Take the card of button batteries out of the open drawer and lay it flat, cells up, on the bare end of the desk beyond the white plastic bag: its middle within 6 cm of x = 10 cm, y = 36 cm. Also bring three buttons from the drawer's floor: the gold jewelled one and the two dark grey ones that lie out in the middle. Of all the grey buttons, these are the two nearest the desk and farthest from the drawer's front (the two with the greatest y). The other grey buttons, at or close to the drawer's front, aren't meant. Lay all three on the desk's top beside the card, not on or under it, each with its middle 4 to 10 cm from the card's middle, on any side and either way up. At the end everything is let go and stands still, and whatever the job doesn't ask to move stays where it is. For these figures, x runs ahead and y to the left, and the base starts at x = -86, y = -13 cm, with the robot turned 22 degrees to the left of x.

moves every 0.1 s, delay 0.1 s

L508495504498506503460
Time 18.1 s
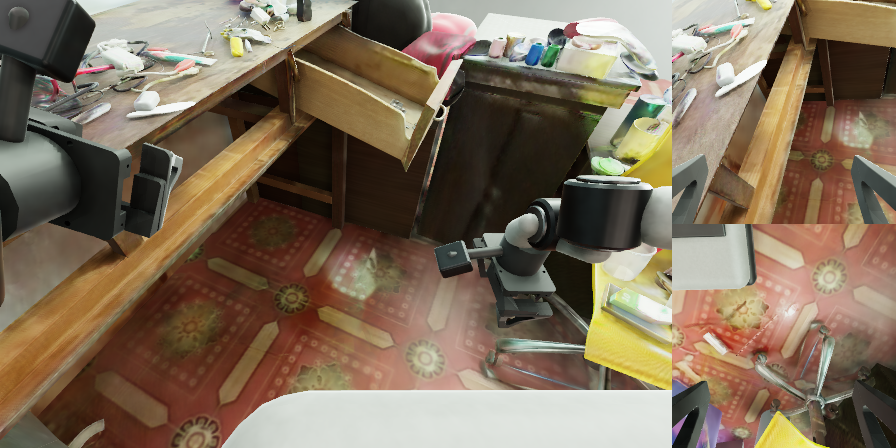C546 R561619320502600498501502600089e613530267 L450547315503540592595528485089e427538193

L517492507497513507460
L526491510494524514460
L531493512493531518466e495460516
L529497511492534520482e497460517
L528511507490535520494
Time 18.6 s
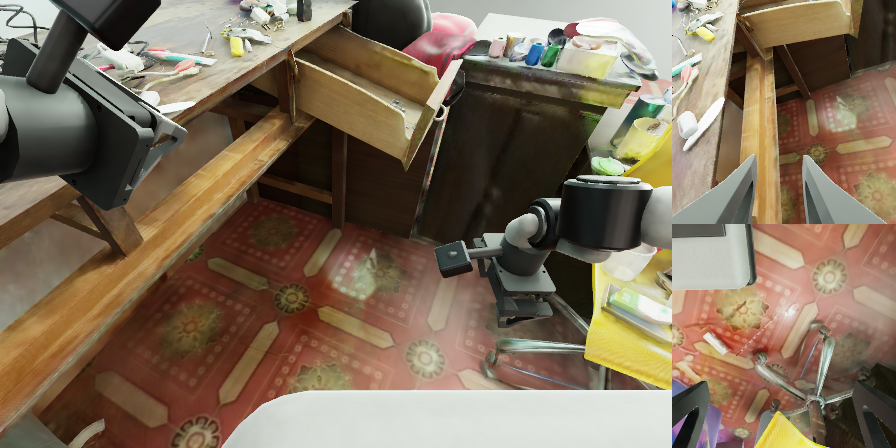C546 R561619320502600498501502600089e613530267 L461543319526549583576542451024e425527198

L523518504490534520500
L522516503491535520500
L518521502490535520500
L516522501490535520500
L515522501490534520500
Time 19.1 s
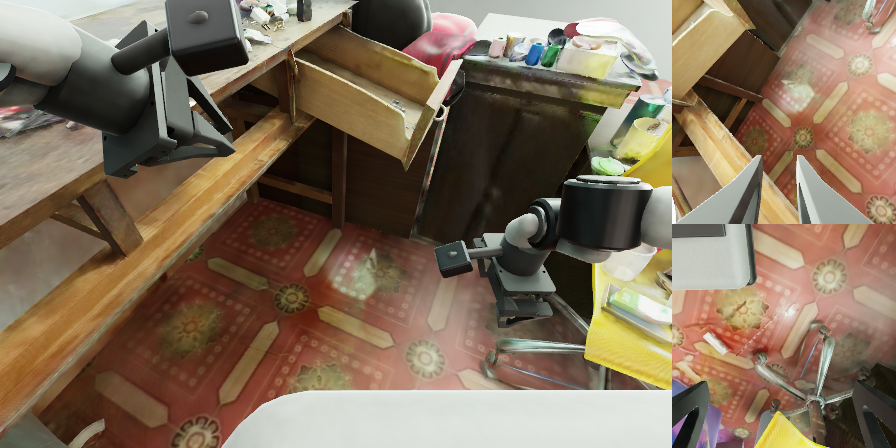C546 R561619320502600498501502600089e613530267 L472550321548572550516548414021e425510210

L515520501490535520500
L514522500490535520500e504474555
L513524499490535520500e505480557
L513526498490535519500
L512527499489535520500
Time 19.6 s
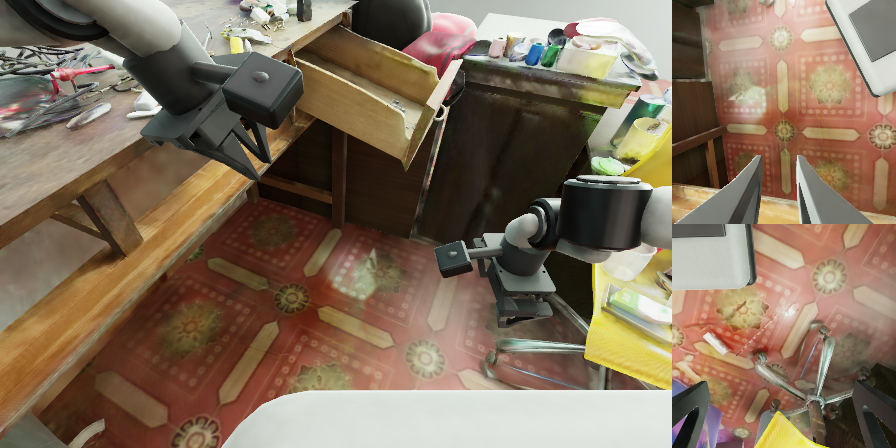C546 R561619320502600498501502600089e613530267 L478560321537592510449529419021e428496234

L514524500490536519500
L514526499491536519500
L514530498491535519500
L515530499491536519500
L516533499491532517500
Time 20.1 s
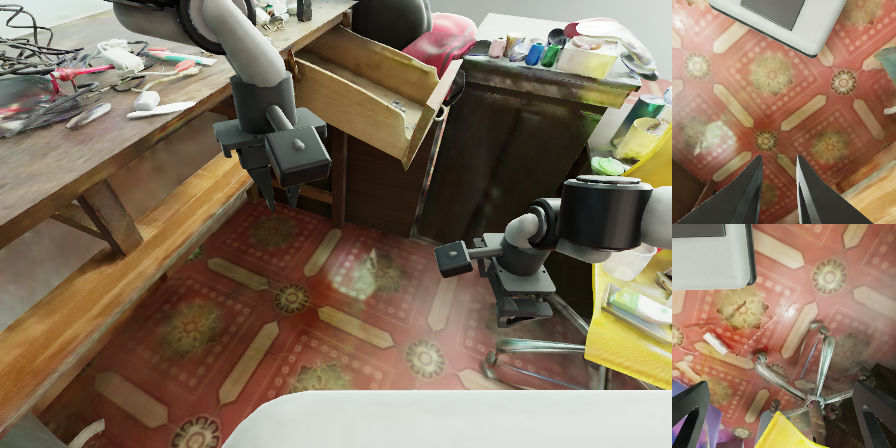C546 R561619320502600498501502600089e613530267 L483572321501598482407494463021e436493261

L517536498492528515500
L514528498495516508500
L512518499498506503500e516502515
L506507501e510498504
L504503501
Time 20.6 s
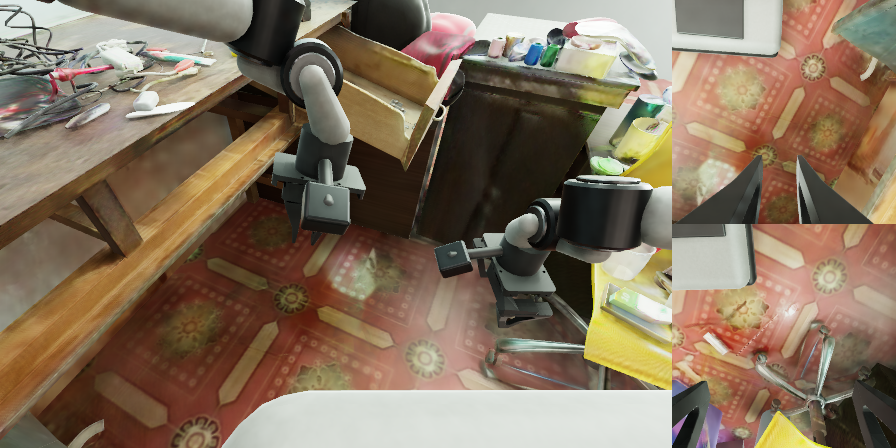C546 R561619320502600498501502600089e613530267 L487585320477594476403475494021e445497278

L504500501
L504500500
L503500501
L503501500
L503501500
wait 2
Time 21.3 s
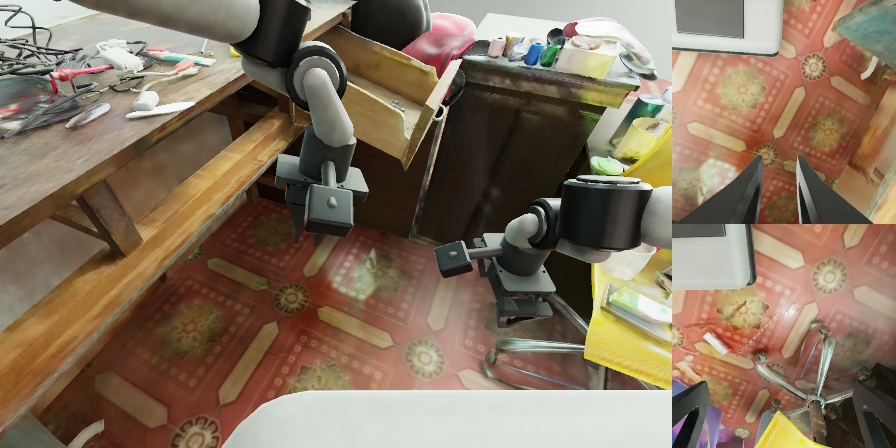C546 R561619320502600498501502600089e613530267 L488585320477594476403475495021e446496279

hold
R500493500e500493500 L500493500e499493500
R500486500e500486500 L500486500e499486500
R500481501e500481501 L499481501e499480500
R500479500e501479501 L499478500e499476501
R500477500e501477501 L499477500e499476501
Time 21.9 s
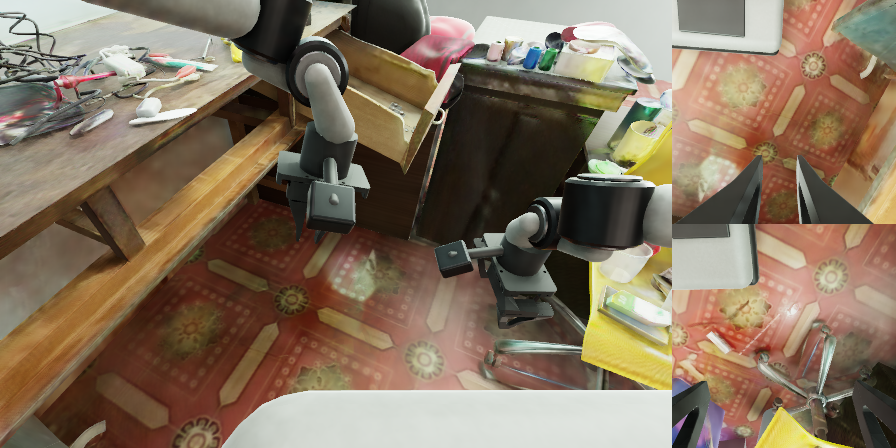C545 R564614321502600497502503600089e617525268 L492580323477595477403475495021e450491281

R500477502e501478501 L499479500e498476501
R500478500e501478501 L499478499e498475502
R500478499e501477501 L500477499e498475501
R500477501e500477500 L501477499e499476500
R500477501e500477500 L500478498e499477499
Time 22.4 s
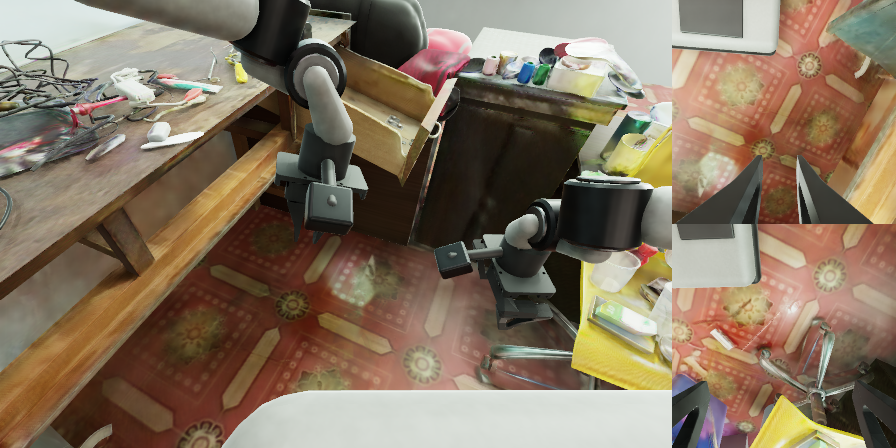C546 R564616322501600497502503600089e617527270 L492582324477594477403475495021e450493283

R500477502e500479501 L501478499e499477500
R500478500e501478501 L500477499e498475501
R500478500e500477500 L500477499e499476501
R500477502e500477500 L500478499e499477500
R501477502e501478500 L500478499e499477501
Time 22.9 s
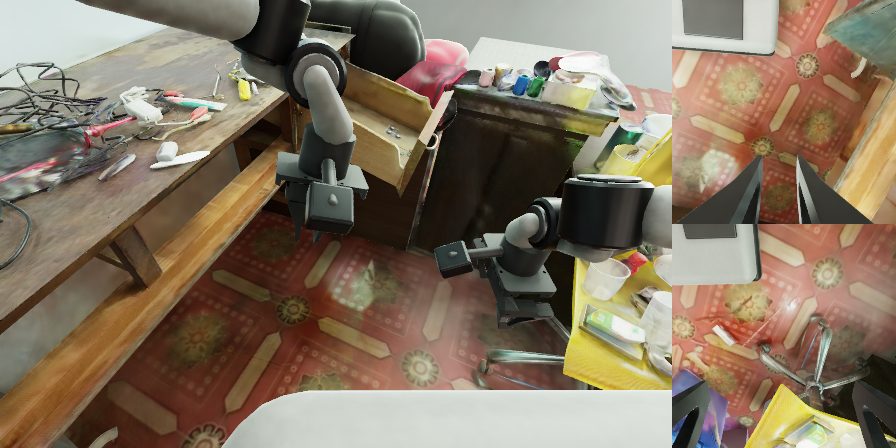C546 R561616319502600498501502600089e614527267 L488582320477595477403475494021e447493278

R501478500e501478501 L500477499e499475501
R500477500e501477500 L500477499e499475500
R501477502e501478501 L500478499e498476501
R500479499e501478501 L499478499e498475502
R500477500e500477501 L499477499e498475501
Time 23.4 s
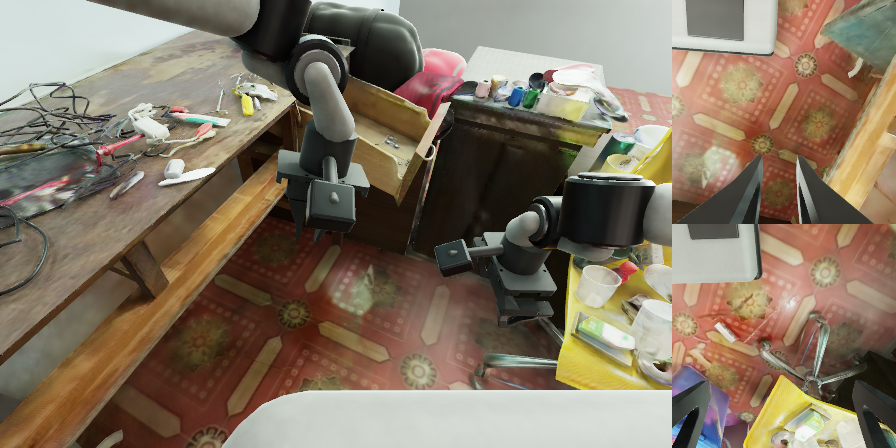C545 R562613321501600497502503600089e614524269 L489578323477595477403475495021e448490281

R500479502e500480500 L500480499e499479500
R501487502e500488500 L500488499e499487499
R500494501e500495500 L501495499e499494500
Re500498501 L500498499e498496501
Re500498501 L500498499e498497501
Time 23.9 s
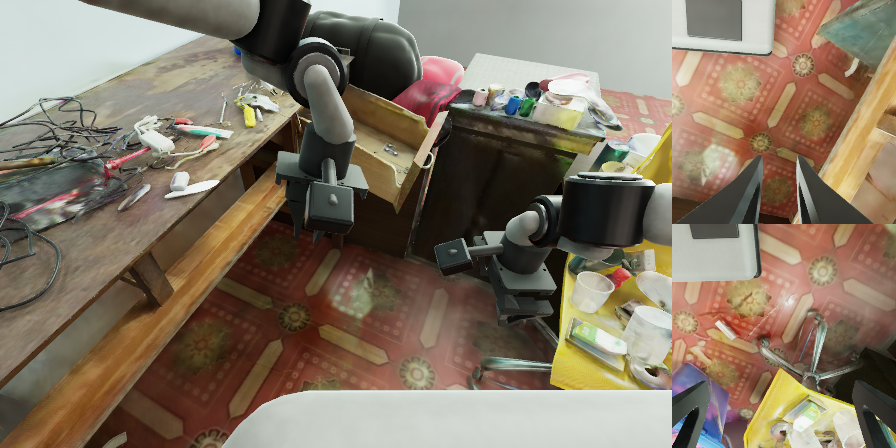C546 R564614321502600498502502600089e616526268 L491581322477594477403475494021e450492280

Re501499501 L500498499e498497501
L500498499
L501499498
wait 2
B505501498
B510502495
B514503493
B518504492
B519505492
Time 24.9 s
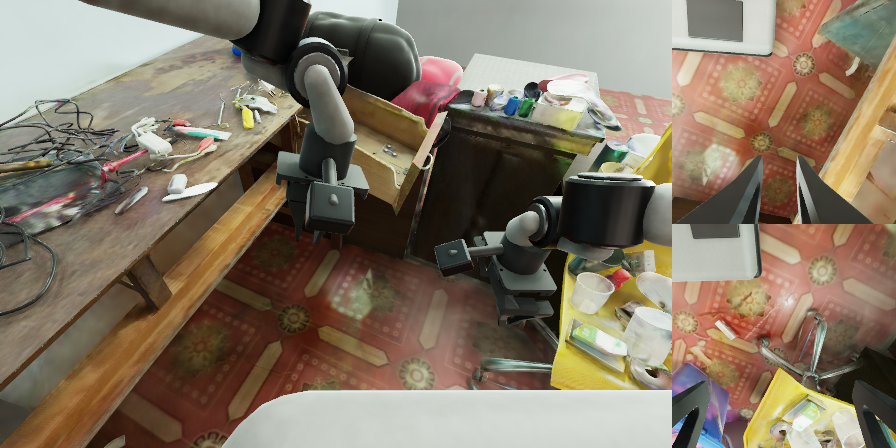C546 R562615320502600498502502600089e614526267 L490581321477594477403475495021e448493279

B519505492
B519505492
B519505492
B519504492
B519504491
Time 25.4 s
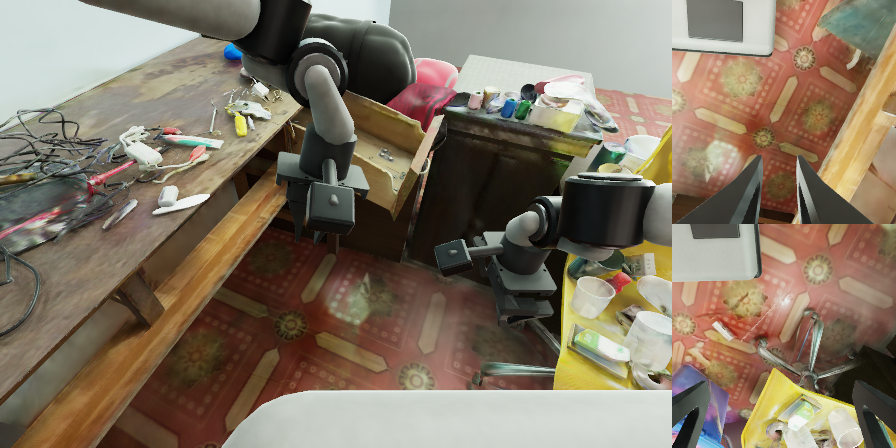C546 R563613320502600498503502600089e615525267 L491580322477594477403475496021e449491281

B519504491
B519505491
B519505492
B519505492
B518505492
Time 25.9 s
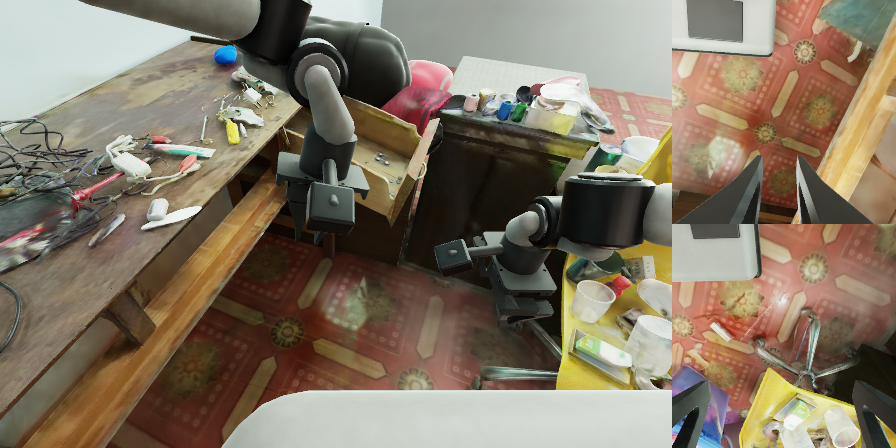C546 R563614320502600498502502600089e616525267 L491580321477594477403475495021e449492280

B518505491
B518505492
B519505492
B519505492
B519505491
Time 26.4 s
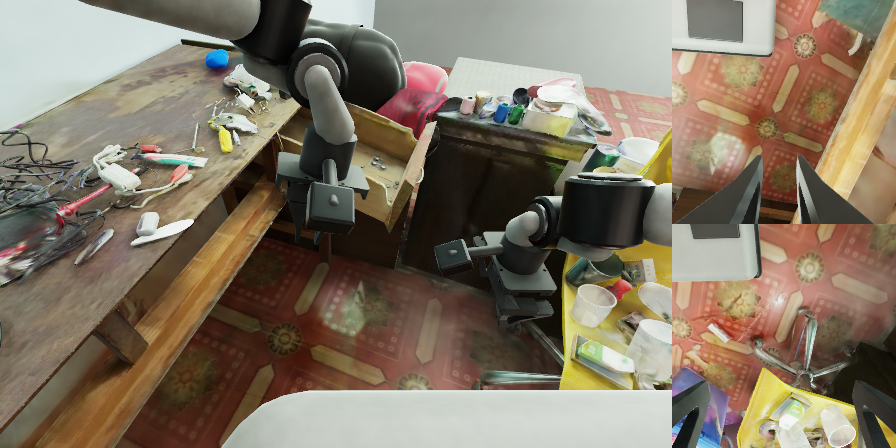C546 R563615319502600498503502600089e615526265 L490582320477594477403475495021e448493279

B519505491
B519505491
B519504492
B519504492
B519504492
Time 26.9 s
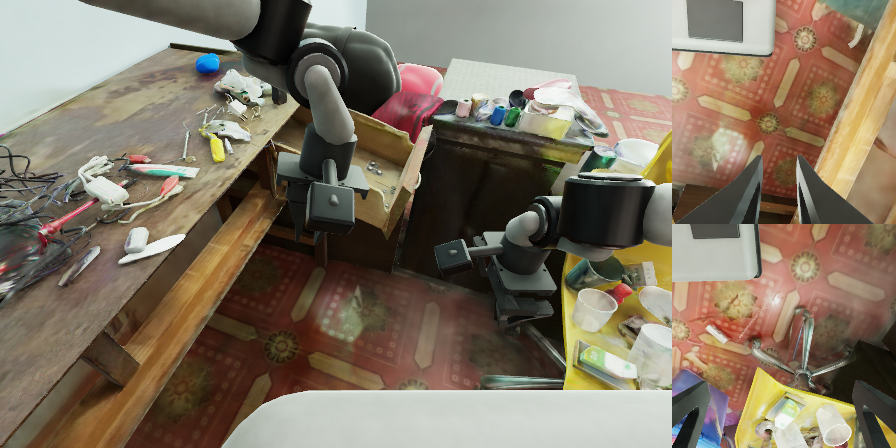C546 R564614321502600498502502600089e616526268 L491581322477594477403475495021e449492281

B519505492
B519505491
B519505492
B518505491
B518505491
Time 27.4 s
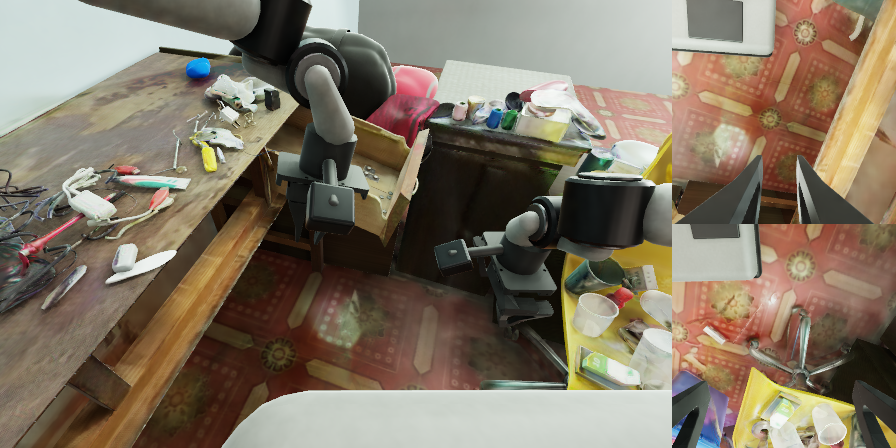C546 R564615321502600498502502600089e616526268 L491581322477594477403475495021e449493281

B518505492
B519505492
B519505492
B519505492
B519505491
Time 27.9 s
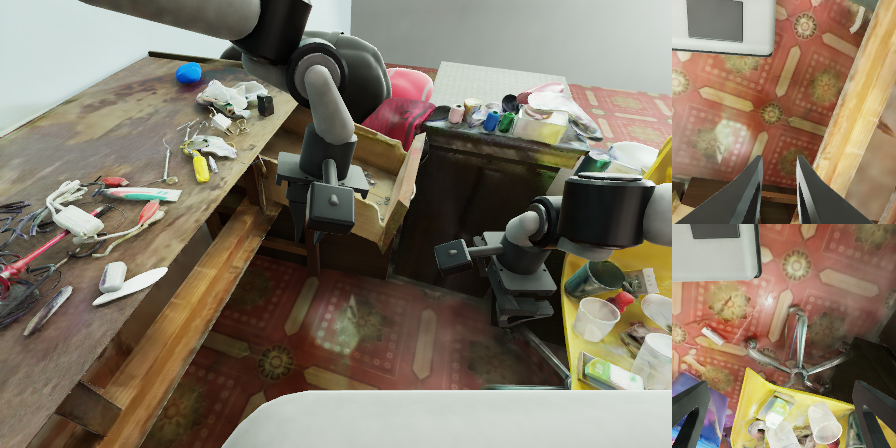C545 R565614324502600498502502600089e618525271 L493581325477594477403475495021e451492284

B519505491
B519505491
B519504492
B519504492
B518505492
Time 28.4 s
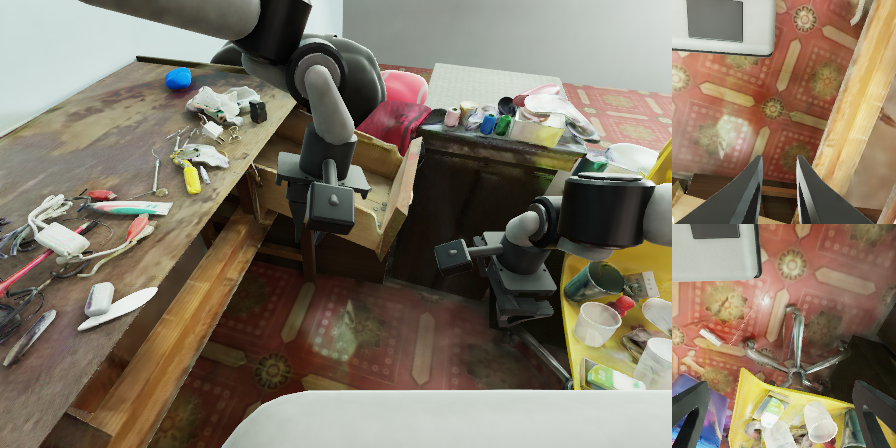C546 R562614321502600498502502600089e614525268 L490581322477594477403475495021e448492281

B518505492
B518505491
B519505492
B519505491
B519505491
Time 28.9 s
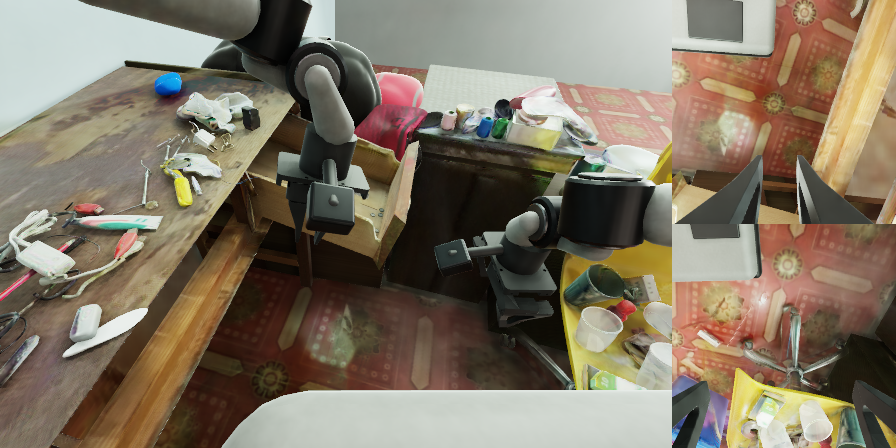C546 R564615322502600498502502600089e617527269 L492582323477594477403475495021e450493282

B519505492
B519505492
B519505492
B519505492
B519504491
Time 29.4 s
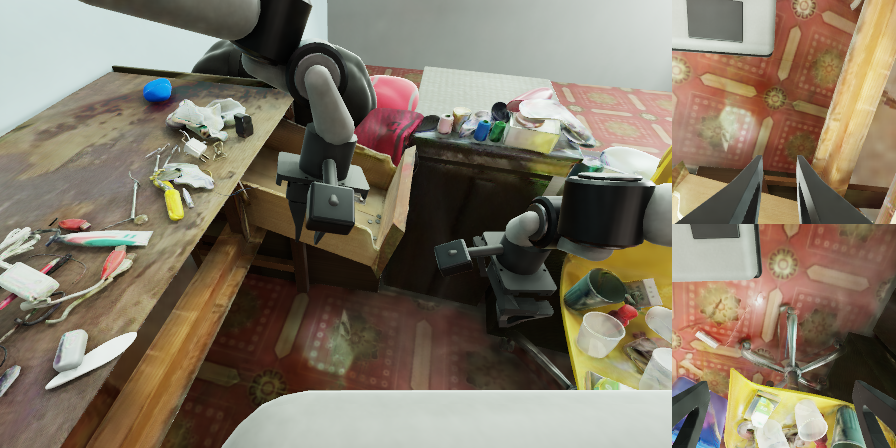C546 R560613324502600498503502600089e612524271 L488579326477594477403475496021e446491285

B518504491
B518504491
B518504492
B519504492
B519505492
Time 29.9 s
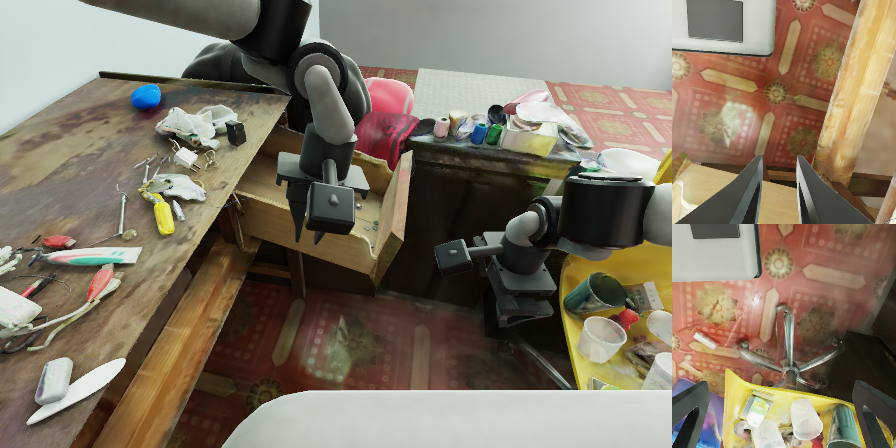C546 R568616324502600498502502600089e620528271 L496583325477594477403475495021e454494284

B519505492
B519504491
B519504491
B519504491
B519504492
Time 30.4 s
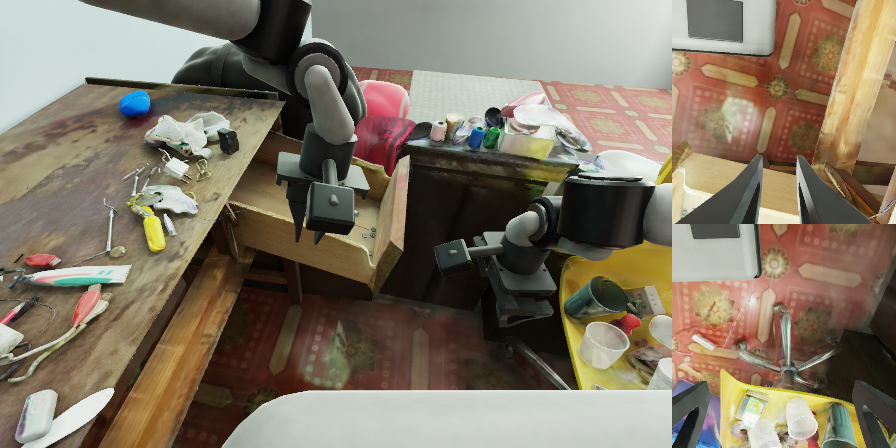C546 R561614321502600498501502600089e614525268 L489581322477594476403475494021e447492280

B519504492
B519504492
B519504492
B519503491
B519503491
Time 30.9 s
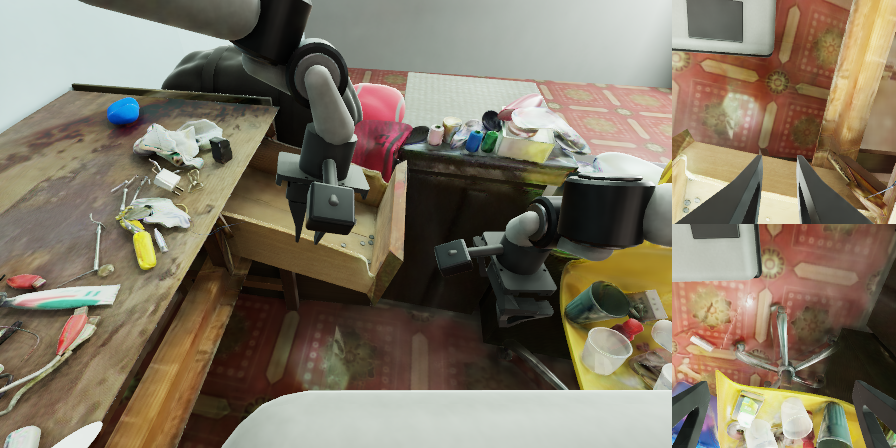C545 R561616321502600498502502600089e614527268 L489582322477594477403475495021e447494281

B519503491
B519503492
B519504492
B519504492
B519504492
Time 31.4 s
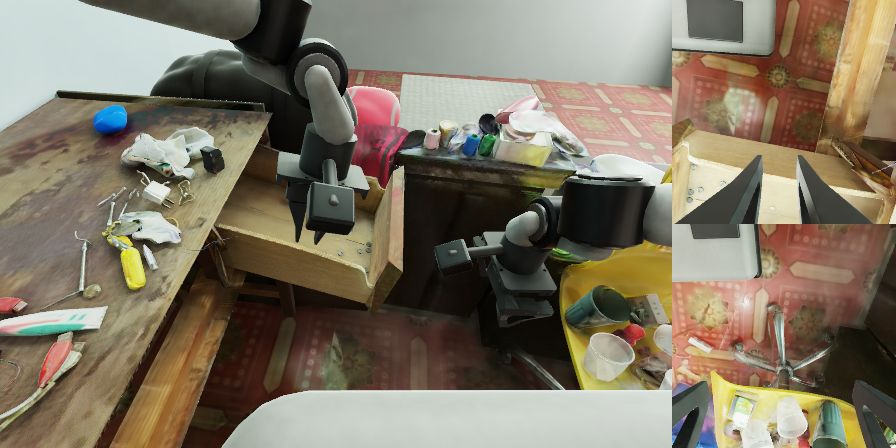C545 R566611322502600498502502600089e619522270 L494577323477594476403475494021e452489282

B519503492
B519503492
B519503491
B519503491
B519503491
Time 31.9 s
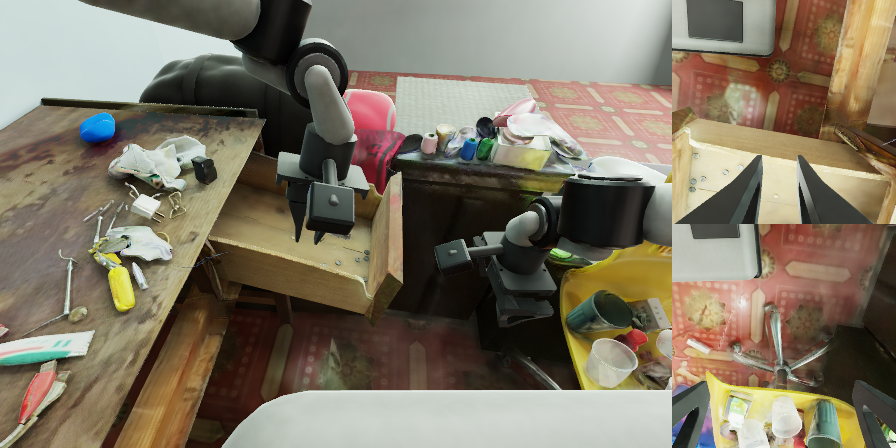C546 R562616323502600498503502600089e614527270 L490583325477594477403475495021e448494284

B519503491
B519503492
B519504492
B519504492
B519504492
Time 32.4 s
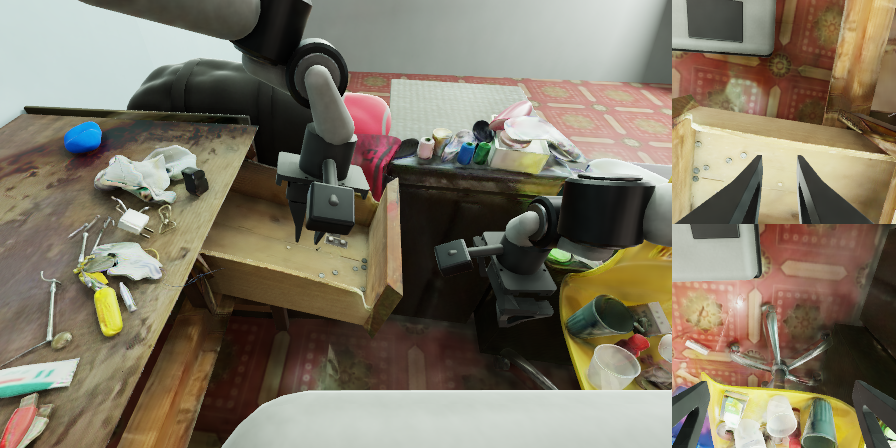C546 R563616321502600498502502600089e615527268 L491582322477594477403475495021e449494280

B519503491
B519503491
B519503491
B519503492
B519504492
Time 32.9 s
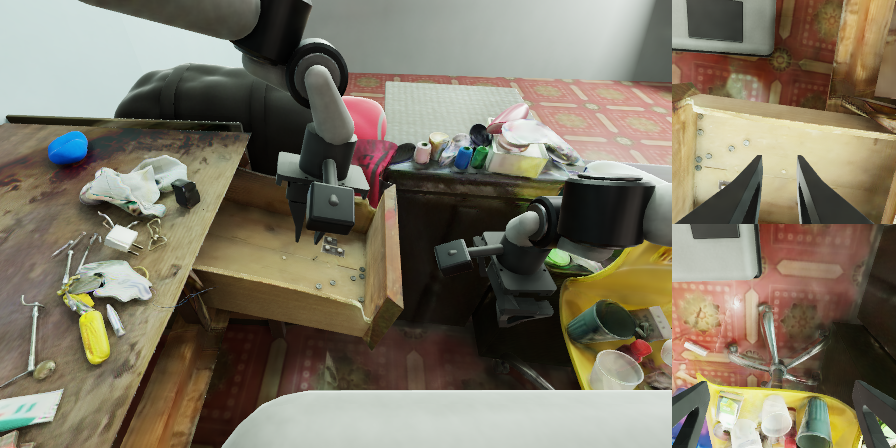C546 R563614321502600498503502600089e615526267 L491581323477594477403475496021e448492282

B519504492
B519504491
B519503492
B519503492
B519503492
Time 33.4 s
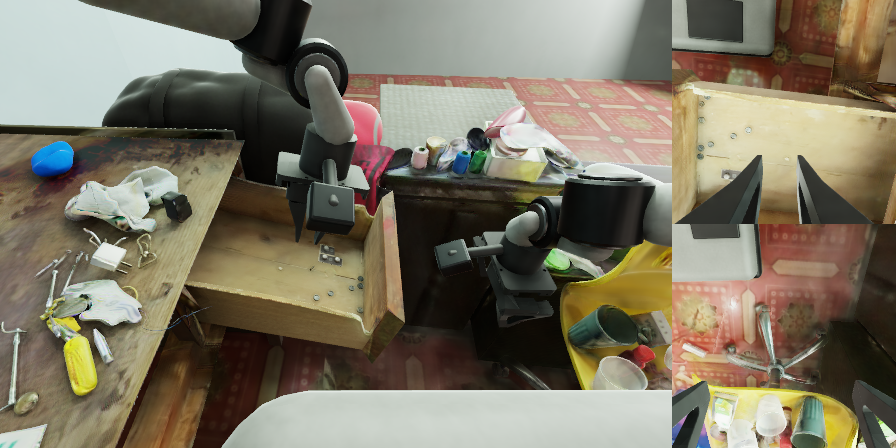C546 R562613321502600498503502600089e614525267 L490580323477594477403475496021e447491282

B519503491
B519504491
B519504492
B519504492
B519503492
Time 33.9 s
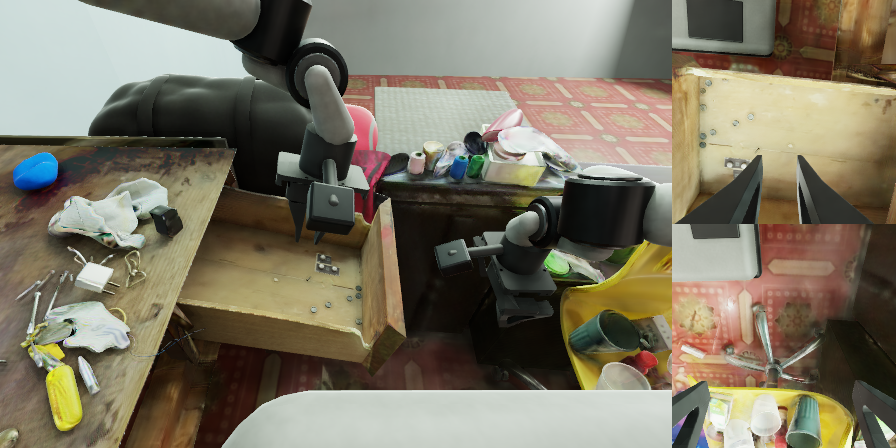C546 R563616320502600498504502600089e614527266 L490582323476594477403475497021e448494282

B519503492
B519503491
B519503491
B520504491
B520504492
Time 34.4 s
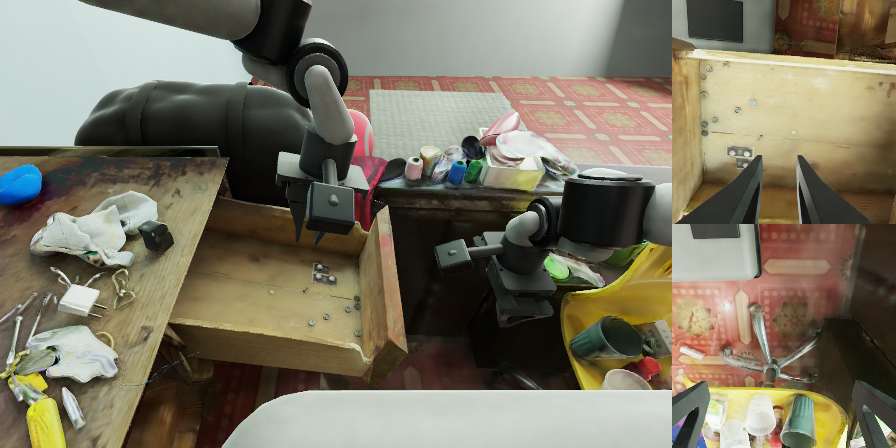C546 R563615319502600498502502600089e615526266 L491582320477594477403475495021e449493279

B520504492
B519504492
B519503492
B519503492
B519503491
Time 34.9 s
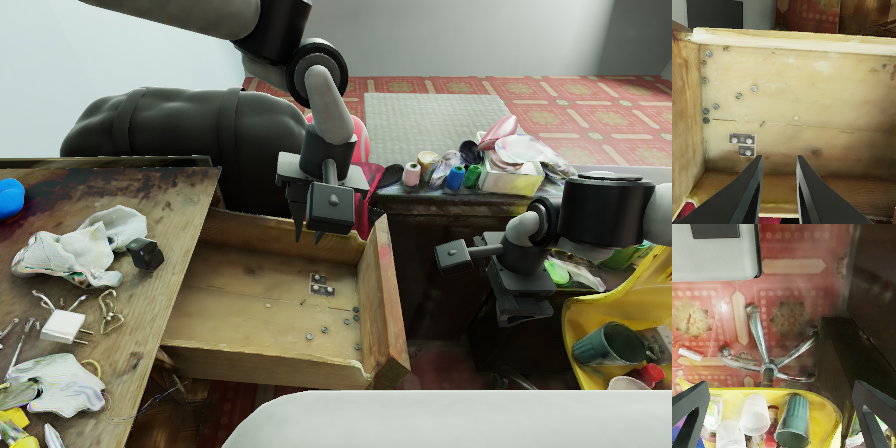C546 R562619319502600498502502600089e615530266 L490585320477594477403475495021e448497279

B519503491
B514503494
B509502497
hold
hold
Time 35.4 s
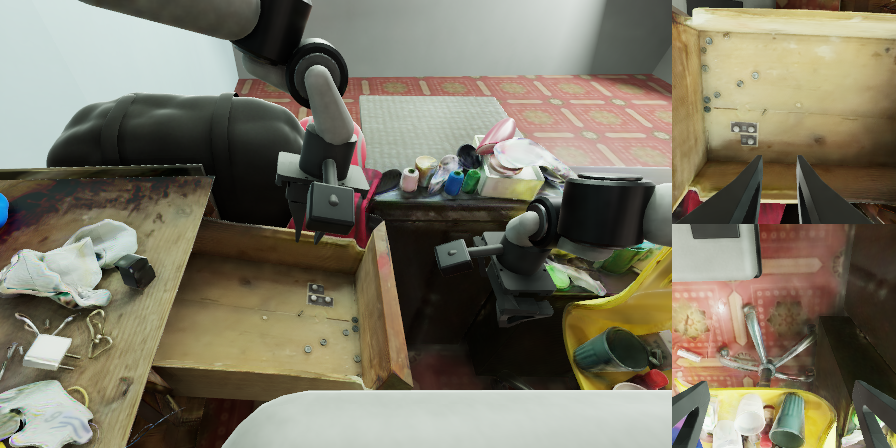C546 R564616319502600498502502600089e616527265 L491583320477594477403475495021e450494279

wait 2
L502507504501501500500
L504516509502501500500
L508535516506502500500
L511549522510503500500
L510557520511504500500
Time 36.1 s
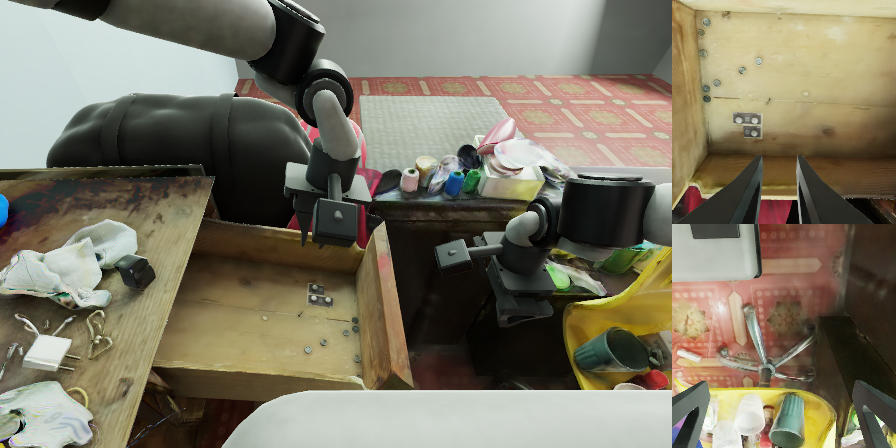C546 R564616318502600498502502600089e616527265 L493591324476596484403475496021e451498283

L506561517511504500500
L502558513508504500500
L501554509505503500500
L498546507
L495541505
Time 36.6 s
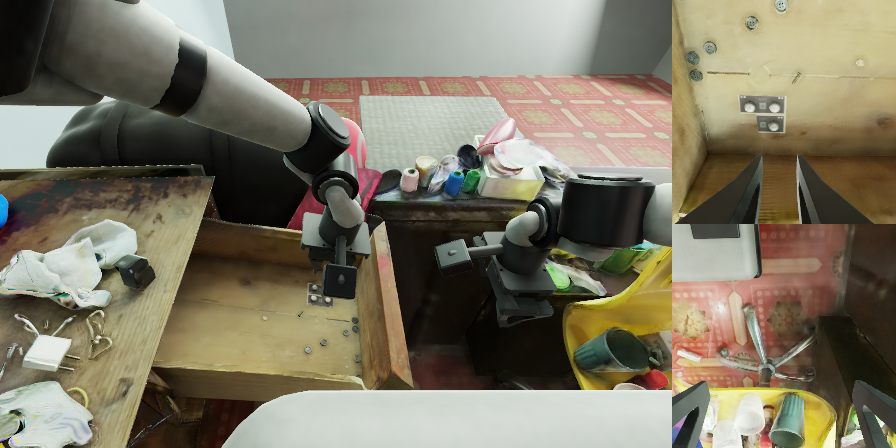C546 R564616318502600498502502600089e616527265 L495618332475597500403475498021e455510293

L495532503
L495527502e506514508
L496518501e506508505
L497511502
L499505502
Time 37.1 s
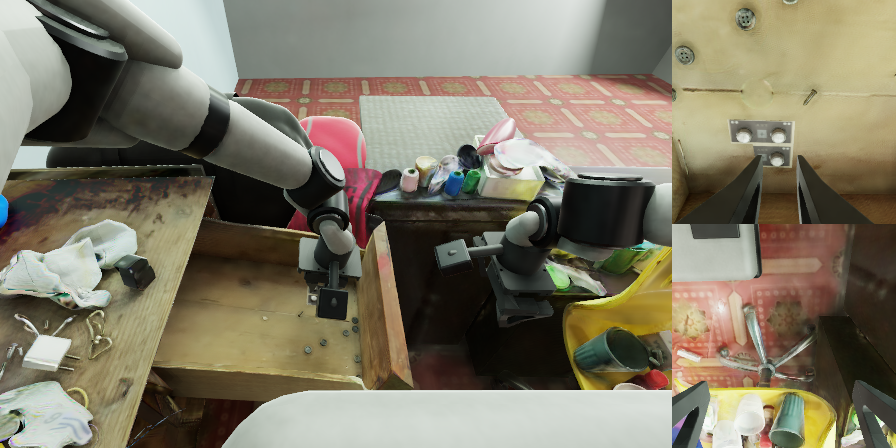C546 R564616318502600498502502600089e616527265 L493632333475597499403475498021e457518298

L498503502
L498501502
L498500503
L498500503
L498500502
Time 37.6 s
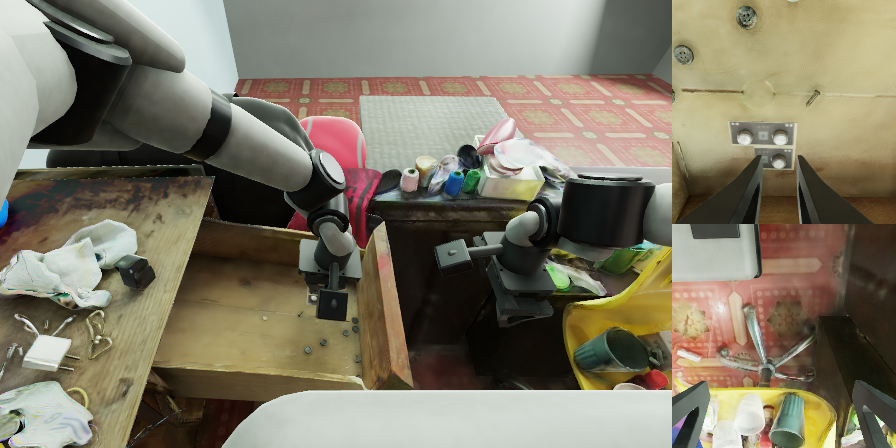C546 R564616318502600498502502600089e616527265 L493633333475597500403475497021e457519298

hold
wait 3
L500503500
L499506499
L499505498
L499504499
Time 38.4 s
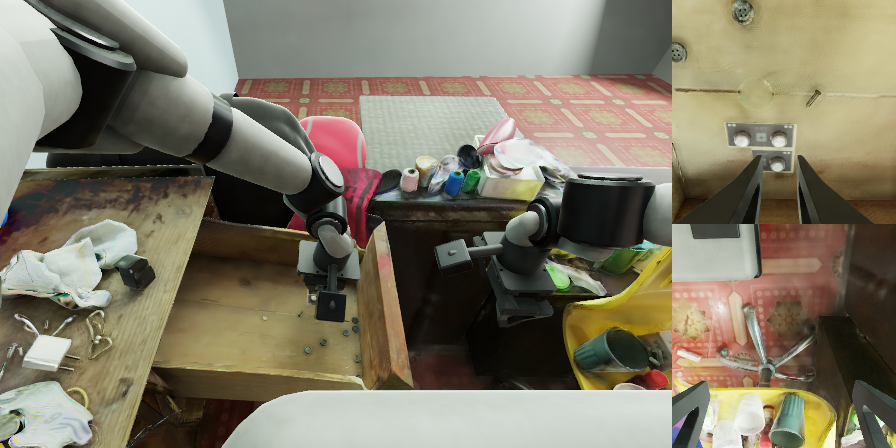C546 R564616318502600498502502600089e616527265 L492634333475597500403475497021e457519298

L500504500
L500504500
L499504499
L499505500
L499504499
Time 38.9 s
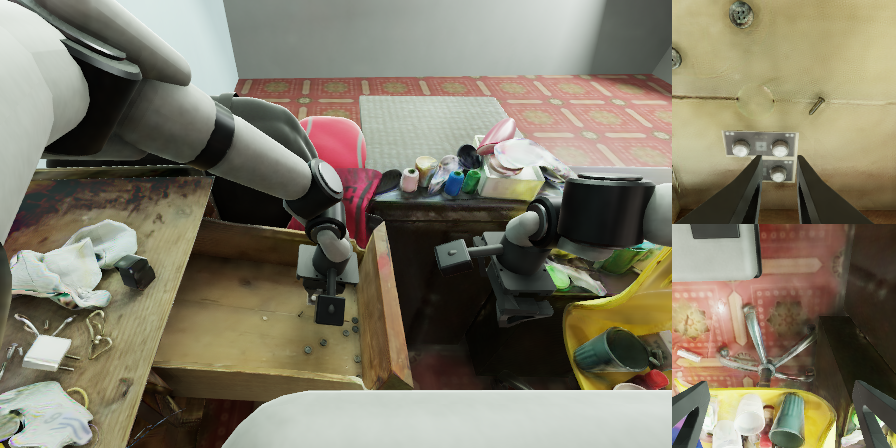C546 R564616318502600498502502600089e616527265 L492637333475597500403475497021e457521299

L499505499
L499505500
L499504500
L499503499
L499503500
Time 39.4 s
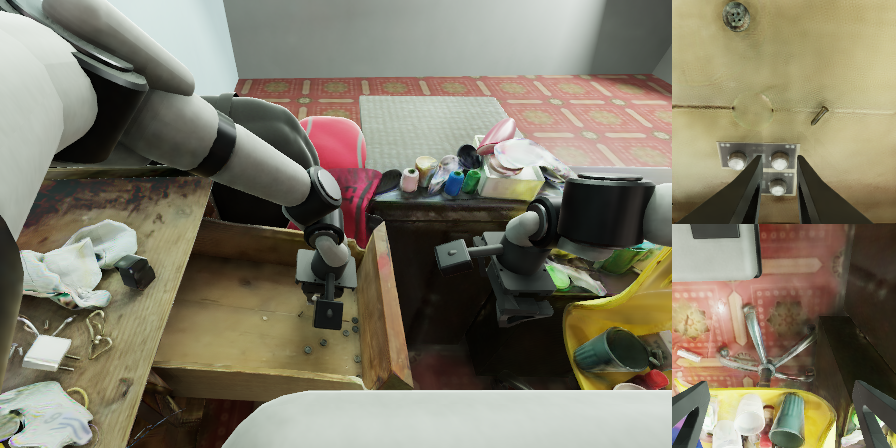C546 R564616318502600498502502600089e616527265 L491639333475597500403475497021e457523299

L499503500
L499503500
L500502500
L499502500
L499502500
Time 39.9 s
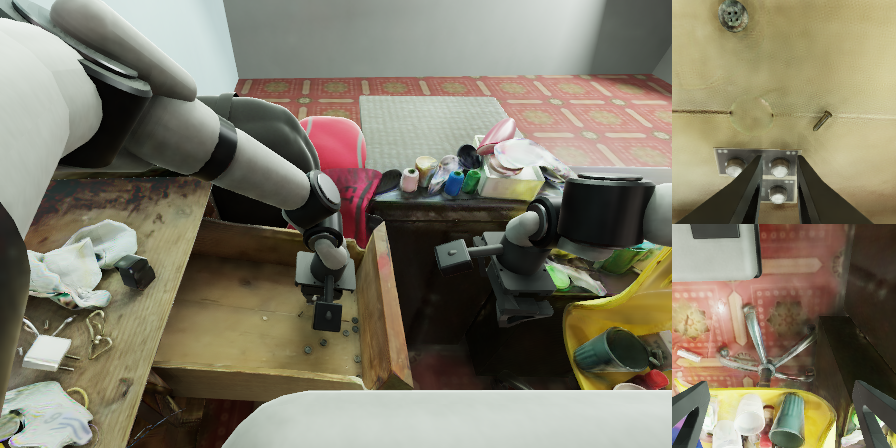C546 R564616318502600498502502600089e616527265 L491641333475597500403475497021e458524300

L499502500
L499502500
L500500500
hold
L500499500
L500498500
L500497499
L500496499
L500496498
L500497498
L500498498
L500498498
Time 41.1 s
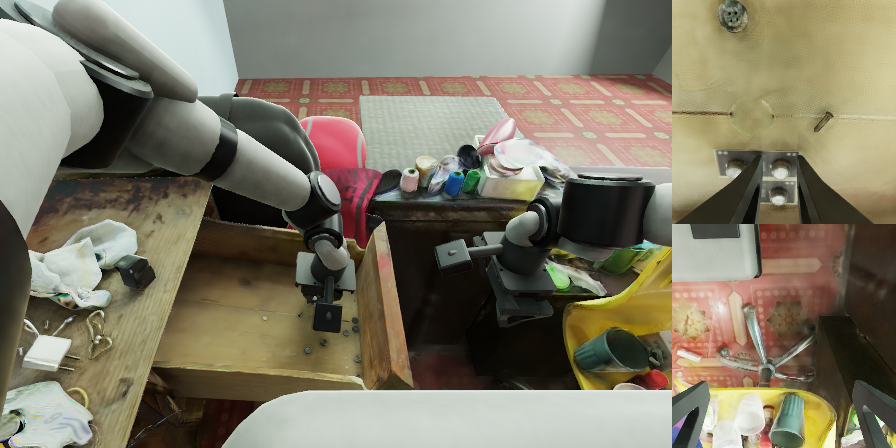C546 R564616318502600498502502600089e616527265 L491641333475597500403475498021e458524300

L500498498
L500498498500500500485
L500499498500500500486
L500499499500500500493
hold
hold
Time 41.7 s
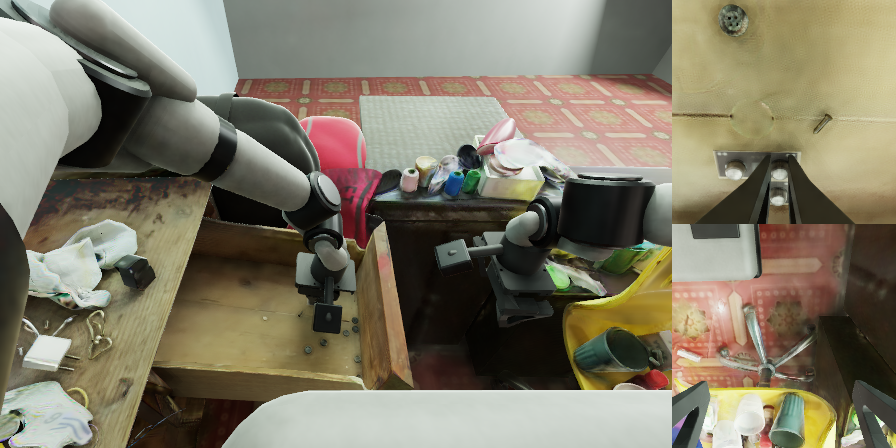C546 R564616318502600498502502600089e616527265 L491641332475597500403475498010e457524300

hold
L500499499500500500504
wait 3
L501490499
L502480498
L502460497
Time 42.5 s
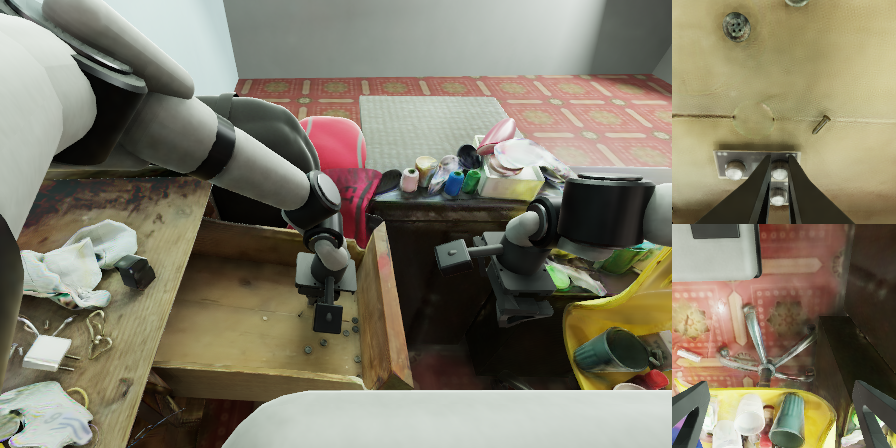C546 R564616318502600498502502600089e616527265 L492639332476597500403476498010e457521298

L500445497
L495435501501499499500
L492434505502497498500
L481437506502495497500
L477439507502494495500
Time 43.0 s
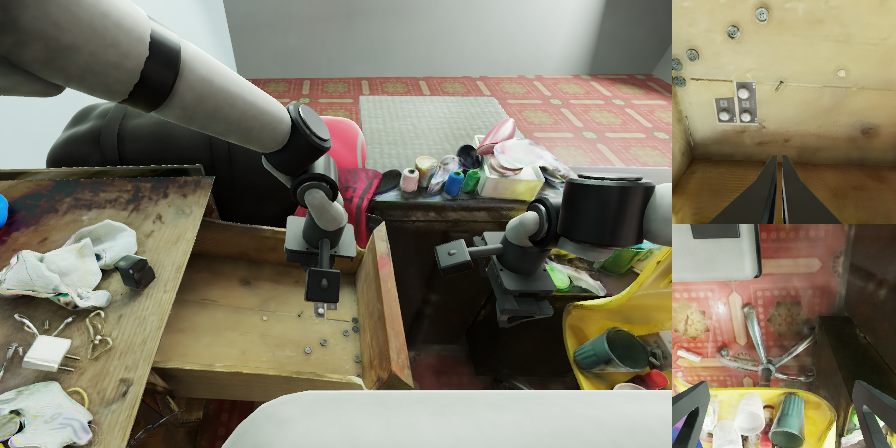C546 R564616318502600498502502600089e616527265 L489610330478598499403478494003e452504288

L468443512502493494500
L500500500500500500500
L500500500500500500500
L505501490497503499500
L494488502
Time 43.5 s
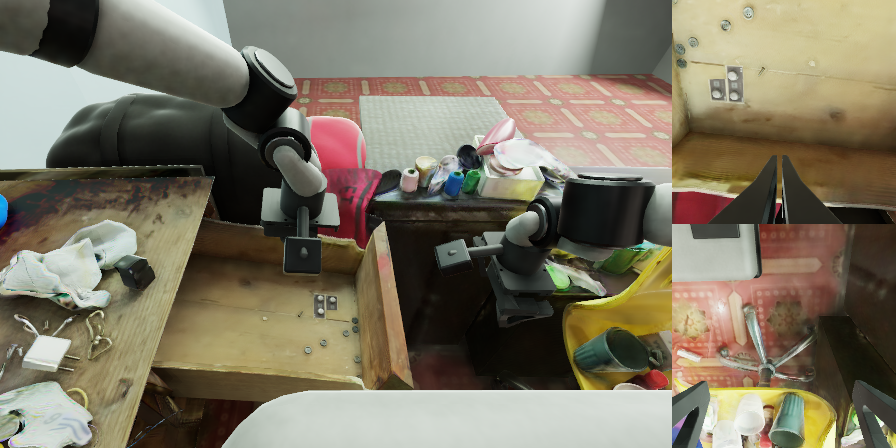C546 R564616318502600498502502600089e616527265 L485601330483598497402483492003e448499281

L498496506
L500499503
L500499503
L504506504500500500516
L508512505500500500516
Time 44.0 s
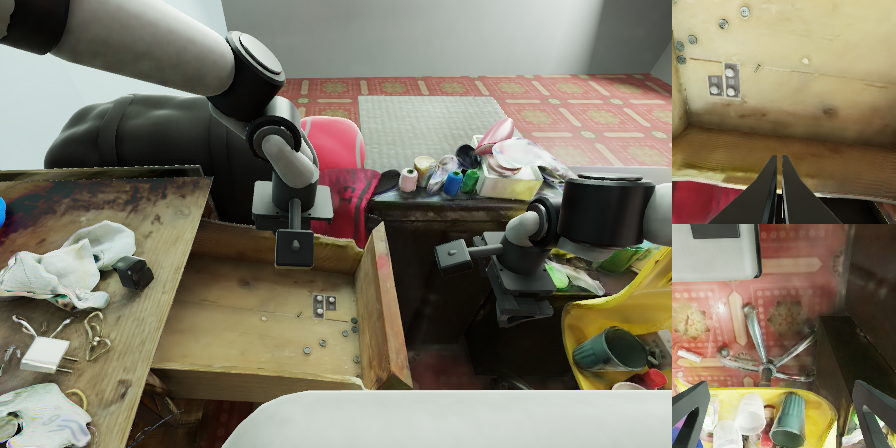C546 R564616318502600498502502600089e616527265 L483599330483599498402483490006e447498280

L517529506500502502510
L522542509501504504500
L525548507500505504500
L523547505500505504500
L517540505500504503500
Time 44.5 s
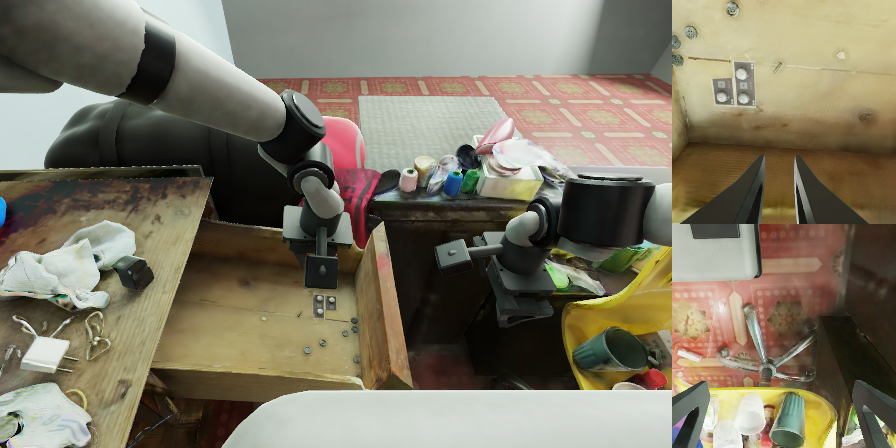C546 R564616318502600498502502600089e616527265 L490616334477597500403477493018e453507291

L514536503500503502500
L508529501
L504524500
L501516499
L500511500
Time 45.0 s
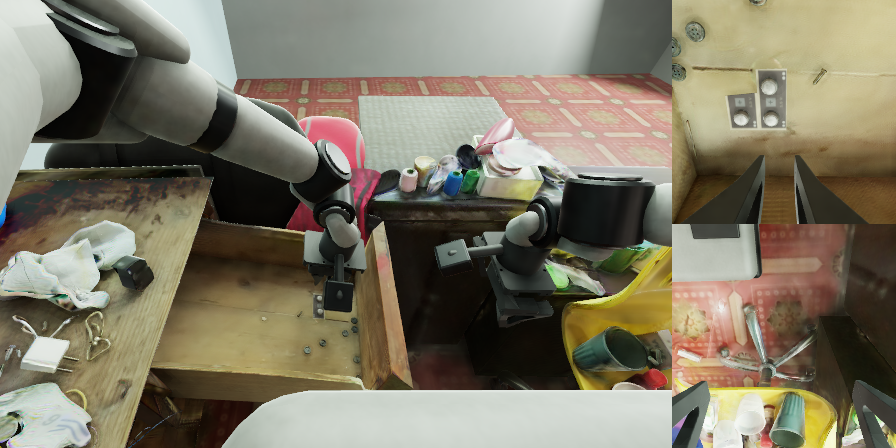C546 R564616318502600498502502600089e616527265 L495631336474597501403474496018e458518298

L500505500
L500502500
L500501501
hold
L500508498
L500515495499500500500
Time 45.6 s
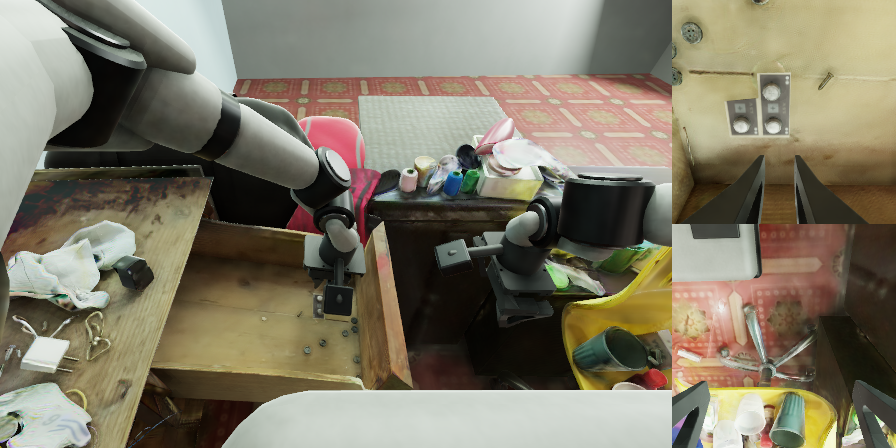C546 R564616318502600498502502600089e616527265 L495633336474597501403474496018e459520299

L499519493
L499518495
L499513497499500499500
L499510498
L498507500
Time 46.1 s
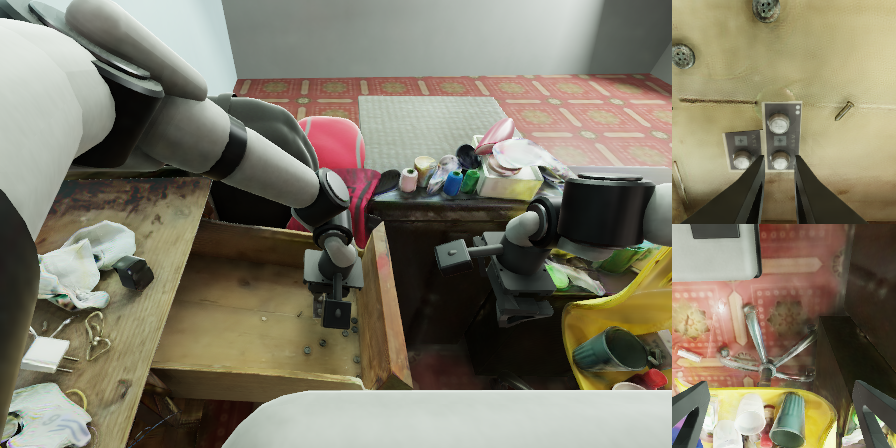C546 R564616318502600498502502600089e616527265 L494640334474597500403474496018e459525300

L499505499
L499503499
hold
hold
hold
L500501500500500500488
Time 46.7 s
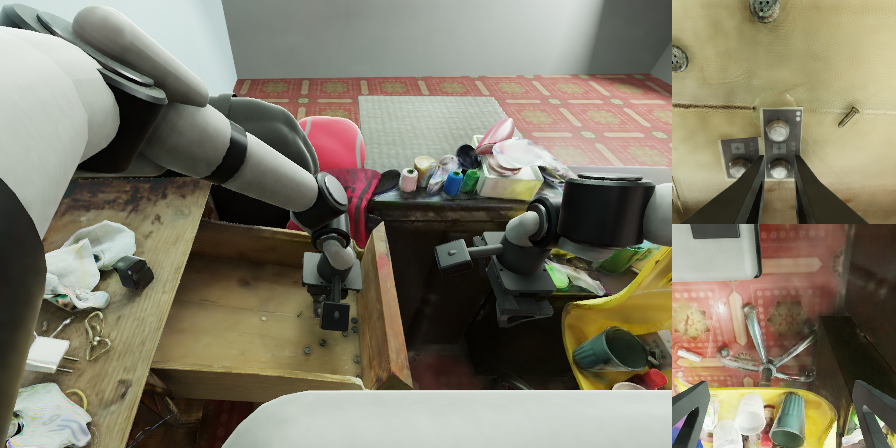C546 R564616318502600498502502600089e616527265 L494642334475597500403475496018e459526301

L500501500500500500488
L499501499500500500493
hold
hold
hold
L499500499500500500504
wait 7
L500490497
L501480496
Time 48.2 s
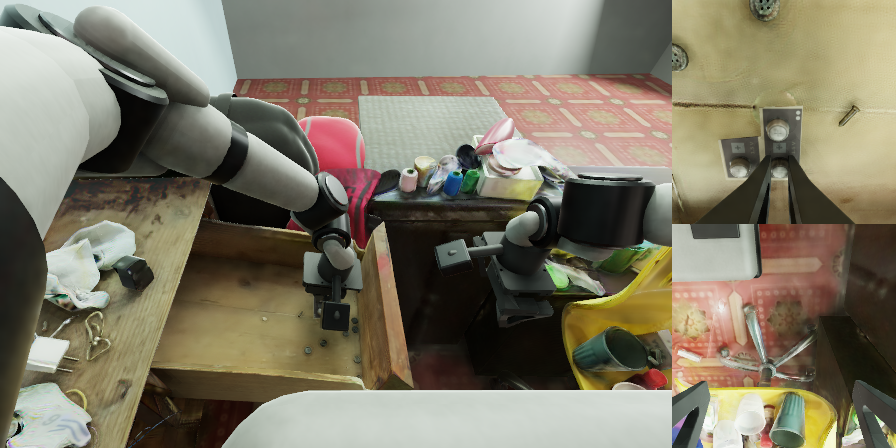C546 R564616318502600498502502600089e616527265 L494642334475597500403475497010e459524300

L501458494
L499441496
L492432499501498500500
L488430502501497498500
L478433504501495497500
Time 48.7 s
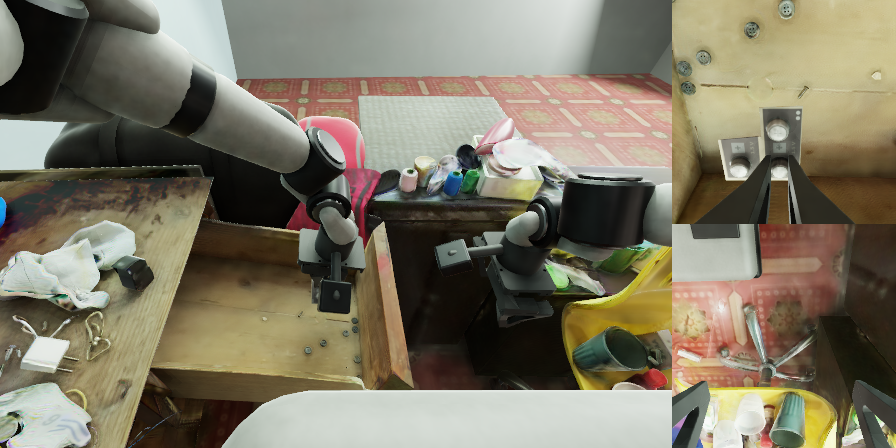C546 R564616318502600498502502600089e616527265 L493621331477597499403477496010e455510293

L472436506502494496500
L465441509502493495500
L461445509502492494500e481476463
L454452512502491494500e482483467
L448456515503491494500
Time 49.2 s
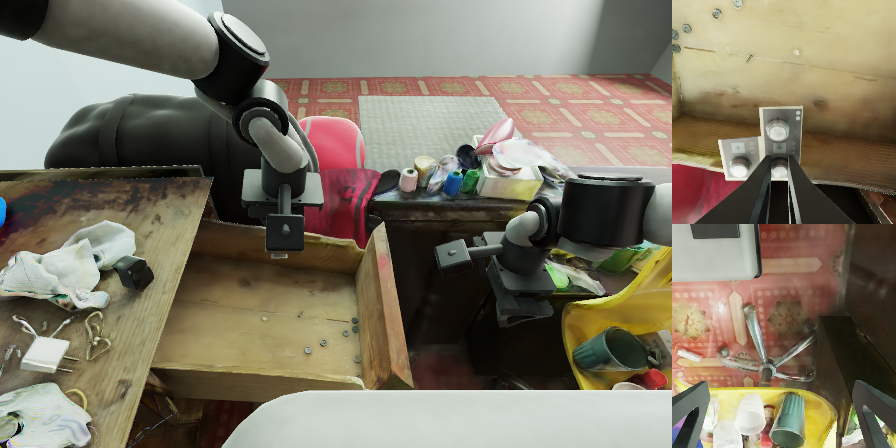C546 R564616318502600498502502600089e616527265 L477593333485599498402485486010e445496277

L444466515502491493500
L444473515502492492500
L444482517502493493500
L442492514501493495500
L447498513500495496500
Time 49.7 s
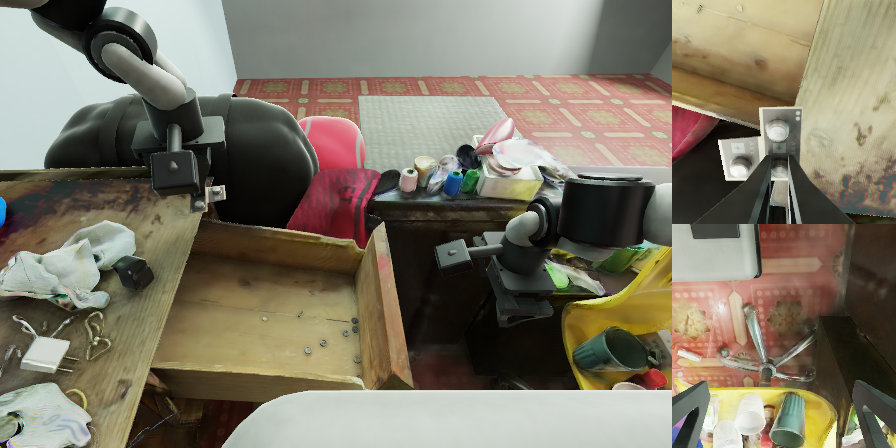C546 R564616318502600498502502600089e616527265 L449580341495600499404495473010e437497269

L451502512500496496500
L459506511500498498500
L463510509
L472512507
L477515506
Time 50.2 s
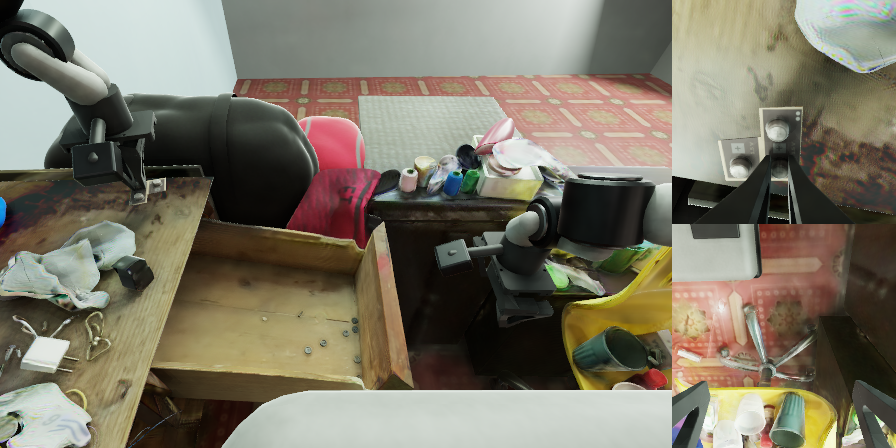C546 R564616318502600498502502600089e616527265 L426582346498600499405498469010e433504275

L487516503
L491515502
L498510502
L500505502
L500500502
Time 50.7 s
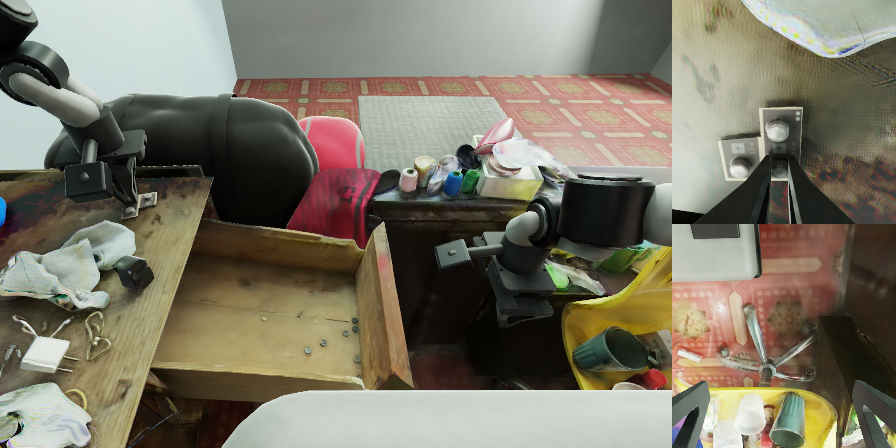C546 R564616318502600498502502600089e616527265 L421590347498600498405498469010e432510279

L500499502
L500499502
L500499502
L501499501
hold
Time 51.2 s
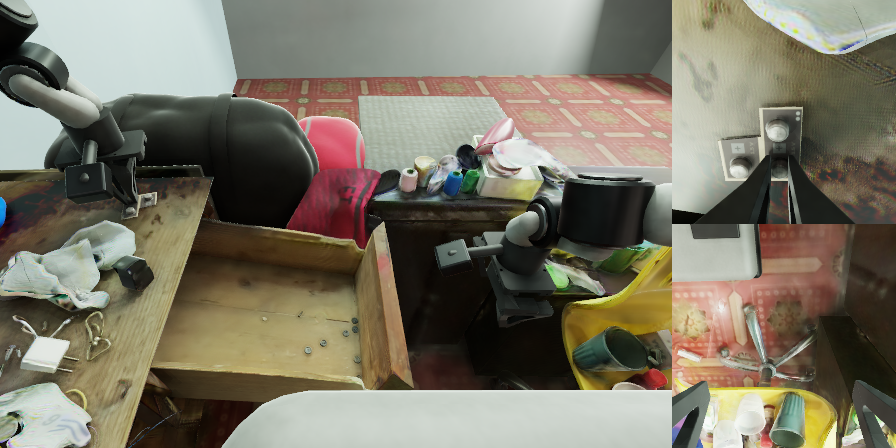C546 R564616318502600498502502600089e616527265 L420590347499600498405498469010e432510279

hold
hold
hold
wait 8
L500498501500500500514
L500498501500500500514
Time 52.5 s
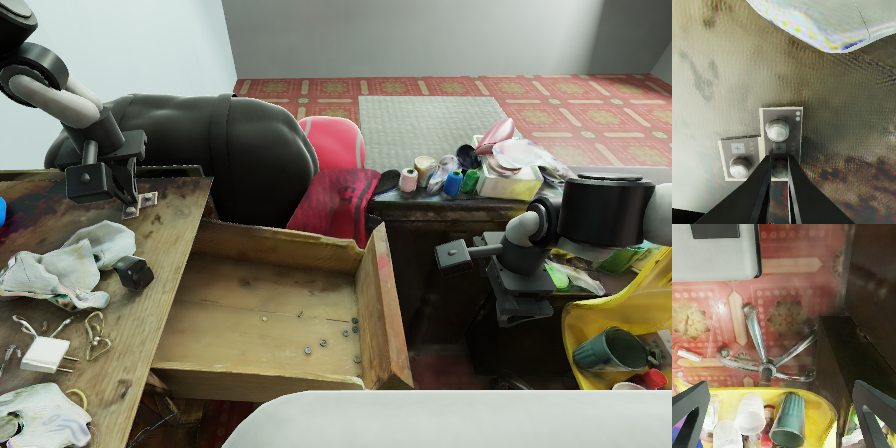C546 R564616318502600498502502600089e616527265 L420590347499600499405498469012e431510278

L502490500500500500510
L503483499
L520476496
L536474494
L553482494498503503500
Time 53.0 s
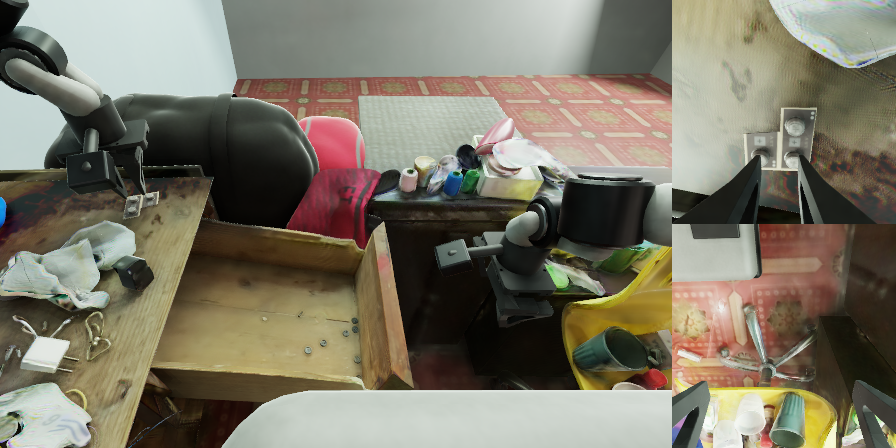C546 R564616319502600498502502600089e616527265 L426585346501600498405500468023e433506277

L558489494497505504500
L559500491495506505500
L558505489494506505500
L556510486493507506500
L555512483492508506500
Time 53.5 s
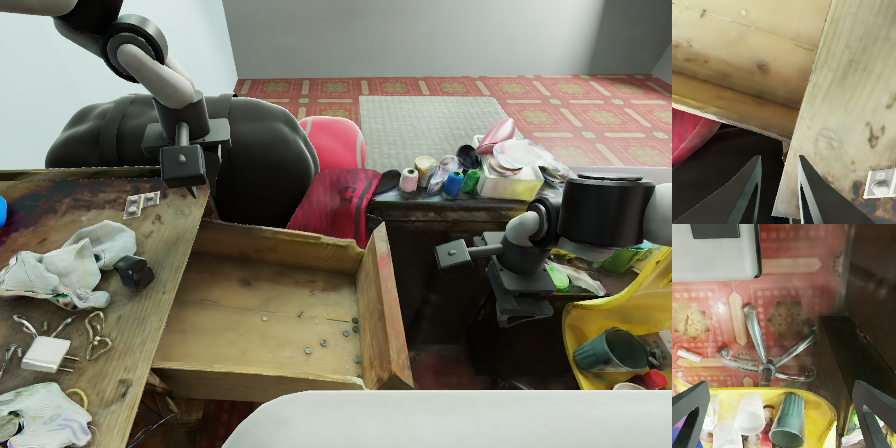C546 R564616318502600498502502600089e616527265 L455583342496600491403493475023e441499276

L552517479491508507500
L550521476492507507500
L547525473492507507500
L544527471492507506500
L539532469493507506500
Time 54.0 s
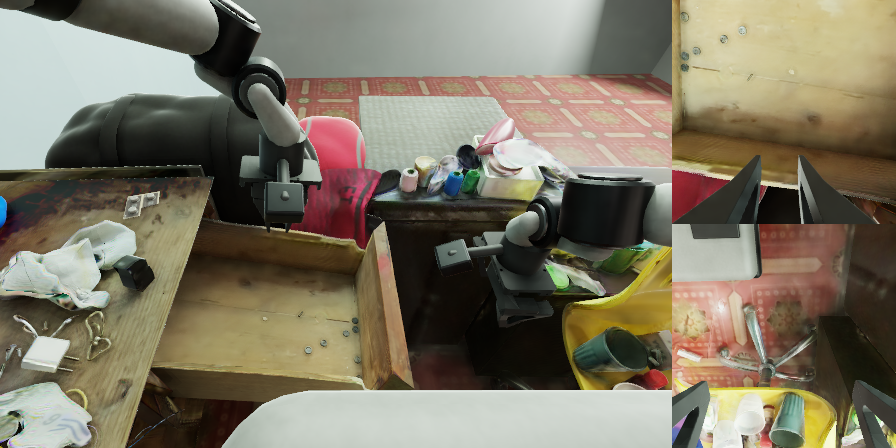C546 R564616318502600498502502600089e616527265 L482592332485597479402482488023e452498283

L536537467493506506500e526508518
L529544467494505505500
L526547471496504503500
L516548476497503501500
L508548480
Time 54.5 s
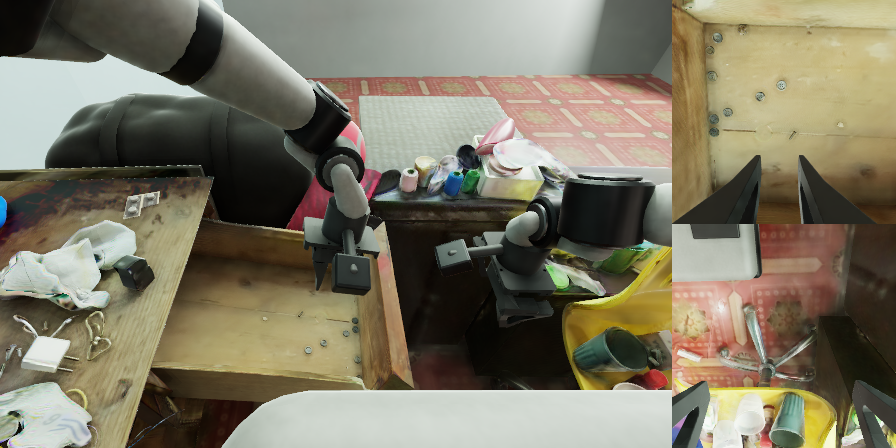C546 R564616318502600498502502600089e616527265 L498612318477593473403475496023e462504292

L501542486
L497538489
L496530493
L494525497
L494517500e494515505
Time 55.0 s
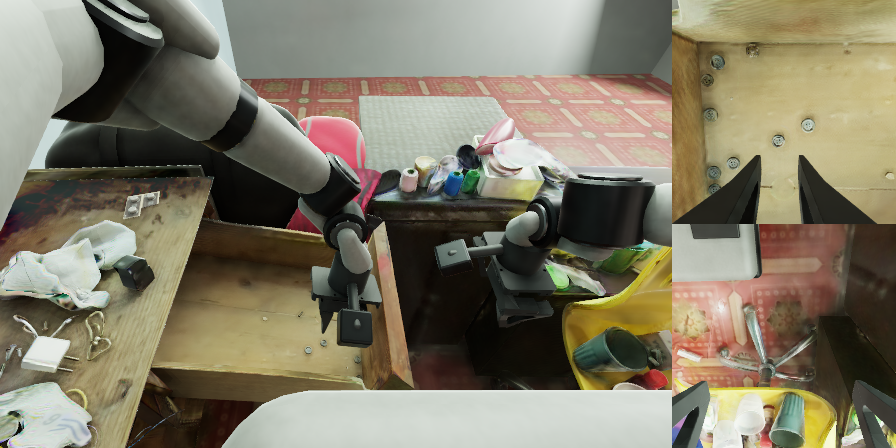C546 R564616318502600498502502600089e616527265 L499630311476593471403475498023e464515298

L495513501e492512503
L497506501
L497501502
L498499503
L497499503
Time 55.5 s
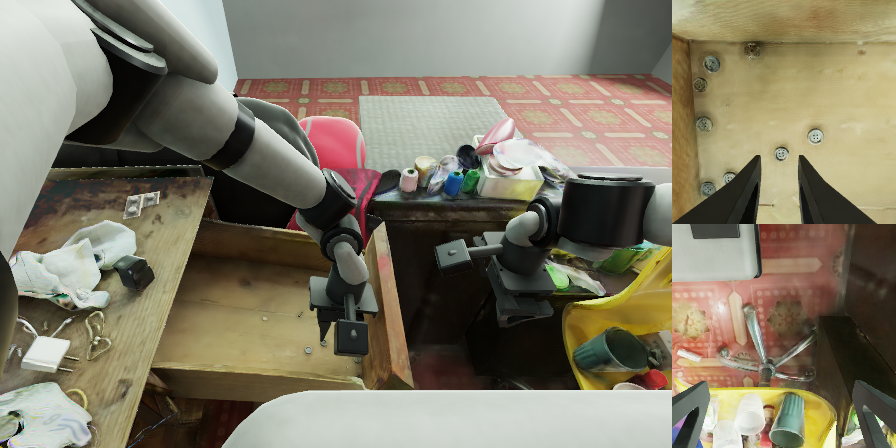C546 R564616318502600498502502600089e616527265 L498634311477593471403475498023e462519299

L497500503
L498500502
L499499502
hold
hold
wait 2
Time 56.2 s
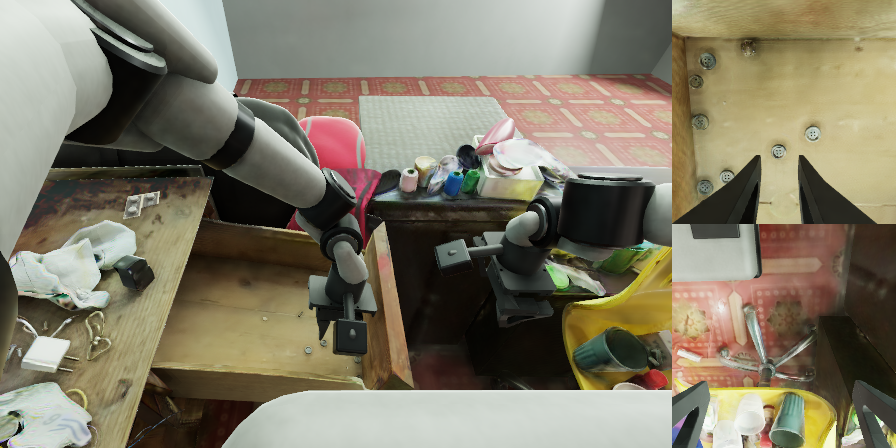C546 R564616318502600498502502600089e616527265 L498634311476593472403475498023e462519299

hold
L498506501
L497512501501499500500
L497516499
L498516497
L497514497
L498511496e493511501
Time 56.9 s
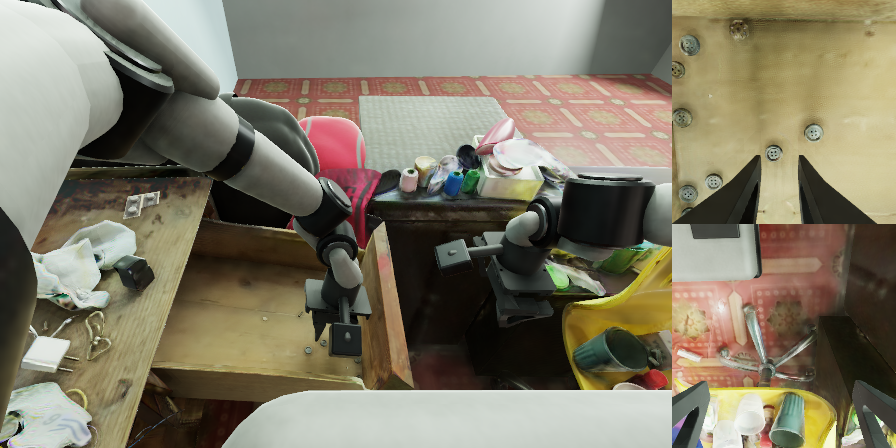C546 R564616318502600498502502600089e616527265 L496640313476593473404474497023e462522300

L499508497e493509501
L501505496
L500502497
L500501497
L500501498
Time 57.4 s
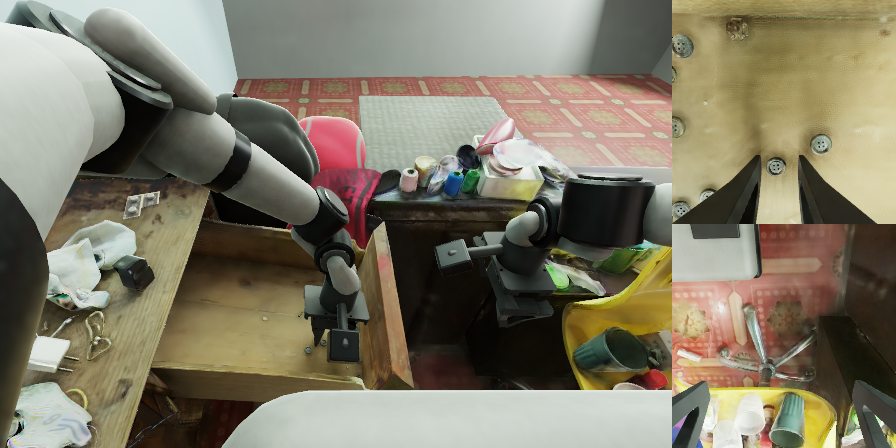C546 R564616318502600498502502600089e616527265 L496643312477593473403475497023e460526301

L500500498
L501500498
hold
L500500498
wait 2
L501500500
L500501499
L500502499
L500500500
hold
L500499500
L500498499
L500498499
L500497500
L500497499
L500498499500500500484
L500498499500500500484
L500498500500500500492
L500498500
hold
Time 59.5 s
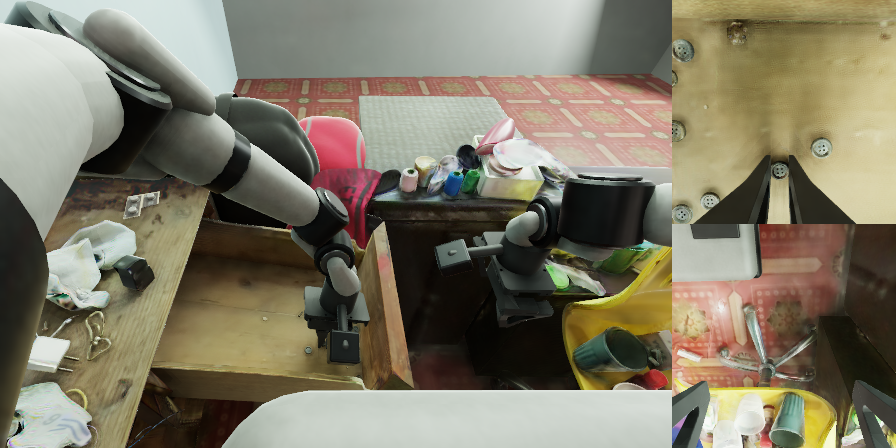C546 R564616318502600498502502600089e616527265 L496642312477593472403475497011e460525300

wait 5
L501490502
L501481505
L500463512
L500450518
L495442522502499499490
L489441523503497498490
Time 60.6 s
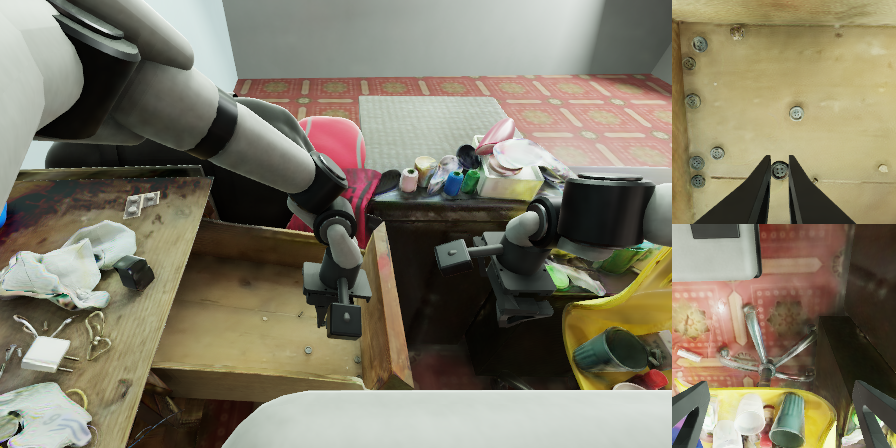C546 R564616318502600498502502600089e616527265 L496627316477593472403475497011e458516297

L481443522504495497490
L477445523505495496490
L470449522505494495490
L466451522505493494490
L459455525506491494490
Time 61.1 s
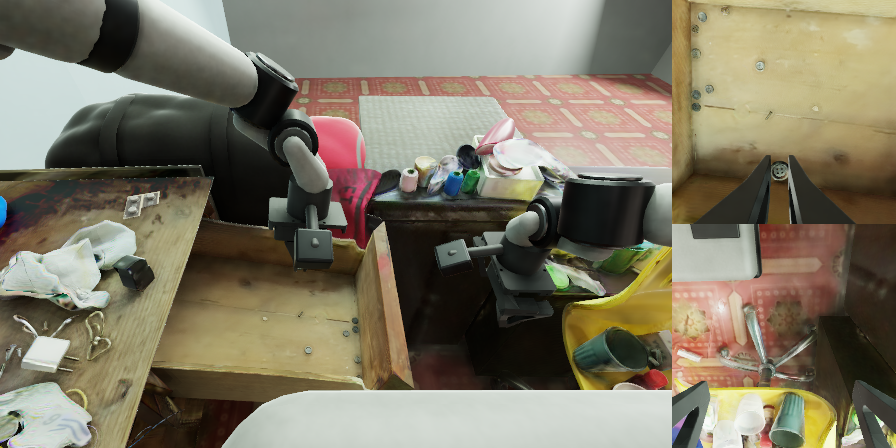C546 R564616318502600498502502600089e616527265 L486601325486596475402483488011e450502285

L457457527506491494490
L454463527506492494490
L452467528506492495490
L451477529505493495490
L451484529504494496490
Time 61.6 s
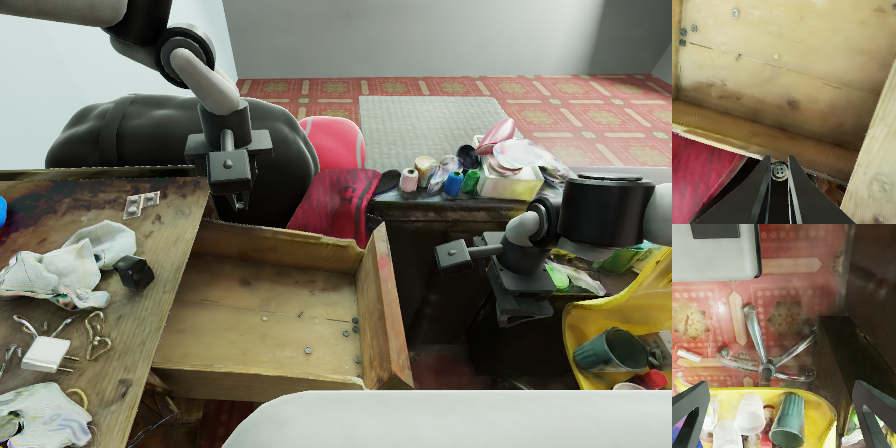C546 R564616318502600498502502600089e616527265 L465582338499599484403495475011e442498277

L455498525501496497490
L458504523501497499490
L463510520
L471514518
L479518514
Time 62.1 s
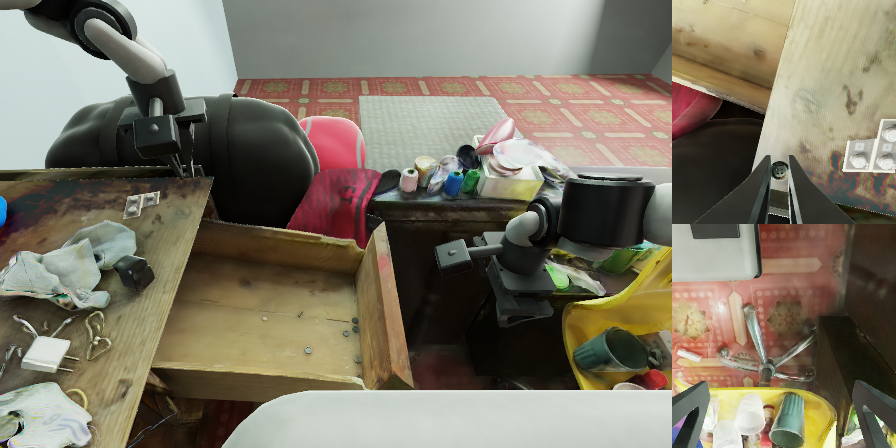C546 R564616318502600498502502600089e616527265 L444580350504599488405500469011e440506283

L484522510
L490521505
L495518503
L499513502
L500509501
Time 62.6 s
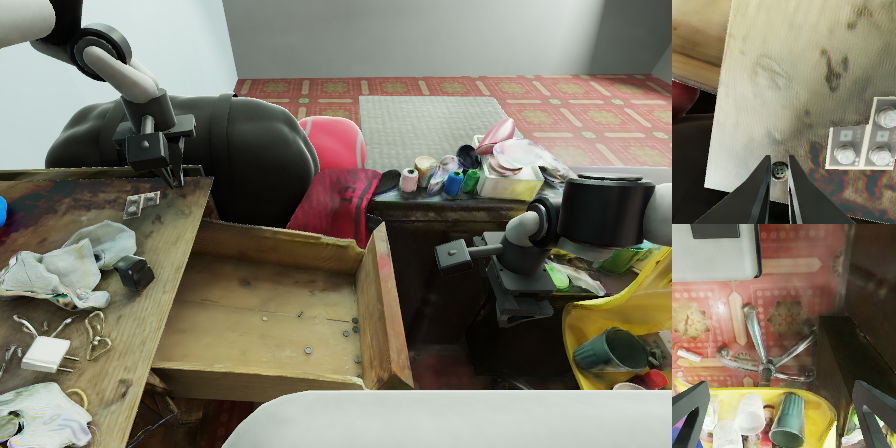C546 R564616318502600498502502600089e616527265 L437588353502599487405498470011e440514289

L501504501
L502502501
L501500501
L501501501500499499504
L501501501500499499490
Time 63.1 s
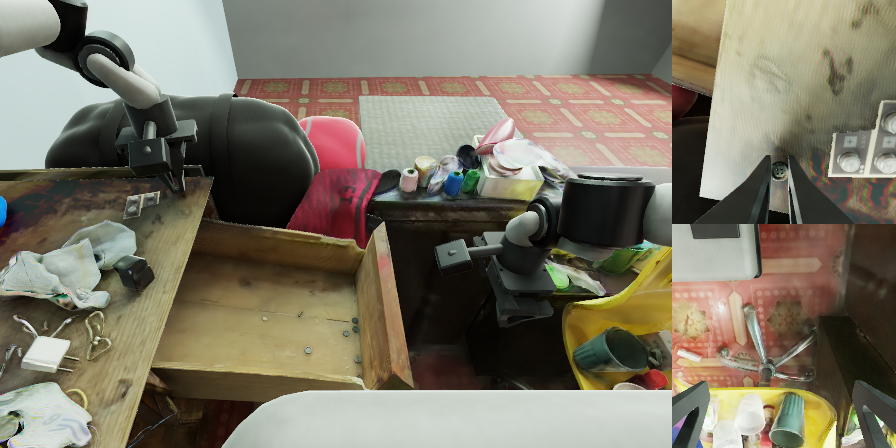C546 R564616318502600498502502600089e616527265 L437590353502599486405498470011e440515289

L501501501
L500500501500499499504
L500499501500499499490
hold
Le496502499
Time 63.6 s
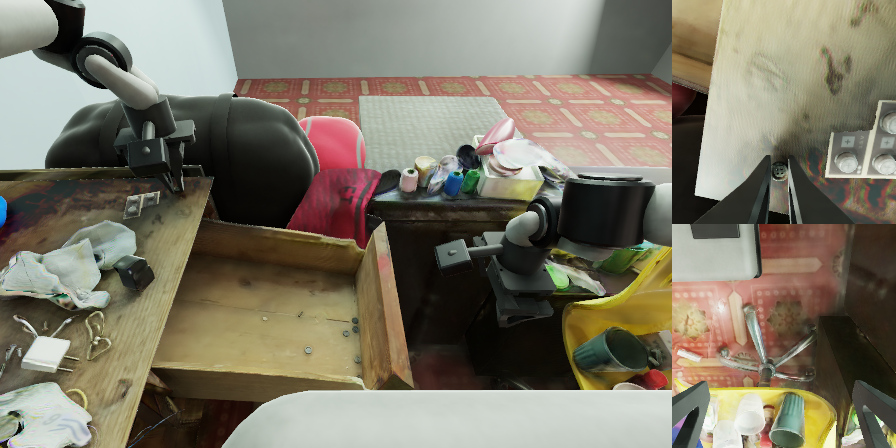C546 R564616318502600498502502600089e616527265 L437590353503599486405499469011e440515290

Le496502499
L498501498499501501504
L496501498499500501490
L498500499
L498500499
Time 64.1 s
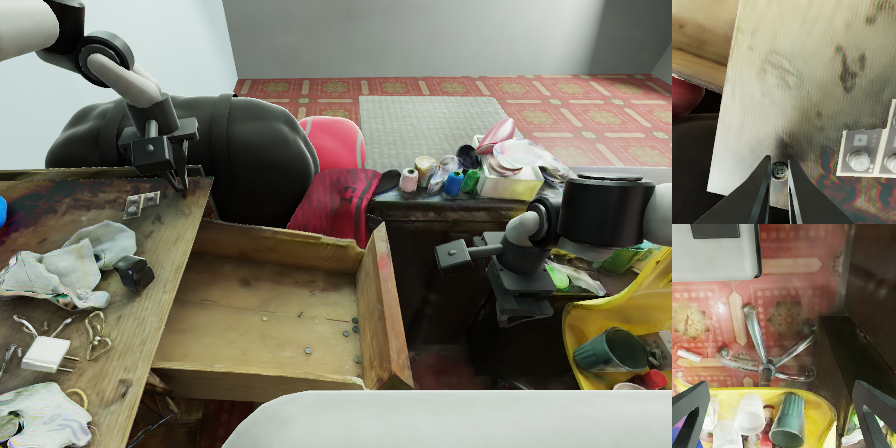C546 R564616318502600498502502600089e616527265 L438590354505599487405501469011e439516290

hold
L501500500500501500504
hold
L501498500501500500490
L501498501501500500514
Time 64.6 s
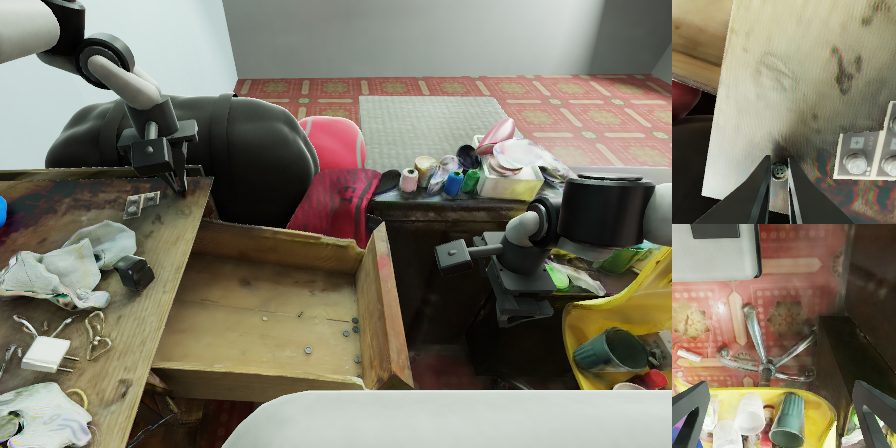C546 R564616318502600498502502600089e616527265 L438590353504599486405500469011e439516290

L499498501500500500514
L501490499500500501512
L505480500
L525474493500501501500
L543473488500502501500
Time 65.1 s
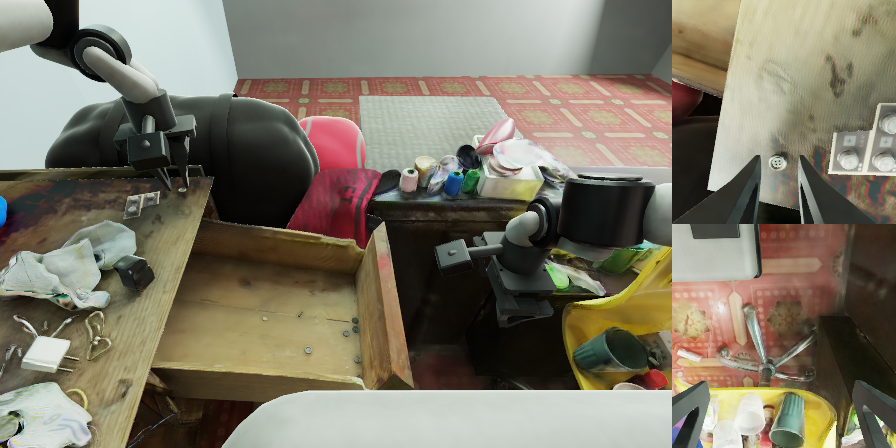C546 R564616319502600498502502600089e616527265 L439586352504599486405499469023e440513288

L556486482499505503500
L558497480498506504500
L556511472496507506500
L552519468495508507500
L550523464494509507500e510493500
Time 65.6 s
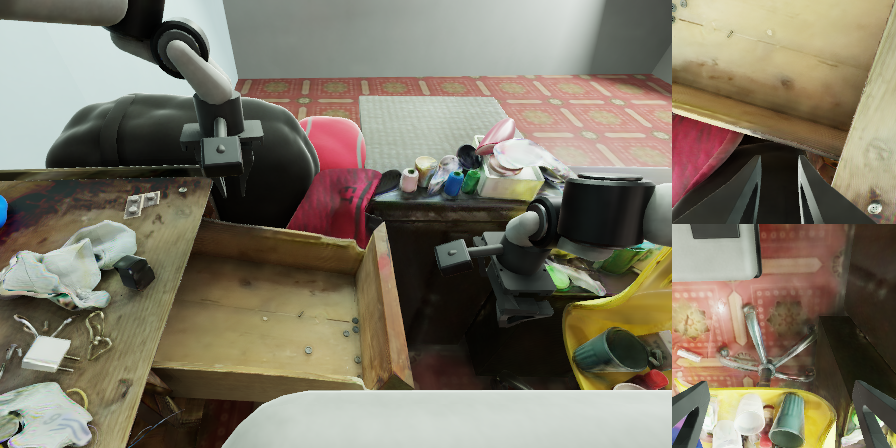C546 R564616318502600498502502600089e616527265 L465585342496598482403492477023e444502282

L546524463495509506500
L540530458494508507500
L537533457494508507500
L532538459496508506500
L528544461496507505500
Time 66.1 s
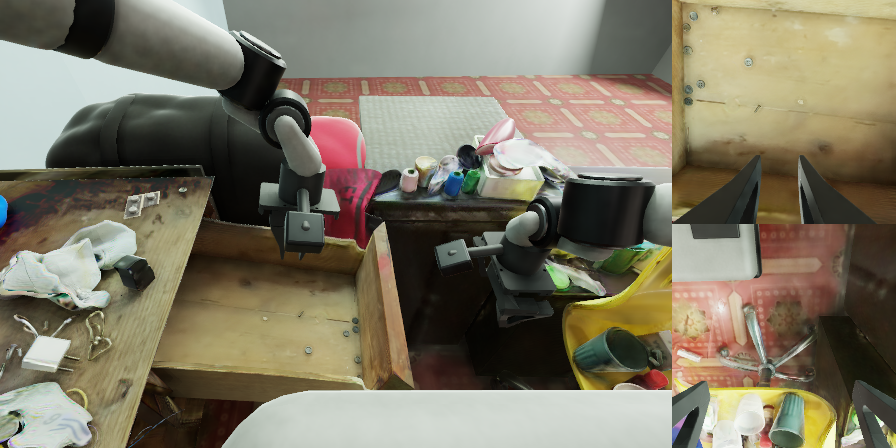C546 R564616318502600498502502600089e616527265 L486600323481595474403478492023e450502285

L519548467497504502500
L512551471498502501500
L504546478
L500541484
L500533489
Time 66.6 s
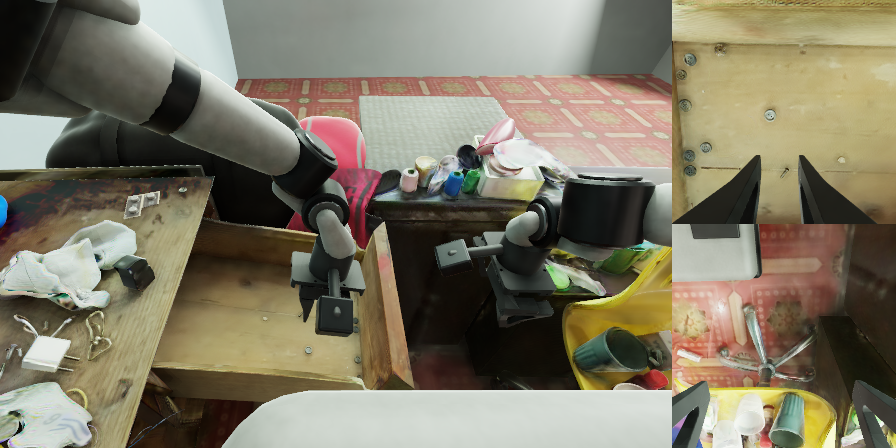C546 R564616318502600498502502600089e616527265 L492622311476593473404474497023e454510293

L497528492
L496520497
L497514498
L499507499
L499503500
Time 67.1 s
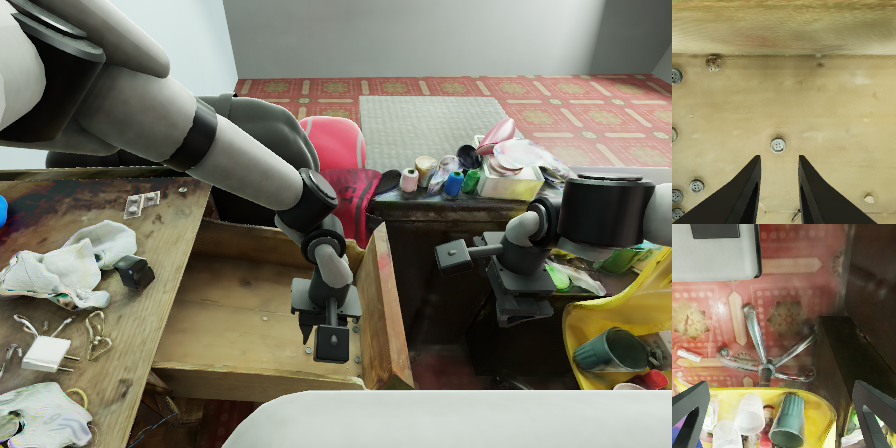C546 R564616318502600498502502600089e616527265 L492632308476593472403474498023e455517296

L498501500
L498501500
hold
hold
hold
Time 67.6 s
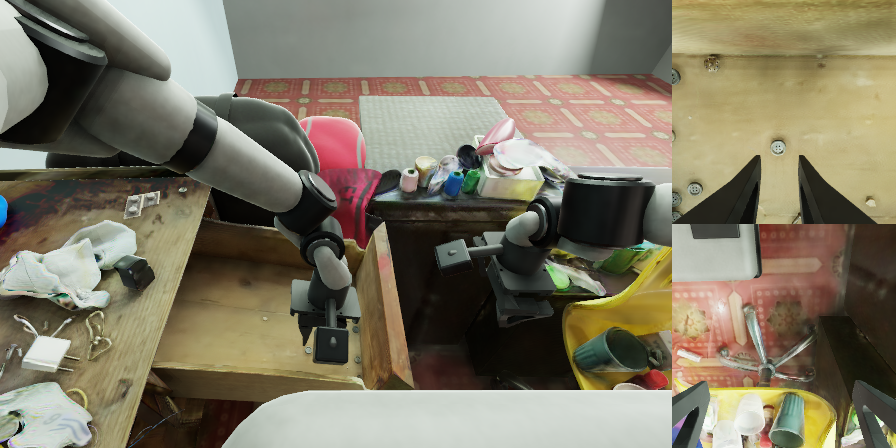C546 R564616318502600498502502600089e616527265 L492633308476593472403474498023e455517296

L498507500
L497513500
L497517497
L499516496
L499512497
L499509498
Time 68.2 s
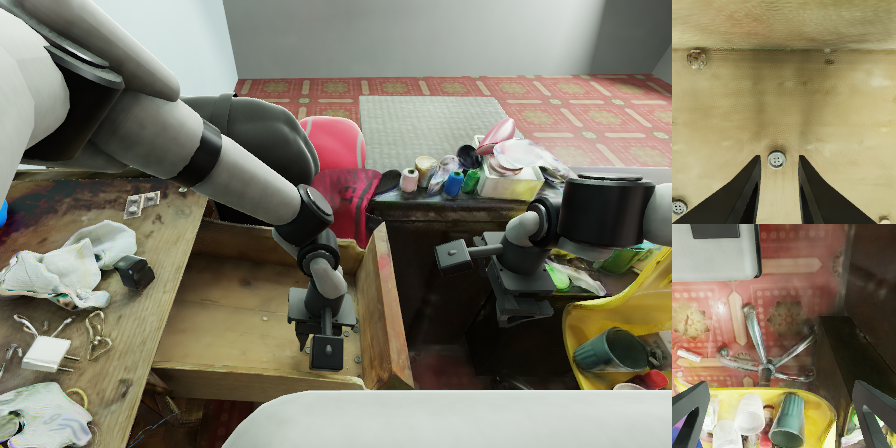C546 R564616318502600498502502600089e616527265 L490639308476593473403474497023e455521298

L500506499e494509501
L500504499e493508500
L502502498
L500502498
L501502498
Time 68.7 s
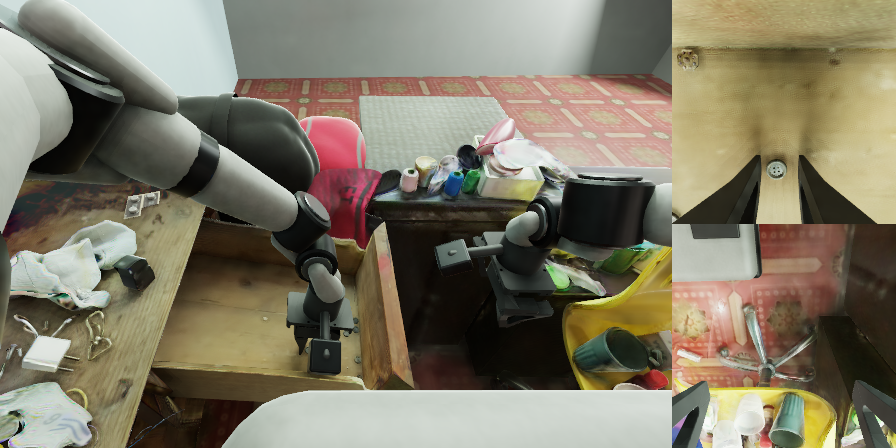C546 R564616318502600498502502600089e616527265 L489641308476593473403475497023e454524298

L501502498
L501502498
L501502498
L501502498
L501502498
L501502498499500500484
L501502498499500500484
L501501499499500499491
L500501498
L500501498
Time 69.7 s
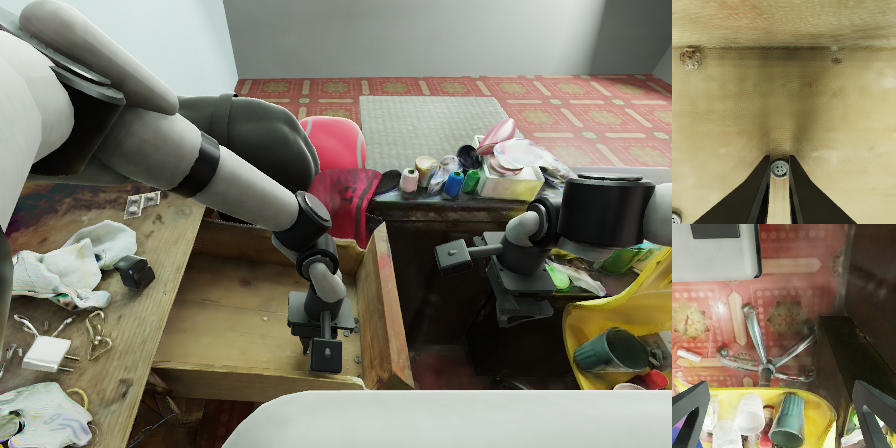C546 R564616318502600498502502600089e616527265 L490641308476593472403475498011e453524298

L500501498
L500501498
L500501498
L500501498
L500501498
L500501498
L500501498
L500501498
L500501498
L501491501
L502482504
L501461510
L504445516
L499437521502497498490
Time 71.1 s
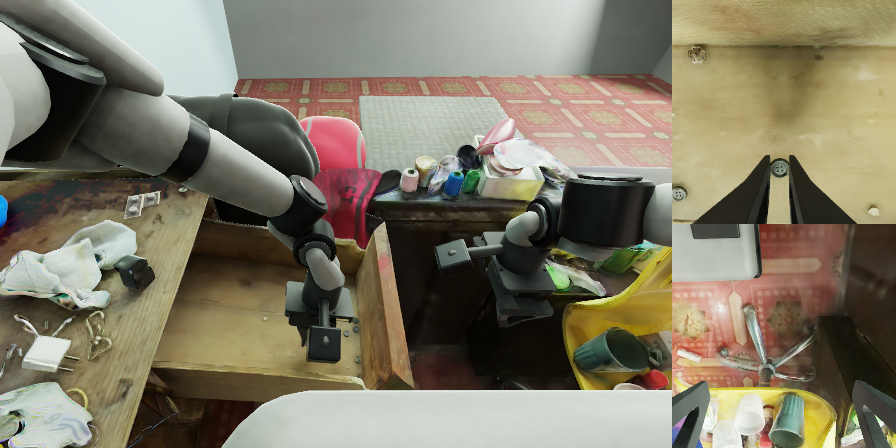C546 R564616318502600498502502600089e616527265 L490633310477593471403476497011e452519295

L492438521502493497490
L484439520501489496490
L480440523502487495490
L472444525503485494490
L467446525503483493490
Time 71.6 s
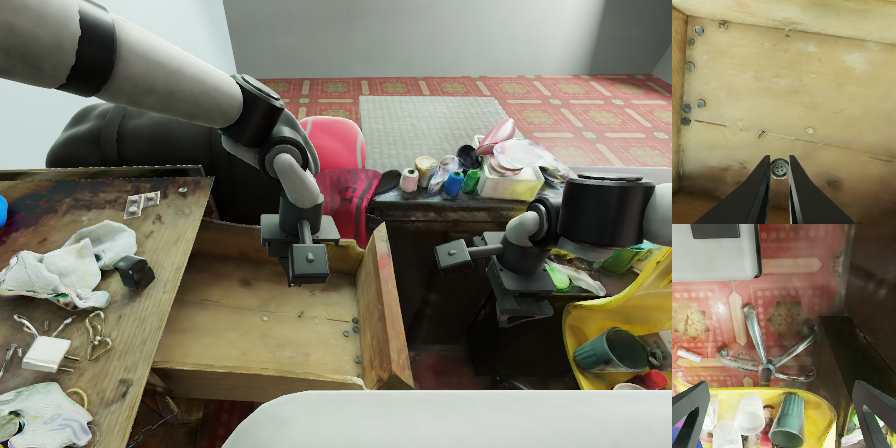C546 R564616318502600498502502600089e616527265 L484604320489595471403483481011e446504284

L463451525503483493490
L460455526503484493490
L457464526502486494490
L455471526502487494490
L456484524501490495490
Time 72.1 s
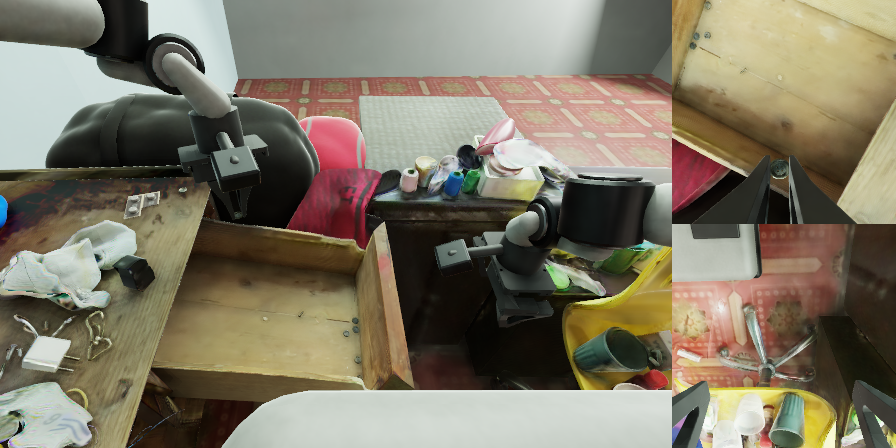C546 R564616318502600498502502600089e616527265 L465583334508597475411496455011e438500274

L457495520500493497490
L463505517499496498490
L469509515
L477515511
L485519509
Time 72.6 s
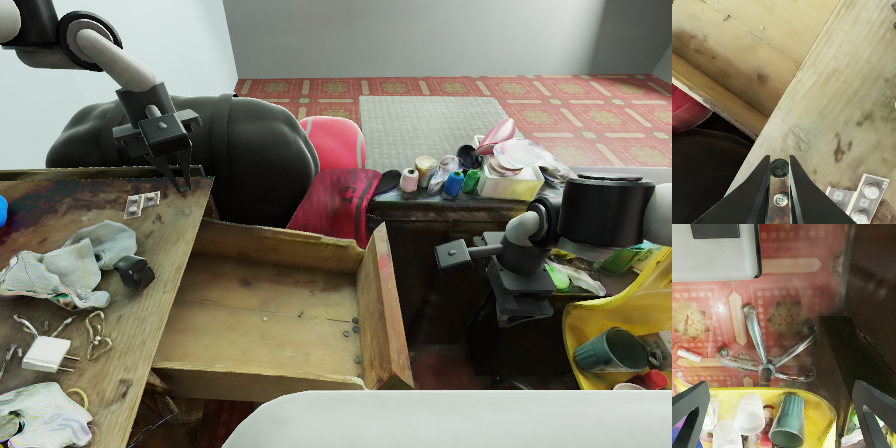C546 R564616318502600498502502600089e616527265 L444582344514596478416500446011e435507279

L492519505e507512514
L497517503e506508511
L501512501
L503506502
L503502501
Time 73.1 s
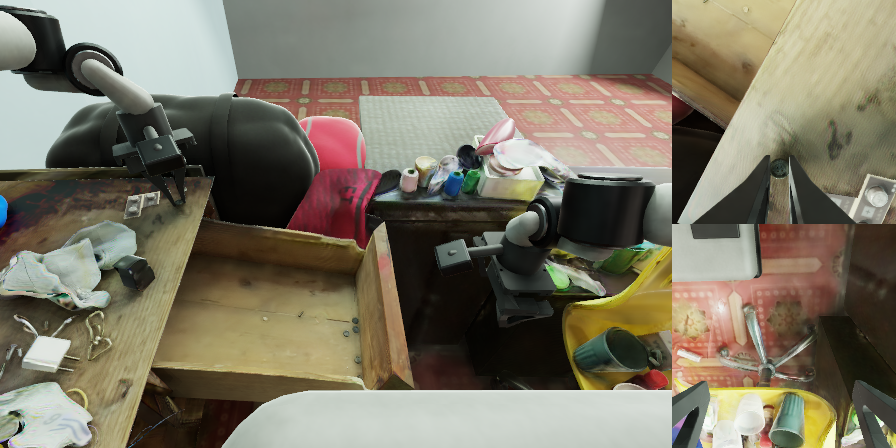C546 R564616318502600498502502600089e616527265 L440590345513596476416498446011e436512284

L503499502
L503498502
L503498502
L503498501
L503498501
L502499501
hold
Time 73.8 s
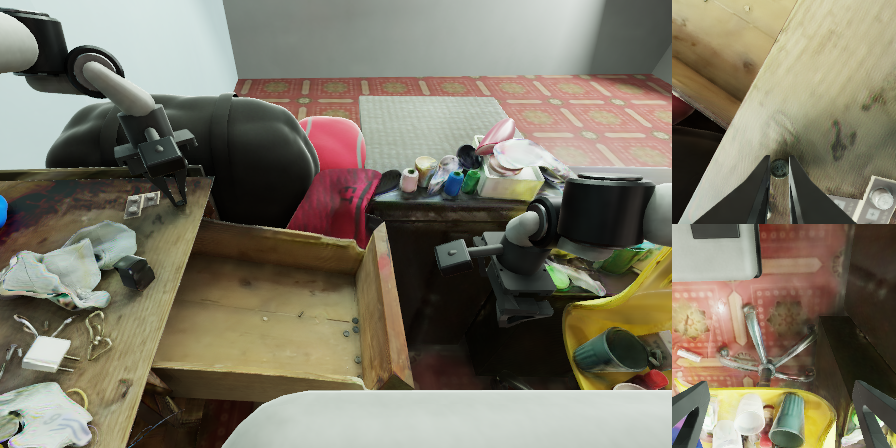C546 R564616318502600498502502600089e616527265 L440590346514596476416499446011e436513284

hold
hold
hold
L500499500500500500525
L500499500500500500525
L501490499500500500521
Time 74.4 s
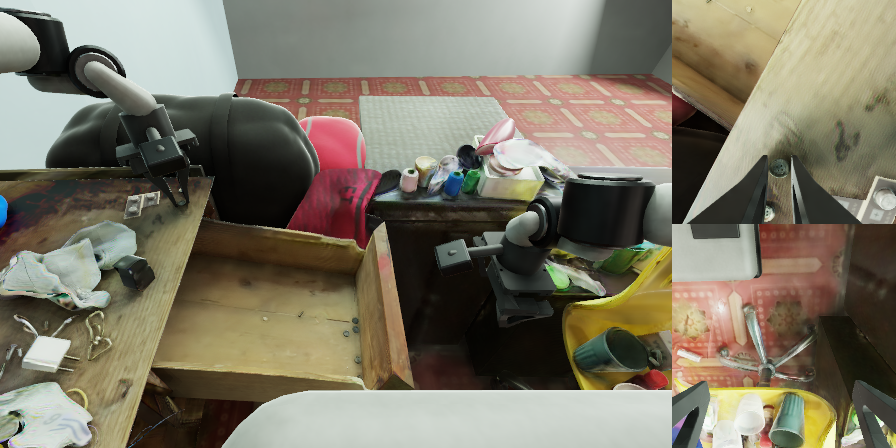C546 R564616318502600498502502600089e616527265 L441590346514596476415499447023e437512284

L503482499
L520476494
L536474489498501501500
L550486483495505501500
L555499481492508501500
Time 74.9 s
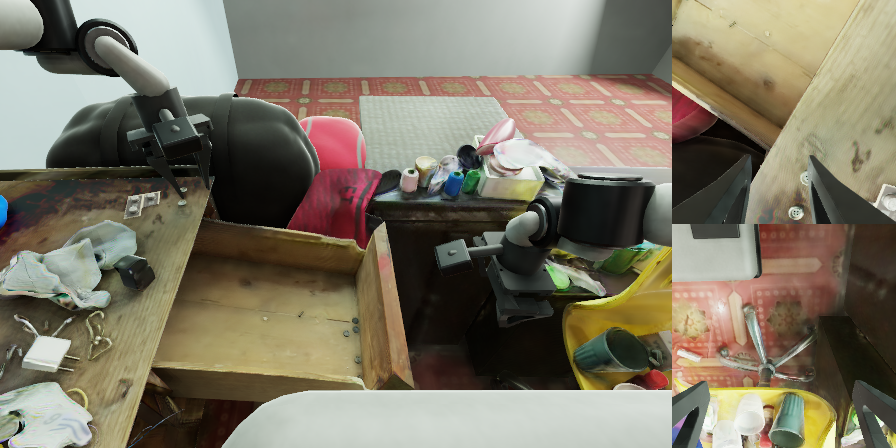C546 R564616318502600498502502600089e616527265 L451582343515596475415499447035e438507281

L555514474488510502500
L551521468486511502500
L545525464486512502500
L542526462485513502500e523505518
L538530457484513503500e525508520
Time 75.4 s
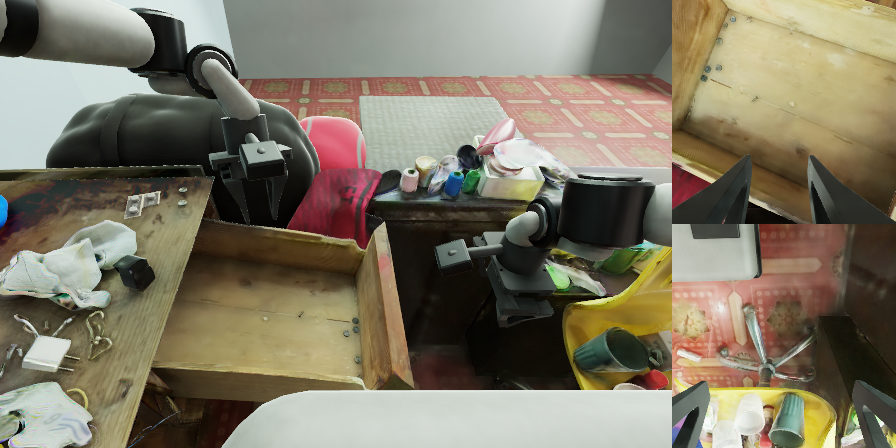C546 R564616318502600498502502600089e616527265 L476589331508589456407490464035e444506285

L537530458485513503500
L536531458486512501500
L531536456486511502500
L525542456488509502500
L523544460490508501500e522526518
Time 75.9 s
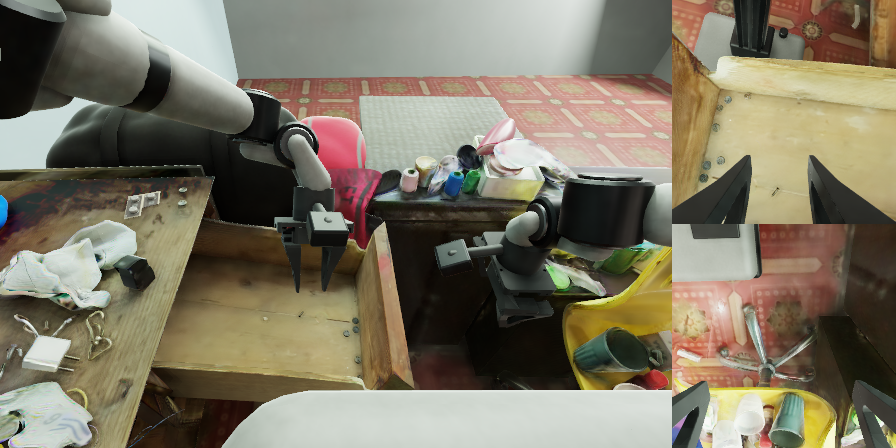C546 R564616318502600498502502600089e616527265 L494605312494577436403481486035e454513294

L518545466494505501500e518525515
L513544473498502501500
L507538479
L502535480
L501529484
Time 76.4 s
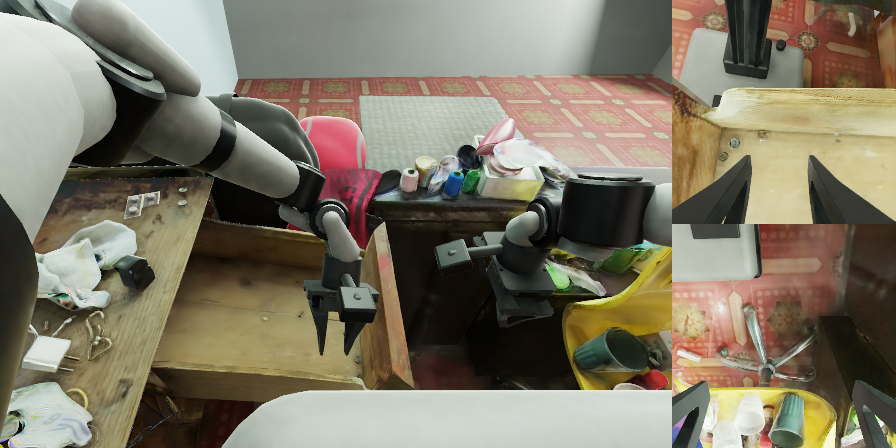C546 R564616318502600498502502600089e616527265 L501625299490573432402480492035e460525300

L501525488
L498518494
L497513496
L497507498e495507500
L497503499e495504499
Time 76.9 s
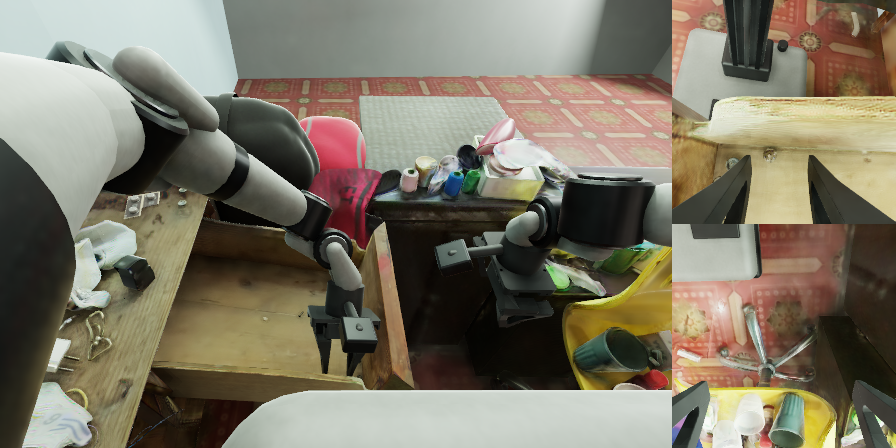C546 R564616318502600498502502600089e616527265 L502634295490572431402480493035e461531302

hold
L497500497
L498500498
L498500498
L498499499
L498499499
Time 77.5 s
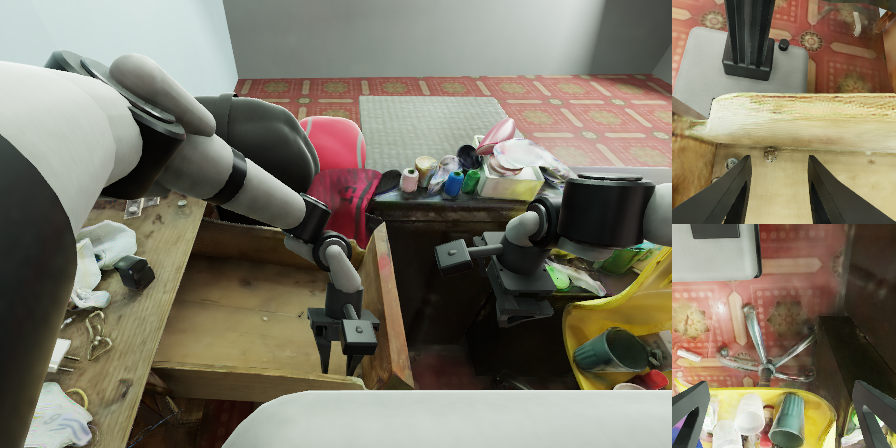C546 R564616318502600498502502600089e616527265 L502635294491572431402480492035e460532302

hold
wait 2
L499506499
L498513498
L499517498
L500517498
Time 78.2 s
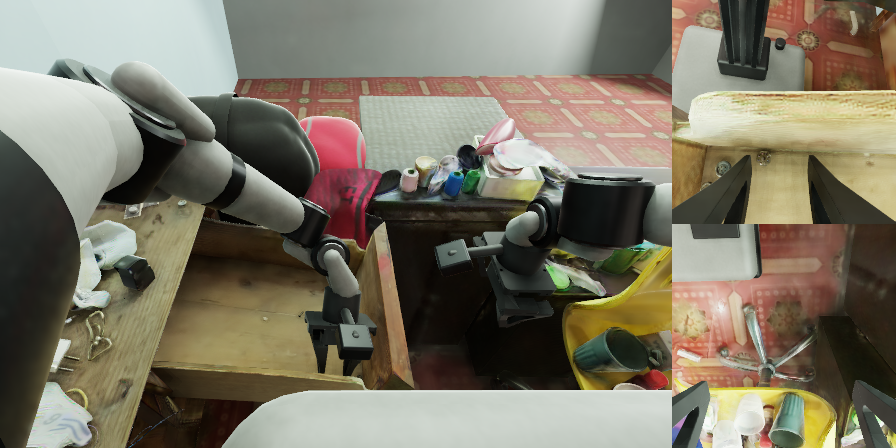C546 R564616318502600498502502600089e616527265 L500637294489572431402479494035e460534302

L502514498
L502511498
L501508500
L500506501
L500503501
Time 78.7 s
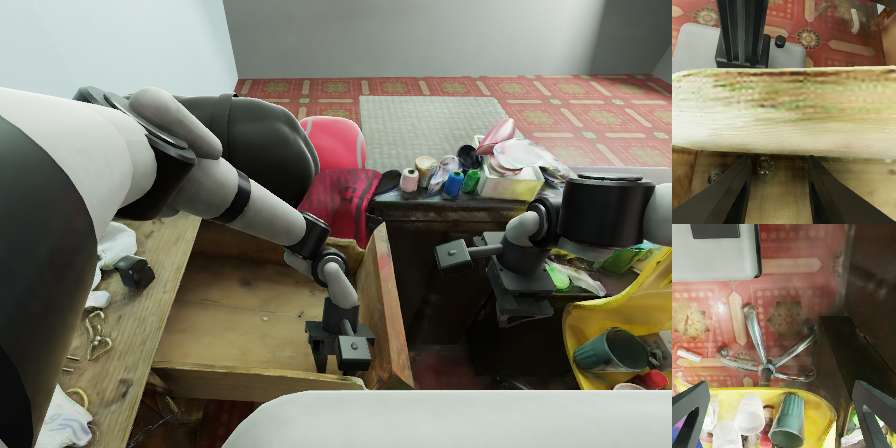C546 R564616318502600498502502600089e616527265 L500642293489572431402479494035e460538302

L501502501
hold
hold
hold
hold
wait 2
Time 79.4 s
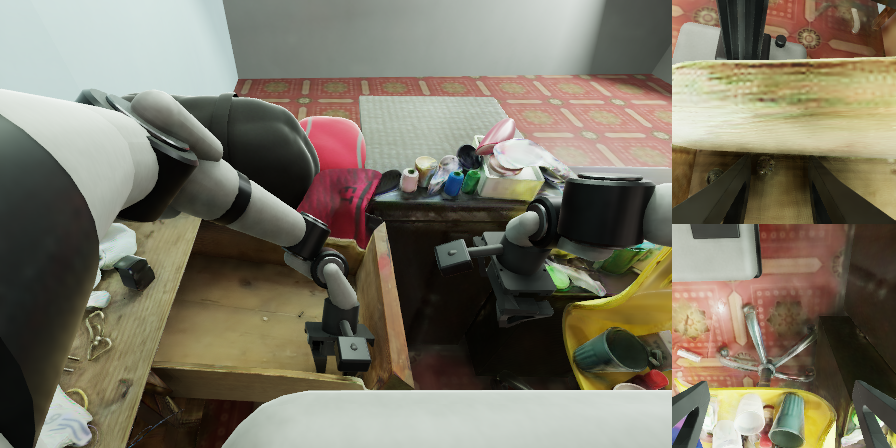C546 R564616318502600498502502600089e616527265 L500643293489572431402479494035e460539302

L500501501500500500471
L500501501500500500471
L503500501500499500482
L503499501
L502500501
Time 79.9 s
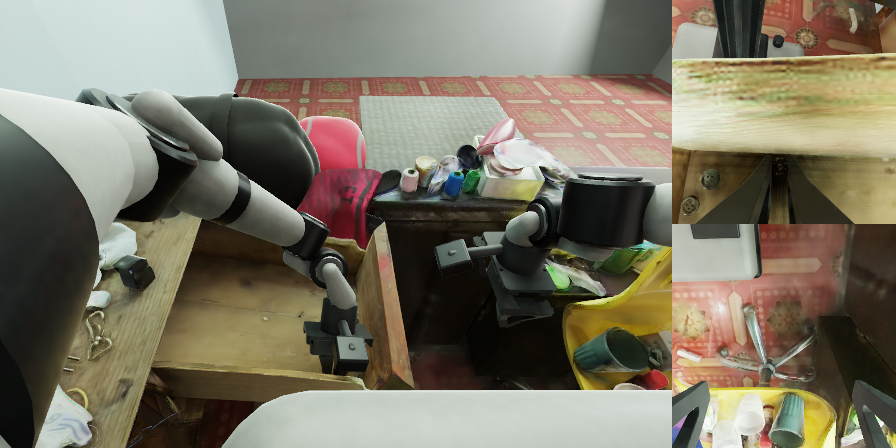C546 R564616318502600498502502600089e616527265 L499643293488571431402479495010e460538302

L502500501
L502500501
L502500501
L502500501
hold
L501492507
L500485514
L497469526
L494456536
L488448540504495499500
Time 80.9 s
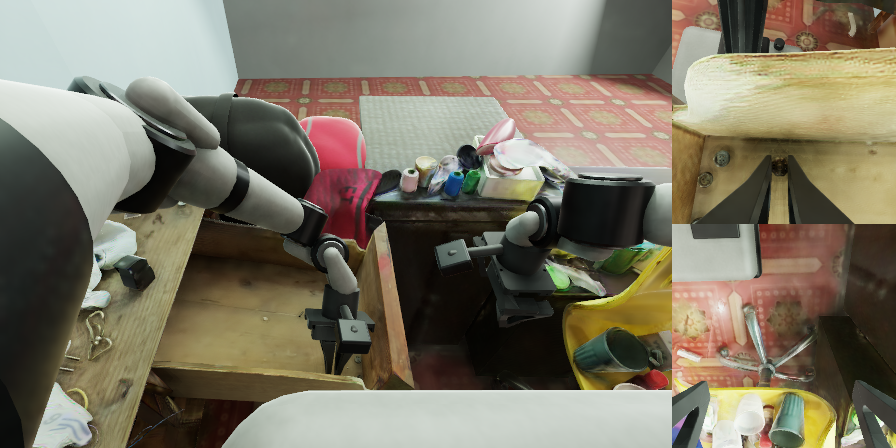C546 R564616318502600498502502600089e616527265 L500636298489571430402479494010e460535302

L483447537505490499500
L477445530506485498500
L476444524508481497500
L471444519509478497500
L467446517510475498500
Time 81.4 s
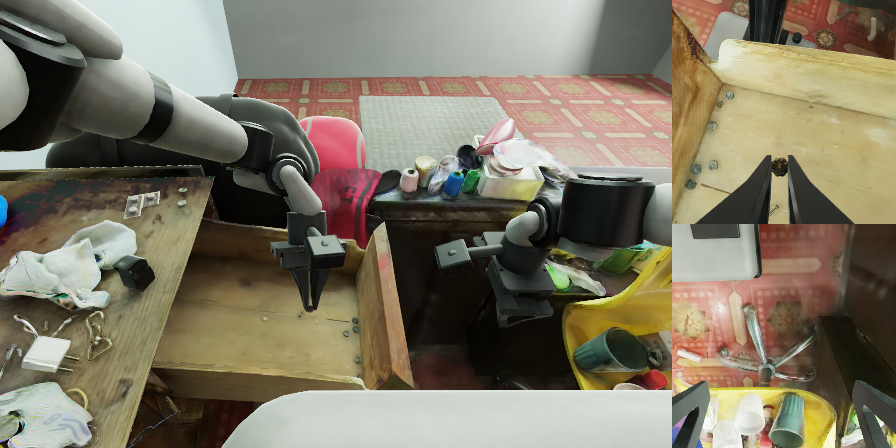C546 R564616318502600498502502600089e616527265 L491610313507577437406484470010e450516293

L463450514510474497500
L463451514510474496500
L459454516510474497500
L456458518510475497500
L454467521509478497500
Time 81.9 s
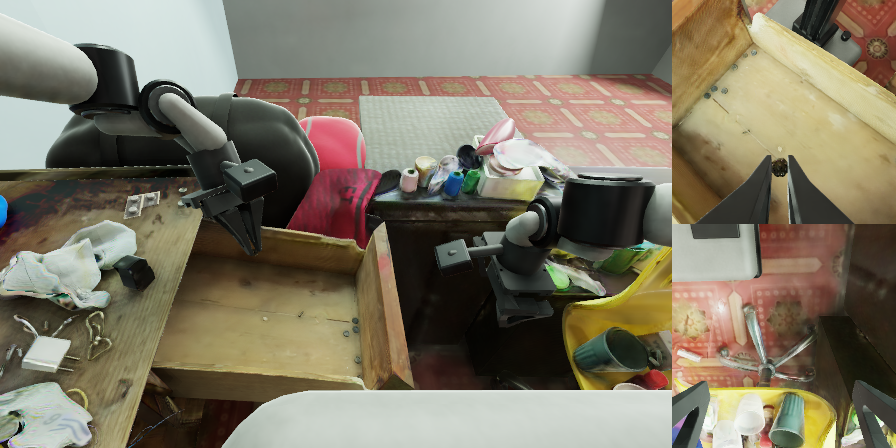C546 R564616318502600498502502600089e616527265 L472587321533585459428495431010e437501272

L452476524507481497500
L453487525505486498500e485509492
L458495522503490498500e488513502
L464505518501495499500
L467510515
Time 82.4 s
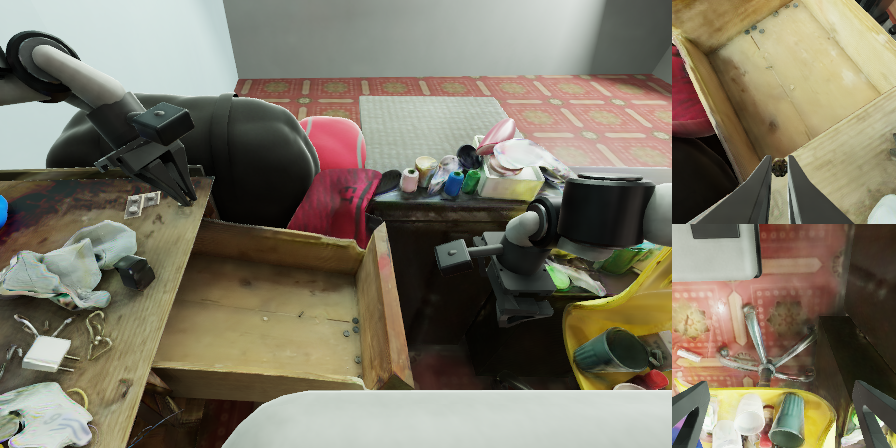C546 R564616318502600498502502600089e616527265 L449579333545587480449506414010e430502265

L477512513
L484515510
L491518505
L495516503
L499511502
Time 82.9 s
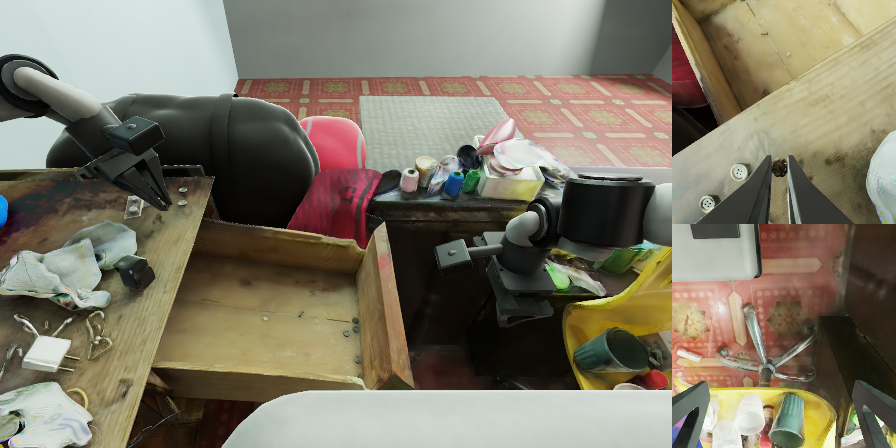C546 R564616318502600498502502600089e616527265 L439586338545587479450505413010e429509273

L500506502
L502501503
L502498503
L502497502
L501497502
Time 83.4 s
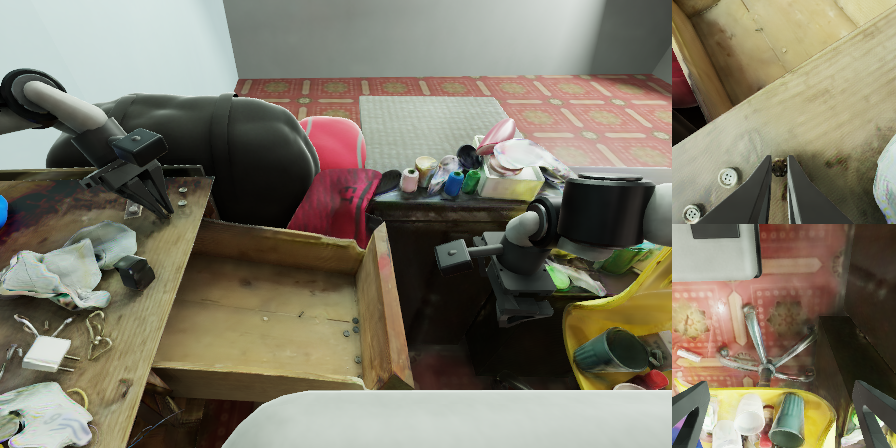C546 R564616318502600498502502600089e616527265 L438589338545587478450504414010e430511274

L501498502
L501498502
L501498502
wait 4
L500499500500500500520
L500499500500500500520
L500491500500500500514
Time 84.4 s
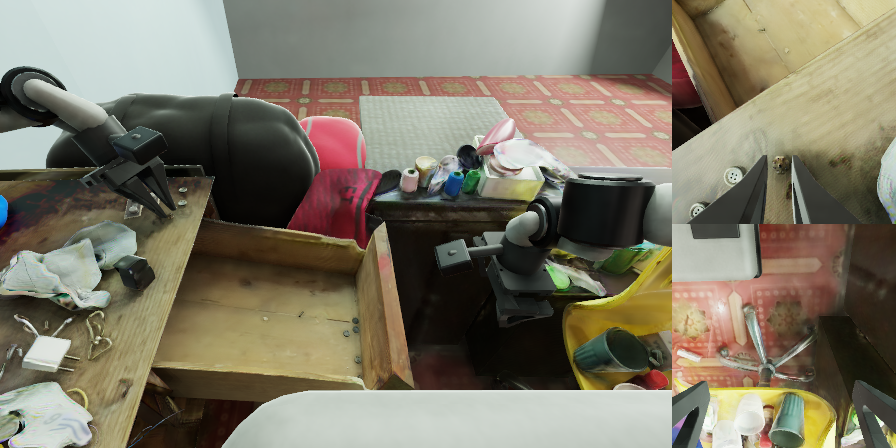C546 R564616318502600498502502600089e616527265 L439589339545587479449505414021e430511274

L501483499
L506466500
L511452500
L522446501
L529448501
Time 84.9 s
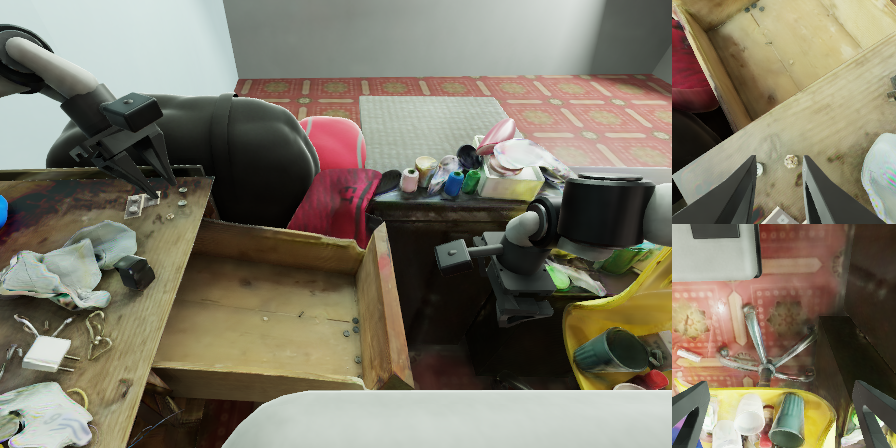C546 R564616318502600498502502600089e616527265 L442576339545587479450506414028e430506271

L532459499
L531469499
L524482498
L518490497
L508496497
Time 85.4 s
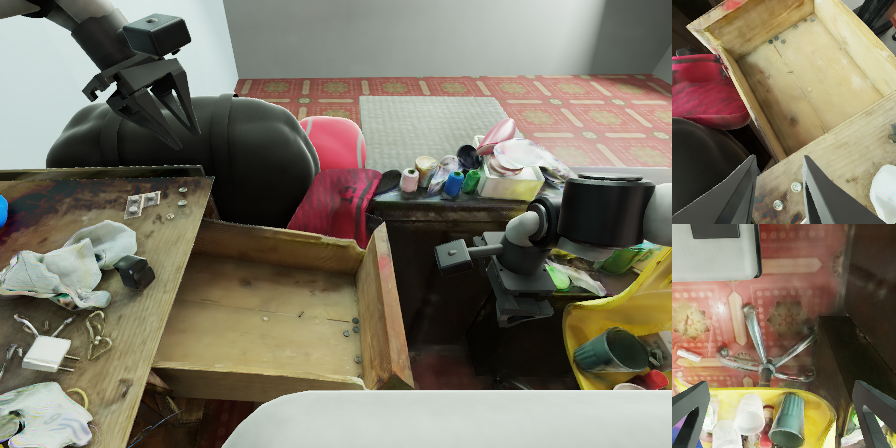C546 R564616318502600498502502600089e616527265 L455559341545587481450508414028e433498265

L504500497
L502501496
L501501496
L501501496
L501501497
L500501497
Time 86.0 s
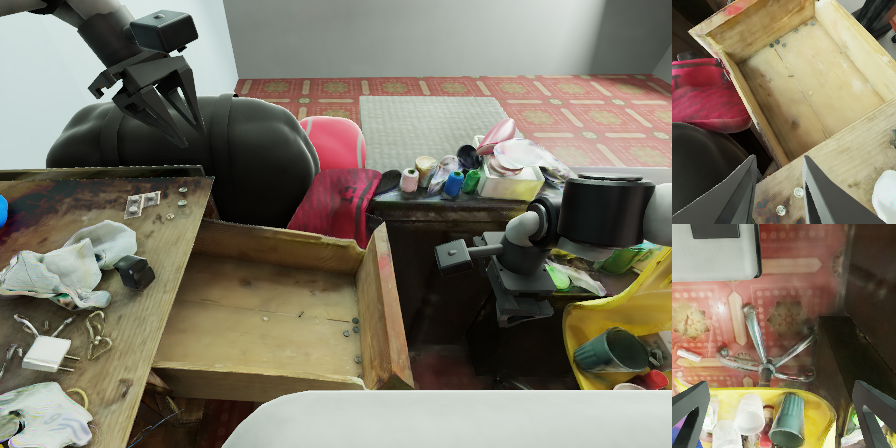C546 R564616318502600498502502600089e616527265 L456559341546587481450507414028e434497265

L500501498
hold
hold
hold
hold
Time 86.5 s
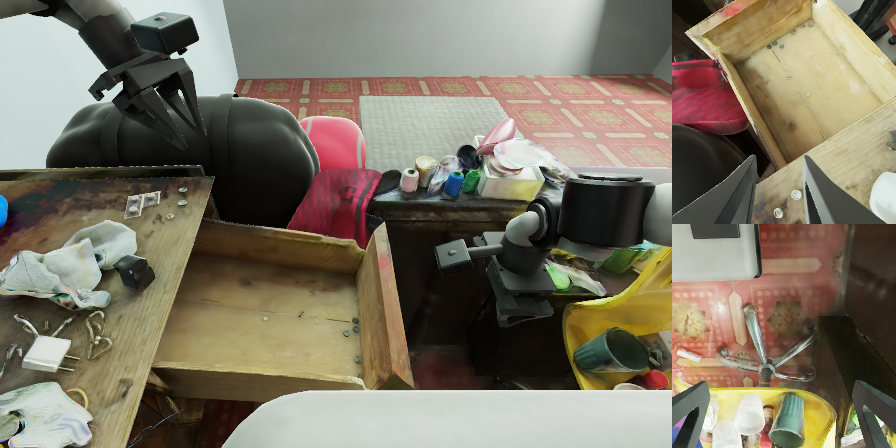C546 R564616318502600498502502600089e616527265 L456559340545587480449506414028e434497265

hold
hold
hold
hold
hold
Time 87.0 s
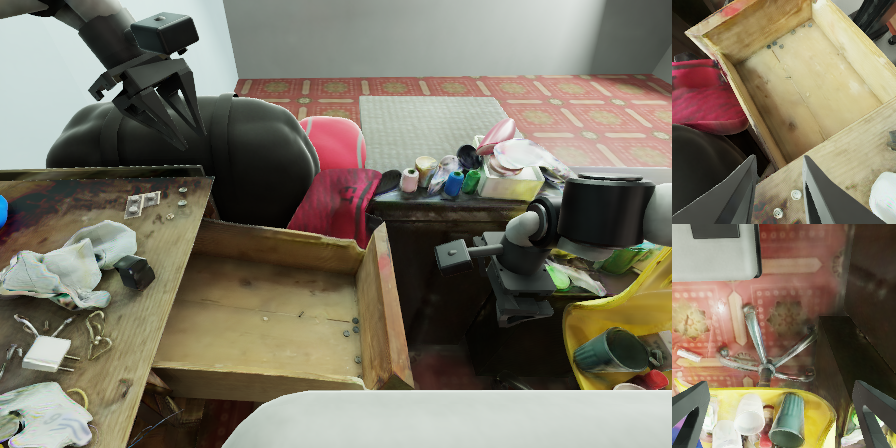C546 R564616318502600498502502600089e616527265 L456559340545587480449506414028e434497265

hold
hold
hold
hold
hold
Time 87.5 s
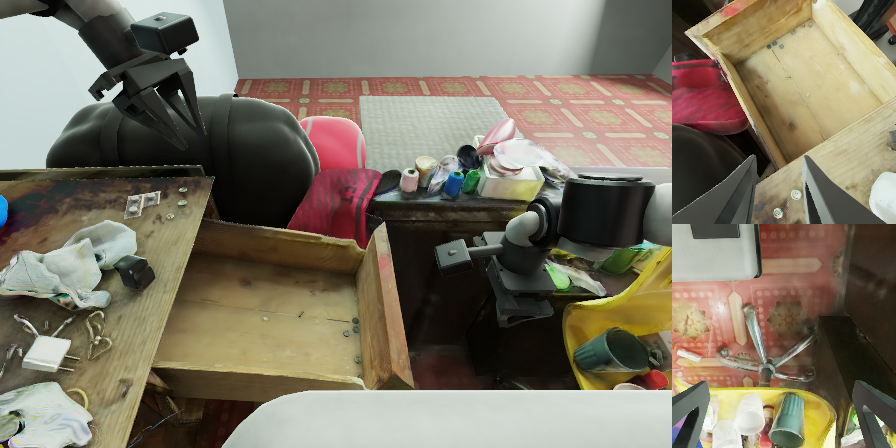C546 R564616318502600498502502600089e616527265 L456559340545587480449506414028e434497265

done
